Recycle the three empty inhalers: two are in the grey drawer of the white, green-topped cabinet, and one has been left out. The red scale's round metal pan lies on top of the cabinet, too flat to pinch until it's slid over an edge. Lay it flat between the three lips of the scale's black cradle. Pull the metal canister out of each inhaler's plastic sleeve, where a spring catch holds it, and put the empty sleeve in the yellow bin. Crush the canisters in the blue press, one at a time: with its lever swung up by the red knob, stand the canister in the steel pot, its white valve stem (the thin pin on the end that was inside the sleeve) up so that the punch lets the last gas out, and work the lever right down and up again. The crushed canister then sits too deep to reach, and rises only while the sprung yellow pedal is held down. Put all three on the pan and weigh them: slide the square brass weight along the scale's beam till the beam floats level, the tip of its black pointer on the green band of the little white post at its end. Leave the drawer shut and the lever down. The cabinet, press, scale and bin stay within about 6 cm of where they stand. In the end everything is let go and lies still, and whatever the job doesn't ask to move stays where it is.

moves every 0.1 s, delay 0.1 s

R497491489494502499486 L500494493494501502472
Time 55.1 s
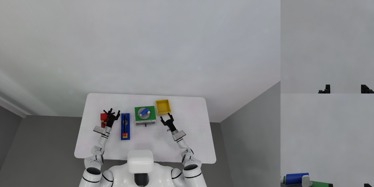C561 R551805369456495590590499544064e575763274 L450799379532490594593485467063e432760280

R494482478488504497486 L501489485489502504472
R495476472487507496492e464510388 L499479488487501505483e486430578
R487464470485510497500e469496393 L502473488485502508500e494426567
R478459468482511497500e482484403 L508474488483504510500e503427554
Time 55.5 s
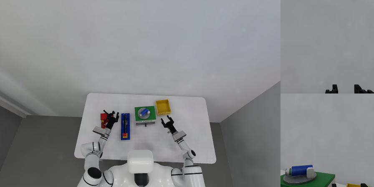C561 R550806363456510589590500544051e570767253 L451800373534503594593485467036e428746297

R474467470481512496500e504477422 L516481494485506511500e512437539
R475476474482512494500e498480446 L521490500488507511500
R477483476484510493500e468488469 L525499500488507511500
R476488479482510492500e467494484 L525499500488507511500
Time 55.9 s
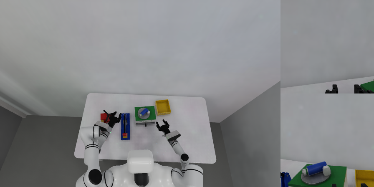C561 R539801353464535587593508535051e567762230 L458796370539530587592491462036e433722312

R476491481480511492500e483500499 L526499500487508512500
R480493481478512490500e500508517 L525499500487508512500
R484491482478514489500 L526498500488508511500
R488487484480515489500e517521573 L526498500488508511500
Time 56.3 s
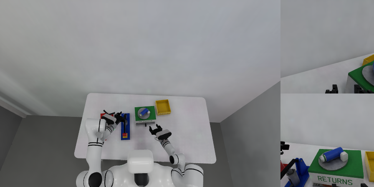C561 R525803343470559575595511530051e563763232 L468797369541553574588497454036e445703316

R487485486482514490500e515517601 L527498500488509512500
R480487487484509491500e502504616 L526498499488509512500
R472491487484505492500e484487613 L526498500489509512500
R469494486484503493500e471474596 L526498500489509512500
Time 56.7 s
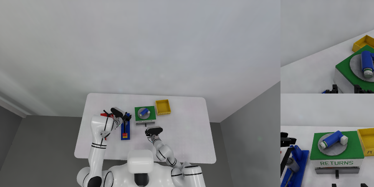C561 R518802335491583555600506508051e563765268 L480798368538575555582500443036e454686312

R468494486484502494500 L525499500488509512500
R471495486485501495500 L521501497490508510500
R483496492492500497500 L505496507497504507500
R492497498498499498500 L495498509500502505500
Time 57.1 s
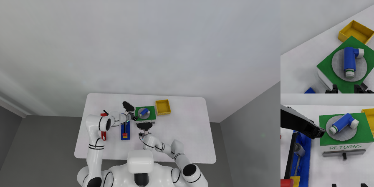C561 R508800329498592539600501503051e553756292 L490799366534586539577499436036e454680310

R498500498e504490514 L506500504495505507500
Re507489515 L520501497492509509500e573512479
R501499503 L525502491492512510500e559518481
R500499502 L517504491496510506500
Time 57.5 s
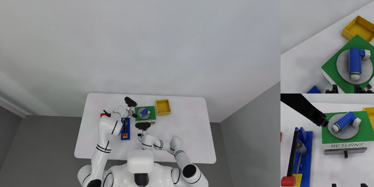C561 R507800328499593537600500503051e553752297 L491798369527591532576500435036e468682307

L510504495496505504500
Re508489513 L507501499495503504500
Re509486516 L509502497496504504500
R501498503 L508503496496504504500
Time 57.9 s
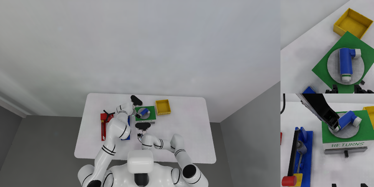C561 R507800328499593537600500503051e554750299 L496798367524594524571500430036e476687304

L507503497496504504500
Re507487513 L507503498496503504500
Re509483516 L505503498497502503500
R502499502 L502502498
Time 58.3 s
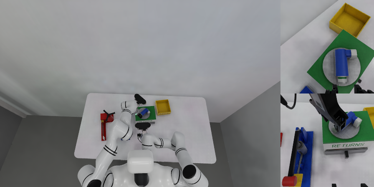C561 R507800328499593538600500503051e555747302 L499799367520596519569500427036e478692305

L499502499
hold
hold
hold
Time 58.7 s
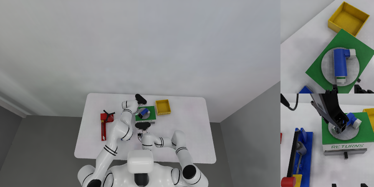C561 R507800329499593538600499504051e556746303 L499799367519597518568500427036e478694305

hold
hold
hold
hold
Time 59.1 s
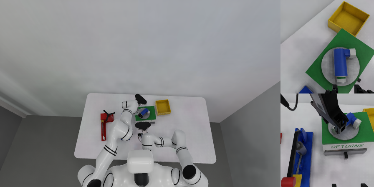C561 R507800329499593538600500503051e556745304 L499799367519597518568500427036e478694305

L502511502500499500500
L504522505500497500500
Re505489509 L504527503
Re506485512 L504524502
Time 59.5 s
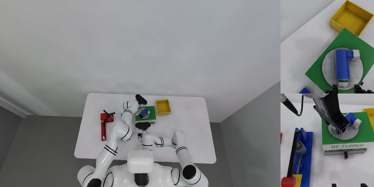C561 R507800328499593537600500503051e557745304 L500804368519596518570500429036e477699306

R502495508503498507500 L503516501
R502493509506497515500 L501509500
R507493510507498517500 L500503501500500500464
R507494509506498517500 L500501500500500500463
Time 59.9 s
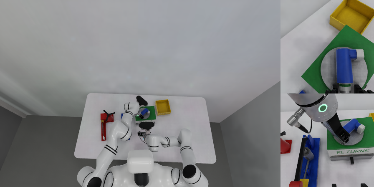C561 R506797332481588544598517509051e571744302 L501810369519597518570500428023e476705307

R508494509505498517500 L500500500500500500477
R508495507505498517500 L500500500500500500479
R508496506505498517500 L500500500500500500479
R506497505504497517500 L500500500500500500479
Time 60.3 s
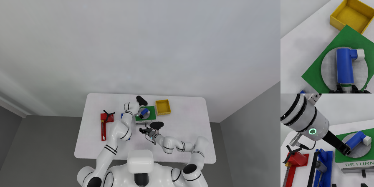C561 R507792338457574552590540517051e593746290 L501810369519597518570500428021e477704307

R506498503502498515500 L500486495
R506500502501499513500e526495463 L500472491
R504499501501498512500e519495468 L503461493
R502502498499500509500 L503472498
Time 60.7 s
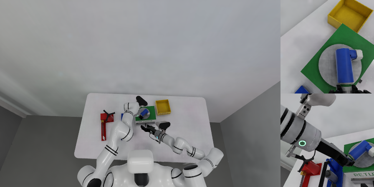C561 R509790341444562555582552524051e605744276 L500804365518597517570500428021e479698305

R502499500500499511500 L498481490501497496490
R500494503503496517500 L493485478500495493490
R503500501500499511500 L494488482501490489490
R503504497496501504500 L497493491502488485490
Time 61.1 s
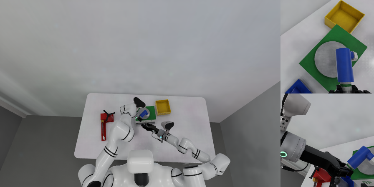C561 R509788343433549556572563531051e610742268 L499798358524595518572495431021e478685302

R497500495496500503500 L495497493501487484490e453478517
R497500496497500503500 L493498494500485483490e440485521
R497500496497500502500 L492498495500485483490
R497501496497500502500 L489499494499484484490
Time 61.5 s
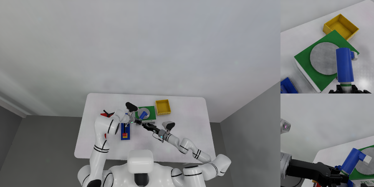C561 R510788343433549556571564530051e611741267 L499797354542587525578479441021e461678307

R498500497 L489500493498483484490
R499500498 L489501492498483483490
L493501491499485483490
L494501490499487484490
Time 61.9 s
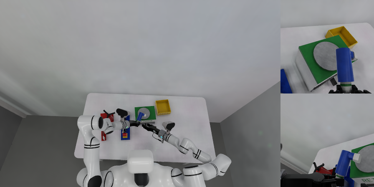C561 R510788342432549555570565528051e611741268 L496797350557574537581459458021e441684312

L496502489499489485490
L496502491500490487490
L496502492500491490490
L498502496499495494490
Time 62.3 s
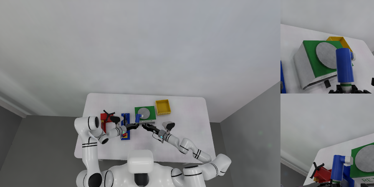C561 R510788342432549555570565528051e611741268 L495797346563563544577446467021e435692314

L499501496499496494490
L499499496501495492490
L497501493500493491490
L498501494499494492490
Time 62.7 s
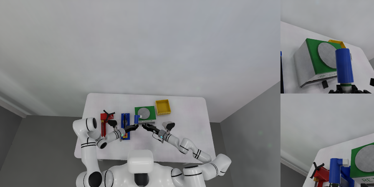C561 R510788342432549555570565528051e611741268 L494798345566557549574438473021e431699315

L500501496499497496490
L501500499
L501498501
hold
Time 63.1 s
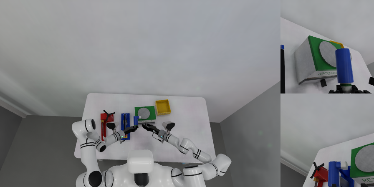C561 R510788342432549555570565528051e610741268 L494798343567554551572434476021e428703314

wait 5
R486501506499499500500
R472503512498499500500
R472499510
R474502512
R474508516499500500500
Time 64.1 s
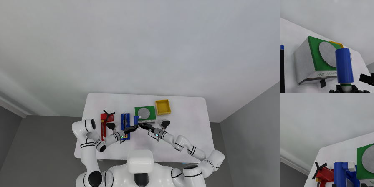C561 R501790346432550554570566527051e604746275 L494798343567554551571434476021e428703314

R473510516
R475511516
R484508510e483511505
R491502504e490507500
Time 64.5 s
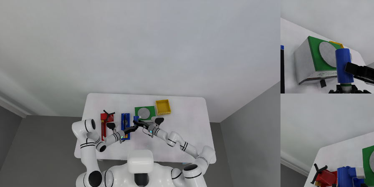C561 R492794352432551553570566527051e596750281 L494798343567554551571434476021e428703314

R497500502500500501460
R500501501500500500460
R499499500500500500463
R500500500500500500469
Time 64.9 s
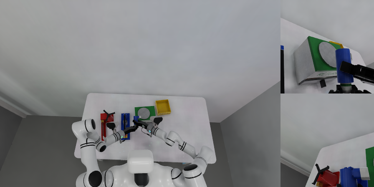C561 R491795353432550553570566527032e594752281 L494798343567554551571434476021e428703314

R500501500500500500469
R500501500500500500469
R500499503 L500501498
R500498506 L500502496
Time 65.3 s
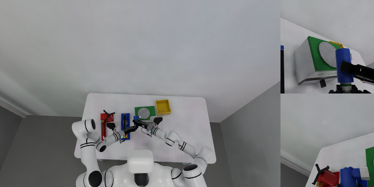C561 R490795353431550553570567527032e594752281 L494798343567554552571434476021e428704314

R501496512 L501503491
R501494518 L501505486
R503492523 L503508480
R504491524 L504509477498502500490
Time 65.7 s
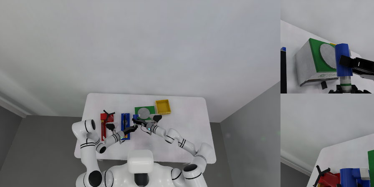C561 R490793357431551552569567527032e594749286 L493798341566553553572435476021e428705314

R514496516501501496490 L501504491
R527499514501501493490e510490502 L500503495
R534502513501502492490e513489499 L500501499
R524501508500502496490
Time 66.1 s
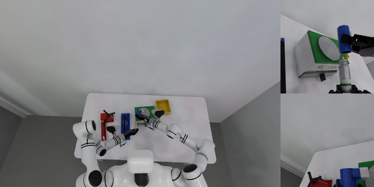C561 R498792365436555554575561527032e596744290 L494800338567553552571434475021e428708314

R525502508500502494490 L499502501503502503490
R530501511501502493490 L498503503507503506490
R534500513501502492490 L499502505508502507490
R524500509501501494490 L501501502505501504490
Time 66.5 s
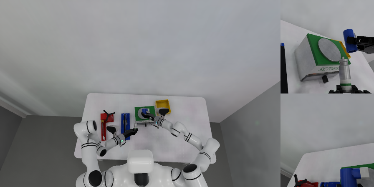C561 R509794369443560556581554524032e600739290 L493800339565554554575441470021e429708314

R524501510501501494490e505496498 L501501502505502504490
R529502511500502493490e505495498 L499502504507503506490
R535504512500504492490 L499502504508503506490
R525502508501502494490 L501501503505502504490
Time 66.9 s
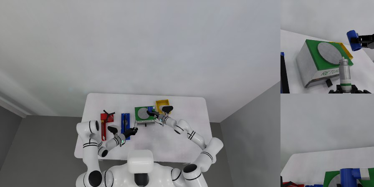C561 R521795373451565558586545523032e603735291 L493801340562554557578450462021e432710315

R524500510501501494490 L500501503505501504490
R530501512500502493490 L499501504507502506490
R535502514501502492490 L500502503507503507490
R524501509501501494490e503497499 L501501502505502505490
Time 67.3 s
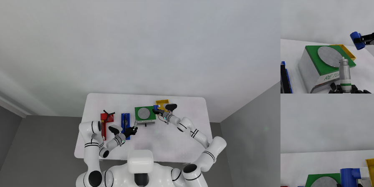C561 R533796377459569559591536521032e605731291 L492801342559553560580461456021e435711315

R522504511501502494490e499501500 L501501503506502504490
R525509513500503493490 L500502504508503506490
R529511514500503491490 L499502504508503507490
R521514518501502491490 L499502504509503507490
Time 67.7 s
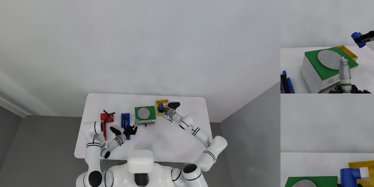C561 R544799382469573561595526518032e605730292 L492802344557552564582473449021e438713315

R516521520501502490490 L499502506510503507490
R510522518501501492490 L499503504508502507490
R504523518501501493490e478517510 L499502504507502507490
R502527519501502493490e472520511 L500501504508503506490
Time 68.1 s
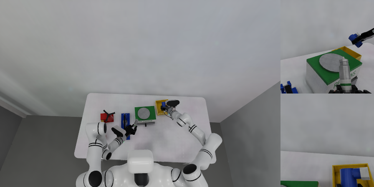C561 R551808390481575563598512515032e600732296 L491802346554550568582489444021e441716315

R497530518500502493490 L500501505509503506490
R496520513500500495490 L500502502505501504490
R495520511500499497490
R498525512501500498490
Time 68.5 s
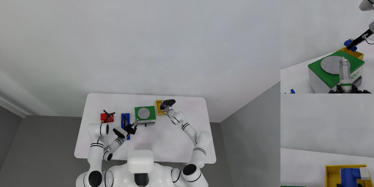C561 R552818396490577563599503513032e589738300 L490803347552547571581500441021e444719314

R497527509500501498490e473514504
R495516505
R494513503
R497514504
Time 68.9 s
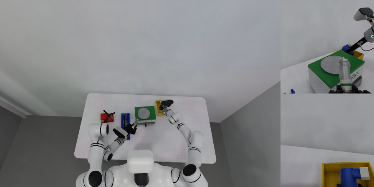C561 R553827399492577563599500512032e581742302 L491803347552547571581500441021e444719314

R497514503
R496510502
R496508502
R497507502
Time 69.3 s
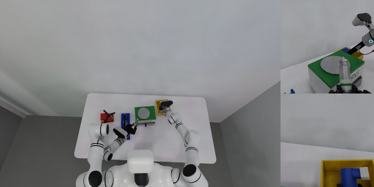C561 R553832400492577563599500512032e576743303 L491803347552547571581500441021e444719314

R497506502
R497506503
R497503502
R496502501
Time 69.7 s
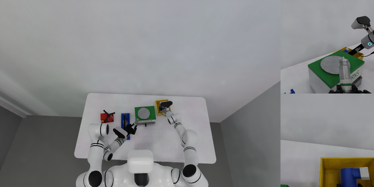C561 R553835401493577563599500512032e572744304 L491803347552547571581500441021e444719314

R497503501
R498502501500500500514
R498499501501500500509
R498499501501500500507
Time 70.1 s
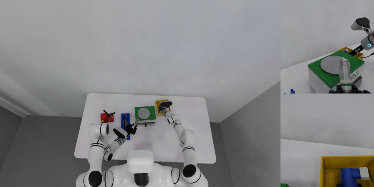C561 R552836401493577563599500512037e571744304 L491803347552547571581500441021e444719314

hold
hold
hold
hold
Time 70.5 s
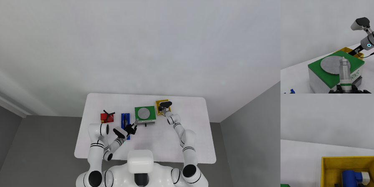C561 R552836401493577564599499512041e571744304 L491803347552547571581500441021e444719314

hold
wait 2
R500486495
R500471490
R507464490501498498500
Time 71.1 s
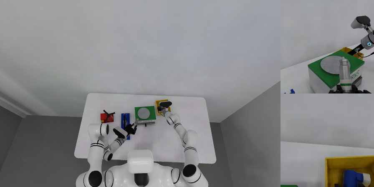C561 R550832399492577563599502511041e575743303 L491803347552547571581500441021e444719314

R508477492
R505479489499498501500
R501474483498497504500
R503470483499497505500
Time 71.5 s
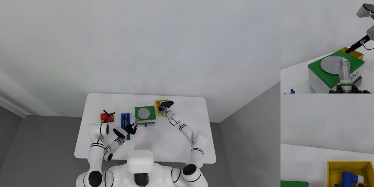C561 R550821395489577563599503514041e588740299 L491803347552547571581500441021e444719314

R503474479498496507500e530490483
R501476475497494510500e531487481
R501481476496495510500
R500480477496494510500
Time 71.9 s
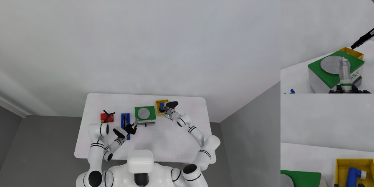C561 R549810384473577557596517523041e602734293 L491803347552547571581500441021e444719314

R494477475496493511500
R496481479497495510500
R490484480497495509500e510499486
R482485478496494510500
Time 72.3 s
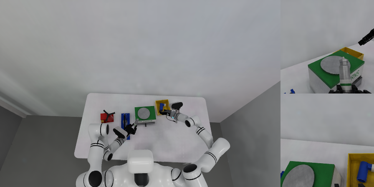C561 R546802376458575551590530531041e608729289 L491803347552547571581500441021e444719314

R480486479496494510500
R478490481496495509500
R473490483497495509500
R469490482497494509500
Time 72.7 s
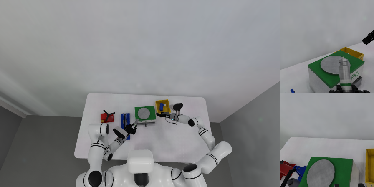C561 R537797368444571543583543536041e610731286 L491803347552547571581500441021e444719314

R480494488498496506500
R479495488498497506500
R472493485498495508500
R467491482497494509500
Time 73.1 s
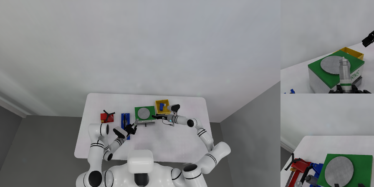C561 R527794362435566537575552540041e608733285 L491803347552547571581500441021e444719314

R478494488497497506500
R477494488498496506500
R470491485498494508500
R467490483497494509500
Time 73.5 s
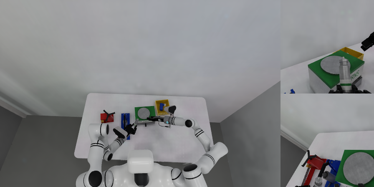C561 R517791356426560530567561543041e606737285 L491803347552547571581500441021e444719314

R477493489498496506500
R475498493499497504500
R468501494499496505500
R472502494499496505500
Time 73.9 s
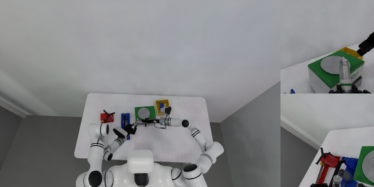C561 R506789352420554524559567545041e602740287 L491803347552547571581500441021e444719314

R474508500499499502500
R472515506
R477511504
R488505502
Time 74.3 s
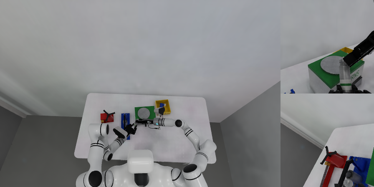C561 R494794352418552522556570545041e595744290 L491803347552547571581500441021e444719314

R495503502
R497502501500499500460
R498500500500499500460
R499499500500500501474
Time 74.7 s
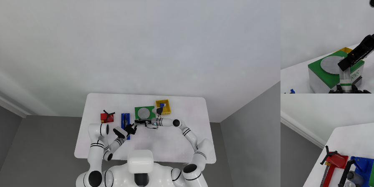C561 R493795353418552522556569545024e593745292 L491803347552547571581500441021e444719314

R499499500500500501479
R499499499500500500479
R500499499500500500479
L501500500500501500517
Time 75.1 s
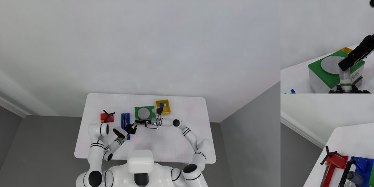C561 R493795353418552522556570545022e593745291 L491803347552547571581500441021e444719314

L500500500500501500517
L500501500500500500514
hold
hold
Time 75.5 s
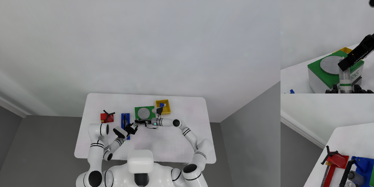C561 R492795353417552522556570545022e593745291 L491803347553547571580500441036e444719314

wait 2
L492493489
L483487479499499501500
L481487478
R499501501506499496490 L485494485494494501511
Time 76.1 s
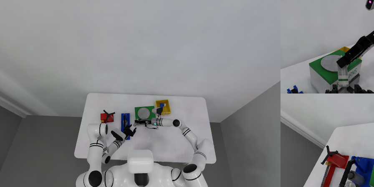C561 R492795353417552522556570545022e593745291 L486799341552548571581500441036e442718315

R499501502512499492490 L487501489489490503511
R499501501515498490490 L488504492488489504507
R500501501516498490490 L489505493488488505500
R500501501515498490490 L489506493487488505500
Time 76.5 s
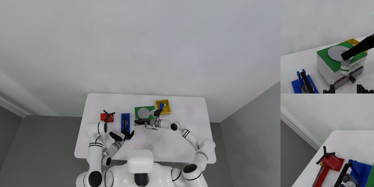C561 R492796353423556530562555556022e595743291 L481800337540560570588496454047e442713315

R499500501515498489490 L490506493487488504500
R498500502516497489490e494512493 L488506495488488504500
R497500501517497490490e490520487 L489506494488488505500
R497503499514499491490 L489505494487488505500
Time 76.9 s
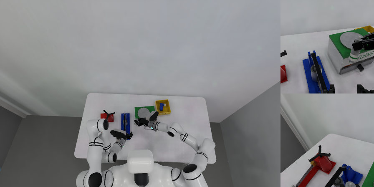C561 R492796354431559542567530568022e595745290 L477804334523575562596494472047e445703316

R497502499514498490490 L490504494487488504500
R497501499513498491490 L490503497489488504500
R497501499511498493490 L493503497491490503500
R497502499508499495490 L495502498493493502500e501485497
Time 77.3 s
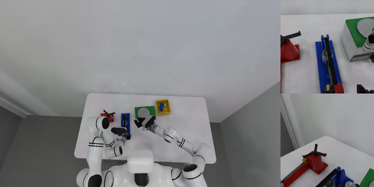C561 R492796355438558552568507573022e591751285 L473806330509586550599496490047e448692315

R498502499504500497490e492510491 L497500500496496502500
R498501498e496506494 L497501499496495501500
L497502497495494502500
L496502497494493502500
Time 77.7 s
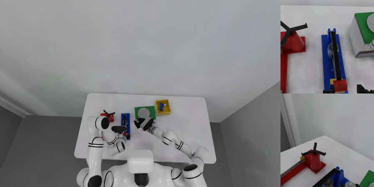C561 R492797355440558555568500573022e588755282 L471807329502590543600498498047e449688314

L498502498494494501500
L498500500497497501500
hold
hold
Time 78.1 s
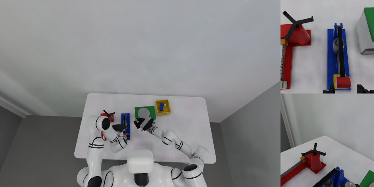C561 R491797355440558555568500574022e588755282 L469808328498593537600500504047e451685313

hold
hold
L501514506
L501528512
L500531509
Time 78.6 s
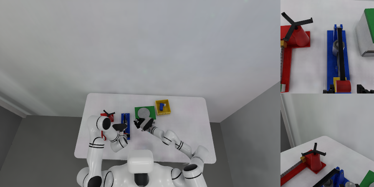C561 R491797355440558555568500574022e588755282 L470811331498592538600500504047e451687313

L500519502
L501510499
L501504499500500500460
L500502499500500500460
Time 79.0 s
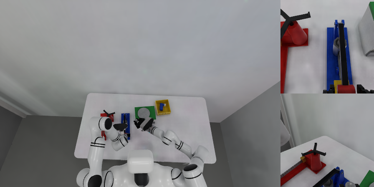C561 R491797355440558555568500574022e588755282 L470818333498593538600500504041e451693315

L500501499500500500466
L500501499499500499469
L500501499499500499469
L501501499500500500469
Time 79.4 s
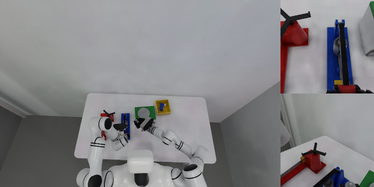C561 R491797355440558555568500574022e588755282 L470818333498593537600500504032e451692315

L500486503501500500490
L500471506502501500490
L500472507503500500490
L500472510503500500490
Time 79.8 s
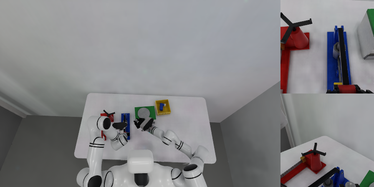C561 R491797355440558555568500574022e588755282 L469812334498592539600500504032e450687313

L500468514503500500490
L500473513503500500490
L500474516504500500490
L500471520504500500490
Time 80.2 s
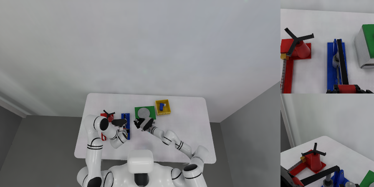C561 R491797355440558555568500574022e588755282 L469801339498590543600500504032e450677310

L500475519503500500490
L500477522503500499490
L500475527504500499490
L500477526505500500490
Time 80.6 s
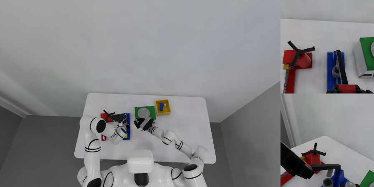C561 R491797355440558555568500574022e588755282 L469791347498589545600500504032e448669305

L500479529505500500490
L500479533504500500490
L500482531504500500490
L500500500500500500490
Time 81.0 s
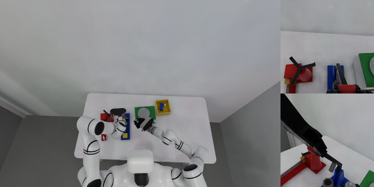C561 R491797355440558555568500574022e588755282 L468785354498587549600500504032e448665303

L500500500
L501499503
L501501504
L501500501
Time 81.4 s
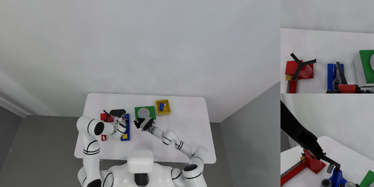C561 R491797355440558555568500574022e588755282 L468785352497587549600500505032e448665302

L501501498
L501504494
L501504494
L501503495
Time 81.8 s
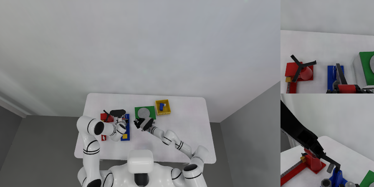C561 R491797355440558555568500574022e588755282 L468785352497587550600500505032e448665303

L501501498
L501501499
L501501499499500500505
L501501498
hold
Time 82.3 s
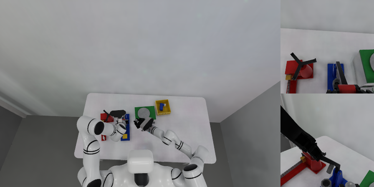C561 R491797355440558555568500574022e588755282 L468786351497587549600500505032e448665303

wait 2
L500494510
L500489520501501499500
L500485529504500499500
L500487529504499499500
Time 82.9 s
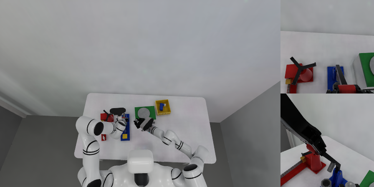C561 R491797355440558555568500574022e588755282 L468783356498587550600501504032e447664302

L500491527
L500492526502499499500
L501495526503499499500
L500496526
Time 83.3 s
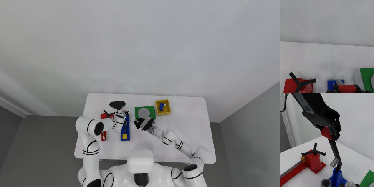C561 R491797355440558555568500574022e588755282 L467779367498585553600500504032e447664302

L500498526502500500500
L500500527503499499500
R486504504 L500502523
R472508508 L501503519501500499500
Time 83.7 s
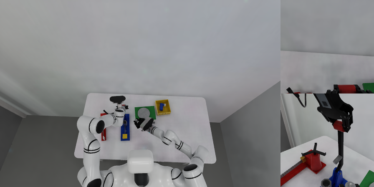C561 R491797355440558555568500573022e587755283 L467778379497582557600501504032e447668305

R464509508 L501503517501500499500
R476505505 L501503510
R476504505 L501502502500499500514
R472507508 L501501499500499500514
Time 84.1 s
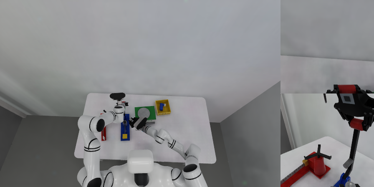C561 R480801358440558555568500573022e577758285 L467779384498582558600500504033e447671307

R468507506 L501500499500500500510
R475505505
R484508503
R490511502e495497507
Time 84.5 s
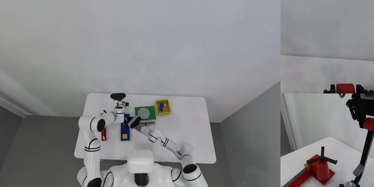C561 R470804360440558555568500574022e568758288 L467779384498582558600500504045e447671307

R494512502e498495508
R496509503
R497508503
R495507500
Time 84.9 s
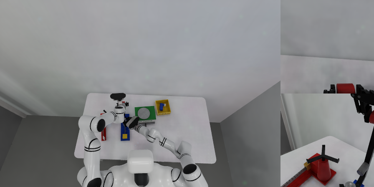C561 R468808361440558555568500573022e566758290 L467779384498582558600500504045e447671307

R496505500
R498502500e503494508 L500501498
Re505493510 L500503495
R501499503 L501503495
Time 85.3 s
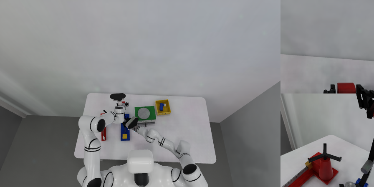C561 R466810360440558555568501573022e565757290 L467779383497582558600500505045e447671307

R501500502 L502502497
hold
hold
hold
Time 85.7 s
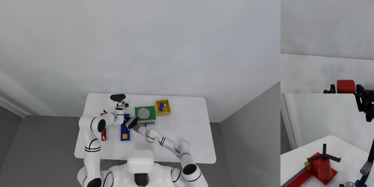C561 R467810361440558555568500574022e565756292 L467780382497582558600500504045e448671307

R501503500
R501505500
R500512500
R500519499
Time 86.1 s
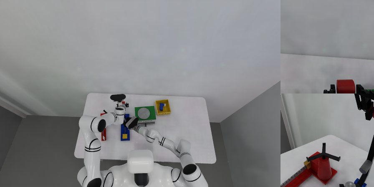C561 R467811361440558555568500573022e565757291 L467780382497582558600500504045e448671307

R500522498
R501523499
R499515499
R500509499
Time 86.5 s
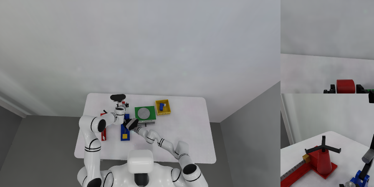C561 R467819361440558555568500573022e563758289 L467780382497582558600500504045e448671307

R500504499500500500519e501498504
R500501499500500500519e502497504
R500500501502499499516
hold
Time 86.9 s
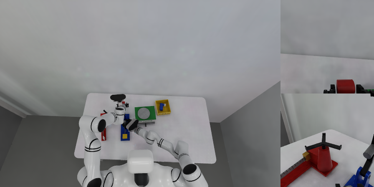C561 R467821361440558555568500573038e562758290 L467780382497582558600500504045e448671307

hold
hold
hold
R502479498
R503457495
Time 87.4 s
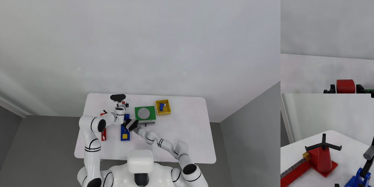C561 R467820361440558556568500573040e563758290 L467780382497582558600500504045e448671307

R511458500498503499500
R521472506496507498500
R528484512494512497500
R531492515493514497500
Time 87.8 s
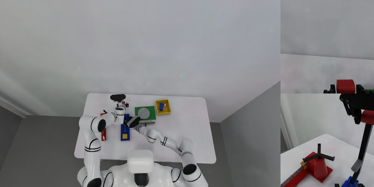C561 R473806361446561557573502568040e568755293 L467780382497582558600500504045e448671307

R519496509496508498500
R519496509496508497500
R527495512493512497500e499488514
R519495510496509498500e502488513
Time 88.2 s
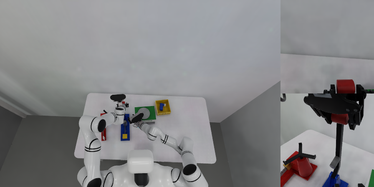C561 R485805366460570559585505552040e568752296 L467780382497582558600500504045e448671307

R519495513496508497500
R525496516493512496500
R519496513496509498500
R515498514496508498500
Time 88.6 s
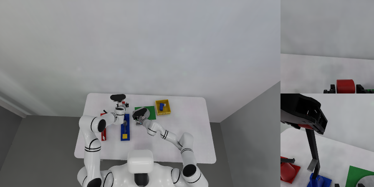C561 R493804371470575559591504541040e567748301 L467780382497582558600500504045e448671307

R522500520493513497500
R515498516496509498500
R509499515497507498500
R512502519495509498500
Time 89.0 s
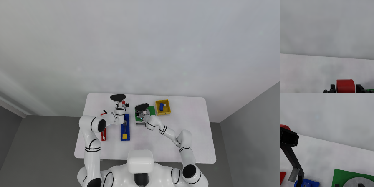C561 R500804378482581556596503527040e563743305 L467780382497582558600500504045e448671307

R512500520495509498500e485480515
R504499510497504499500e492486510
R504498510499503499500
R506501511498505498500
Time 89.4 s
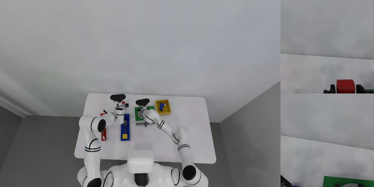C561 R504805384488584553598502518040e558738309 L467780382497582558600500504045e448671307

R505500511498505498500
R500499508498503500500
R501500506499502500500
R502500506499502499500
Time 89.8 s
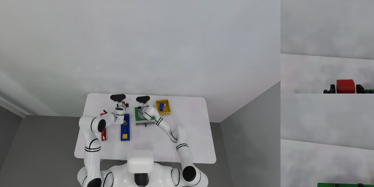C561 R506805388493585552599501512040e554735311 L467780382497582558600500504045e448671307

R502500506498503499500e492489505
R501499507499503500500
R502498507
R501499503
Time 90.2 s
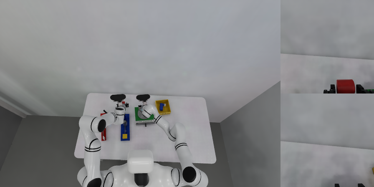C561 R508806390496586550600500508040e551732312 L467780382497582558600500504045e448671307

hold
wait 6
R499511502 L498498504
R499522504 L497496508501499500500
R499518500 L497496506502498499481
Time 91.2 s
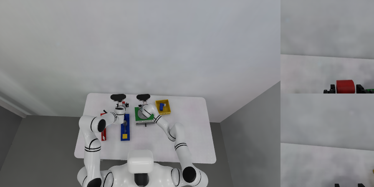C561 R508808391495586551600501508040e551732312 L467780383498582558600501503045e448671307

R499508499 L498499502501499499481
R499502498 L500500500500501500488
R501502495 L500499501500500500495
R502502489 L500499501500500500495
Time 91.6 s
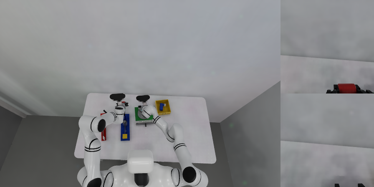C561 R507811391495586550600501508040e549733311 L467779384497581559600500505032e448671307

R503502486 L500499500500500500495
R504502485e512503500 L500498487499500500505
R504502484e512502500 L501497474498500500500
R504502484 L501499468497500500500
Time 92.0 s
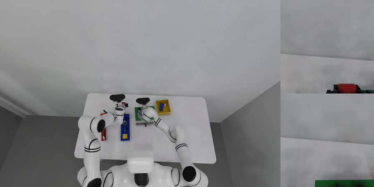C561 R507811386495586551600501508040e554735310 L467779381497581558600500505032e448669306

R504502485 L501500467497500500500
R504503488 L501503467496501500500
R504503492 L501505467496501500500
R508490494499500499490 L501508468497500500500
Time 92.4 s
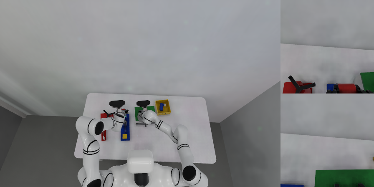C561 R507811380495586551600501509040e559737310 L467780365498585553600499505032e447665302

R512476494500499499490 L501510469497500500500
R521483489502497500494 L500511473
R529497481503495500500 L500512477498501501500
R531505481501497499500 L501510481497501501500
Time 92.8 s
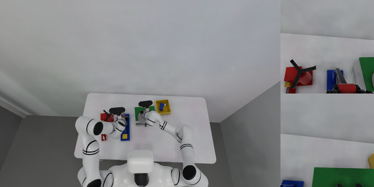C561 R512804377493585552599501513031e566737309 L468784355498586551600499505032e447665302

R529504482502497500500 L500512481
R529502480503495500500 L500515479497500500500
R529504481501496500500 L500515480497500500500
R529503482502497500500 L500516483497500500500
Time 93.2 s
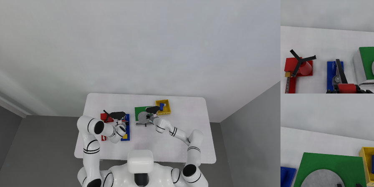C561 R523805369489584554598500519031e582741302 L468788348498587549600499505032e448667304

R530503479502496500500 L500519481497500501500
R528504481502496500500 L500517484
R516502491e515504483 L500517486498501500490
R506502497e502504493 L500519486497501500490
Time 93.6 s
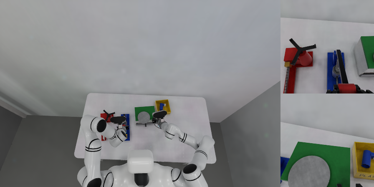C561 R533806362485582556597500525031e594741294 L469795341498589546600500505032e449672307

L500521486
L500521487498500501490
L500522489497500500490
L500523489497500500490
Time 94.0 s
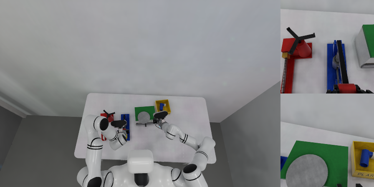C561 R534806362486582556597500525031e595742293 L469803336498590543600500505032e450680311

L500524491
L500522493498500500490
L500516495
L500512497498500500490
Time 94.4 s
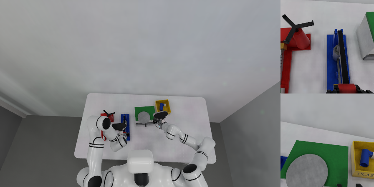C561 R534806362486582556597500525031e595742293 L469811332498592540600500505032e450687313

L500512498
L500511498
L500509499
L500508499
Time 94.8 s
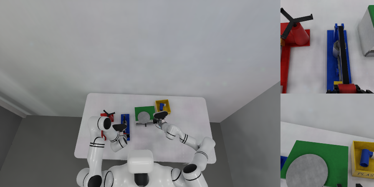C561 R534806362485582556597500525031e595742293 L469815331499592539600500505032e450691314

L500506500
L500507500499500500490
L500508500
L500506500
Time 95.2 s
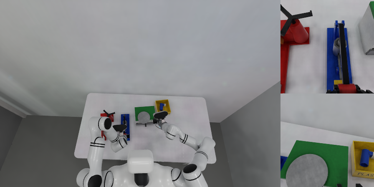C561 R534806362485582556597500525031e595742293 L469818331499593538600499505032e451693315

L500503500
hold
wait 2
L500488503501500500505
L500475506502501500500
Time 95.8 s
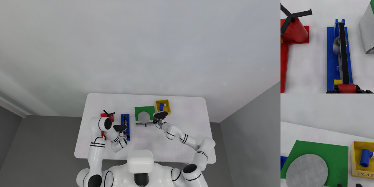C561 R534806362485582556597500525031e595742293 L469818331499593538600499505032e451693315

L500468510503500500500
L499467512503500501500
L499468515504500501500
L500469517504500500500
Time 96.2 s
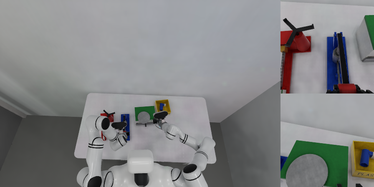C561 R534806362485582556597500525031e595742293 L469806334498591541600500504032e450682312

L499471519504500500500
L499471521504500500500
L499472524504500500500
L499474525504500500500
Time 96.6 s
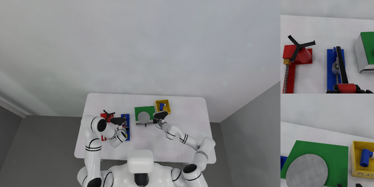C561 R534806362485582556597500525031e595742293 L469795341498589545600500504032e449672307

L499476527504499500500
L499477529504499500500
L499479532504499500500
L499481533504499500500
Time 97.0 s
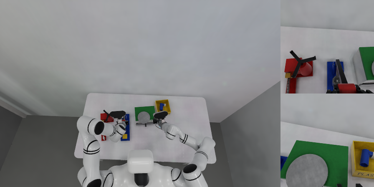C561 R534806362485582556597500525031e595742293 L468786351498587548600500504032e448665303

L499485533504499500500
L500488531504500500500
L500491531503500500500
L499493532503500500500
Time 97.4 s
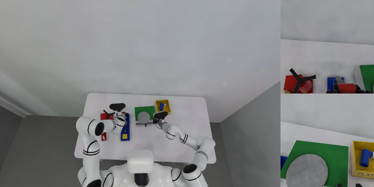C561 R534806362485582556597500525031e595742293 L467780366498585553600500504032e448664302

L499495532504499499500
L499497532503499499500
L499500533503500500500
L499503534503500500500
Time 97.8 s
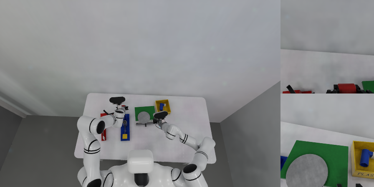C561 R534806362485582556597500525031e595742293 L467778378498582557600500504032e448667304

L500502520502500500514
L500501506501499500514
L500501500500500500510
hold
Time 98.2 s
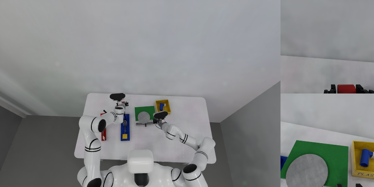C561 R534806362485582556597500525031e595742293 L467779384498581559600500504044e448671307

hold
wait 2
L500497485
L502493471500499498500
L505492471
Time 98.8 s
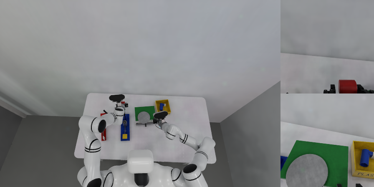C561 R534806362485582556597500525031e595742293 L466779380498581558600498506045e448669306

L509499481502502492481
L514507486502500485481
L511513487501500484488
L510514488501499483500
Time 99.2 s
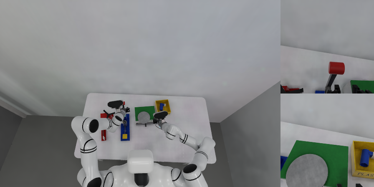C561 R534806362485582556597500525031e595742293 L473779372511579560598482505028e439669305

L509515488501498483500
L509516488501498483500
L510517487500498482500
L510517487500498482500
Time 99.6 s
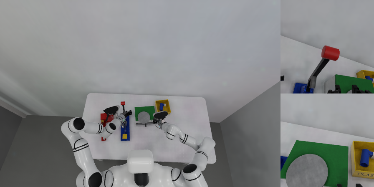C561 R534806362485582556597500525031e595742293 L479784368530572563590457506026e420685308

L511518486500499482500
L513518485500499482500
L513518485500498482500
L514518485500498482500
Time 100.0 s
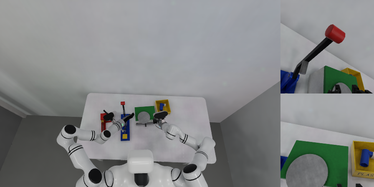C561 R534806362485582556597500525031e595742293 L485789364547560565575434506026e405706303

L514518485500498482500
L514518485500498481500
L515518485500498481500
L514519484500498482500
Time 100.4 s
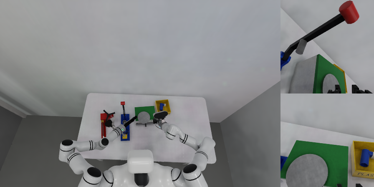C561 R534806362485582556597500525031e595742293 L491794359560543568554416506026e398731287

L515512486501499484500
L509515488499499490500e513530468
L509519487499499489500e509504510
L510513494504500487500
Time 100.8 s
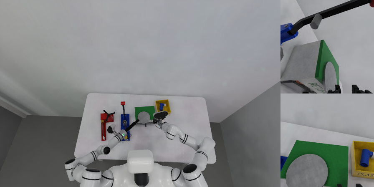C561 R534806362485582556597500525031e595742293 L496800354566530569533406510026e403751269

L511511498506501487500
L511508498505501490500
L508505500503500492500
L507507499501500493500
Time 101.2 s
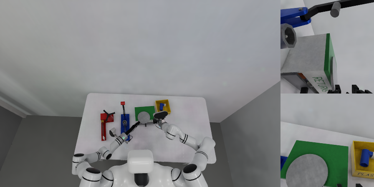C561 R534806362485582556597500525031e595742293 L499806353569516571517402505026e410753276

L505507500501500495500
L505505500501500495500
L505505500501500495500
L505505499501500495500
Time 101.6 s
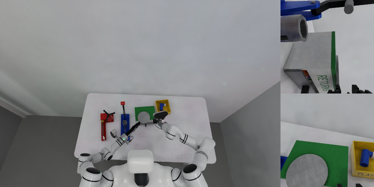C561 R534806362485582556597500525031e595742293 L499809353569509571509400505026e417757277

L505505499501500495500
L505503499501500497500
L505500499
L503498499
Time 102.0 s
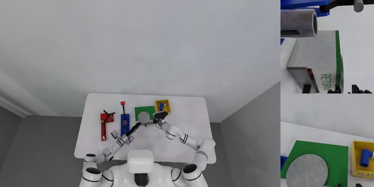C561 R534806362485582556597500525031e595742293 L500811353569505572504400504026e424760276

hold
hold
hold
hold
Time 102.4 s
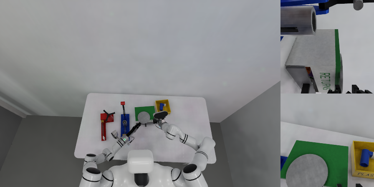C561 R534806362485582556597500525031e595742293 L501811353570505572503400504026e425760277

L509501510
L519502519
L518499514
L511498505
L503500502500500500473
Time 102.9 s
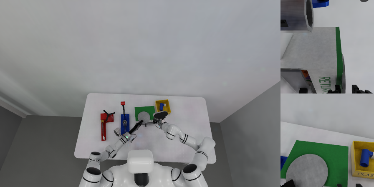C561 R534806362485582556597500525031e595742293 L506811358570505571503400504026e430761279

L501500501500500500473
L500500500500500500486
L500500500500500500495
L500500500500500500495
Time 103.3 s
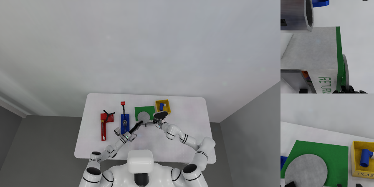C561 R534806362485582556597500525031e595742293 L506811358570505571504400504006e430760279

L500500500500500500495
L490490494500497500495
L480480488500494500495
L477484491499494499495
L471494492499491499495
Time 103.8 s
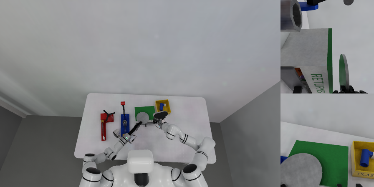C561 R534806362485582556597500525031e595742293 L502806355567505574504400503006e422760275

L467498489500487500495
L468500489499487499495
L467499489499487498495e491501477
L465498489500486499495e492501476
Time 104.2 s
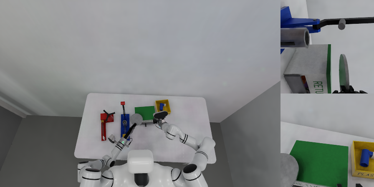C561 R534806362485582556597500525031e595742293 L490805351554505584503400504006e416760265

L468499490499488499495
R489503491496504499500 L467499493499488499495
R478507482491508498500 L463498496500486500495
R474505484492505499500 L469499497500488500495
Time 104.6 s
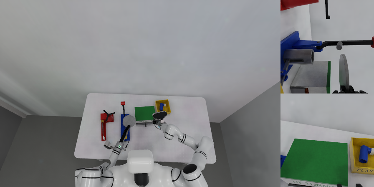C561 R531808358491585551598500518031e590743295 L475805347535505593503400505006e414761256

R476507486494504499500 L471499503500488499495
R478511486493507499500 L468499509500487499495
R478510487494505499500 L471499509500489499495
R482514493496503500500 L473500512500490500495
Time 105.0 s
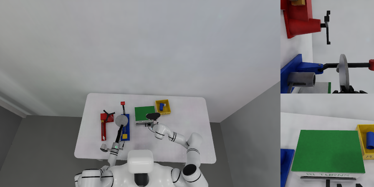C561 R523811353495589545599500511031e578746300 L464805349521505598501400505006e415761251

R484520497497502500500 L471500518501489500495
R485523498497502499500e480509497 L470500520501489499495e506503510
R485525500 L473499521500489499495e505502513
R488525502 L476498520500490500495
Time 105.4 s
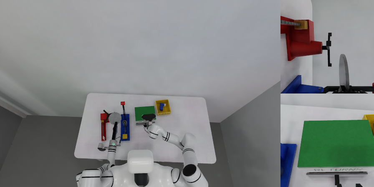C561 R516821352497591541600500507031e570749300 L450806357504506600500400506006e417763253

R492522503 L480499516501492500495
R494518503 L484500513501494500495
R496511501 L491499508500496500495
R498504500 L494501507500497500495
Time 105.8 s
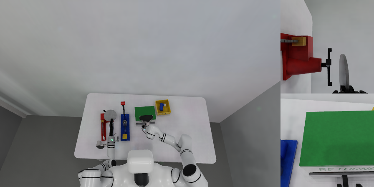C561 R514828353497591540600500507031e566751299 L443806362495505600500400505006e419763256

Re503493507 L494504507
Re504491509 L494504507501498500495
R502499503 L495503506
R501499502 L497502505500498500495
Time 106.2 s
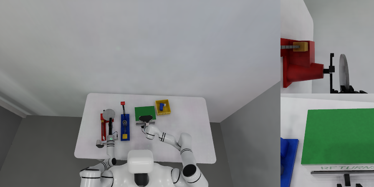C561 R513828352497591540600500508031e566749300 L440808364492505600500400505006e421764258

L496502505
L497503505500498499495e503500510
L496502504e503500511
Re503494505 L499499503
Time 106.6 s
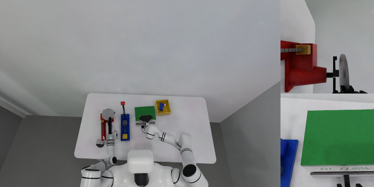C561 R513828353497591540600500508031e566749300 L438809366489506599499400506006e422764260

Re503494505 L499499501
R501499502
hold
hold
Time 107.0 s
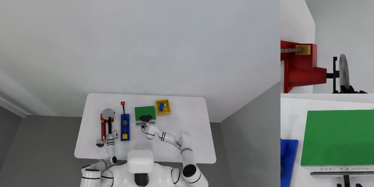C561 R513828353497591540600499508031e567748301 L438809366489506599499400506006e423764261

hold
hold
hold
hold
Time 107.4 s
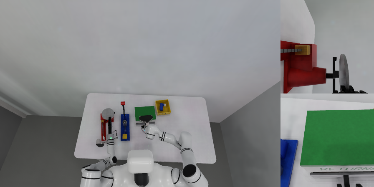C561 R513828353497591540600500508031e566748301 L438809366489506599499400505006e423764261

R499514507 L500502501
R499527513 L500504501
R499522509 L501504501
R498510504 L501504501
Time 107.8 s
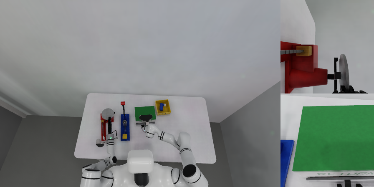C561 R514835356498591540600500507031e565748301 L438810366489506599499400505006e424764262

R498504502 L501506500
R499502501500500500469 L502505500
R499500500500499500469e501494505 L502504500
R498500500500499500483e502494505 L501502500500500500522
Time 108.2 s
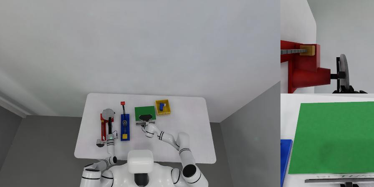C561 R513837357497591540600500507015e563748301 L438812367489505599499400505006e426765263

R499500500500500500489 L500501500500500500522
R499500500500500500489 L500500500500500500517
R499500500500500500489
hold
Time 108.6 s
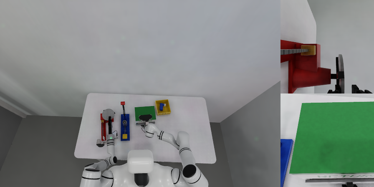C561 R513837357497592540600499507012e563747302 L438812367489505599499400505026e426765263

hold
hold
R501500485
R502500470
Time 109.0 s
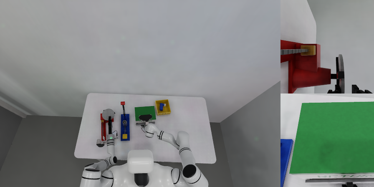C561 R513837355498591540600500507012e564748301 L438812367489505599499400505026e426765263

R502500473
R502500476 L502500485
R502500472 L503499470e490499487
R502500472 L501500466500500501500e489499485
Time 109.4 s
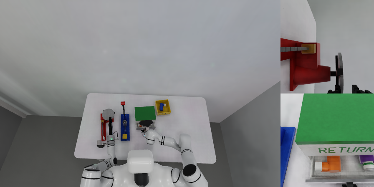C561 R514837345497591540600500507012e568751298 L440812363490505599499400505026e425765261

R502500469 L499497479499503506509
R502500468 L502497490499507508509
R502500473 L501497495499506507506
R501500484 L502498497498508510500
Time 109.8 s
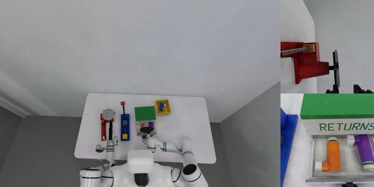C561 R515837333497591540600500507012e570754294 L441811355495505600508400506034e419763258

R501500491 L506497498498511512500
R500500495500500500519e502496504 L503495499498512514500
R500500498500500500519e501495506 L505494500498512514500
R501500500500499500515 L505495500499512514500
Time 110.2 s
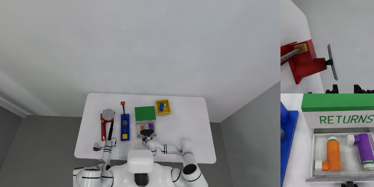C561 R515837329497591540600500507021e571754293 L444810354509510599526404507035e410758258

L506495500498512514500
L505495500498512515500
L504495500498512514500
L502497501499507508500e487485512
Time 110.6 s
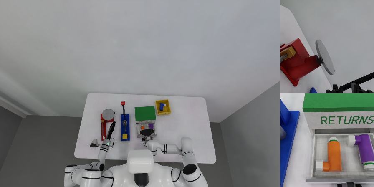C561 R515837330497591541600500508029e571753294 L447808354524516596547412503035e401751261

Re500495506 L502496501499507507500e489485512
Re499495507 L505496500499510511500
R499498502 L502496501499507509500
L503496500499507508500
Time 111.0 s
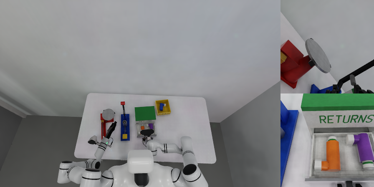C561 R515837329497591540600500508029e571753295 L449807354533523592559419499035e395744266

L505496500498509511500
L502496501499507509500
L499498501500503503500
hold
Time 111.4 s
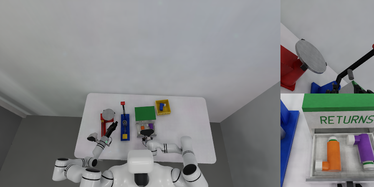C561 R515837329497591540600500508029e571752295 L451806353538528588567426494035e392739268

hold
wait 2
R498486499 L502500501499504504500
R495471498501499500500 L505501502499508509500
R494469499 L504499503499507509500
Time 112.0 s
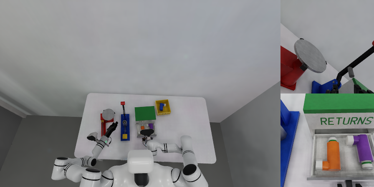C561 R515833329497591540600500508029e571751297 L451806353541530586570429492035e391736270

R486480501502493501471 L505500502498508510500
R477488503504487502471 L506500502498511512500
R471492503505485503483 L506499503498512513500
R469495504506484503500 L506500503498511513500
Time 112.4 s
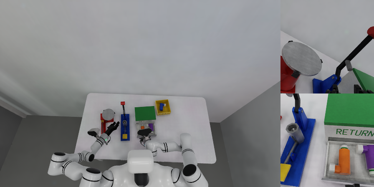C561 R508825329490590543598501521000e570749300 L454807354547540579579441483035e389729275

R468496505506483503500 L507500503498511513500
R470496505506484503500 L507500502498512513500
R470496506506484503500 L507499503498512513500
R470497505506483503500e500500500 L507499503498511513500
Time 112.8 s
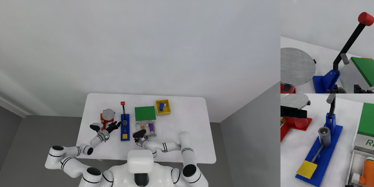C561 R494823330474585546590503544000e568747301 L457807355550552569585456471035e389720282

R470496506506484503500e501501499 L508499503498511513500
R471497504505485504500 L508500502498512513500
R469496504506484504500 L508498503498512513500
R470497505506484503500 L508498503498511513500
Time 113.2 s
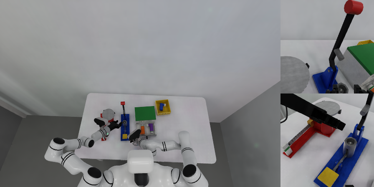C561 R479822331457579544574503567000e568746303 L459808355549566557586475455035e393709292

R471499505506485502500 L509498504498511512500
R472502505505486502500e494502499 L510498504498512512500
R481512502503491502500e494511491 L508498504499510512500
R491518499 L508497504500508509500e525480518
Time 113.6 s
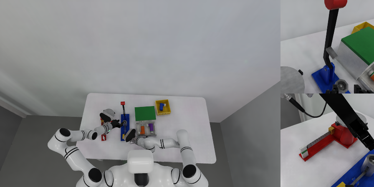C561 R468823333446574540560500580000e565746303 L461809356543577547582488444035e402700300

R496519499 L510497503500507506500
R495514499 L506499501499505505500
R498508499 L503500500499503503500
R500508499 L503500501500503503500
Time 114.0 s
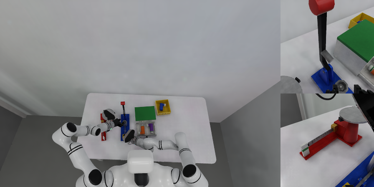C561 R467828333446574540560500580000e563749301 L464808357541580543578493438035e408694305

R500510499 L502501500499504504500
R501510499 L505500501499504504500
R501509499 L504500501500504504500
R502509500e499508491 L504500500500504504500
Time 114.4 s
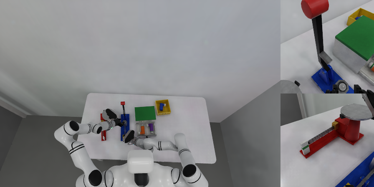C561 R467831332446574540559500581000e563750299 L464808357539583541575497434035e412692307

R502510500e499508491 L504500501499504504500
R502508500 L503500501499503503500
R502505500 L502500500
R502503500
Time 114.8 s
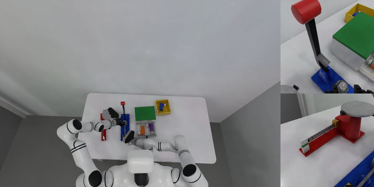C561 R467833332446574540559501581000e562752297 L465808357537585538572500431035e415690308

R502502500
R502502500
R502502500
R502502500
R502502500
R502502500
R502501500
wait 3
L506513505
L512525510
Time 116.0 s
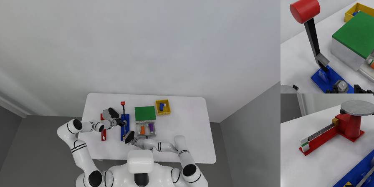C561 R467834332446574540560500580000e563752297 L465809358536585538572500431035e416691309

L510521505
L506520501
L503524502
L502519499
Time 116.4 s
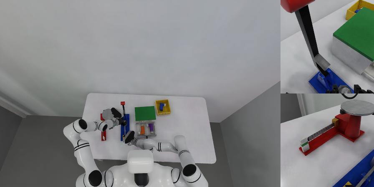C561 R467834332446574540560500580000e563752297 L469817361536585539572500431035e419699311

L501511498
L500503500500500500464
L499502499500500500464
L499501500500500500478
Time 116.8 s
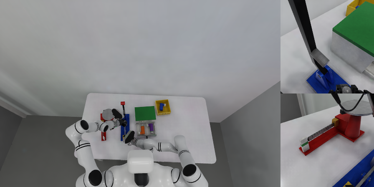C561 R467834332446574540560500580000e563752297 L469821361537585538572500431022e419704311

L500500500500500500480
L500500499500500500480
L499501499500500500480
L499486499
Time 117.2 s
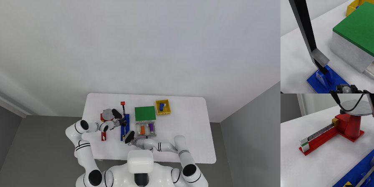C561 R467834332446574540560500580000e563752297 L469821361537585538573500431021e419703311

L499470500
L499476500
R505478501500500500540 L490472503
R511456501500500500540 L480461504500498500490
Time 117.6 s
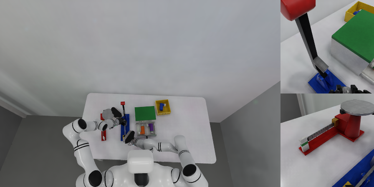C561 R469831332447575539560501580009e564751298 L468812359537585537572499430021e416695309

R512455503500499499536 L471468516502495500490
R511465502500499499517e514486510 L466486520501493500490
R508470502500499499505e511490506 L467496518500493500490
R510483501497500497500 L466498518500493501490
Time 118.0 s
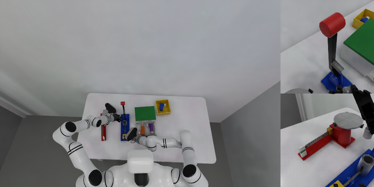C561 R474817333449576540560499580045e570744304 L459803365535585540576499435021e408691304

R513492504496500494500 L466498519500492500490
R514494506495500494500 L466498520500492500490
R505495504497499497500 L478500511499495500490
R508500506497500495500 L479499511500495500490
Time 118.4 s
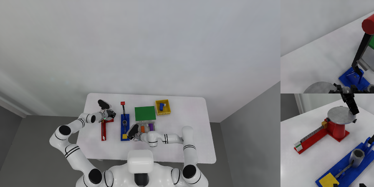C561 R481815335456583535561499579045e571738308 L446802372531585543582500442021e402695301

R513505505495500493500 L474498516500494500490
R516505509494500491500e493487508 L467499520500492500490
R508502506497500495500 L481500511500495500490
R511504506495501494500 L486508507500497500490
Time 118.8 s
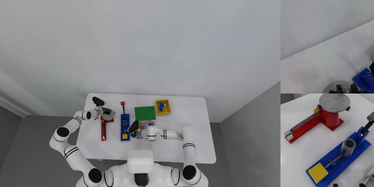C561 R488818338466589530561497579045e569733311 L436801378527585546586500449021e400699299

R520510508491500489500 L485513510500496500490
R513504510495501492500 L487511506499496500490
R512504509495501493500 L498506501
R520510508492500489500 L501504501
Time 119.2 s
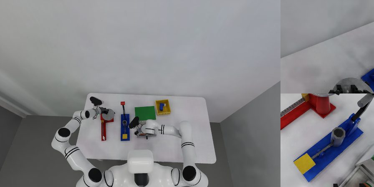C561 R496822341479595522561495579045e564729314 L431805381525585546588500452021e400703300

R513506508495501492500 L500503501
R510505506494500493500 L500502501
R518510508491500489500
R512506507495502492500
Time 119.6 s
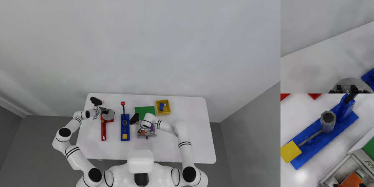C561 R506826345495599512561494579045e558727315 L431806381525585546588500452021e401704300

R496501499499478497500 L499500501501500499516
R492499498500455497500 L499500501501500499516
R495499500500451497500 L499501500500499500513
R494499500500450497500
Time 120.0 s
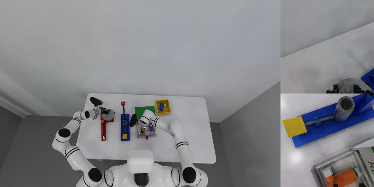C561 R508827346500600508522492597045e552726314 L431806381525585546588500452034e400704300

R495500500501451497500 L502499501
R494499499501451497500
R494499499500456497500 L499487494
R494499500500463498500 L497473488
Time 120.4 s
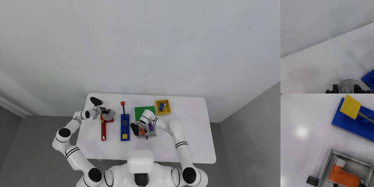C561 R508827346500600508443493582045e550725315 L432805379526585546588499452035e399702299

R494499500501468498500 L494465491501500499500
R494499500501467498500 L504473486500499496500
R494499499500464498500 L515484477497498493500
R494500499500467498500 L518490475497498493500
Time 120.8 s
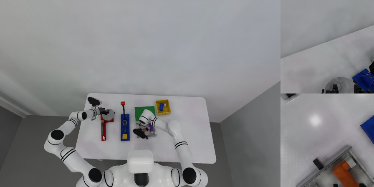C561 R508827346500600508413496549045e549725315 L434795374529584545588495453035e396694295

R495500500501469498500 L518491477498497493500
R494499500501468499500 L520493475497497493500
R494499500500467499500 L521494474496498492500
R495499501500481499500 L513495485498499495500
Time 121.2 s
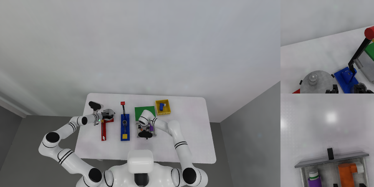C561 R508827346500600508400500501045e549724315 L443792364537582543588483456035e394689291

R495499500501495500500 L513496485498498494500
R494499499 L521495480497497492500
R495500500 L524496475496497491500
R496500501 L525495478496497490500
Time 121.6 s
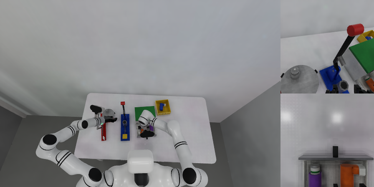C561 R508827346500600508400501491045e549724315 L452790356545580541587472459035e392689288

R496499501 L526496479495496489500
R497500500 L525497479496496489500
R497500499 L527497479496497489500
R498500499 L527498479495497489500
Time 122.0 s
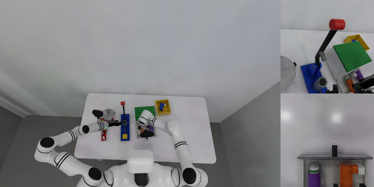C561 R507827346500600509400500491045e549724315 L463788348555574539583456465035e390692285

L525498482495497489500
L515500488497498493500
L512500490497498495500
L514498491497498494500
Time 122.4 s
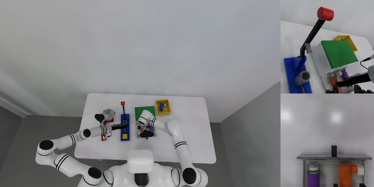C561 R507827346499600509400500490045e549724315 L472787341563568537577444471035e387697283

L514498491498499494500
L510500492498499496500
L508500493498499497500
L507499494499499497500
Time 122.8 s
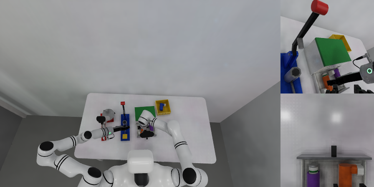C561 R507827346499600509400500490045e549724315 L476786339567565536574439472035e387700282

L507499495499499497500
L506500495498499497500
L506499496499499497500
L506500496
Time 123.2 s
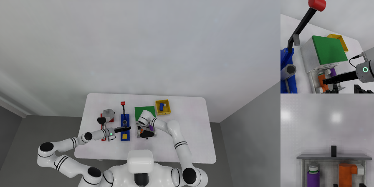C561 R507827346499600509400500490045e549724315 L479786337569562537572436474035e386702281

L503500497
hold
hold
hold
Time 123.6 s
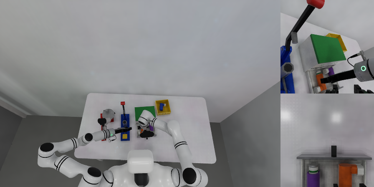C561 R507827346499600509400500490045e548725314 L480786336570562536571435475035e386703281

hold
R500512501
R500524502500501500500
R501528500
R500525499
R500516499
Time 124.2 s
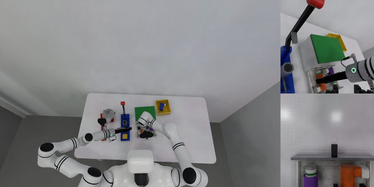C561 R507835347499600510400500491045e545729312 L480786336570562537571435475035e386703281

R500509498
R500504499499501501460
R500502499499501501460
R501501499500501500469
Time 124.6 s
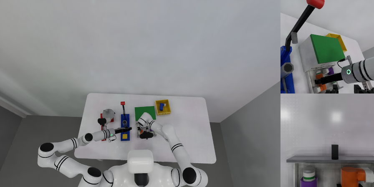C561 R507838347499600509400500491031e542731310 L480786336570562537571435475035e386703281

R501501499500500500471
R500501499499500500471
R501501499499501500471
R500479495
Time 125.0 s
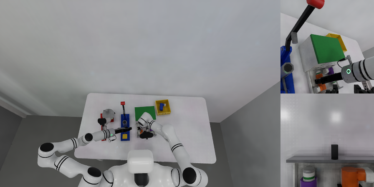C561 R507838347499600509400500491030e543730311 L480786336570562537571435475035e386703281

R501457492
R501446501
R498445507
R492450507501500502490
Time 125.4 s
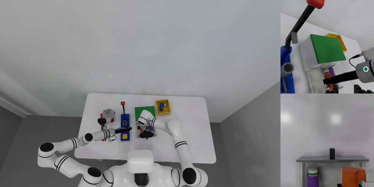C561 R506822344500600508400500492030e549722315 L480786336570562537571435475035e386703281

R492455507502500504490
R493467506502501509490
R492477506501502513490
R494486506501503516490
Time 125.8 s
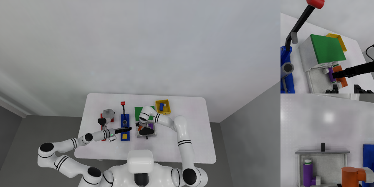C561 R501806346490599509401490492030e556714318 L480786336570562537571435475035e386703281

R492490506501503518490
R494492506501503517490
R493491506501503517490
R492491505501503518490
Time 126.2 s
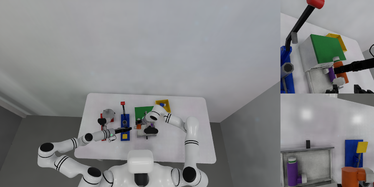C561 R497802348466593511406466495030e571717316 L480786336570562537571435475035e386703281

R493491505501504518490
R493491504501504518490
R492491504501503518490
R492492504500503518490
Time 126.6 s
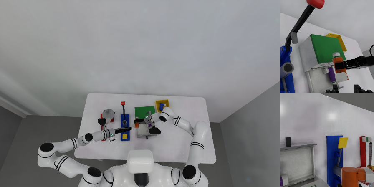C561 R493798350443581514418443496030e584724311 L480786336570562537571435475035e386703281

R492492504500504518490
R496496502483520514490
R500500499466534511490
R499498500464536510490
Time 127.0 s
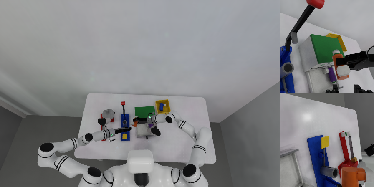C561 R490795351429569516435428525030e589731305 L480786336570562537571435475035e386703281

R500499500463536509490
R499499500463536510490
R500500500464535509490e500506497
R500500500464535509490
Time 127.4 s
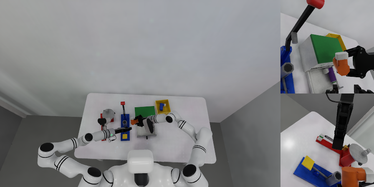C561 R490795351429569516477456587030e589732305 L480786336570562537571435475035e386703281

R500501500463536509490
R500500500464536510490
R501500500464536510490
R501500500463536509490
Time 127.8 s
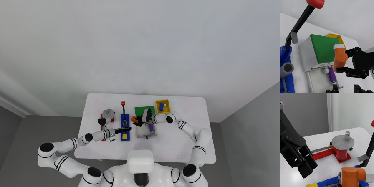C561 R490795351429569517533511594030e589733304 L480786336570562537571435475035e386703281

R501499500464535509490
R500498500464535509490
R500499500464535509490
R500499501481519505490e500503498
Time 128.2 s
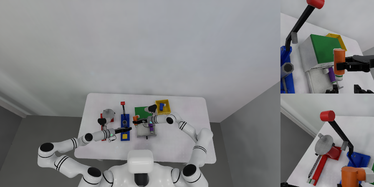C561 R490795351429569516568560541030e590732304 L480786336570562537571435475035e386703281

R500498501497503501490e499504498
R499499499
hold
hold
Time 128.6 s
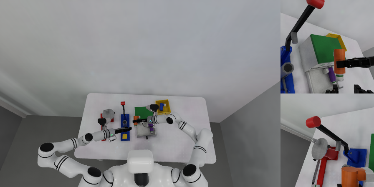C561 R490795351429569516570565528030e590733304 L480786336570562537571435475035e386703282

hold
L510509508497503501500
L520517515495505502500
L526516518496507501500
L528518512498505500500
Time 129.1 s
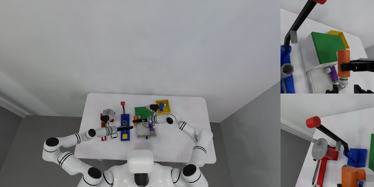C561 R490795351429569516570565528030e590733303 L484791340570565531572435475035e391705289

L529522509
L522516503
L512506502
L505504502
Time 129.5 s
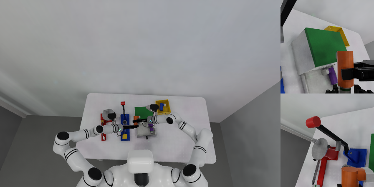C561 R490795351429569516570565528030e590733303 L493797344571565528571434474035e398710297

L502502501500500500464
L501501500500500500464
L500501500500500500478
L500500500500500500479
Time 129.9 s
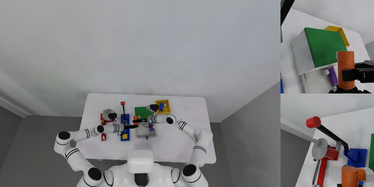C561 R490795352429569516570566528030e590733303 L493798344571565528571434474021e398711297

L501500500500500500479
L500500500500500500479
R500499502 L500501498
R500498505 L500502496
R500495512 L500504492
R500493519 L500506487
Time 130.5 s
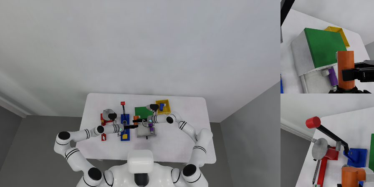C561 R490795352429569515570566528030e589733304 L493798344570565529571435474021e398711297

R500490524 L500508481
R500490523 L501508480
R513497512501501497490 L500502493
R527501509503502494490 L500501497
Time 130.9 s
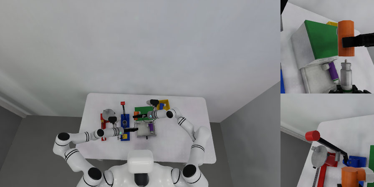C561 R492791360430569517571565528030e588730306 L494801338571565528571434474021e397712296

R537504509504503492490
R527503506502502494490
R527503507502502494490 L500500502505501502490
R532503507503503493490 L499501504509501504490
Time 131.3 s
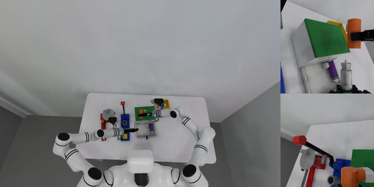C561 R502792363436574521577558528030e592727305 L493801338570565529571435473021e397712296

R538504509503504492490 L500500504511501505490
R526503506502502495490 L501499504508501503490
R526503506502502495490 L502498503508501503490
R532504506503502493490 L500500504510501504490
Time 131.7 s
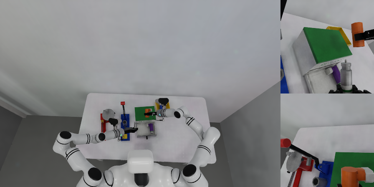C561 R514794366444578526582550526030e597724304 L493801340566565537575444464021e399711298

R539504509503503492490 L502500504511502504490
R527503506502502494490 L502499503507501503490
R526503505502502494490 L502499502507501503490
R531503506502503493490e508498493 L501500504510501504490
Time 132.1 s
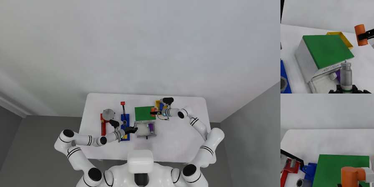C561 R526795369452582531587542525030e601721302 L492802342563564544577454457021e402711300

R539504509503504492490e509498492 L501501503511501504490
R526503505502502495490 L502500502507501502490
R526503506502502494490 L502500502507501503490
R531504508503503493490 L500501503510501505490
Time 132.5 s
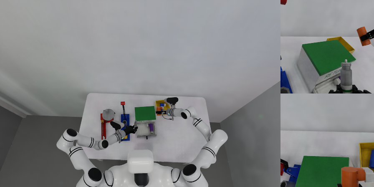C561 R538796372460585535591533523030e604720299 L492802344560561552579465450021e404714302

R537506510503504492490 L502500503511501504490
R523504506502502495490 L502500501507501502490
R519509511503502494490 L500502501507501503490
R521517517504504491490 L499501505511501505490
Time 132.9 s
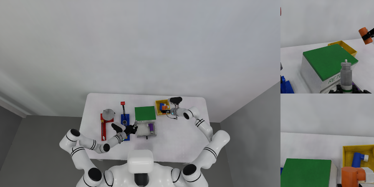C561 R550798375470586540595524520030e605718298 L492802345557557559580477445021e406718302

R519517517503504491490 L500501504511500504490
R509518519503502492490 L501502503510501504490
R505523523503503491490 L500502503510501504490
R501527523503503491490 L500501504511501504490
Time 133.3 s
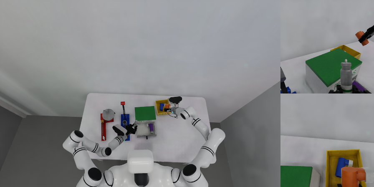C561 R557806383484588545598511515030e601721301 L491802347554551567580492441021e409724302

R497516515503501495490e482515508 L500502501507500503490
R497519511502500496490e483517504
R501526512501501496490
R499528510501501497490
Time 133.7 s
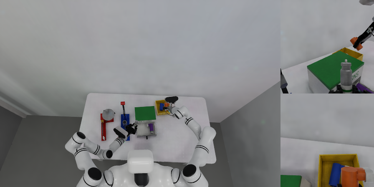C561 R558815390492587549599502512030e593727305 L491802348553547571580500440021e410728301

R496515507
R497513503
R499513504
R499514503
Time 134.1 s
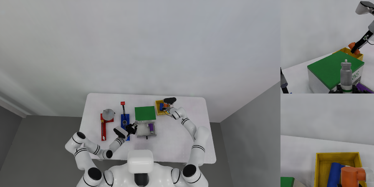C561 R558823392494586550599500511030e587732306 L491802348553547571580500441021e410728301

R498511503
R498509502
R497507502
R498507502
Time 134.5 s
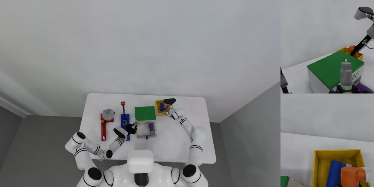C561 R558828393494587550599500511030e584734306 L491802348552547571580500441021e410728301

R498506502
R498503502
R498502502
R498503502
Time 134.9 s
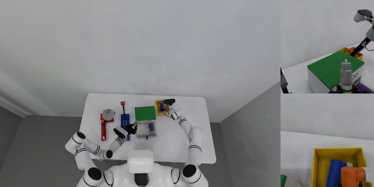C561 R558830393494587550599500511030e582736306 L491802348552547571580500441021e410728301

R498502501500499500514
R498500501500499500511
R499499501500500500509
hold
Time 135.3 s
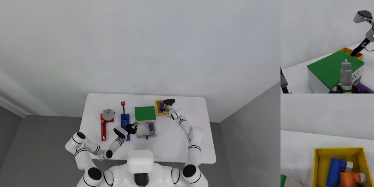C561 R558831393494587549599500512039e581736306 L491802348552547571580500441021e410728301

R499499501
hold
hold
hold
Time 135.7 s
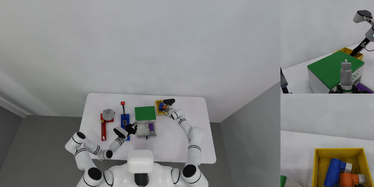C561 R558831393494587550599500512040e582735306 L491802348552547571580500441021e410728301

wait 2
R500486495
R500472490
R505465490
R506467485501498500500
R504469482501497502500
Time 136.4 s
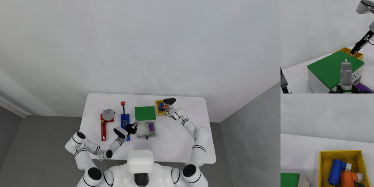C561 R556820389492587549599502512040e590730305 L491802348552547571580500441021e410728301

R505474483501497502500
R502478479502495505500
R499481473502493508500e532496470
R502486475502494507500e527498471
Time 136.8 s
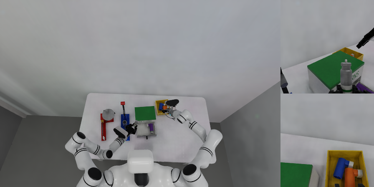C561 R555809381483585550598508520040e602725298 L491802348552547571580500441021e410728301

R498486475502494508500
R492484472502492509500
R494487477501494507500
R489489480501495507500
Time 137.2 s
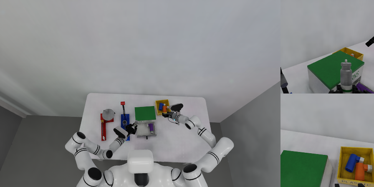C561 R552803371467580550593518532040e611723288 L491802348552547571580500441021e410728301

R480487479502494508500
R482489482501495507500
R480492485501496505500e502508490
R473491487501496505500e499512493
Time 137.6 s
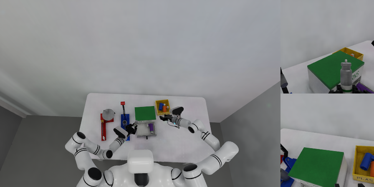C561 R545798363456575548588526539040e615723282 L491802348552547571580500441021e410728301

R468492484501494506500
R469492486501495506500
R468492486501495506500
R466492487502495506500
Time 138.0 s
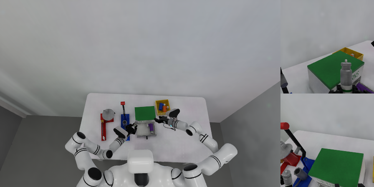C561 R532794357446571546583533546040e614727281 L491802348552547571580500441021e410728301

R467492487501495506500
R467492486501494506500
R466491486502494505500e491517500
R465491486501495505500e489519500
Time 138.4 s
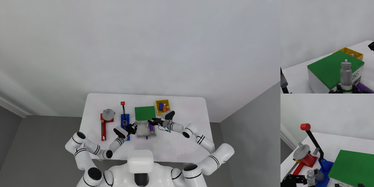C561 R519790352437565543576538553040e612731282 L491802348552547571580500441021e410728301

R465491486501495506500
R467492487501495506500
R465498493501496505500
R464504499501496504500
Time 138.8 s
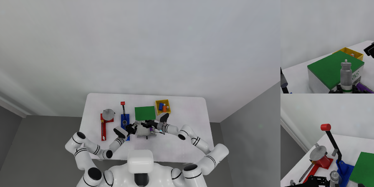C561 R505787347430560539569543558040e607737283 L491802348552547571580500441021e410728301

R477504500501498502500
R481509506e482516505
R477517511
R482512507
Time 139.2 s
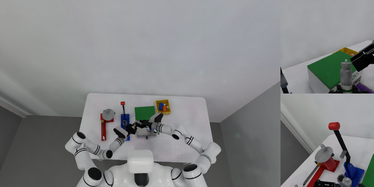C561 R495791349428558539567543560040e600743286 L491802348552547571580500441021e410728301

R491504502
R496502503
R498501502500500500460
R499500500500499500460
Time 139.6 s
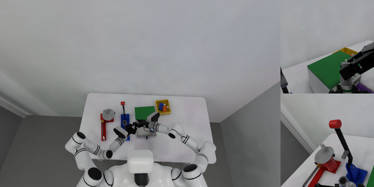C561 R491793350428558538567544560033e596746287 L491802348552547571580500441021e410728301

R500500500500500500475
R499500499500500500479
R499500499500500500479
R499499499500500501479
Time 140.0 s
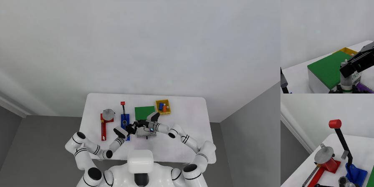C561 R491794350428558538567544560022e596746288 L491803348552547571580500441021e410728301

L500500500500500500517
L500500500500500500517
L500500500500500500514
hold
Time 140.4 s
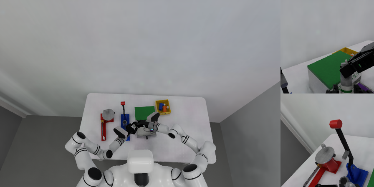C561 R491793350427557538566544560022e596746288 L491802348552547571580500441035e410728301

hold
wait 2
L491493490
L482487480
L479488480
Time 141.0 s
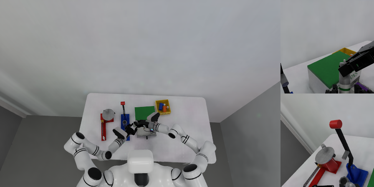C561 R491793350427557538566544560022e595746288 L489801345553547571580500440036e408727300

R489506506505499496490 L473496489498501502500
R477511511510498492490 L467504493496501503500
R474508508510497493490 L468504497498501503500
R474507508510497494490 L469506498498501503500
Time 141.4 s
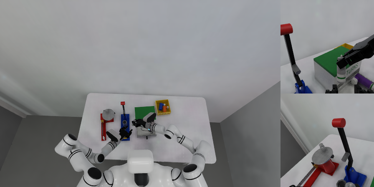C561 R486796353431558542568534565022e589750289 L479800339553550568579499439036e400720296

R474510510510498492490e466518500 L466509499497502504500
R473509508510498493490e465516500 L465510500497502504500
R472508509510498494490 L465509500497502504500
R474510510510498493490 L465510499497502505500e493481496
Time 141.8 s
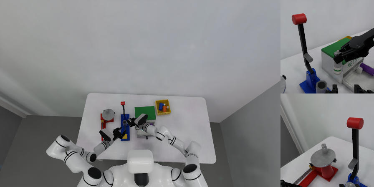C561 R477800357436558549569517570022e577755289 L466803338553556564578499437036e395713293

R474508508509498493490 L468509500497501505500e496484497
R483504504505498496490 L482503502
R490506502503499498490e494497506 L485503501500501502500
R496509503 L484505499499502502500
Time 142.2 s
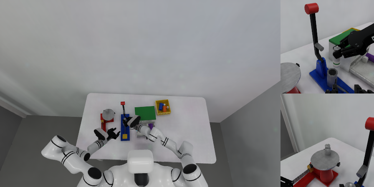C561 R468804359439558554569505573022e567757290 L455806338551560562577500436036e392707291

R497509503502499498490 L483505499498501502500
R497507502 L487503500
R497506501502499499490 L490502500499501501500
R498505501 L491503499
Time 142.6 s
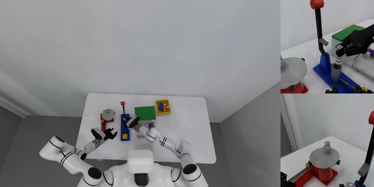C561 R467807360439558554568503573022e566757290 L450808337551562560577499436036e392706290

R499505501e500496506 L492502500500501502500
R499505501e501495508 L493502500
R499503503502499498490 L492502499
R499503503 L493502500499501501500
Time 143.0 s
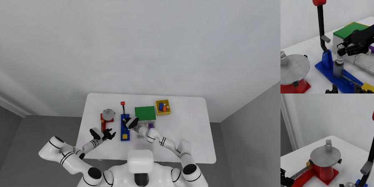C561 R467809360439558555568502574022e566756292 L447809337550563559576500435036e391705290

R499501502 L496501500
hold
hold
hold
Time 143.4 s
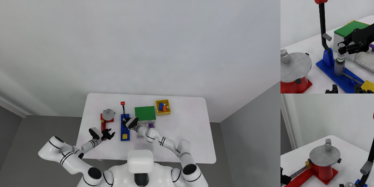C561 R466810361439558555568501574022e565756292 L446810337550564558576500435036e391704290

R500502501502500499490 L504487507498494502511
R500504500 L508475514495489503511
R500505499501500500490 L510472516495489501507
R501509500 L508473516495488502500
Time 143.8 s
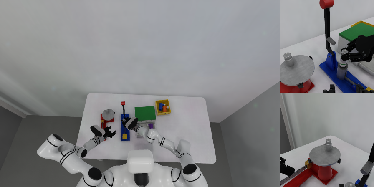C561 R466811361440557556567499574022e564757291 L448803341541569560583499444047e395695292

R501515500 L510471516494487502500
R501515499 L511472515496489502500
R503519498e497500501 L510472516496489503500
R504523498e497500501 L511470517495488503500
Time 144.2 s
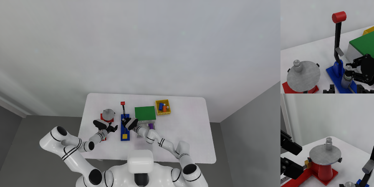C561 R466814361439556556567499574022e564758290 L450794346529575560591498458047e403684297

R501515499 L513471516496491502500
R501509500 L515475518497490502500
R501506500 L516476522497487502500
R501504500 L518478520498491501500
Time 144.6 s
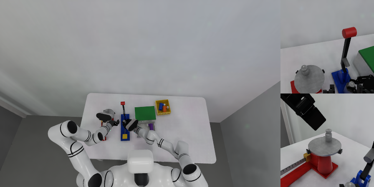C561 R466820361439557556567499574022e562758289 L453784353515580559597499476047e420669300

R501503500500501500519 L520484522499491501500
R501502500500501500519 L521489526499488501500e562487497
R500501499500500500516e502496506 L526490527500490500500
Re503495508 L523494528500491500500
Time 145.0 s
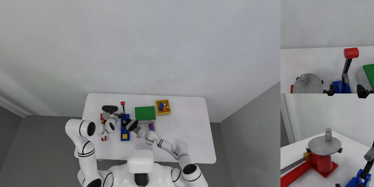C561 R466821360440556556568499573038e562758289 L460777363505581559600499493047e443661299

R502499502 L520498530500492501500e568509491
L519500526500494501500
L513506525
L506511529
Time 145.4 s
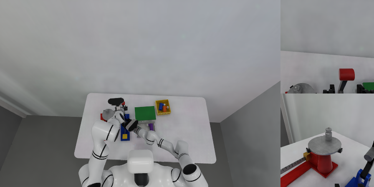C561 R466820361440556556567498574039e563757290 L466776376498581559600499505047e466664296

L500510521
R502485497 L501507507
R504471494 L500504502
R504472495e516489512 L499502503
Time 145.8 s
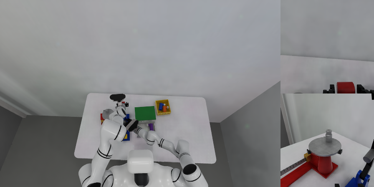C561 R467816359440556556567498574039e565756291 L467778383498581559600500504047e472670298

R515484490e522492506 L499502501
R525489483500499498500 L500502499
R522496488
R523501488498500499500
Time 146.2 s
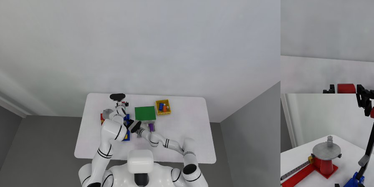C561 R473809354440557556567498574039e576754292 L467778384497581559600500504047e472671299

R527503481
R528504482498500499500e525503481
R529504482498500498500
R528503481
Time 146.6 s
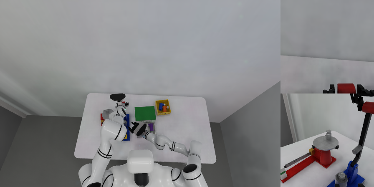C561 R482809348439559554566499575039e584753288 L467779384497581559600500504047e472671299

R527505482498500499500
R516503489
R513502492
R513502490
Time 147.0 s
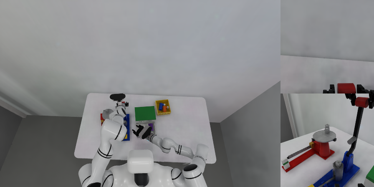C561 R490810342440560553566500576039e592752283 L467779384497581559600500504047e472671299

R514503491499500499500
R511502492
R509501494
R507502494
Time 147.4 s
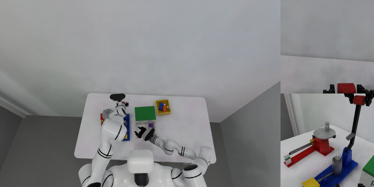C561 R495810339440561552565500576039e596751280 L467779383497581559600500504047e472671299

R506501495
R506501495499500499500
R507501495
R505501496e504500493
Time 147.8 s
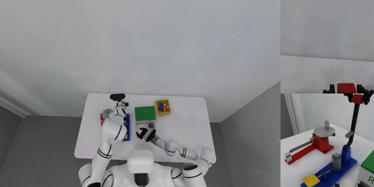C561 R497810337440561552565500576039e598750278 L467779383497581559600500504047e472671299

R503502497
hold
hold
hold
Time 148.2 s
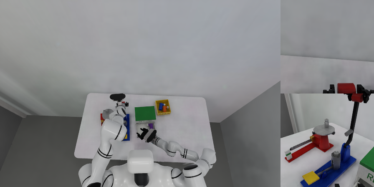C561 R499811337441562552565499576039e599750277 L467779383497581559600500504047e472671299

hold
L500500500500500500479
L500500500500500500479
L500500500500500500487
L500500500500500500495
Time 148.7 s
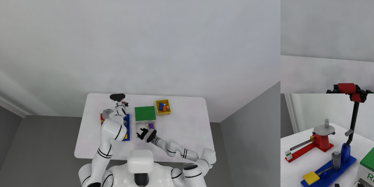C561 R498811336441562552565500576039e599750277 L467779383497581559600500505032e472670298

L500500500500500500495
L500500500500500500495
L501499487499500500505
L501497473498500500500
L501499466496500499500
L501501467496500499500
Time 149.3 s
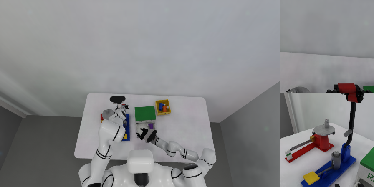C561 R498811336441562552565500576039e599750277 L467778377497582557600500505032e471667297

L501504467497500500500
L501506466497500500500
L501509466496500500500
L501511467496501499500
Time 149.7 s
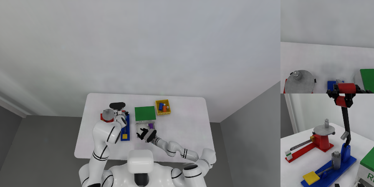C561 R498811336441562552565500576039e599750277 L468780364497584554600500505032e466662295

L501514469496501499500
L501516471496500500500e494503506
L501519471496500500500e498507507
L501521471496500500500
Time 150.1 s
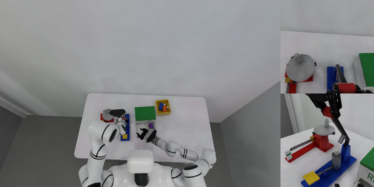C561 R498811336441562552565500576039e599750277 L468785351498587550600500505032e462662297

L501522475497501500500
L500523477497501500500
L500523480497501500490
L500521484497500500490
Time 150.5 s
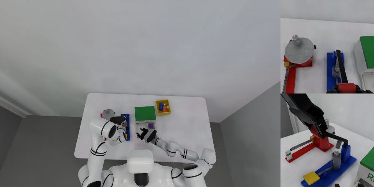C561 R498811336441562552565500576039e599750277 L469794341498589546600499505032e461668302

L500520486
L500521488498500500490
L500522489497500500490
L500523489
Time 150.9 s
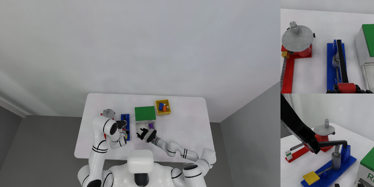C561 R498811336441562552565500576039e599750277 L469803335499590543600499505032e461675306

L500523491498500500490
L500521493497500500490
L500515495
L500513497
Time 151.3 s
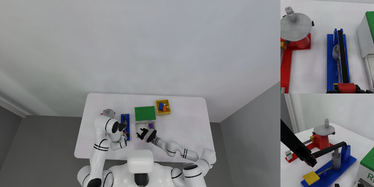C561 R498811336441562552565500576039e599750277 L469811332499592540600499505032e461683310

L500512498499500500490
L500511498
L500509498
L500508499499500500490
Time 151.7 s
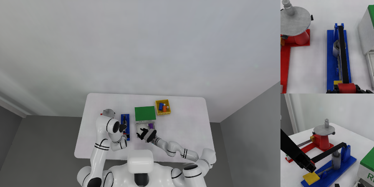C561 R498811336441562552565500576039e599750277 L469815331499592539600499505032e462687311

L500506499
L500506499
L500507499
L500506499
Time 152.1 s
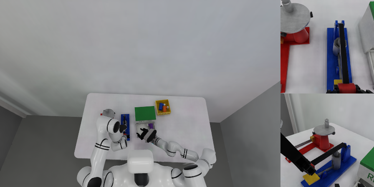C561 R498811336441562552565500576039e599750277 L469817330499592538600500505032e462689312

L500504500
hold
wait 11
L500488503500501500505
L500475505502501500500
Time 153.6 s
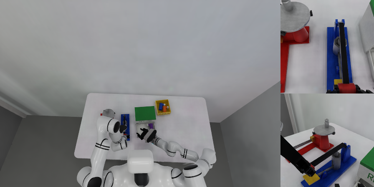C561 R498811336441562552565500576039e599750277 L469817331499593538600499505032e462688311

L500468509503500500500
L500468512503500500500
L500468514504500500500
L500469516504500500500
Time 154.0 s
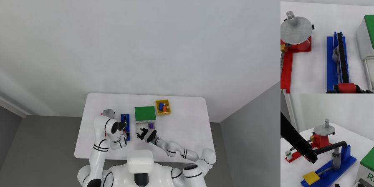C561 R498811336441562552565500576039e599750277 L469806334499591541600500504032e461678308

L500470519504500500500
L500471521504500500500
L500472524504500500500
L500473526504500500500
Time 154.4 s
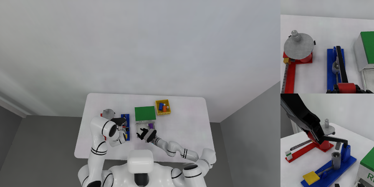C561 R498811336441562552565500576039e599750277 L469795340498589545600500504032e461668302

L500475528504500500500
L500476530504500500500
L500478533505500500500
L500480536506500500500
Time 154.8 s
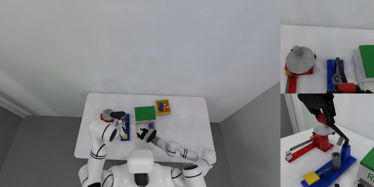C561 R498811336441562552565500576039e599750277 L468786350498588548600500504032e463662296

L500500500500500500500
L500500500
L500503495
L500496507
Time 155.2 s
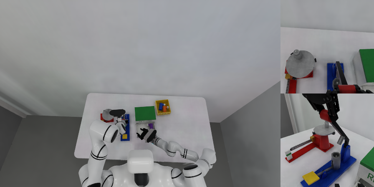C561 R498811336441562552565500576039e599750277 L468785352498588548600500504032e464661295

L500498503
L500498503
R500500500500500500461 L500493513503500500507
R500500500500500500461 L499487523505500500500
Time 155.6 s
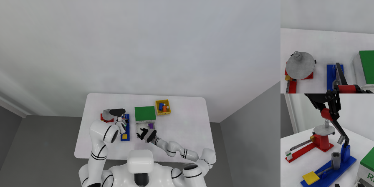C561 R498811336441562552565500576033e599750277 L468785353498588548600500504032e464661295

R500500500500500500475 L499486527505500500500
R500500500500500500495 L499489526504500501500
L500490527504500501500
L500492527503501500500
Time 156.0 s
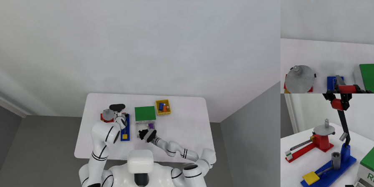C561 R498811336441562552565500576000e599750277 L467780363498585553600500505032e466662294

L499494527503501500500
L500495527
L499497527503500500500
L500498528503500501500
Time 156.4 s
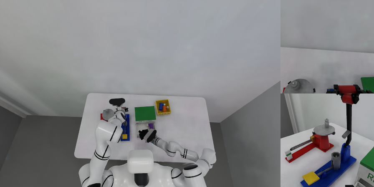C561 R498811336441562552565500576000e599750277 L467778374498583556600500504032e469665296

L499500528503500500500e508516508
L500502528503500501500e504516510
L500501517502499500514
L500500505501503502514
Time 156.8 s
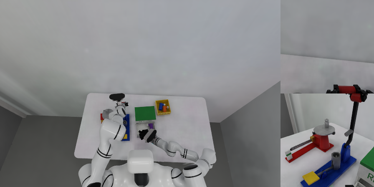C561 R498811336441562552565500576000e599750277 L467778384497581559600499505034e471671299

L499500500500501500510
L498500500
hold
hold
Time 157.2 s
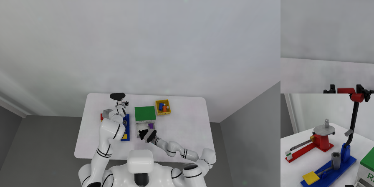C561 R498811336441562552565500576000e598751277 L467778385498580560600500504045e471671300

hold
R486505498498499498500
R472509496497498496500
R464508496497497497500
R464509496497497497500
R465510496496497496500e463511514
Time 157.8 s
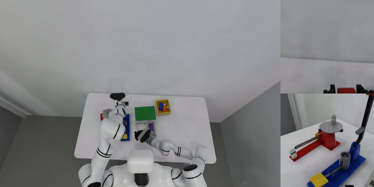C561 R488814335442566548564500577000e589754283 L467778385498580560600500504045e471671299

R465509495496497496500e462510512
R465511495496498496500 L500498485
R465513495497497496500 L500496471500501500500
R470511496498498497500 L501493472
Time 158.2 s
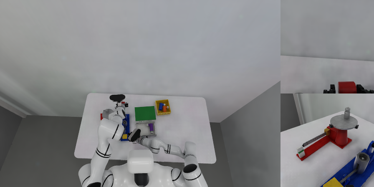C561 R475820333445573542561500579000e574757288 L467779380498581559600500503045e468669299

R480519498 L499502482500508500490
R487529499 L499514485499515500490e439501522
R496531500e490502498 L492522487499514499494e435512524
R499526499e494500500 L490523489499513499500
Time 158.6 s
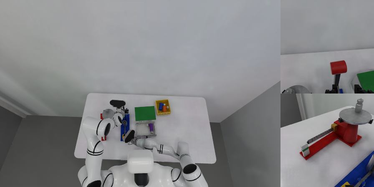C561 R467828332446574540560500580000e565758288 L468782372507581558599501486037e452666302

R501515501 L492525488498516501500
R502505501 L493526487498516500500
R502501501 L494527487498516500500
R502501501 L493527487498516500500
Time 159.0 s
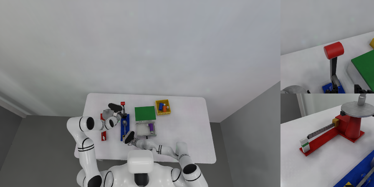C561 R467833332446574540560500580000e563758289 L467792366521582553593501462036e433674308

R502502501e501494509 L495516493499509500500
R502502501e501493511 L494514493499507500500
R503501502 L499514493500511500500
R503501502 L495517492499509501500
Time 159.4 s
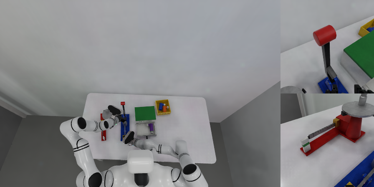C561 R466833331446574540559500580000e563757290 L467799362530583547584500446036e422682308

R503501501 L496510496499505501500
R502501501 L499507497499504500500
Re500493510 L500508497500506500500
Re500493510 L498509496500505500500
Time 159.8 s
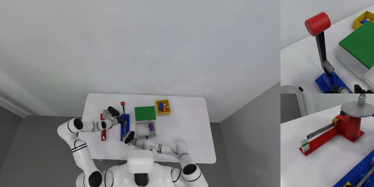C561 R467833332446574540561501580000e563757291 L466804360534584543578501437036e417687308

L498508496499504500500
L499507497499504500500
L499506498500504500500
L499507496500504500500
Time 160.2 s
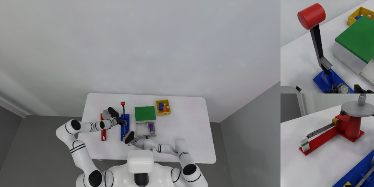C561 R467833332446574540560500580000e563756293 L465806359536584540575500433036e414690307

L499505497
Re500495506 L500502499
Re500496506
hold
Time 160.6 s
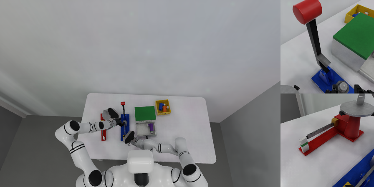C561 R467833332446574540560500580000e563755294 L465808357537584539573500431036e412692307

hold
hold
L506513505499501501500
L512526510
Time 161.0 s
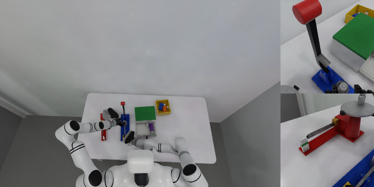C561 R467833332446574540560500580000e563755294 L465809358537584539573500431036e413693307

L511522504
L507521499
L504524501
L502520499
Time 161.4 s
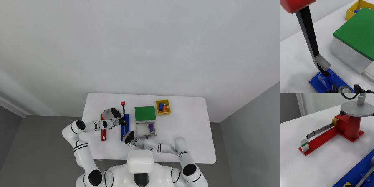C561 R467833332446574540560500580000e563754295 L468817361537585539572500431036e416701310

Re500496505 L501511497
Re500496505 L500504499500500500463
L500501499500500500463
L500500500500500500477
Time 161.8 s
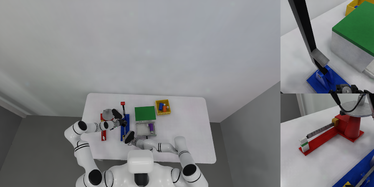C561 R467833332446574540560500580000e563754295 L469821361537585538572500431022e417705310

L500500500500500500480
L500500500500500500480
L500500500500500500480
L499485500
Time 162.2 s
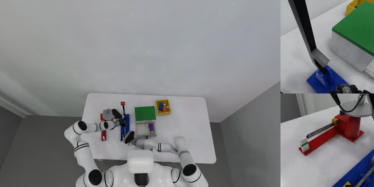C561 R467833332446574540560500580000e563754295 L469822361537585538572500431021e417704310

L499470500
L499476501
R507478500500499500538 L490472504500499500490
R513455500500499500538 L479463504500497500490
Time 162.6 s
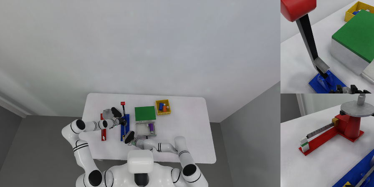C561 R467832332446574540560500580005e564753296 L468813360537585538572500431021e416697310

R515456503500501500528 L471470516501494500490
R513466502499502499509e515490506 L469486521501492501490
R512471501e512493503 L469494520500491501490
R514483502497505500500 L470496519500491500490
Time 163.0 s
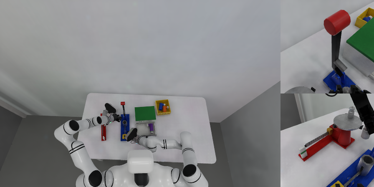C561 R474816333448575540561500579037e570747301 L458804366533585541578500437021e412689306

R519494504496508499500 L468497521500490500490
R519497504496509498500 L468497520500490500490
R510497501497505499500 L481498512500494500490
R515502503496507499500 L486506509500495500490
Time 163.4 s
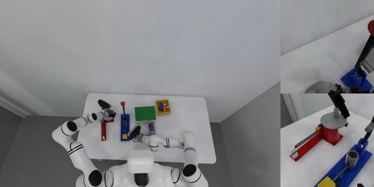C561 R481814335455579542569501572037e573746302 L446802373528585545585500447021e410690305

R526506507493513498500 L484513510500495500490
R520505505495510498500 L488510506500496500490
R519504505495509498500e502506494 L496507500
R526507506493513497500e503507493 L500505500
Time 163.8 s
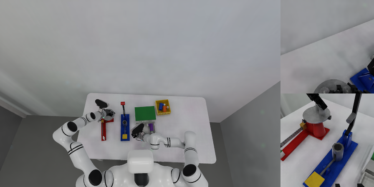C561 R490816337463583542579504562037e575746301 L441805376525585547588501452021e409693305

R519506504495510498500 L500504500
R518506503495509499500 L500502501
R526507505493513498500 L500501501
R521506505495510497500
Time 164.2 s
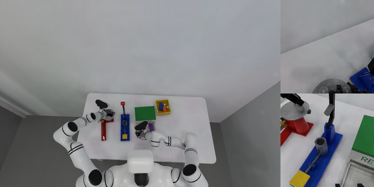C561 R500819340474588540588505547037e575747300 L441807376525585546588500452021e409694306

R519505505495510498500 L500501500500500500516
R525507507493513498500 L500501501500500500516
R519505506495509498500 L500500501500500500513
R519504506495510498500e497504497
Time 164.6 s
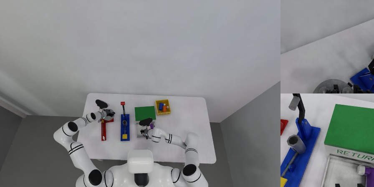C561 R512822343486592535595503530037e576747300 L441807377525585547588501452035e409694306

R525506507493514497500e496504498
R519507504495510498500
R517506504495509498500
R524507507493513498500
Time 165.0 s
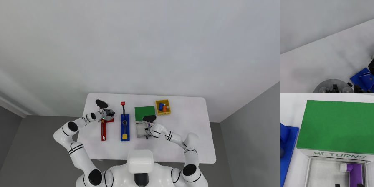C561 R520824345494595530599501516037e575747300 L441807376525585547588500452035e409694306

R519504506496509498500
R504500502 L498486494
R496499500 L496472489499500499500
R496499500 L495468493
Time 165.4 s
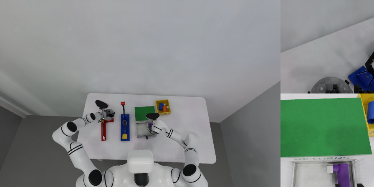C561 R527826347499597526600499506037e575746301 L441804374526585545588499452035e408691304

R497499500 L502474487499498495500
R497499500 L512480476497497491500
R497500500 L507488481498498493500
R498500500 L509491481497497492500e483499485
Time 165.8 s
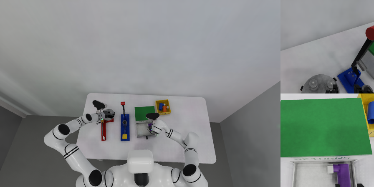C561 R526826347499597526600499506037e575746301 L444794367532584544588491453035e404683298

L515491475496496489500
L512495476496499491500
L513496478496497491500
L520494476496496489500
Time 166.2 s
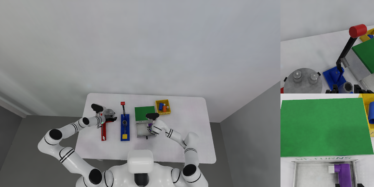C561 R526826347499597526600500506037e575746301 L451791359542581541587476457035e398684292

L517496478496497491500
L517497482495496491500
L524496481495496489500
L522498482496497490500
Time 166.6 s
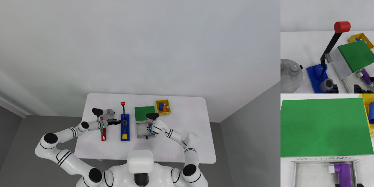C561 R526826347499597526600500506037e575746301 L462788349554575539584459464035e393687288

L522500482496497490500
L524498482496497490500
L522499481495498491500
L512500490497498495500
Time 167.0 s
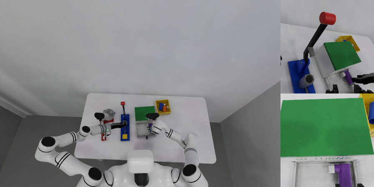C561 R526826347499597526600500506037e575746301 L470787343561570537579447468035e390692286

L510500492498498495500
L512499492498499495500
L511501490497499495500
L510499493498499496500
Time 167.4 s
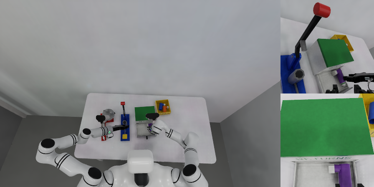C561 R526826347499597526600500506037e575746301 L475787340566566536575441471035e388696284

L508500494499499497500
L507499495499499497500
L506500495499499497500
L506500496499499498500
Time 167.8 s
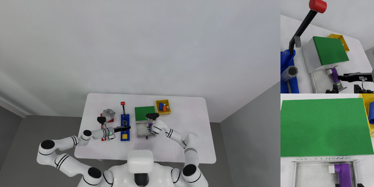C561 R526826347499597526600500506037e575746301 L478786338568563536573437473035e387699283

L506500495499499498500
L504500496
L502500498
hold
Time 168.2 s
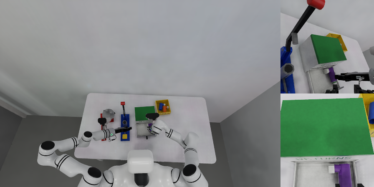C561 R526826347499597526600500506037e575746301 L480786336569562536572435475035e387701283

hold
hold
R499512505
R498523511
R499526509
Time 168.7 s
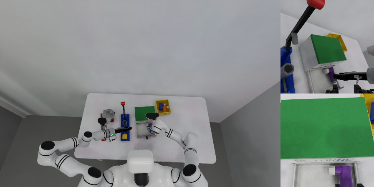C561 R526831349499597526600500506037e574747300 L480786336569562536572435475035e387701283

R498523507
R498515504
R499508502
R499502502500499500463
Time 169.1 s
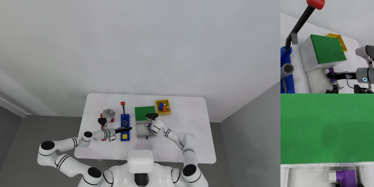C561 R525837351499597526600500506037e571748300 L480786336569562536572435475035e387701283

R500501501500499500463
R499500500500500500471
R500500500500500500471
R500500500500500500471
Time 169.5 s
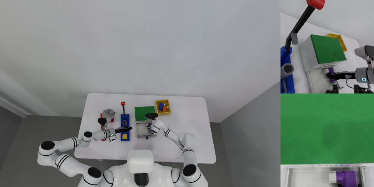C561 R525838351498597526600500507030e571748300 L480786336569562536572435475035e387701283

R500477494
R499455488
R493446494
R487447500
R481452505502499502490
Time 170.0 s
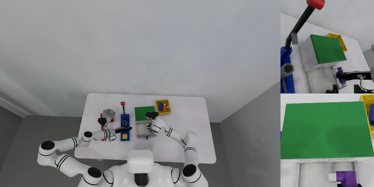C561 R524821348499597525600500506030e574744303 L480786336569562536572435475035e387701283

R480457505503498504490
R480470504505498509490e503502498
R478480504506498514490e512512488
R480489501506499516490
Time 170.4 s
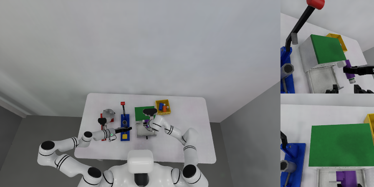C561 R515805349488595530599510509030e573741305 L480786336569562536572435475035e387701283

R479490503507498517490
R480491503508498517490
R481491504508499517490
R481492503507498517490
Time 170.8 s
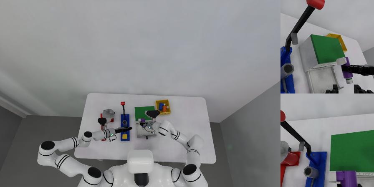C561 R505801350464585538593533515030e581748296 L480786336569562536572435475035e387701283

R480492502507498517490
R482492501506499516490
R484493501505499514490
R487494501504499511490e500512478
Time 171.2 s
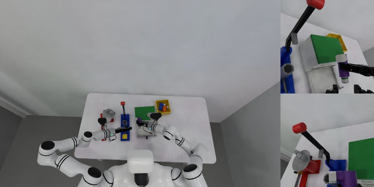C561 R497797352445570545583551522030e586754285 L480786336569562536572435475035e387701283

R493498500501500506490e497508487
R494497500501500506490
R492496501502499506490
R493498501502500506490
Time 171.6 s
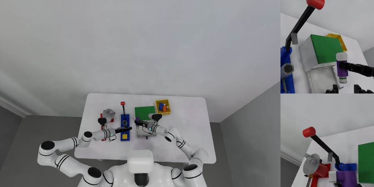C561 R493795352436562546576559526030e586757279 L480786336569562536572435475035e387701283

R493497501502500506490
R493497500502500506490
R493497501502499506490
R496498500501500504490
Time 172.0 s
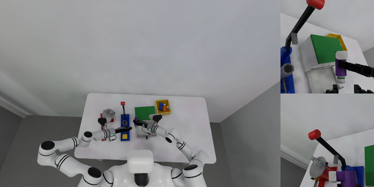C561 R491794352432556548572564528030e587758277 L480786336569562536572435475035e387701283

hold
hold
R498499500
hold
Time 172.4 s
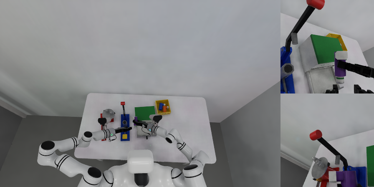C561 R490794352431554548570565528030e587758276 L480786336569562536572435475035e387701283

hold
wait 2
L510511505499503500500
L520521509499507501500
L524520509500508501500
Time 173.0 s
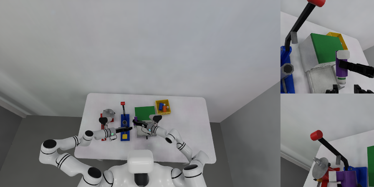C561 R490794352431554548570565528030e587758276 L482789338570563534571435473035e389703286

L526519508500505500500
L527522509
L518514505
L509505501
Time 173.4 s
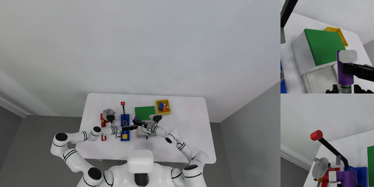C561 R490794352431554548570565528030e587758276 L492797342571563530570435469035e396710295

L503504502
L501503501500500500464
L500501501500500500464
L499501501500499500478
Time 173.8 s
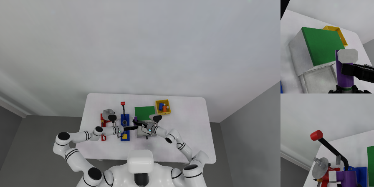C561 R490794352431554548570565528030e587758276 L493798342572563530570435469022e398712296

L500501500500499500479
L499500500500500500479
hold
R500499502 L499501498
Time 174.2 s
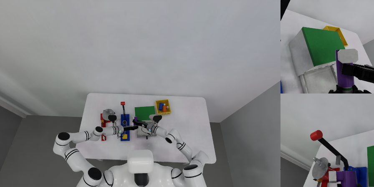C561 R490794352431554548570565528030e587758276 L494799342572563530570435470022e397712296

R501497505 L500502497
R501494512 L500504492
R502491519 L500505487
R502489523 L501507482
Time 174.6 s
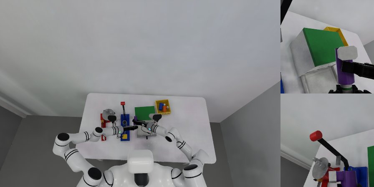C561 R490793354431554547570566527030e587757279 L493799341571563531570436469021e397713295

R501490520 L501506484
R515496514500500496490 L500504492
R530500511500501493490 L500501498
R537503510500501492490e512492501
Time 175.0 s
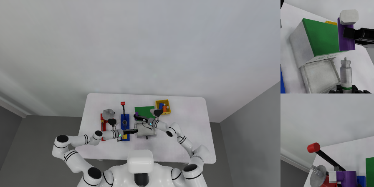C561 R496791362434557548573563527030e589753284 L493801336572563530570435470021e395715293

R525502507500501494490e507496499
R525503506499502495490 L500500503505500502490
R531504507500501493490 L499500505509500504490
R537503510500502492490 L500501504509500504490
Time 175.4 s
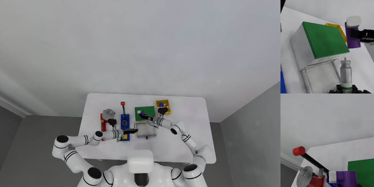C561 R506792365439562549578557526030e593750285 L493801337570563533571439466021e395716293

R527503506500501494490 L500501503507500503490
R526502507500501494490 L500500503507501503490
R532503508499502493490e506494500 L500500504509501504490
R538503510500502491490e507494500 L500500505510500505490
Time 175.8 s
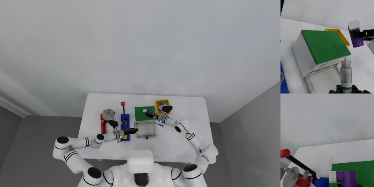C561 R518793368446567550584550524030e597746285 L492802339567563540574448459021e395718292

R525503506500501494490 L501501502506500503490
R526504505499501494490 L501501502507501503490
R532503507499502493490 L499501504509501504490
R537503510500502492490 L500501503509500504490
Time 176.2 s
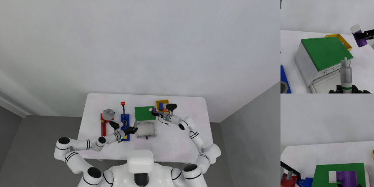C561 R530795371454573551588541522030e600744286 L492802341563561547577458452021e396721292

R525501507500501494490 L501501502507500503490
R526502507500501494490 L501501502507501503490
R531502509500501493490 L500501504509501504490
R537503510500503492490 L500501504510500504490
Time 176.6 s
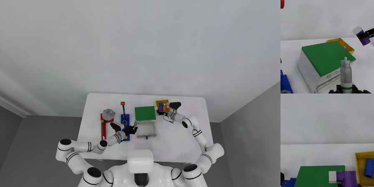C561 R542796374461577551592533520030e603740286 L492802343560559554579469447021e397725290

R525501507500502495490e501498501 L501501501506500503490
R522506511500501493490e496500506 L501501502507501503490e505507502
R524513516499502490490 L500500505511501505490
R523513517499502490490 L500500506511501505490
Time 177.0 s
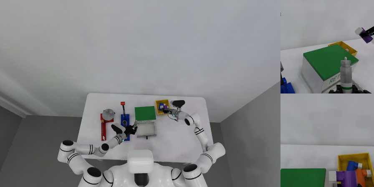C561 R553799379471580552596523517030e603739288 L491802345557555561580481443021e398730289

R513516520500502491490 L501501505510500504490
R507521524500502490490 L499501505511500505490
R503523525499501489490 L500501504510501505490
R500513517500501493490 L500501503506500503490
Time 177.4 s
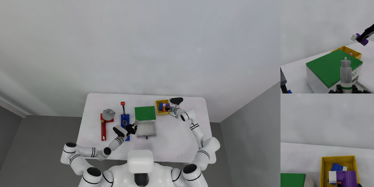C561 R560807387486584552599509513030e597738295 L491802347553549569580497440021e400735288

R498516513500500496490
R501524514500500496490
R501526512500501496490
R497513508
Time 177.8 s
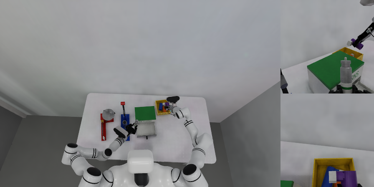C561 R561817394493585553599501511030e588739300 L491802348553547571580500440021e401737287

R497511504
R499513504
R499515502
R498511502
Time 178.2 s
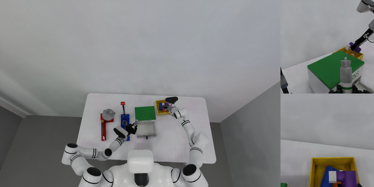C561 R561822395494585553599500511030e585741301 L491802348552547571580500440021e401737287

R498508502
R499507502
R498506502
R498506502
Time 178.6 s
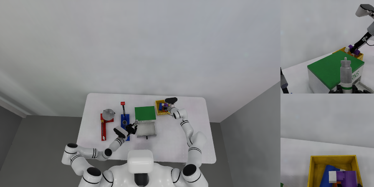C561 R561825396494585553599500511030e582741302 L491802348552547571580500440021e401737287

R498504501
R498503501
R499503501
R499502500500500500514
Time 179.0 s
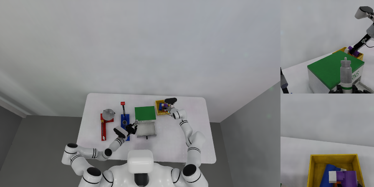C561 R561827396494585553599500511030e581742302 L491802348552547571580500440021e401737287

R499500501500500500511
R499499501500499500509
hold
hold
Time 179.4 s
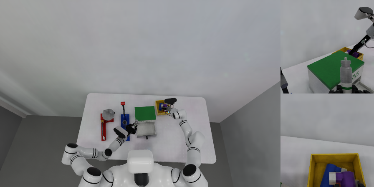C561 R560828396493585553599500512040e581742302 L491802348552547571580500440021e401737287

hold
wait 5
R500486495
R501472490
R504466489
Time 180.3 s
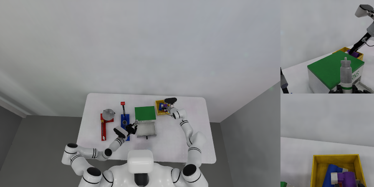C561 R559824395493585552599501512040e583741302 L491802348552547571580500440021e401737287

R505481491
R502482488500499501500
R500477481500497503500
R501476483501497503500
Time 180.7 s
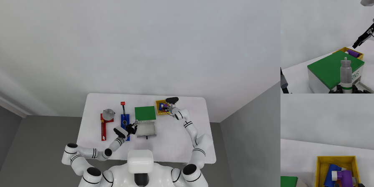C561 R559813390491585553599502514040e591740298 L491802348552547571580500440021e401737287

R501482477501495506500
R497485470501492509500
R501490474500494508500
R496490475500494508500e515505474
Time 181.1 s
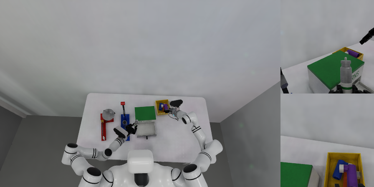C561 R558805380478582552597511523040e601739289 L491802348552547571580500440021e401737287

R489487472501492510500e513506472
R491492476500494508500
R487492480500496507500
R478489480501494508500
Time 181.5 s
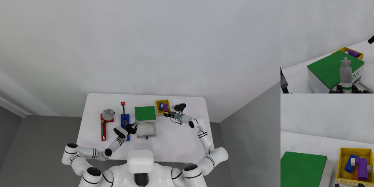C561 R554800371463578550592522533040e606740281 L491802348552547571580500440021e401737287

R479491481501494507500
R478493485500496506500
R471492486501496506500
R466491485501495506500
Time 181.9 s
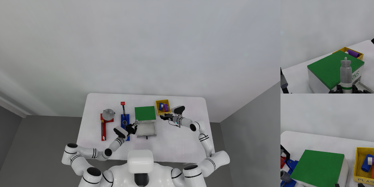C561 R544796364452574547586530540040e607741276 L491802348552547571580500440021e401737287

R466492485500495506500
R466492486500495506500
R466492485500495506500
R478495491500497504500e492510498
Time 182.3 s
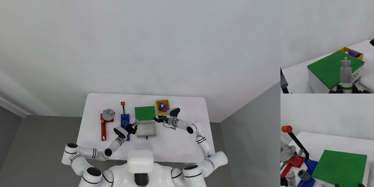C561 R529792357442569544580537547040e605745276 L491802348552547571580500440021e401737287

R478495491501497504500e491511498
R472493488501496505500
R466492486500495506500
R479495492500497504500
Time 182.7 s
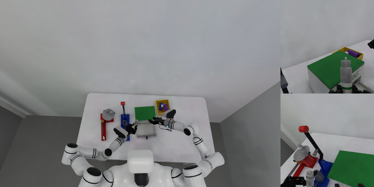C561 R520790353436565541575541551040e602747275 L491802348552547571580500440021e401737287

R477494491501496504500
R470492489501495505500
R464490486501495506500
R478493492501497504500
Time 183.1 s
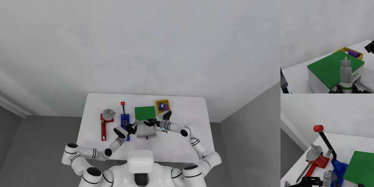C561 R510787349430561538570545556040e599750276 L491802348552547571580500440021e401737287

R477501497500498503500
R469505500500498503500
R475503498500498502500
R479509505e480510505
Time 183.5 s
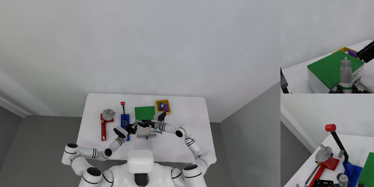C561 R500788347426558535566548558040e594753278 L491802348552547571580500440021e401737287

R477517512e475512508
R480512507
R489504502
R495502502
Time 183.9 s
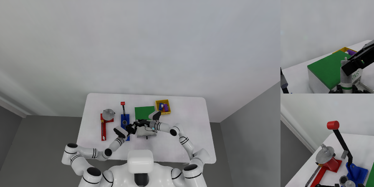C561 R492792351426557535565548558040e587756280 L491802348552547571580500440021e401737287

R497502501500499500460
R498500500500499500460
R499499500500500501474
R499499499500500501479
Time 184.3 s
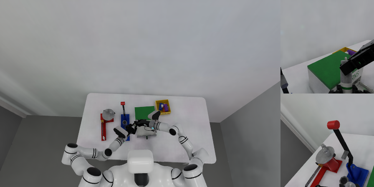C561 R492793351426557535565548559022e587756281 L491802348552547571580500440021e401737287

R499500499500500500479
R499500499500500500479
L500500500500500500517
L500500500500500500517
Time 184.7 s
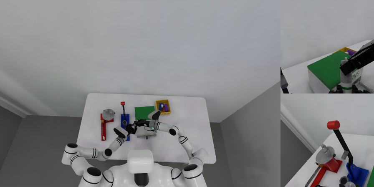C561 R492793351426557535565548559022e587756281 L491802348552547571580500440022e401737287

L500500500500500500514
hold
hold
hold
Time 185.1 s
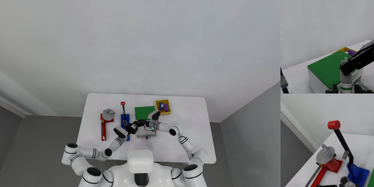C561 R492793351426557535565548559022e587756281 L491802348552547571580500440036e400737287

hold
L491494490
L482488480
L478489480
R491504504505500497490 L472497488498500502500
R482508508509499494490 L465504492496501503500
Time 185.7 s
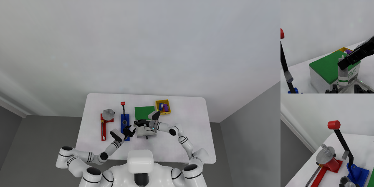C561 R491794351427558536566547559022e586757281 L485799341553548570580500440036e395733282

R479506506508498495490 L467505496497501504500
R480506507508498495490 L468507497498502504500
R480508508509498493490 L467509498497502503500
R479507506509498494490 L463512499497501505500e489477491
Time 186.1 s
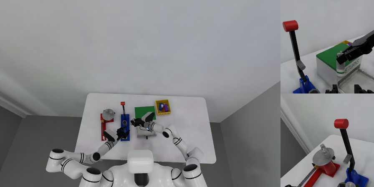C561 R483798355432559543568531566022e578759282 L471802338553554566578499438036e387723277

R478506507509498494490 L465510499497502505500e491478492
R478508507509499493490e484499509 L465510499497503505500
R478507507508498494490e486498511 L464510499497502505500
R481507507509497494490 L465511497497502505500
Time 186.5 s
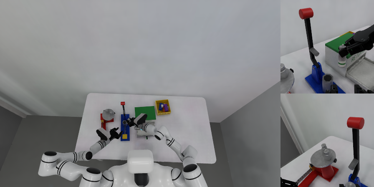C561 R476800357435559548569518570022e572760284 L460805338552559562577499437036e384716273

R483507507508499495490 L469509498498502504500
R484506504506499496490e489497508 L473508499498502504500
R487504504505499496490e494494511 L479506499499502504500
R494502505505498496490 L487503501500502503500
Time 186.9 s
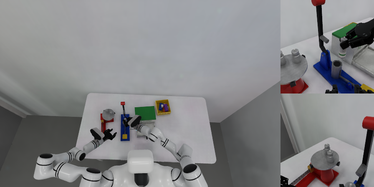C561 R469803359438558553569506572022e566760286 L448809336550564558576499435036e382712270

R496506502 L495500502
R497509501 L499499502
R498510501501500499490e501496507
R499508501e503495509
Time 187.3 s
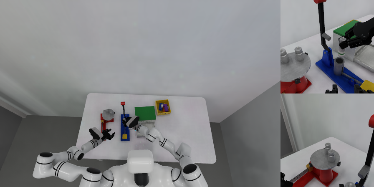C561 R467806360439558554568503573022e564759287 L446810336550565558576500435036e382710271

R500506503503499498490
R500507503
R499508501
R500506501e501496507
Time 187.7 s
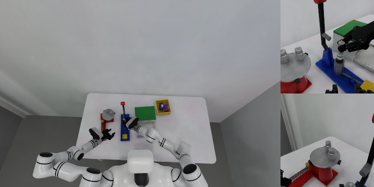C561 R466809360439557555568501574022e565758289 L446810336550565558576500435036e382710271

R500503501e502495507
R501499503
R501500502
R501500501
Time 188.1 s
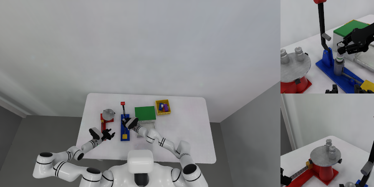C561 R466810360439557555568501574022e565757290 L446810336550565558576500435036e382710271

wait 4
R501502501501500499490 L501490508499495501511
R501502500 L504487507498494501511
R500504499500500499490 L509482505493489499507
R500504499e501495507 L506482507493489501500
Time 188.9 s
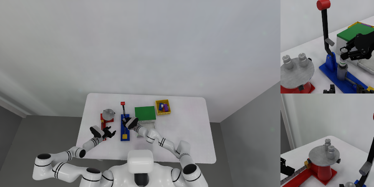C561 R467810361440557556568499574022e565757290 L447806338545568559580500440047e384706273

R500510499e500496506 L509469520495487502500e524456547
R500513502 L510466521495487503500
R501515501 L512469519496490502500
R501517499 L513470518496490502500
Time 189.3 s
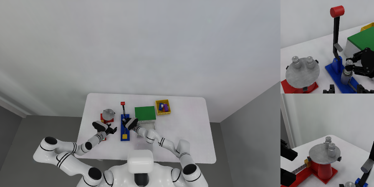C561 R466813361440557556568499574022e564757291 L449796344532573560589499454047e391692287

R501517499 L512470517495488503500
R501515499 L514471516497490502500
R501510499 L516474518497490502500
R501507499 L517477520496488502500
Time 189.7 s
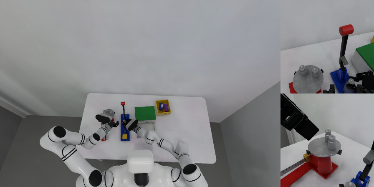C561 R466819361440557556567499574022e562758290 L452786351519579559596499470047e406677296

R501507499e500497505 L519478520498491501500
R502506499499500499519e501496506 L521485521499491500500
R502505499500499497519 L522490524499488500500
R502503499500500499516 L525491525499489500500e554488508
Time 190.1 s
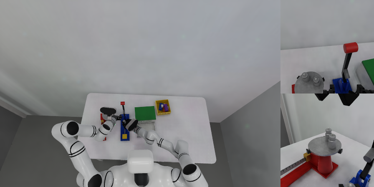C561 R466820361440558556567499574030e562757291 L458778360507581559599500488047e423667300

L523496527499491500500
L522498530500492500500
Re501496506 L517501524499493500500
Re501495506 L510506524499496500500
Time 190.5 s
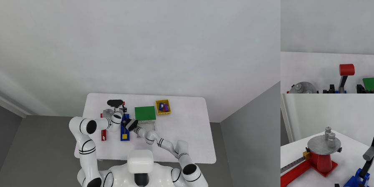C561 R467821360440558556568499574040e562757291 L465776373498581559600501502047e440666303

R501499502 L504510529
L500511520
R502486496499501500500 L499508507
R505472493 L501505502
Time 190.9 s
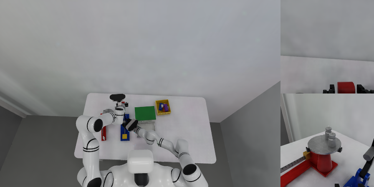C561 R467820360441558556567498574040e563756292 L466778383497581559600501504047e445670307

R505469494499501500500 L501503502
R517485488496507498500 L502503499
R525496481493511497500 L501503498
R529505478491513496500e507506490 L501502498
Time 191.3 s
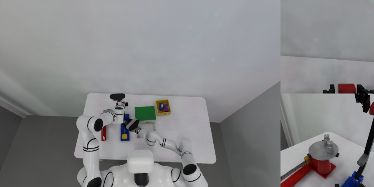C561 R471811356445562557572500569040e568755293 L466778384497581559600501504047e445671307

R528507479491513496500 L501502498
R519505485495509497500 L501503498
R519505485495509498500 L501502498
R525507480492512498500
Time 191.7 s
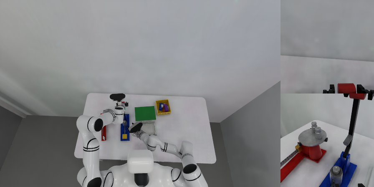C561 R482813348458570557582503557040e570757289 L466779383497581558600501504047e445671307

R519506484494510498500e501499501
R519505485495510498500e500498504
R525505483494511496500
R520505487495509497500
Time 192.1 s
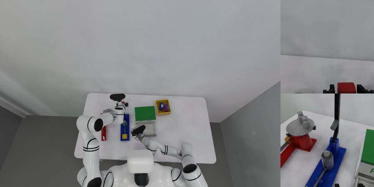C561 R491816341470578555590504544040e570758287 L466779383497581558600501504047e445671307

R519505485494510498500
R525506481493513497500e499500501
R519505486494510498500e501497506
R518504487495508498500
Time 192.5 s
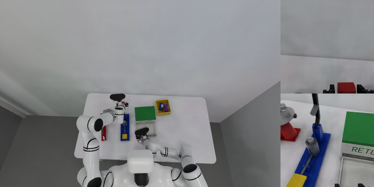C561 R501819334481585550596504529040e569760285 L466779383497581558600501504047e445671307

R526505484494512497500
R521505486495510497500
R518509488495509498500e501497505
R520513488495510498500e504496506
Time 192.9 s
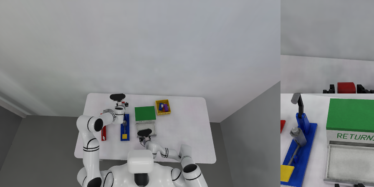C561 R509822327491589544599502517040e569760285 L466779383497581558600501504047e445671307

R518510494497507497500
R509512501499504499500
R505515504
R506515505e505495506
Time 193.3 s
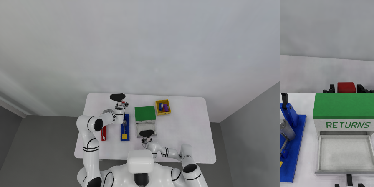C561 R513827325496592540600500510040e570759286 L466779383497581558600501504047e445671307

R505511505e504494509
R504508506
R503507505
R503507505
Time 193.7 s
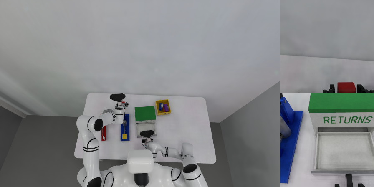C561 R514832325496592539600501510040e571758287 L466779383497581558600500504047e445671307

R504507505e500495508
R504506505501502499500e500494509
R504504506
R502502504
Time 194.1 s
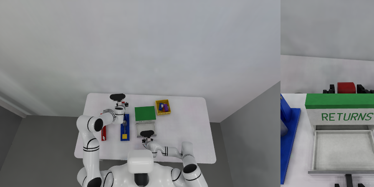C561 R515835326497592539600500509040e572757288 L466779383497581558600500504047e445671307

R501500503
R501499503
R501499503
R501499503
R501499503
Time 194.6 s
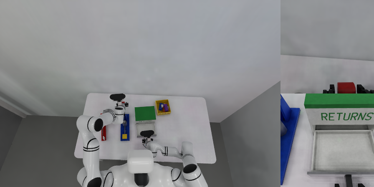C561 R515835326497592539600500508040e572757288 L466779383497581558600500504047e445671307

R501499502
hold
hold
hold
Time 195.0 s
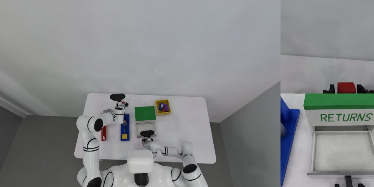C561 R515835327497592540600500508040e571757289 L466779383497581558600500504047e445671307

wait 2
R499500515 L500500500500500500479
R498500530 L500500500500500500479
R498500537 L500500500500500500487
R498500537 L500500500500500499495
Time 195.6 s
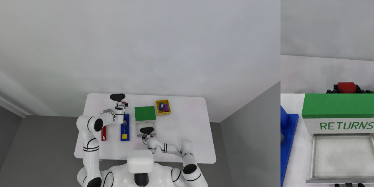C561 R515835336497592540600499508040e570755293 L466779383497581558600501504032e445671307

R498499536 L500500500500500499495
R498499536 L501500500500500500495
R498499537 L501499487499501500505
R498499537 L501498473498501500500
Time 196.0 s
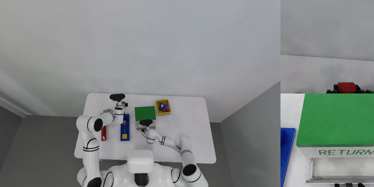C561 R514835351497592540600499508040e566751298 L466778381497581558600500504032e444670306

R498499526 L501499467497501500500
R498499514 L501502467496500500500
R495489494503495502500e514496502 L501504470497500500500
R492477482507490504500e530498497 L501506472497501500500
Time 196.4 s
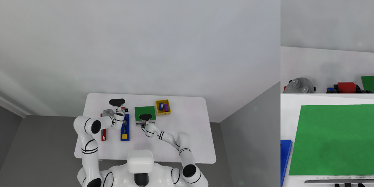C561 R513834357497591541600500509040e565748301 L467778370498583555600500504032e444666304

R498481481505491503500 L501505478
R499483482505490502500 L501508476497500500500
R495480480508487503500 L501511471497500500500
R492484481508485505500 L501515468496501500500
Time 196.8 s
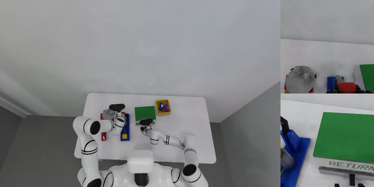C561 R510825349485586548597503525040e575748299 L467781360498585553600500505032e444665303

R493489486508486504500 L501517469496501500500
R493490490508486504500e524503483 L501520471496501500500
R491491489508485504500e523503481 L501522471496501500500
R492492490508487505500 L501524474496501500500
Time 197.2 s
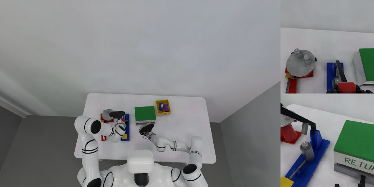C561 R505819344468578553588504547040e586748294 L468787348498587548600500504032e444668305

R491493490508486505500 L501524477497501501500
R491492490508485504500 L501523482497501501490
R492492490508486503500 L501521485
R491492490509486504500 L501520488498501500490
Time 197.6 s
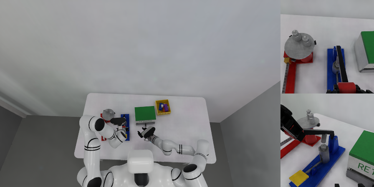C561 R501816340451569554576503565040e594747288 L468797339498590544600500504032e446675309

R491492490509485504500 L501520489
R498497494504492502500 L501521490498500500490
R502501499e503502493 L501523490
Re500504494 L501523492498501500490
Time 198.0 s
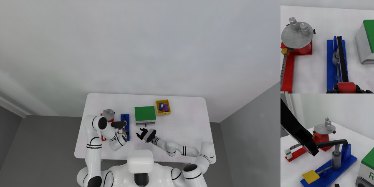C561 R498813337440562551565499576040e599745285 L469805334498591541600500504032e448683312

L501521494
L501515496498500500490
L501512498
L500511499
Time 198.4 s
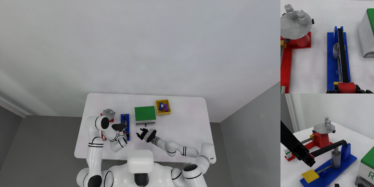C561 R498813337440562551565500576040e599746284 L469812331498592539600500504032e448689314

L500511499
L501509499499501500490
L501508500
L501506500
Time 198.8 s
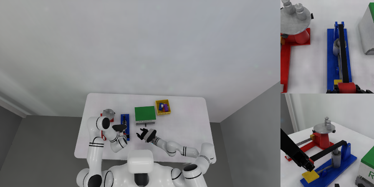C561 R498813337440562551565500576040e599746284 L469816330498593538600500504032e449693315

L501506500
L501507500
L500506500
L501503501
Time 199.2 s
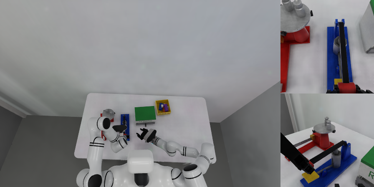C561 R498813337440562551565500576040e599746284 L469818330498593538600500504032e449695315

L501502501
L500502501
L500502501
L501502501
L501502501
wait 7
L500492503500500499507
L500482504501500499500
L500476507503500500500
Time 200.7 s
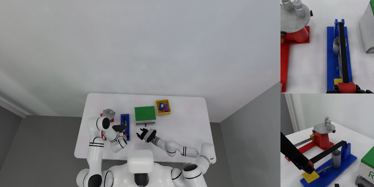C561 R498813337440562551565500576040e599746284 L469816330499593538600500504032e448693315

L500476508503500500500
L500476510503501500500
L500476511
L500476513503500500500
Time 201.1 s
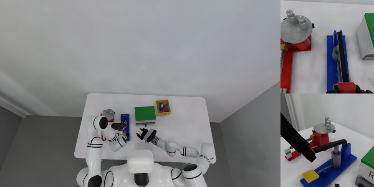C561 R498813337440562551565500576040e599746284 L469807333499592540600500504032e447685313

L500476514503499500500
L500477515503500500500
L500478517503500500500
L500479518504500500500
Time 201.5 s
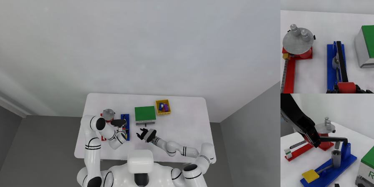C561 R498813337440562551565500576040e599746284 L468799337498590543600500503032e446676310

L500479519504500500500
L500480521504500500500
L500480522504499499500
L500481523504499499500
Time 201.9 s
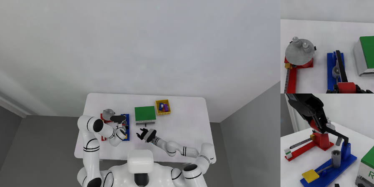C561 R498813337440562551565500576040e599746284 L468791343498589546600501503032e445670306

L500482525504499500500
L500483526504500500500
L500484527504500499500
L500486526503500499500
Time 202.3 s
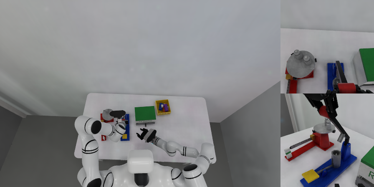C561 R498813337440562551565500576040e599746284 L468785353498587549600500503032e445666304

L500488525503499500500
L500490525503499500500
L500491524
L500493524502500499500
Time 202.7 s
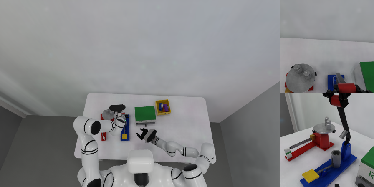C561 R498813337440562551565500576040e599746284 L467781362498585552600501504032e444665303

L500494524503500499500
L500496525503500500500
L500497525503500500500
L500498524
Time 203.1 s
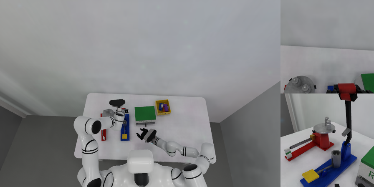C561 R498813337440562551565500576040e599746284 L467779371498583555600501503032e444666304

L500500524502500499500
L500501525503499499500
L500502525503500500500
L501502514502500500514
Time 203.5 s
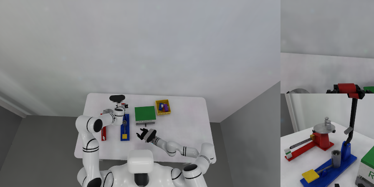C561 R498813337440562551565500576040e599746284 L466779381498582558600500504032e445670306

L501501504501500500514
L500500501500500500510
hold
hold
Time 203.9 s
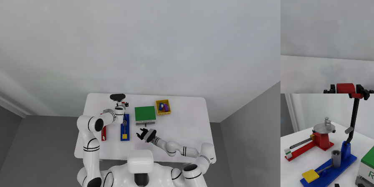C561 R498813337440562551565500576040e599746284 L467779383498581558600500503045e445672307

hold
hold
R485503498499499498460 L498498488500501500500
R471506496497498496460 L498496475
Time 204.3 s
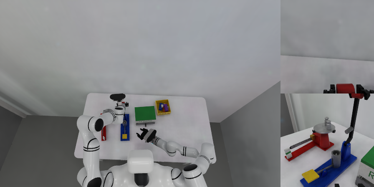C561 R498814337441563551565500576033e597747285 L467779383498581558600499504045e445671307

R463505494497497497474 L500494471500503501500
R464505495497497496494e466511515 L500501481500508501490
R464507494497497495500e463510514 L499510488499512501490
R463506494496498497500 L496515489499511501494
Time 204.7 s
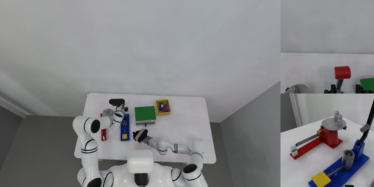C561 R485817335444569546563499578000e585749292 L467779374502581558600500496040e442668305

R464508495497497497500 L498517489499511500500
R465510495497497497500 L497520489498513501500
R471509495497497497500 L496518491498510501500
R480517497 L497520489499512500500
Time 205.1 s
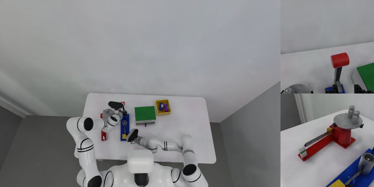C561 R472821332446574541560500580000e571751297 L467786370511582556598501479036e433673307

R487528500e482513488 L498524486499516500500
R494530499e488514486 L493528484497516501500
R498525497 L495527485497517501500
R501514498 L496515492499509500500
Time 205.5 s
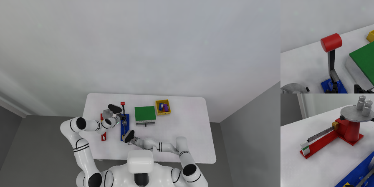C561 R466832332445574540559500581000e564754295 L466797363525584549588501453036e422681308

R502506499 L496514493499507500500
R501502500 L499515493499511500500
R501502500 L497517491499510500500
R502502500 L498509494499505500500
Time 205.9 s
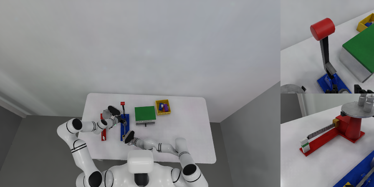C561 R466833332446574540559500581000e563755294 L466802361530584545582501443036e417686307

R502502500e499496506 L498508495499504500500
Re498495506 L500508496500506500500
R501500502 L499509495499505500500
R501500502 L499508495499504500500
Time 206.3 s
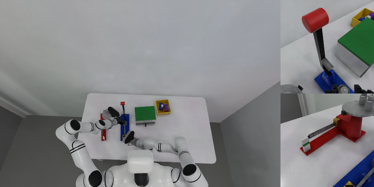C561 R466833332446574539559500581000e563754295 L465805359534584542578500437036e414689307

L500507496500505500500
L500507496499505500500
L499507496499504500500
L499505497
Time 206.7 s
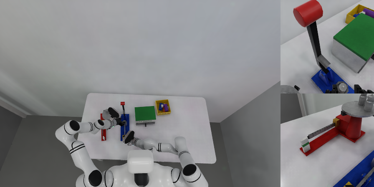C561 R466833332446574539559501581000e563754295 L465808358536585539573500432036e412692307

L500503498
hold
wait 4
L506513505
L512525510
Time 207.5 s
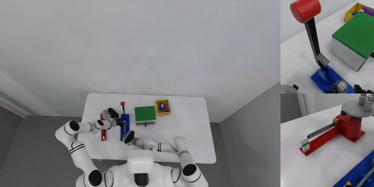C561 R467833332446574539559500581000e563754295 L465809358537585538573500431036e412694307

L511520505
L507519500
L503523502
L502519499
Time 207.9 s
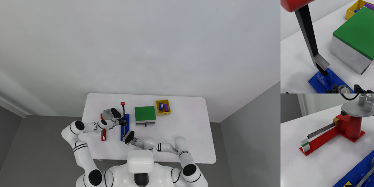C561 R467833332446574539559500581000e563754295 L468819361537585539572500431036e415702310

L502510498
L501503500500500500464
L500501500500500500464
L500500500500500500477
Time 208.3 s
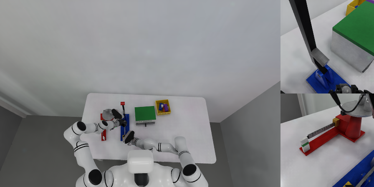C561 R467833332446574539559500581000e563754295 L469822361537585538572500431022e416705310

L500500499500500500480
L500500499500500500480
L500500499500500500480
L499485499
L499470499
L499475500
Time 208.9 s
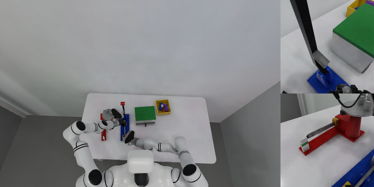C561 R467834332446574540559500580000e563753296 L468818360537585538573500431021e415702309

R506477499 L489471499
R512454499 L477462497500498501490
R513455501 L467470503501494501490
R513465500502498502500 L465484506502492500490
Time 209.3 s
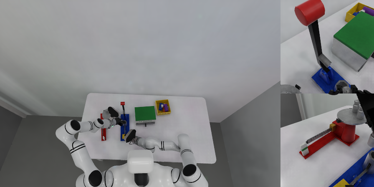C561 R471823332447575540560500580000e568750299 L463806358536585538574499432021e412690306

R513470499502498503500 L462493503501491500490
R520480499502497505540 L461495503500490500490
R526490499503495506540 L461495504500490500490
R531495499504495506540 L462496503500491500490
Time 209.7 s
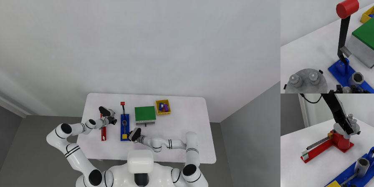C561 R480813333441570540556500583030e581745299 L446803359530585543582500443021e404687300

R518495498502497504534e528500482 L476497503501494500490
R521499498502496505521e529500477 L481498510501495500490
R525499497503494509510 L481498516500496500490
R538505500504496508500 L476498520500495501490
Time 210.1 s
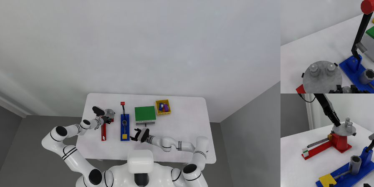C561 R488812333434564539551500586062e593744292 L438802361527585545586500449021e401687297

R524502499503497505500 L487498513
R508500498 L495506515
R496496498 L497515521
R496496498 L498514514
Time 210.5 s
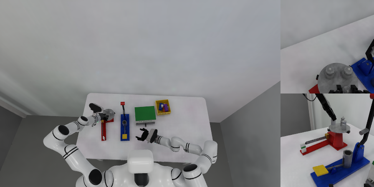C561 R497814333430560539549499587063e602741286 L432803368525585546588500452021e402688299

R496496498 L501509502e497511501
R495496498 L501504499e495506498
R495496498 L498503501
R496497498 L498501502501500500516
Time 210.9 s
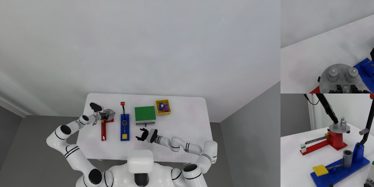C561 R497814333430560539548499588063e602741286 L432807370525585546588500452021e403693300

R497498499 L499500501501500500516
R498499499 L498500500500499500513
hold
hold
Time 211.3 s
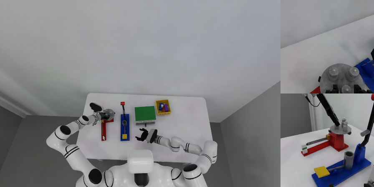C561 R496813333429559539548500588063e602741286 L432807370526585546588500452035e402693300

hold
hold
L499485497
L498471492
L497467494501499500500
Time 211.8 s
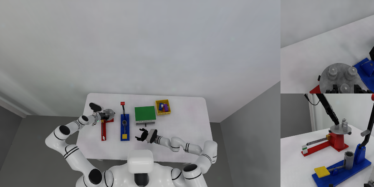C561 R496813333429559539548500588063e602741286 L432804369526585546588499452035e403690299

L508470497502494500512
L519473498502489500512
L521479500502493500508
L523480503502492500500
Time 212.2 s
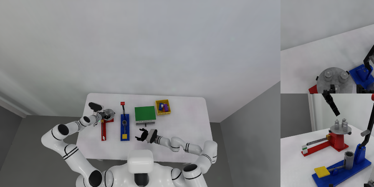C561 R496813333429559539548500588063e602741286 L436793367521585549592500461046e407678298

L526481502502488500500
L531482502502492500500
L529484501502491500500
L530483502502488500500
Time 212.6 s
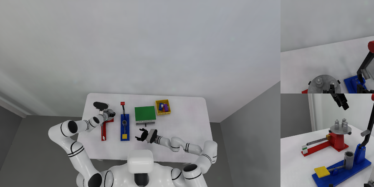C561 R496813333429559539548500588063e602741286 L444786368513583554597500477047e420669300

L531485501501492500500
L531487503501493501500
L531488505501491501500
L535487507502492500500
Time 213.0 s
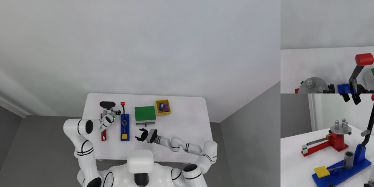C561 R496813333429559539548500588063e602741286 L455780369504582556600500493047e439664301

L530492512502494500500
L524496516501496501500
L517499513500497501500
L512502512
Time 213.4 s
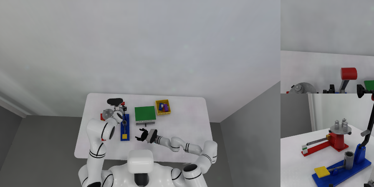C561 R496813333429559539548500588063e602741286 L465776375498581558600500504047e461663298

L505505512
L501505511e507510504
L501505508e504508504
L499504507
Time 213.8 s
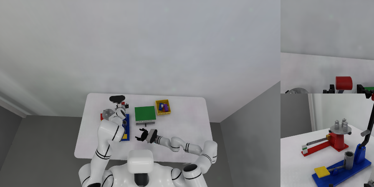C561 R496813333429559539548500588063e602741286 L467777380498581558600499504047e471668297

L499504506
L499504506
L499504504
L499503504
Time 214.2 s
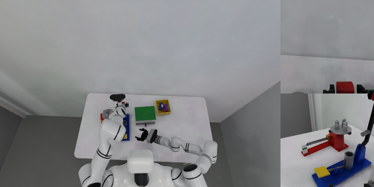C561 R496813333429559539548500588063e602741286 L467778382498581558600500503047e472670298

L500503504
L499502502
L499502499
hold
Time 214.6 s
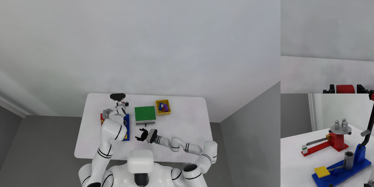C561 R496813333429559539548500588063e602741286 L467779384498581558600500503047e472671299

hold
hold
L500501500500500500480
L500501500500500500480
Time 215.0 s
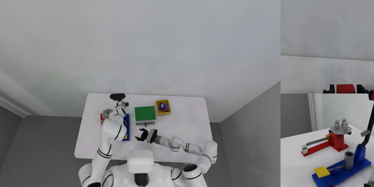C561 R496813333429559539548500588063e602741286 L467779384498581558600500503044e472671299

L500500500500500500487
hold
hold
hold
L502499487499500500506
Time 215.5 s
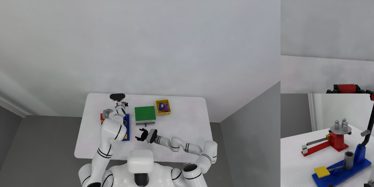C561 R496813333429559539548500588063e602741286 L466779384497581558600500504032e472670298

L502498475498500500500
L502499470497500499500
L502501469497500499500
L502504469497500499500
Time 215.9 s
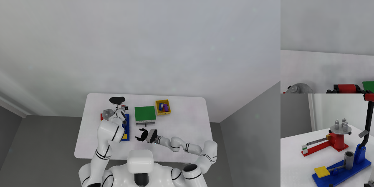C561 R496813333429559539548500588063e602741286 L467778374497583556600500504032e470666296

L502506469496500500500
L502508469496500500500e494493497
L502510469497500500500
L501513470497500499500
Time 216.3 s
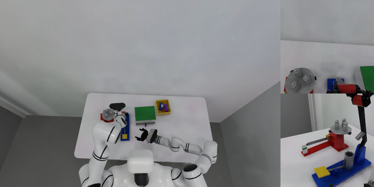C561 R496813333429559539548500588063e602741286 L468781361497585552600501504032e466662295

L501515471496500499500
L501517472496500500500e497504506
L502519473496501500500e499507507
L502521475496501500500
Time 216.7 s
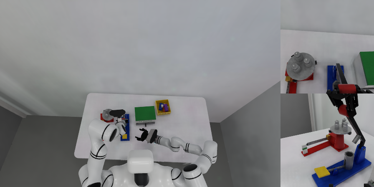C561 R496813333429559539548500588063e602741286 L468787349498587548600500505032e462663298

L501521477497501500500
L501522480498501500500
L501524481497501500500
L501525483497501500500
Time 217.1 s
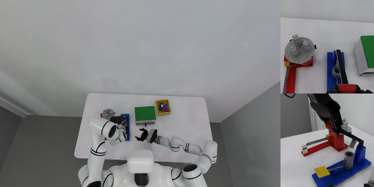C561 R496813333429559539548500588063e602741286 L468795341498589545600500504032e461668302

L501525485498501500500
L501527487498500500500
L501528488497500500500
L501529490497501500500
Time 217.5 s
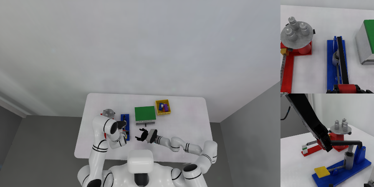C561 R496813333429559539548500588063e602741286 L468806334498591541600500505032e461678308

L501529492498501500500
L501521496
L501513498499500500500
L501510500
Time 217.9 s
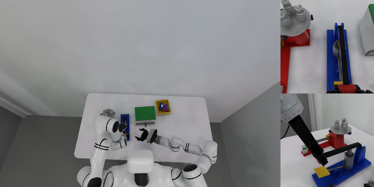C561 R496813333429559539548500588063e602741286 L469816331499593538600500504032e461688311

L501510500
L501505500500501500514
L501501501500501500514
L500500502500500500510
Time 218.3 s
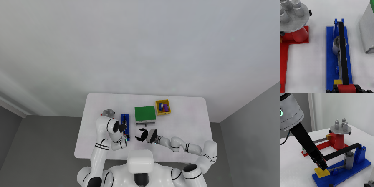C561 R496813333429559539548500588063e602741286 L469819331499593537600500504039e461690312

L499500503
L499499502
L498499502
L499500502
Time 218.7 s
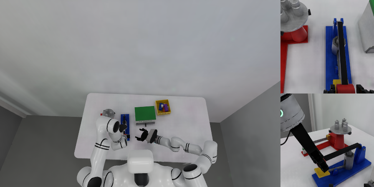C561 R496813333429559539548500588063e602741286 L469819331499593537600499504045e461689312

L496482498
L493463495501500500500
L483472505504499500485
L473491515506498500485
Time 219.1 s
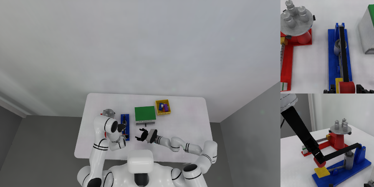C561 R496813333429559539548500588063e602741286 L467811330499592538600500504042e459683311

L472500511504498501490
L472503510504498500500
L470504513505498500500
L466505512504497500500
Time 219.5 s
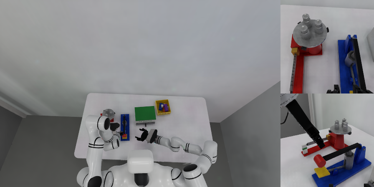C561 R496813333429559539548500588063e602741286 L455810336497589545600500505030e449685313

L469505513504498500500
L466505515505497500500
L468505514505497500500
L467505513505497500500
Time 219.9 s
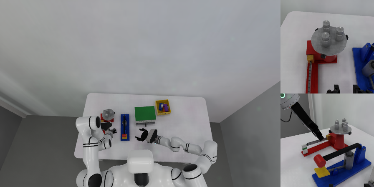C561 R496813333429559539548500588063e602741286 L440812342495585552600500509030e435691314

L467505514505498500500
L467505514505498501500e478511497
L470510516504498501500e483514498
L475515519504499500500
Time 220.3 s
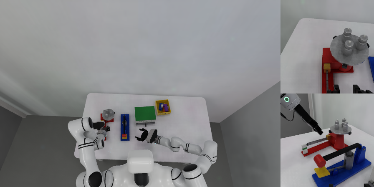C561 R496813333429559539548500588063e602741286 L429814348493582557599500511030e426695313

L479515515
L485520514
L490524516
L495524514
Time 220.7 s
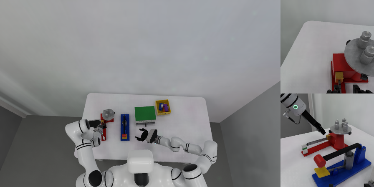C561 R496813333429559539548500588063e602741286 L420821356493580560599500512030e421702312

L497517507
L499514506
L500513507
L501512506
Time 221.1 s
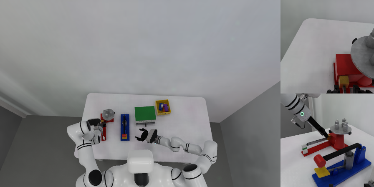C561 R496813333429559539548500588063e602741286 L419827360493580560599500512030e421707312

L501510504
L500509503
L501508503
L501507503
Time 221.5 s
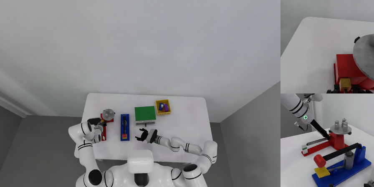C561 R496813333429559539548500588063e602741286 L419830362493580560599500512030e422710312

L501506502
L500506501
L501506501
L501504501
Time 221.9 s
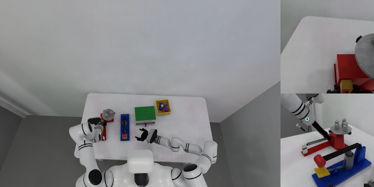C561 R496813333429559539548500588063e602741286 L419832364493580560599500512030e422712312

L501502500
hold
L501501499
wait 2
L501501499500499500470
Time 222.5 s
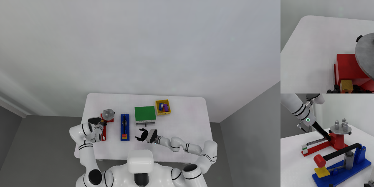C561 R496813333429559539548500588063e602741286 L419833364493580559599500512030e422713312

L500500499500499500469
L500499500500500500481
L500500500500500500481
L500500500500500500481
L502499488501500500490
L503498476
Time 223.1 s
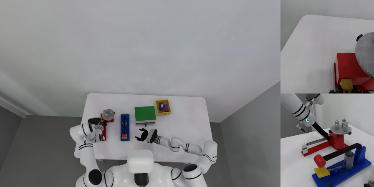C561 R496813333429559539548500588063e602741286 L419833363493580559599500512020e422713312

L503498472502500500490
L503499475
L502499482
L502500486
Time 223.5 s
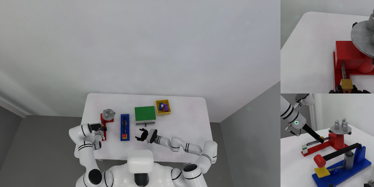C561 R496813333429559539548500588063e602741286 L420832352492579561599500513020e421715311

L502500488501500501490
L501500489
L501500490
L501501491
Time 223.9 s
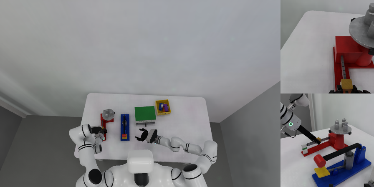C561 R496813333429559539548500588063e602741286 L421832348492578561599500513020e420717311

L501501492501501500490
L501501494
L501501494
L501500494
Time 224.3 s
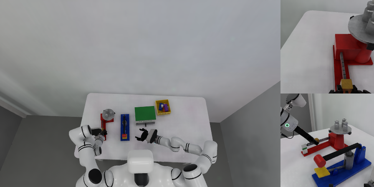C561 R496813333429559539548500588063e602741286 L421832345492578562599500512020e420718310

L501500495
L501501497
L500501498500500500514
L500501498500500500511
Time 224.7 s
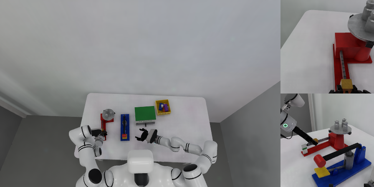C561 R496813333429559539548500588063e602741286 L421832344492578562599500512020e420719310

L500501498500500500508
hold
hold
hold
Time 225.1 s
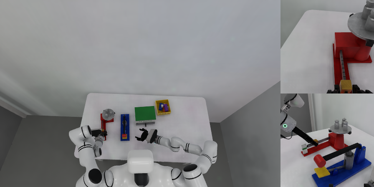C561 R496813333429559539548500588063e602741286 L421832344492578562599500512029e419719310

hold
hold
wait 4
L498482498499507500534
L496464495497514500534
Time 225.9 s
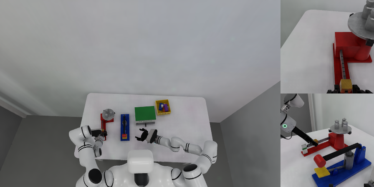C561 R496813333429559539548500588063e602741286 L422832342494578562600500510035e418717309

L477459499498515501522
L465463500499515501505
L456466498498515501500
L455467498498516501500
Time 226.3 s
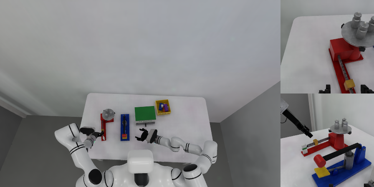C561 R496813333429559539548500588063e602741286 L413816339511582557599498484062e407699305

L469480500500509502500
L486493501501502502500
hold
hold
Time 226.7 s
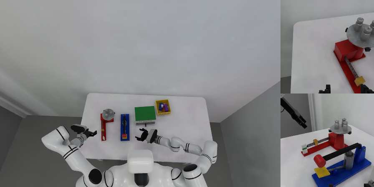C561 R496813333429559539548500588063e602741286 L405812339514582556597500476062e401691299

hold
hold
hold
hold
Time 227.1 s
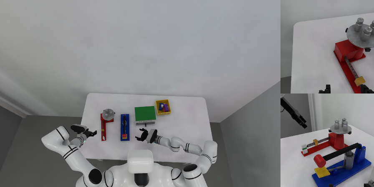C561 R496813333429559539548500588063e602741286 L405811339514582556597500476062e401691299

hold
hold
hold
hold
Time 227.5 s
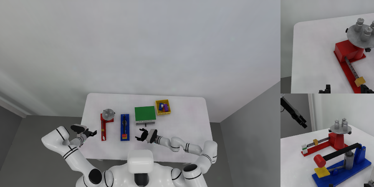C561 R496813333429559539548500588063e602741286 L405811339514582556597500476062e401691299

hold
hold
hold
hold
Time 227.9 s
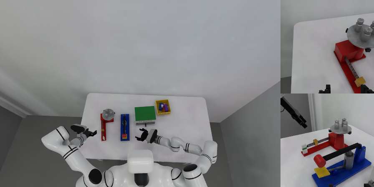C561 R496813333429559539548500588063e602741286 L405811339514582556597500476062e401691299

done
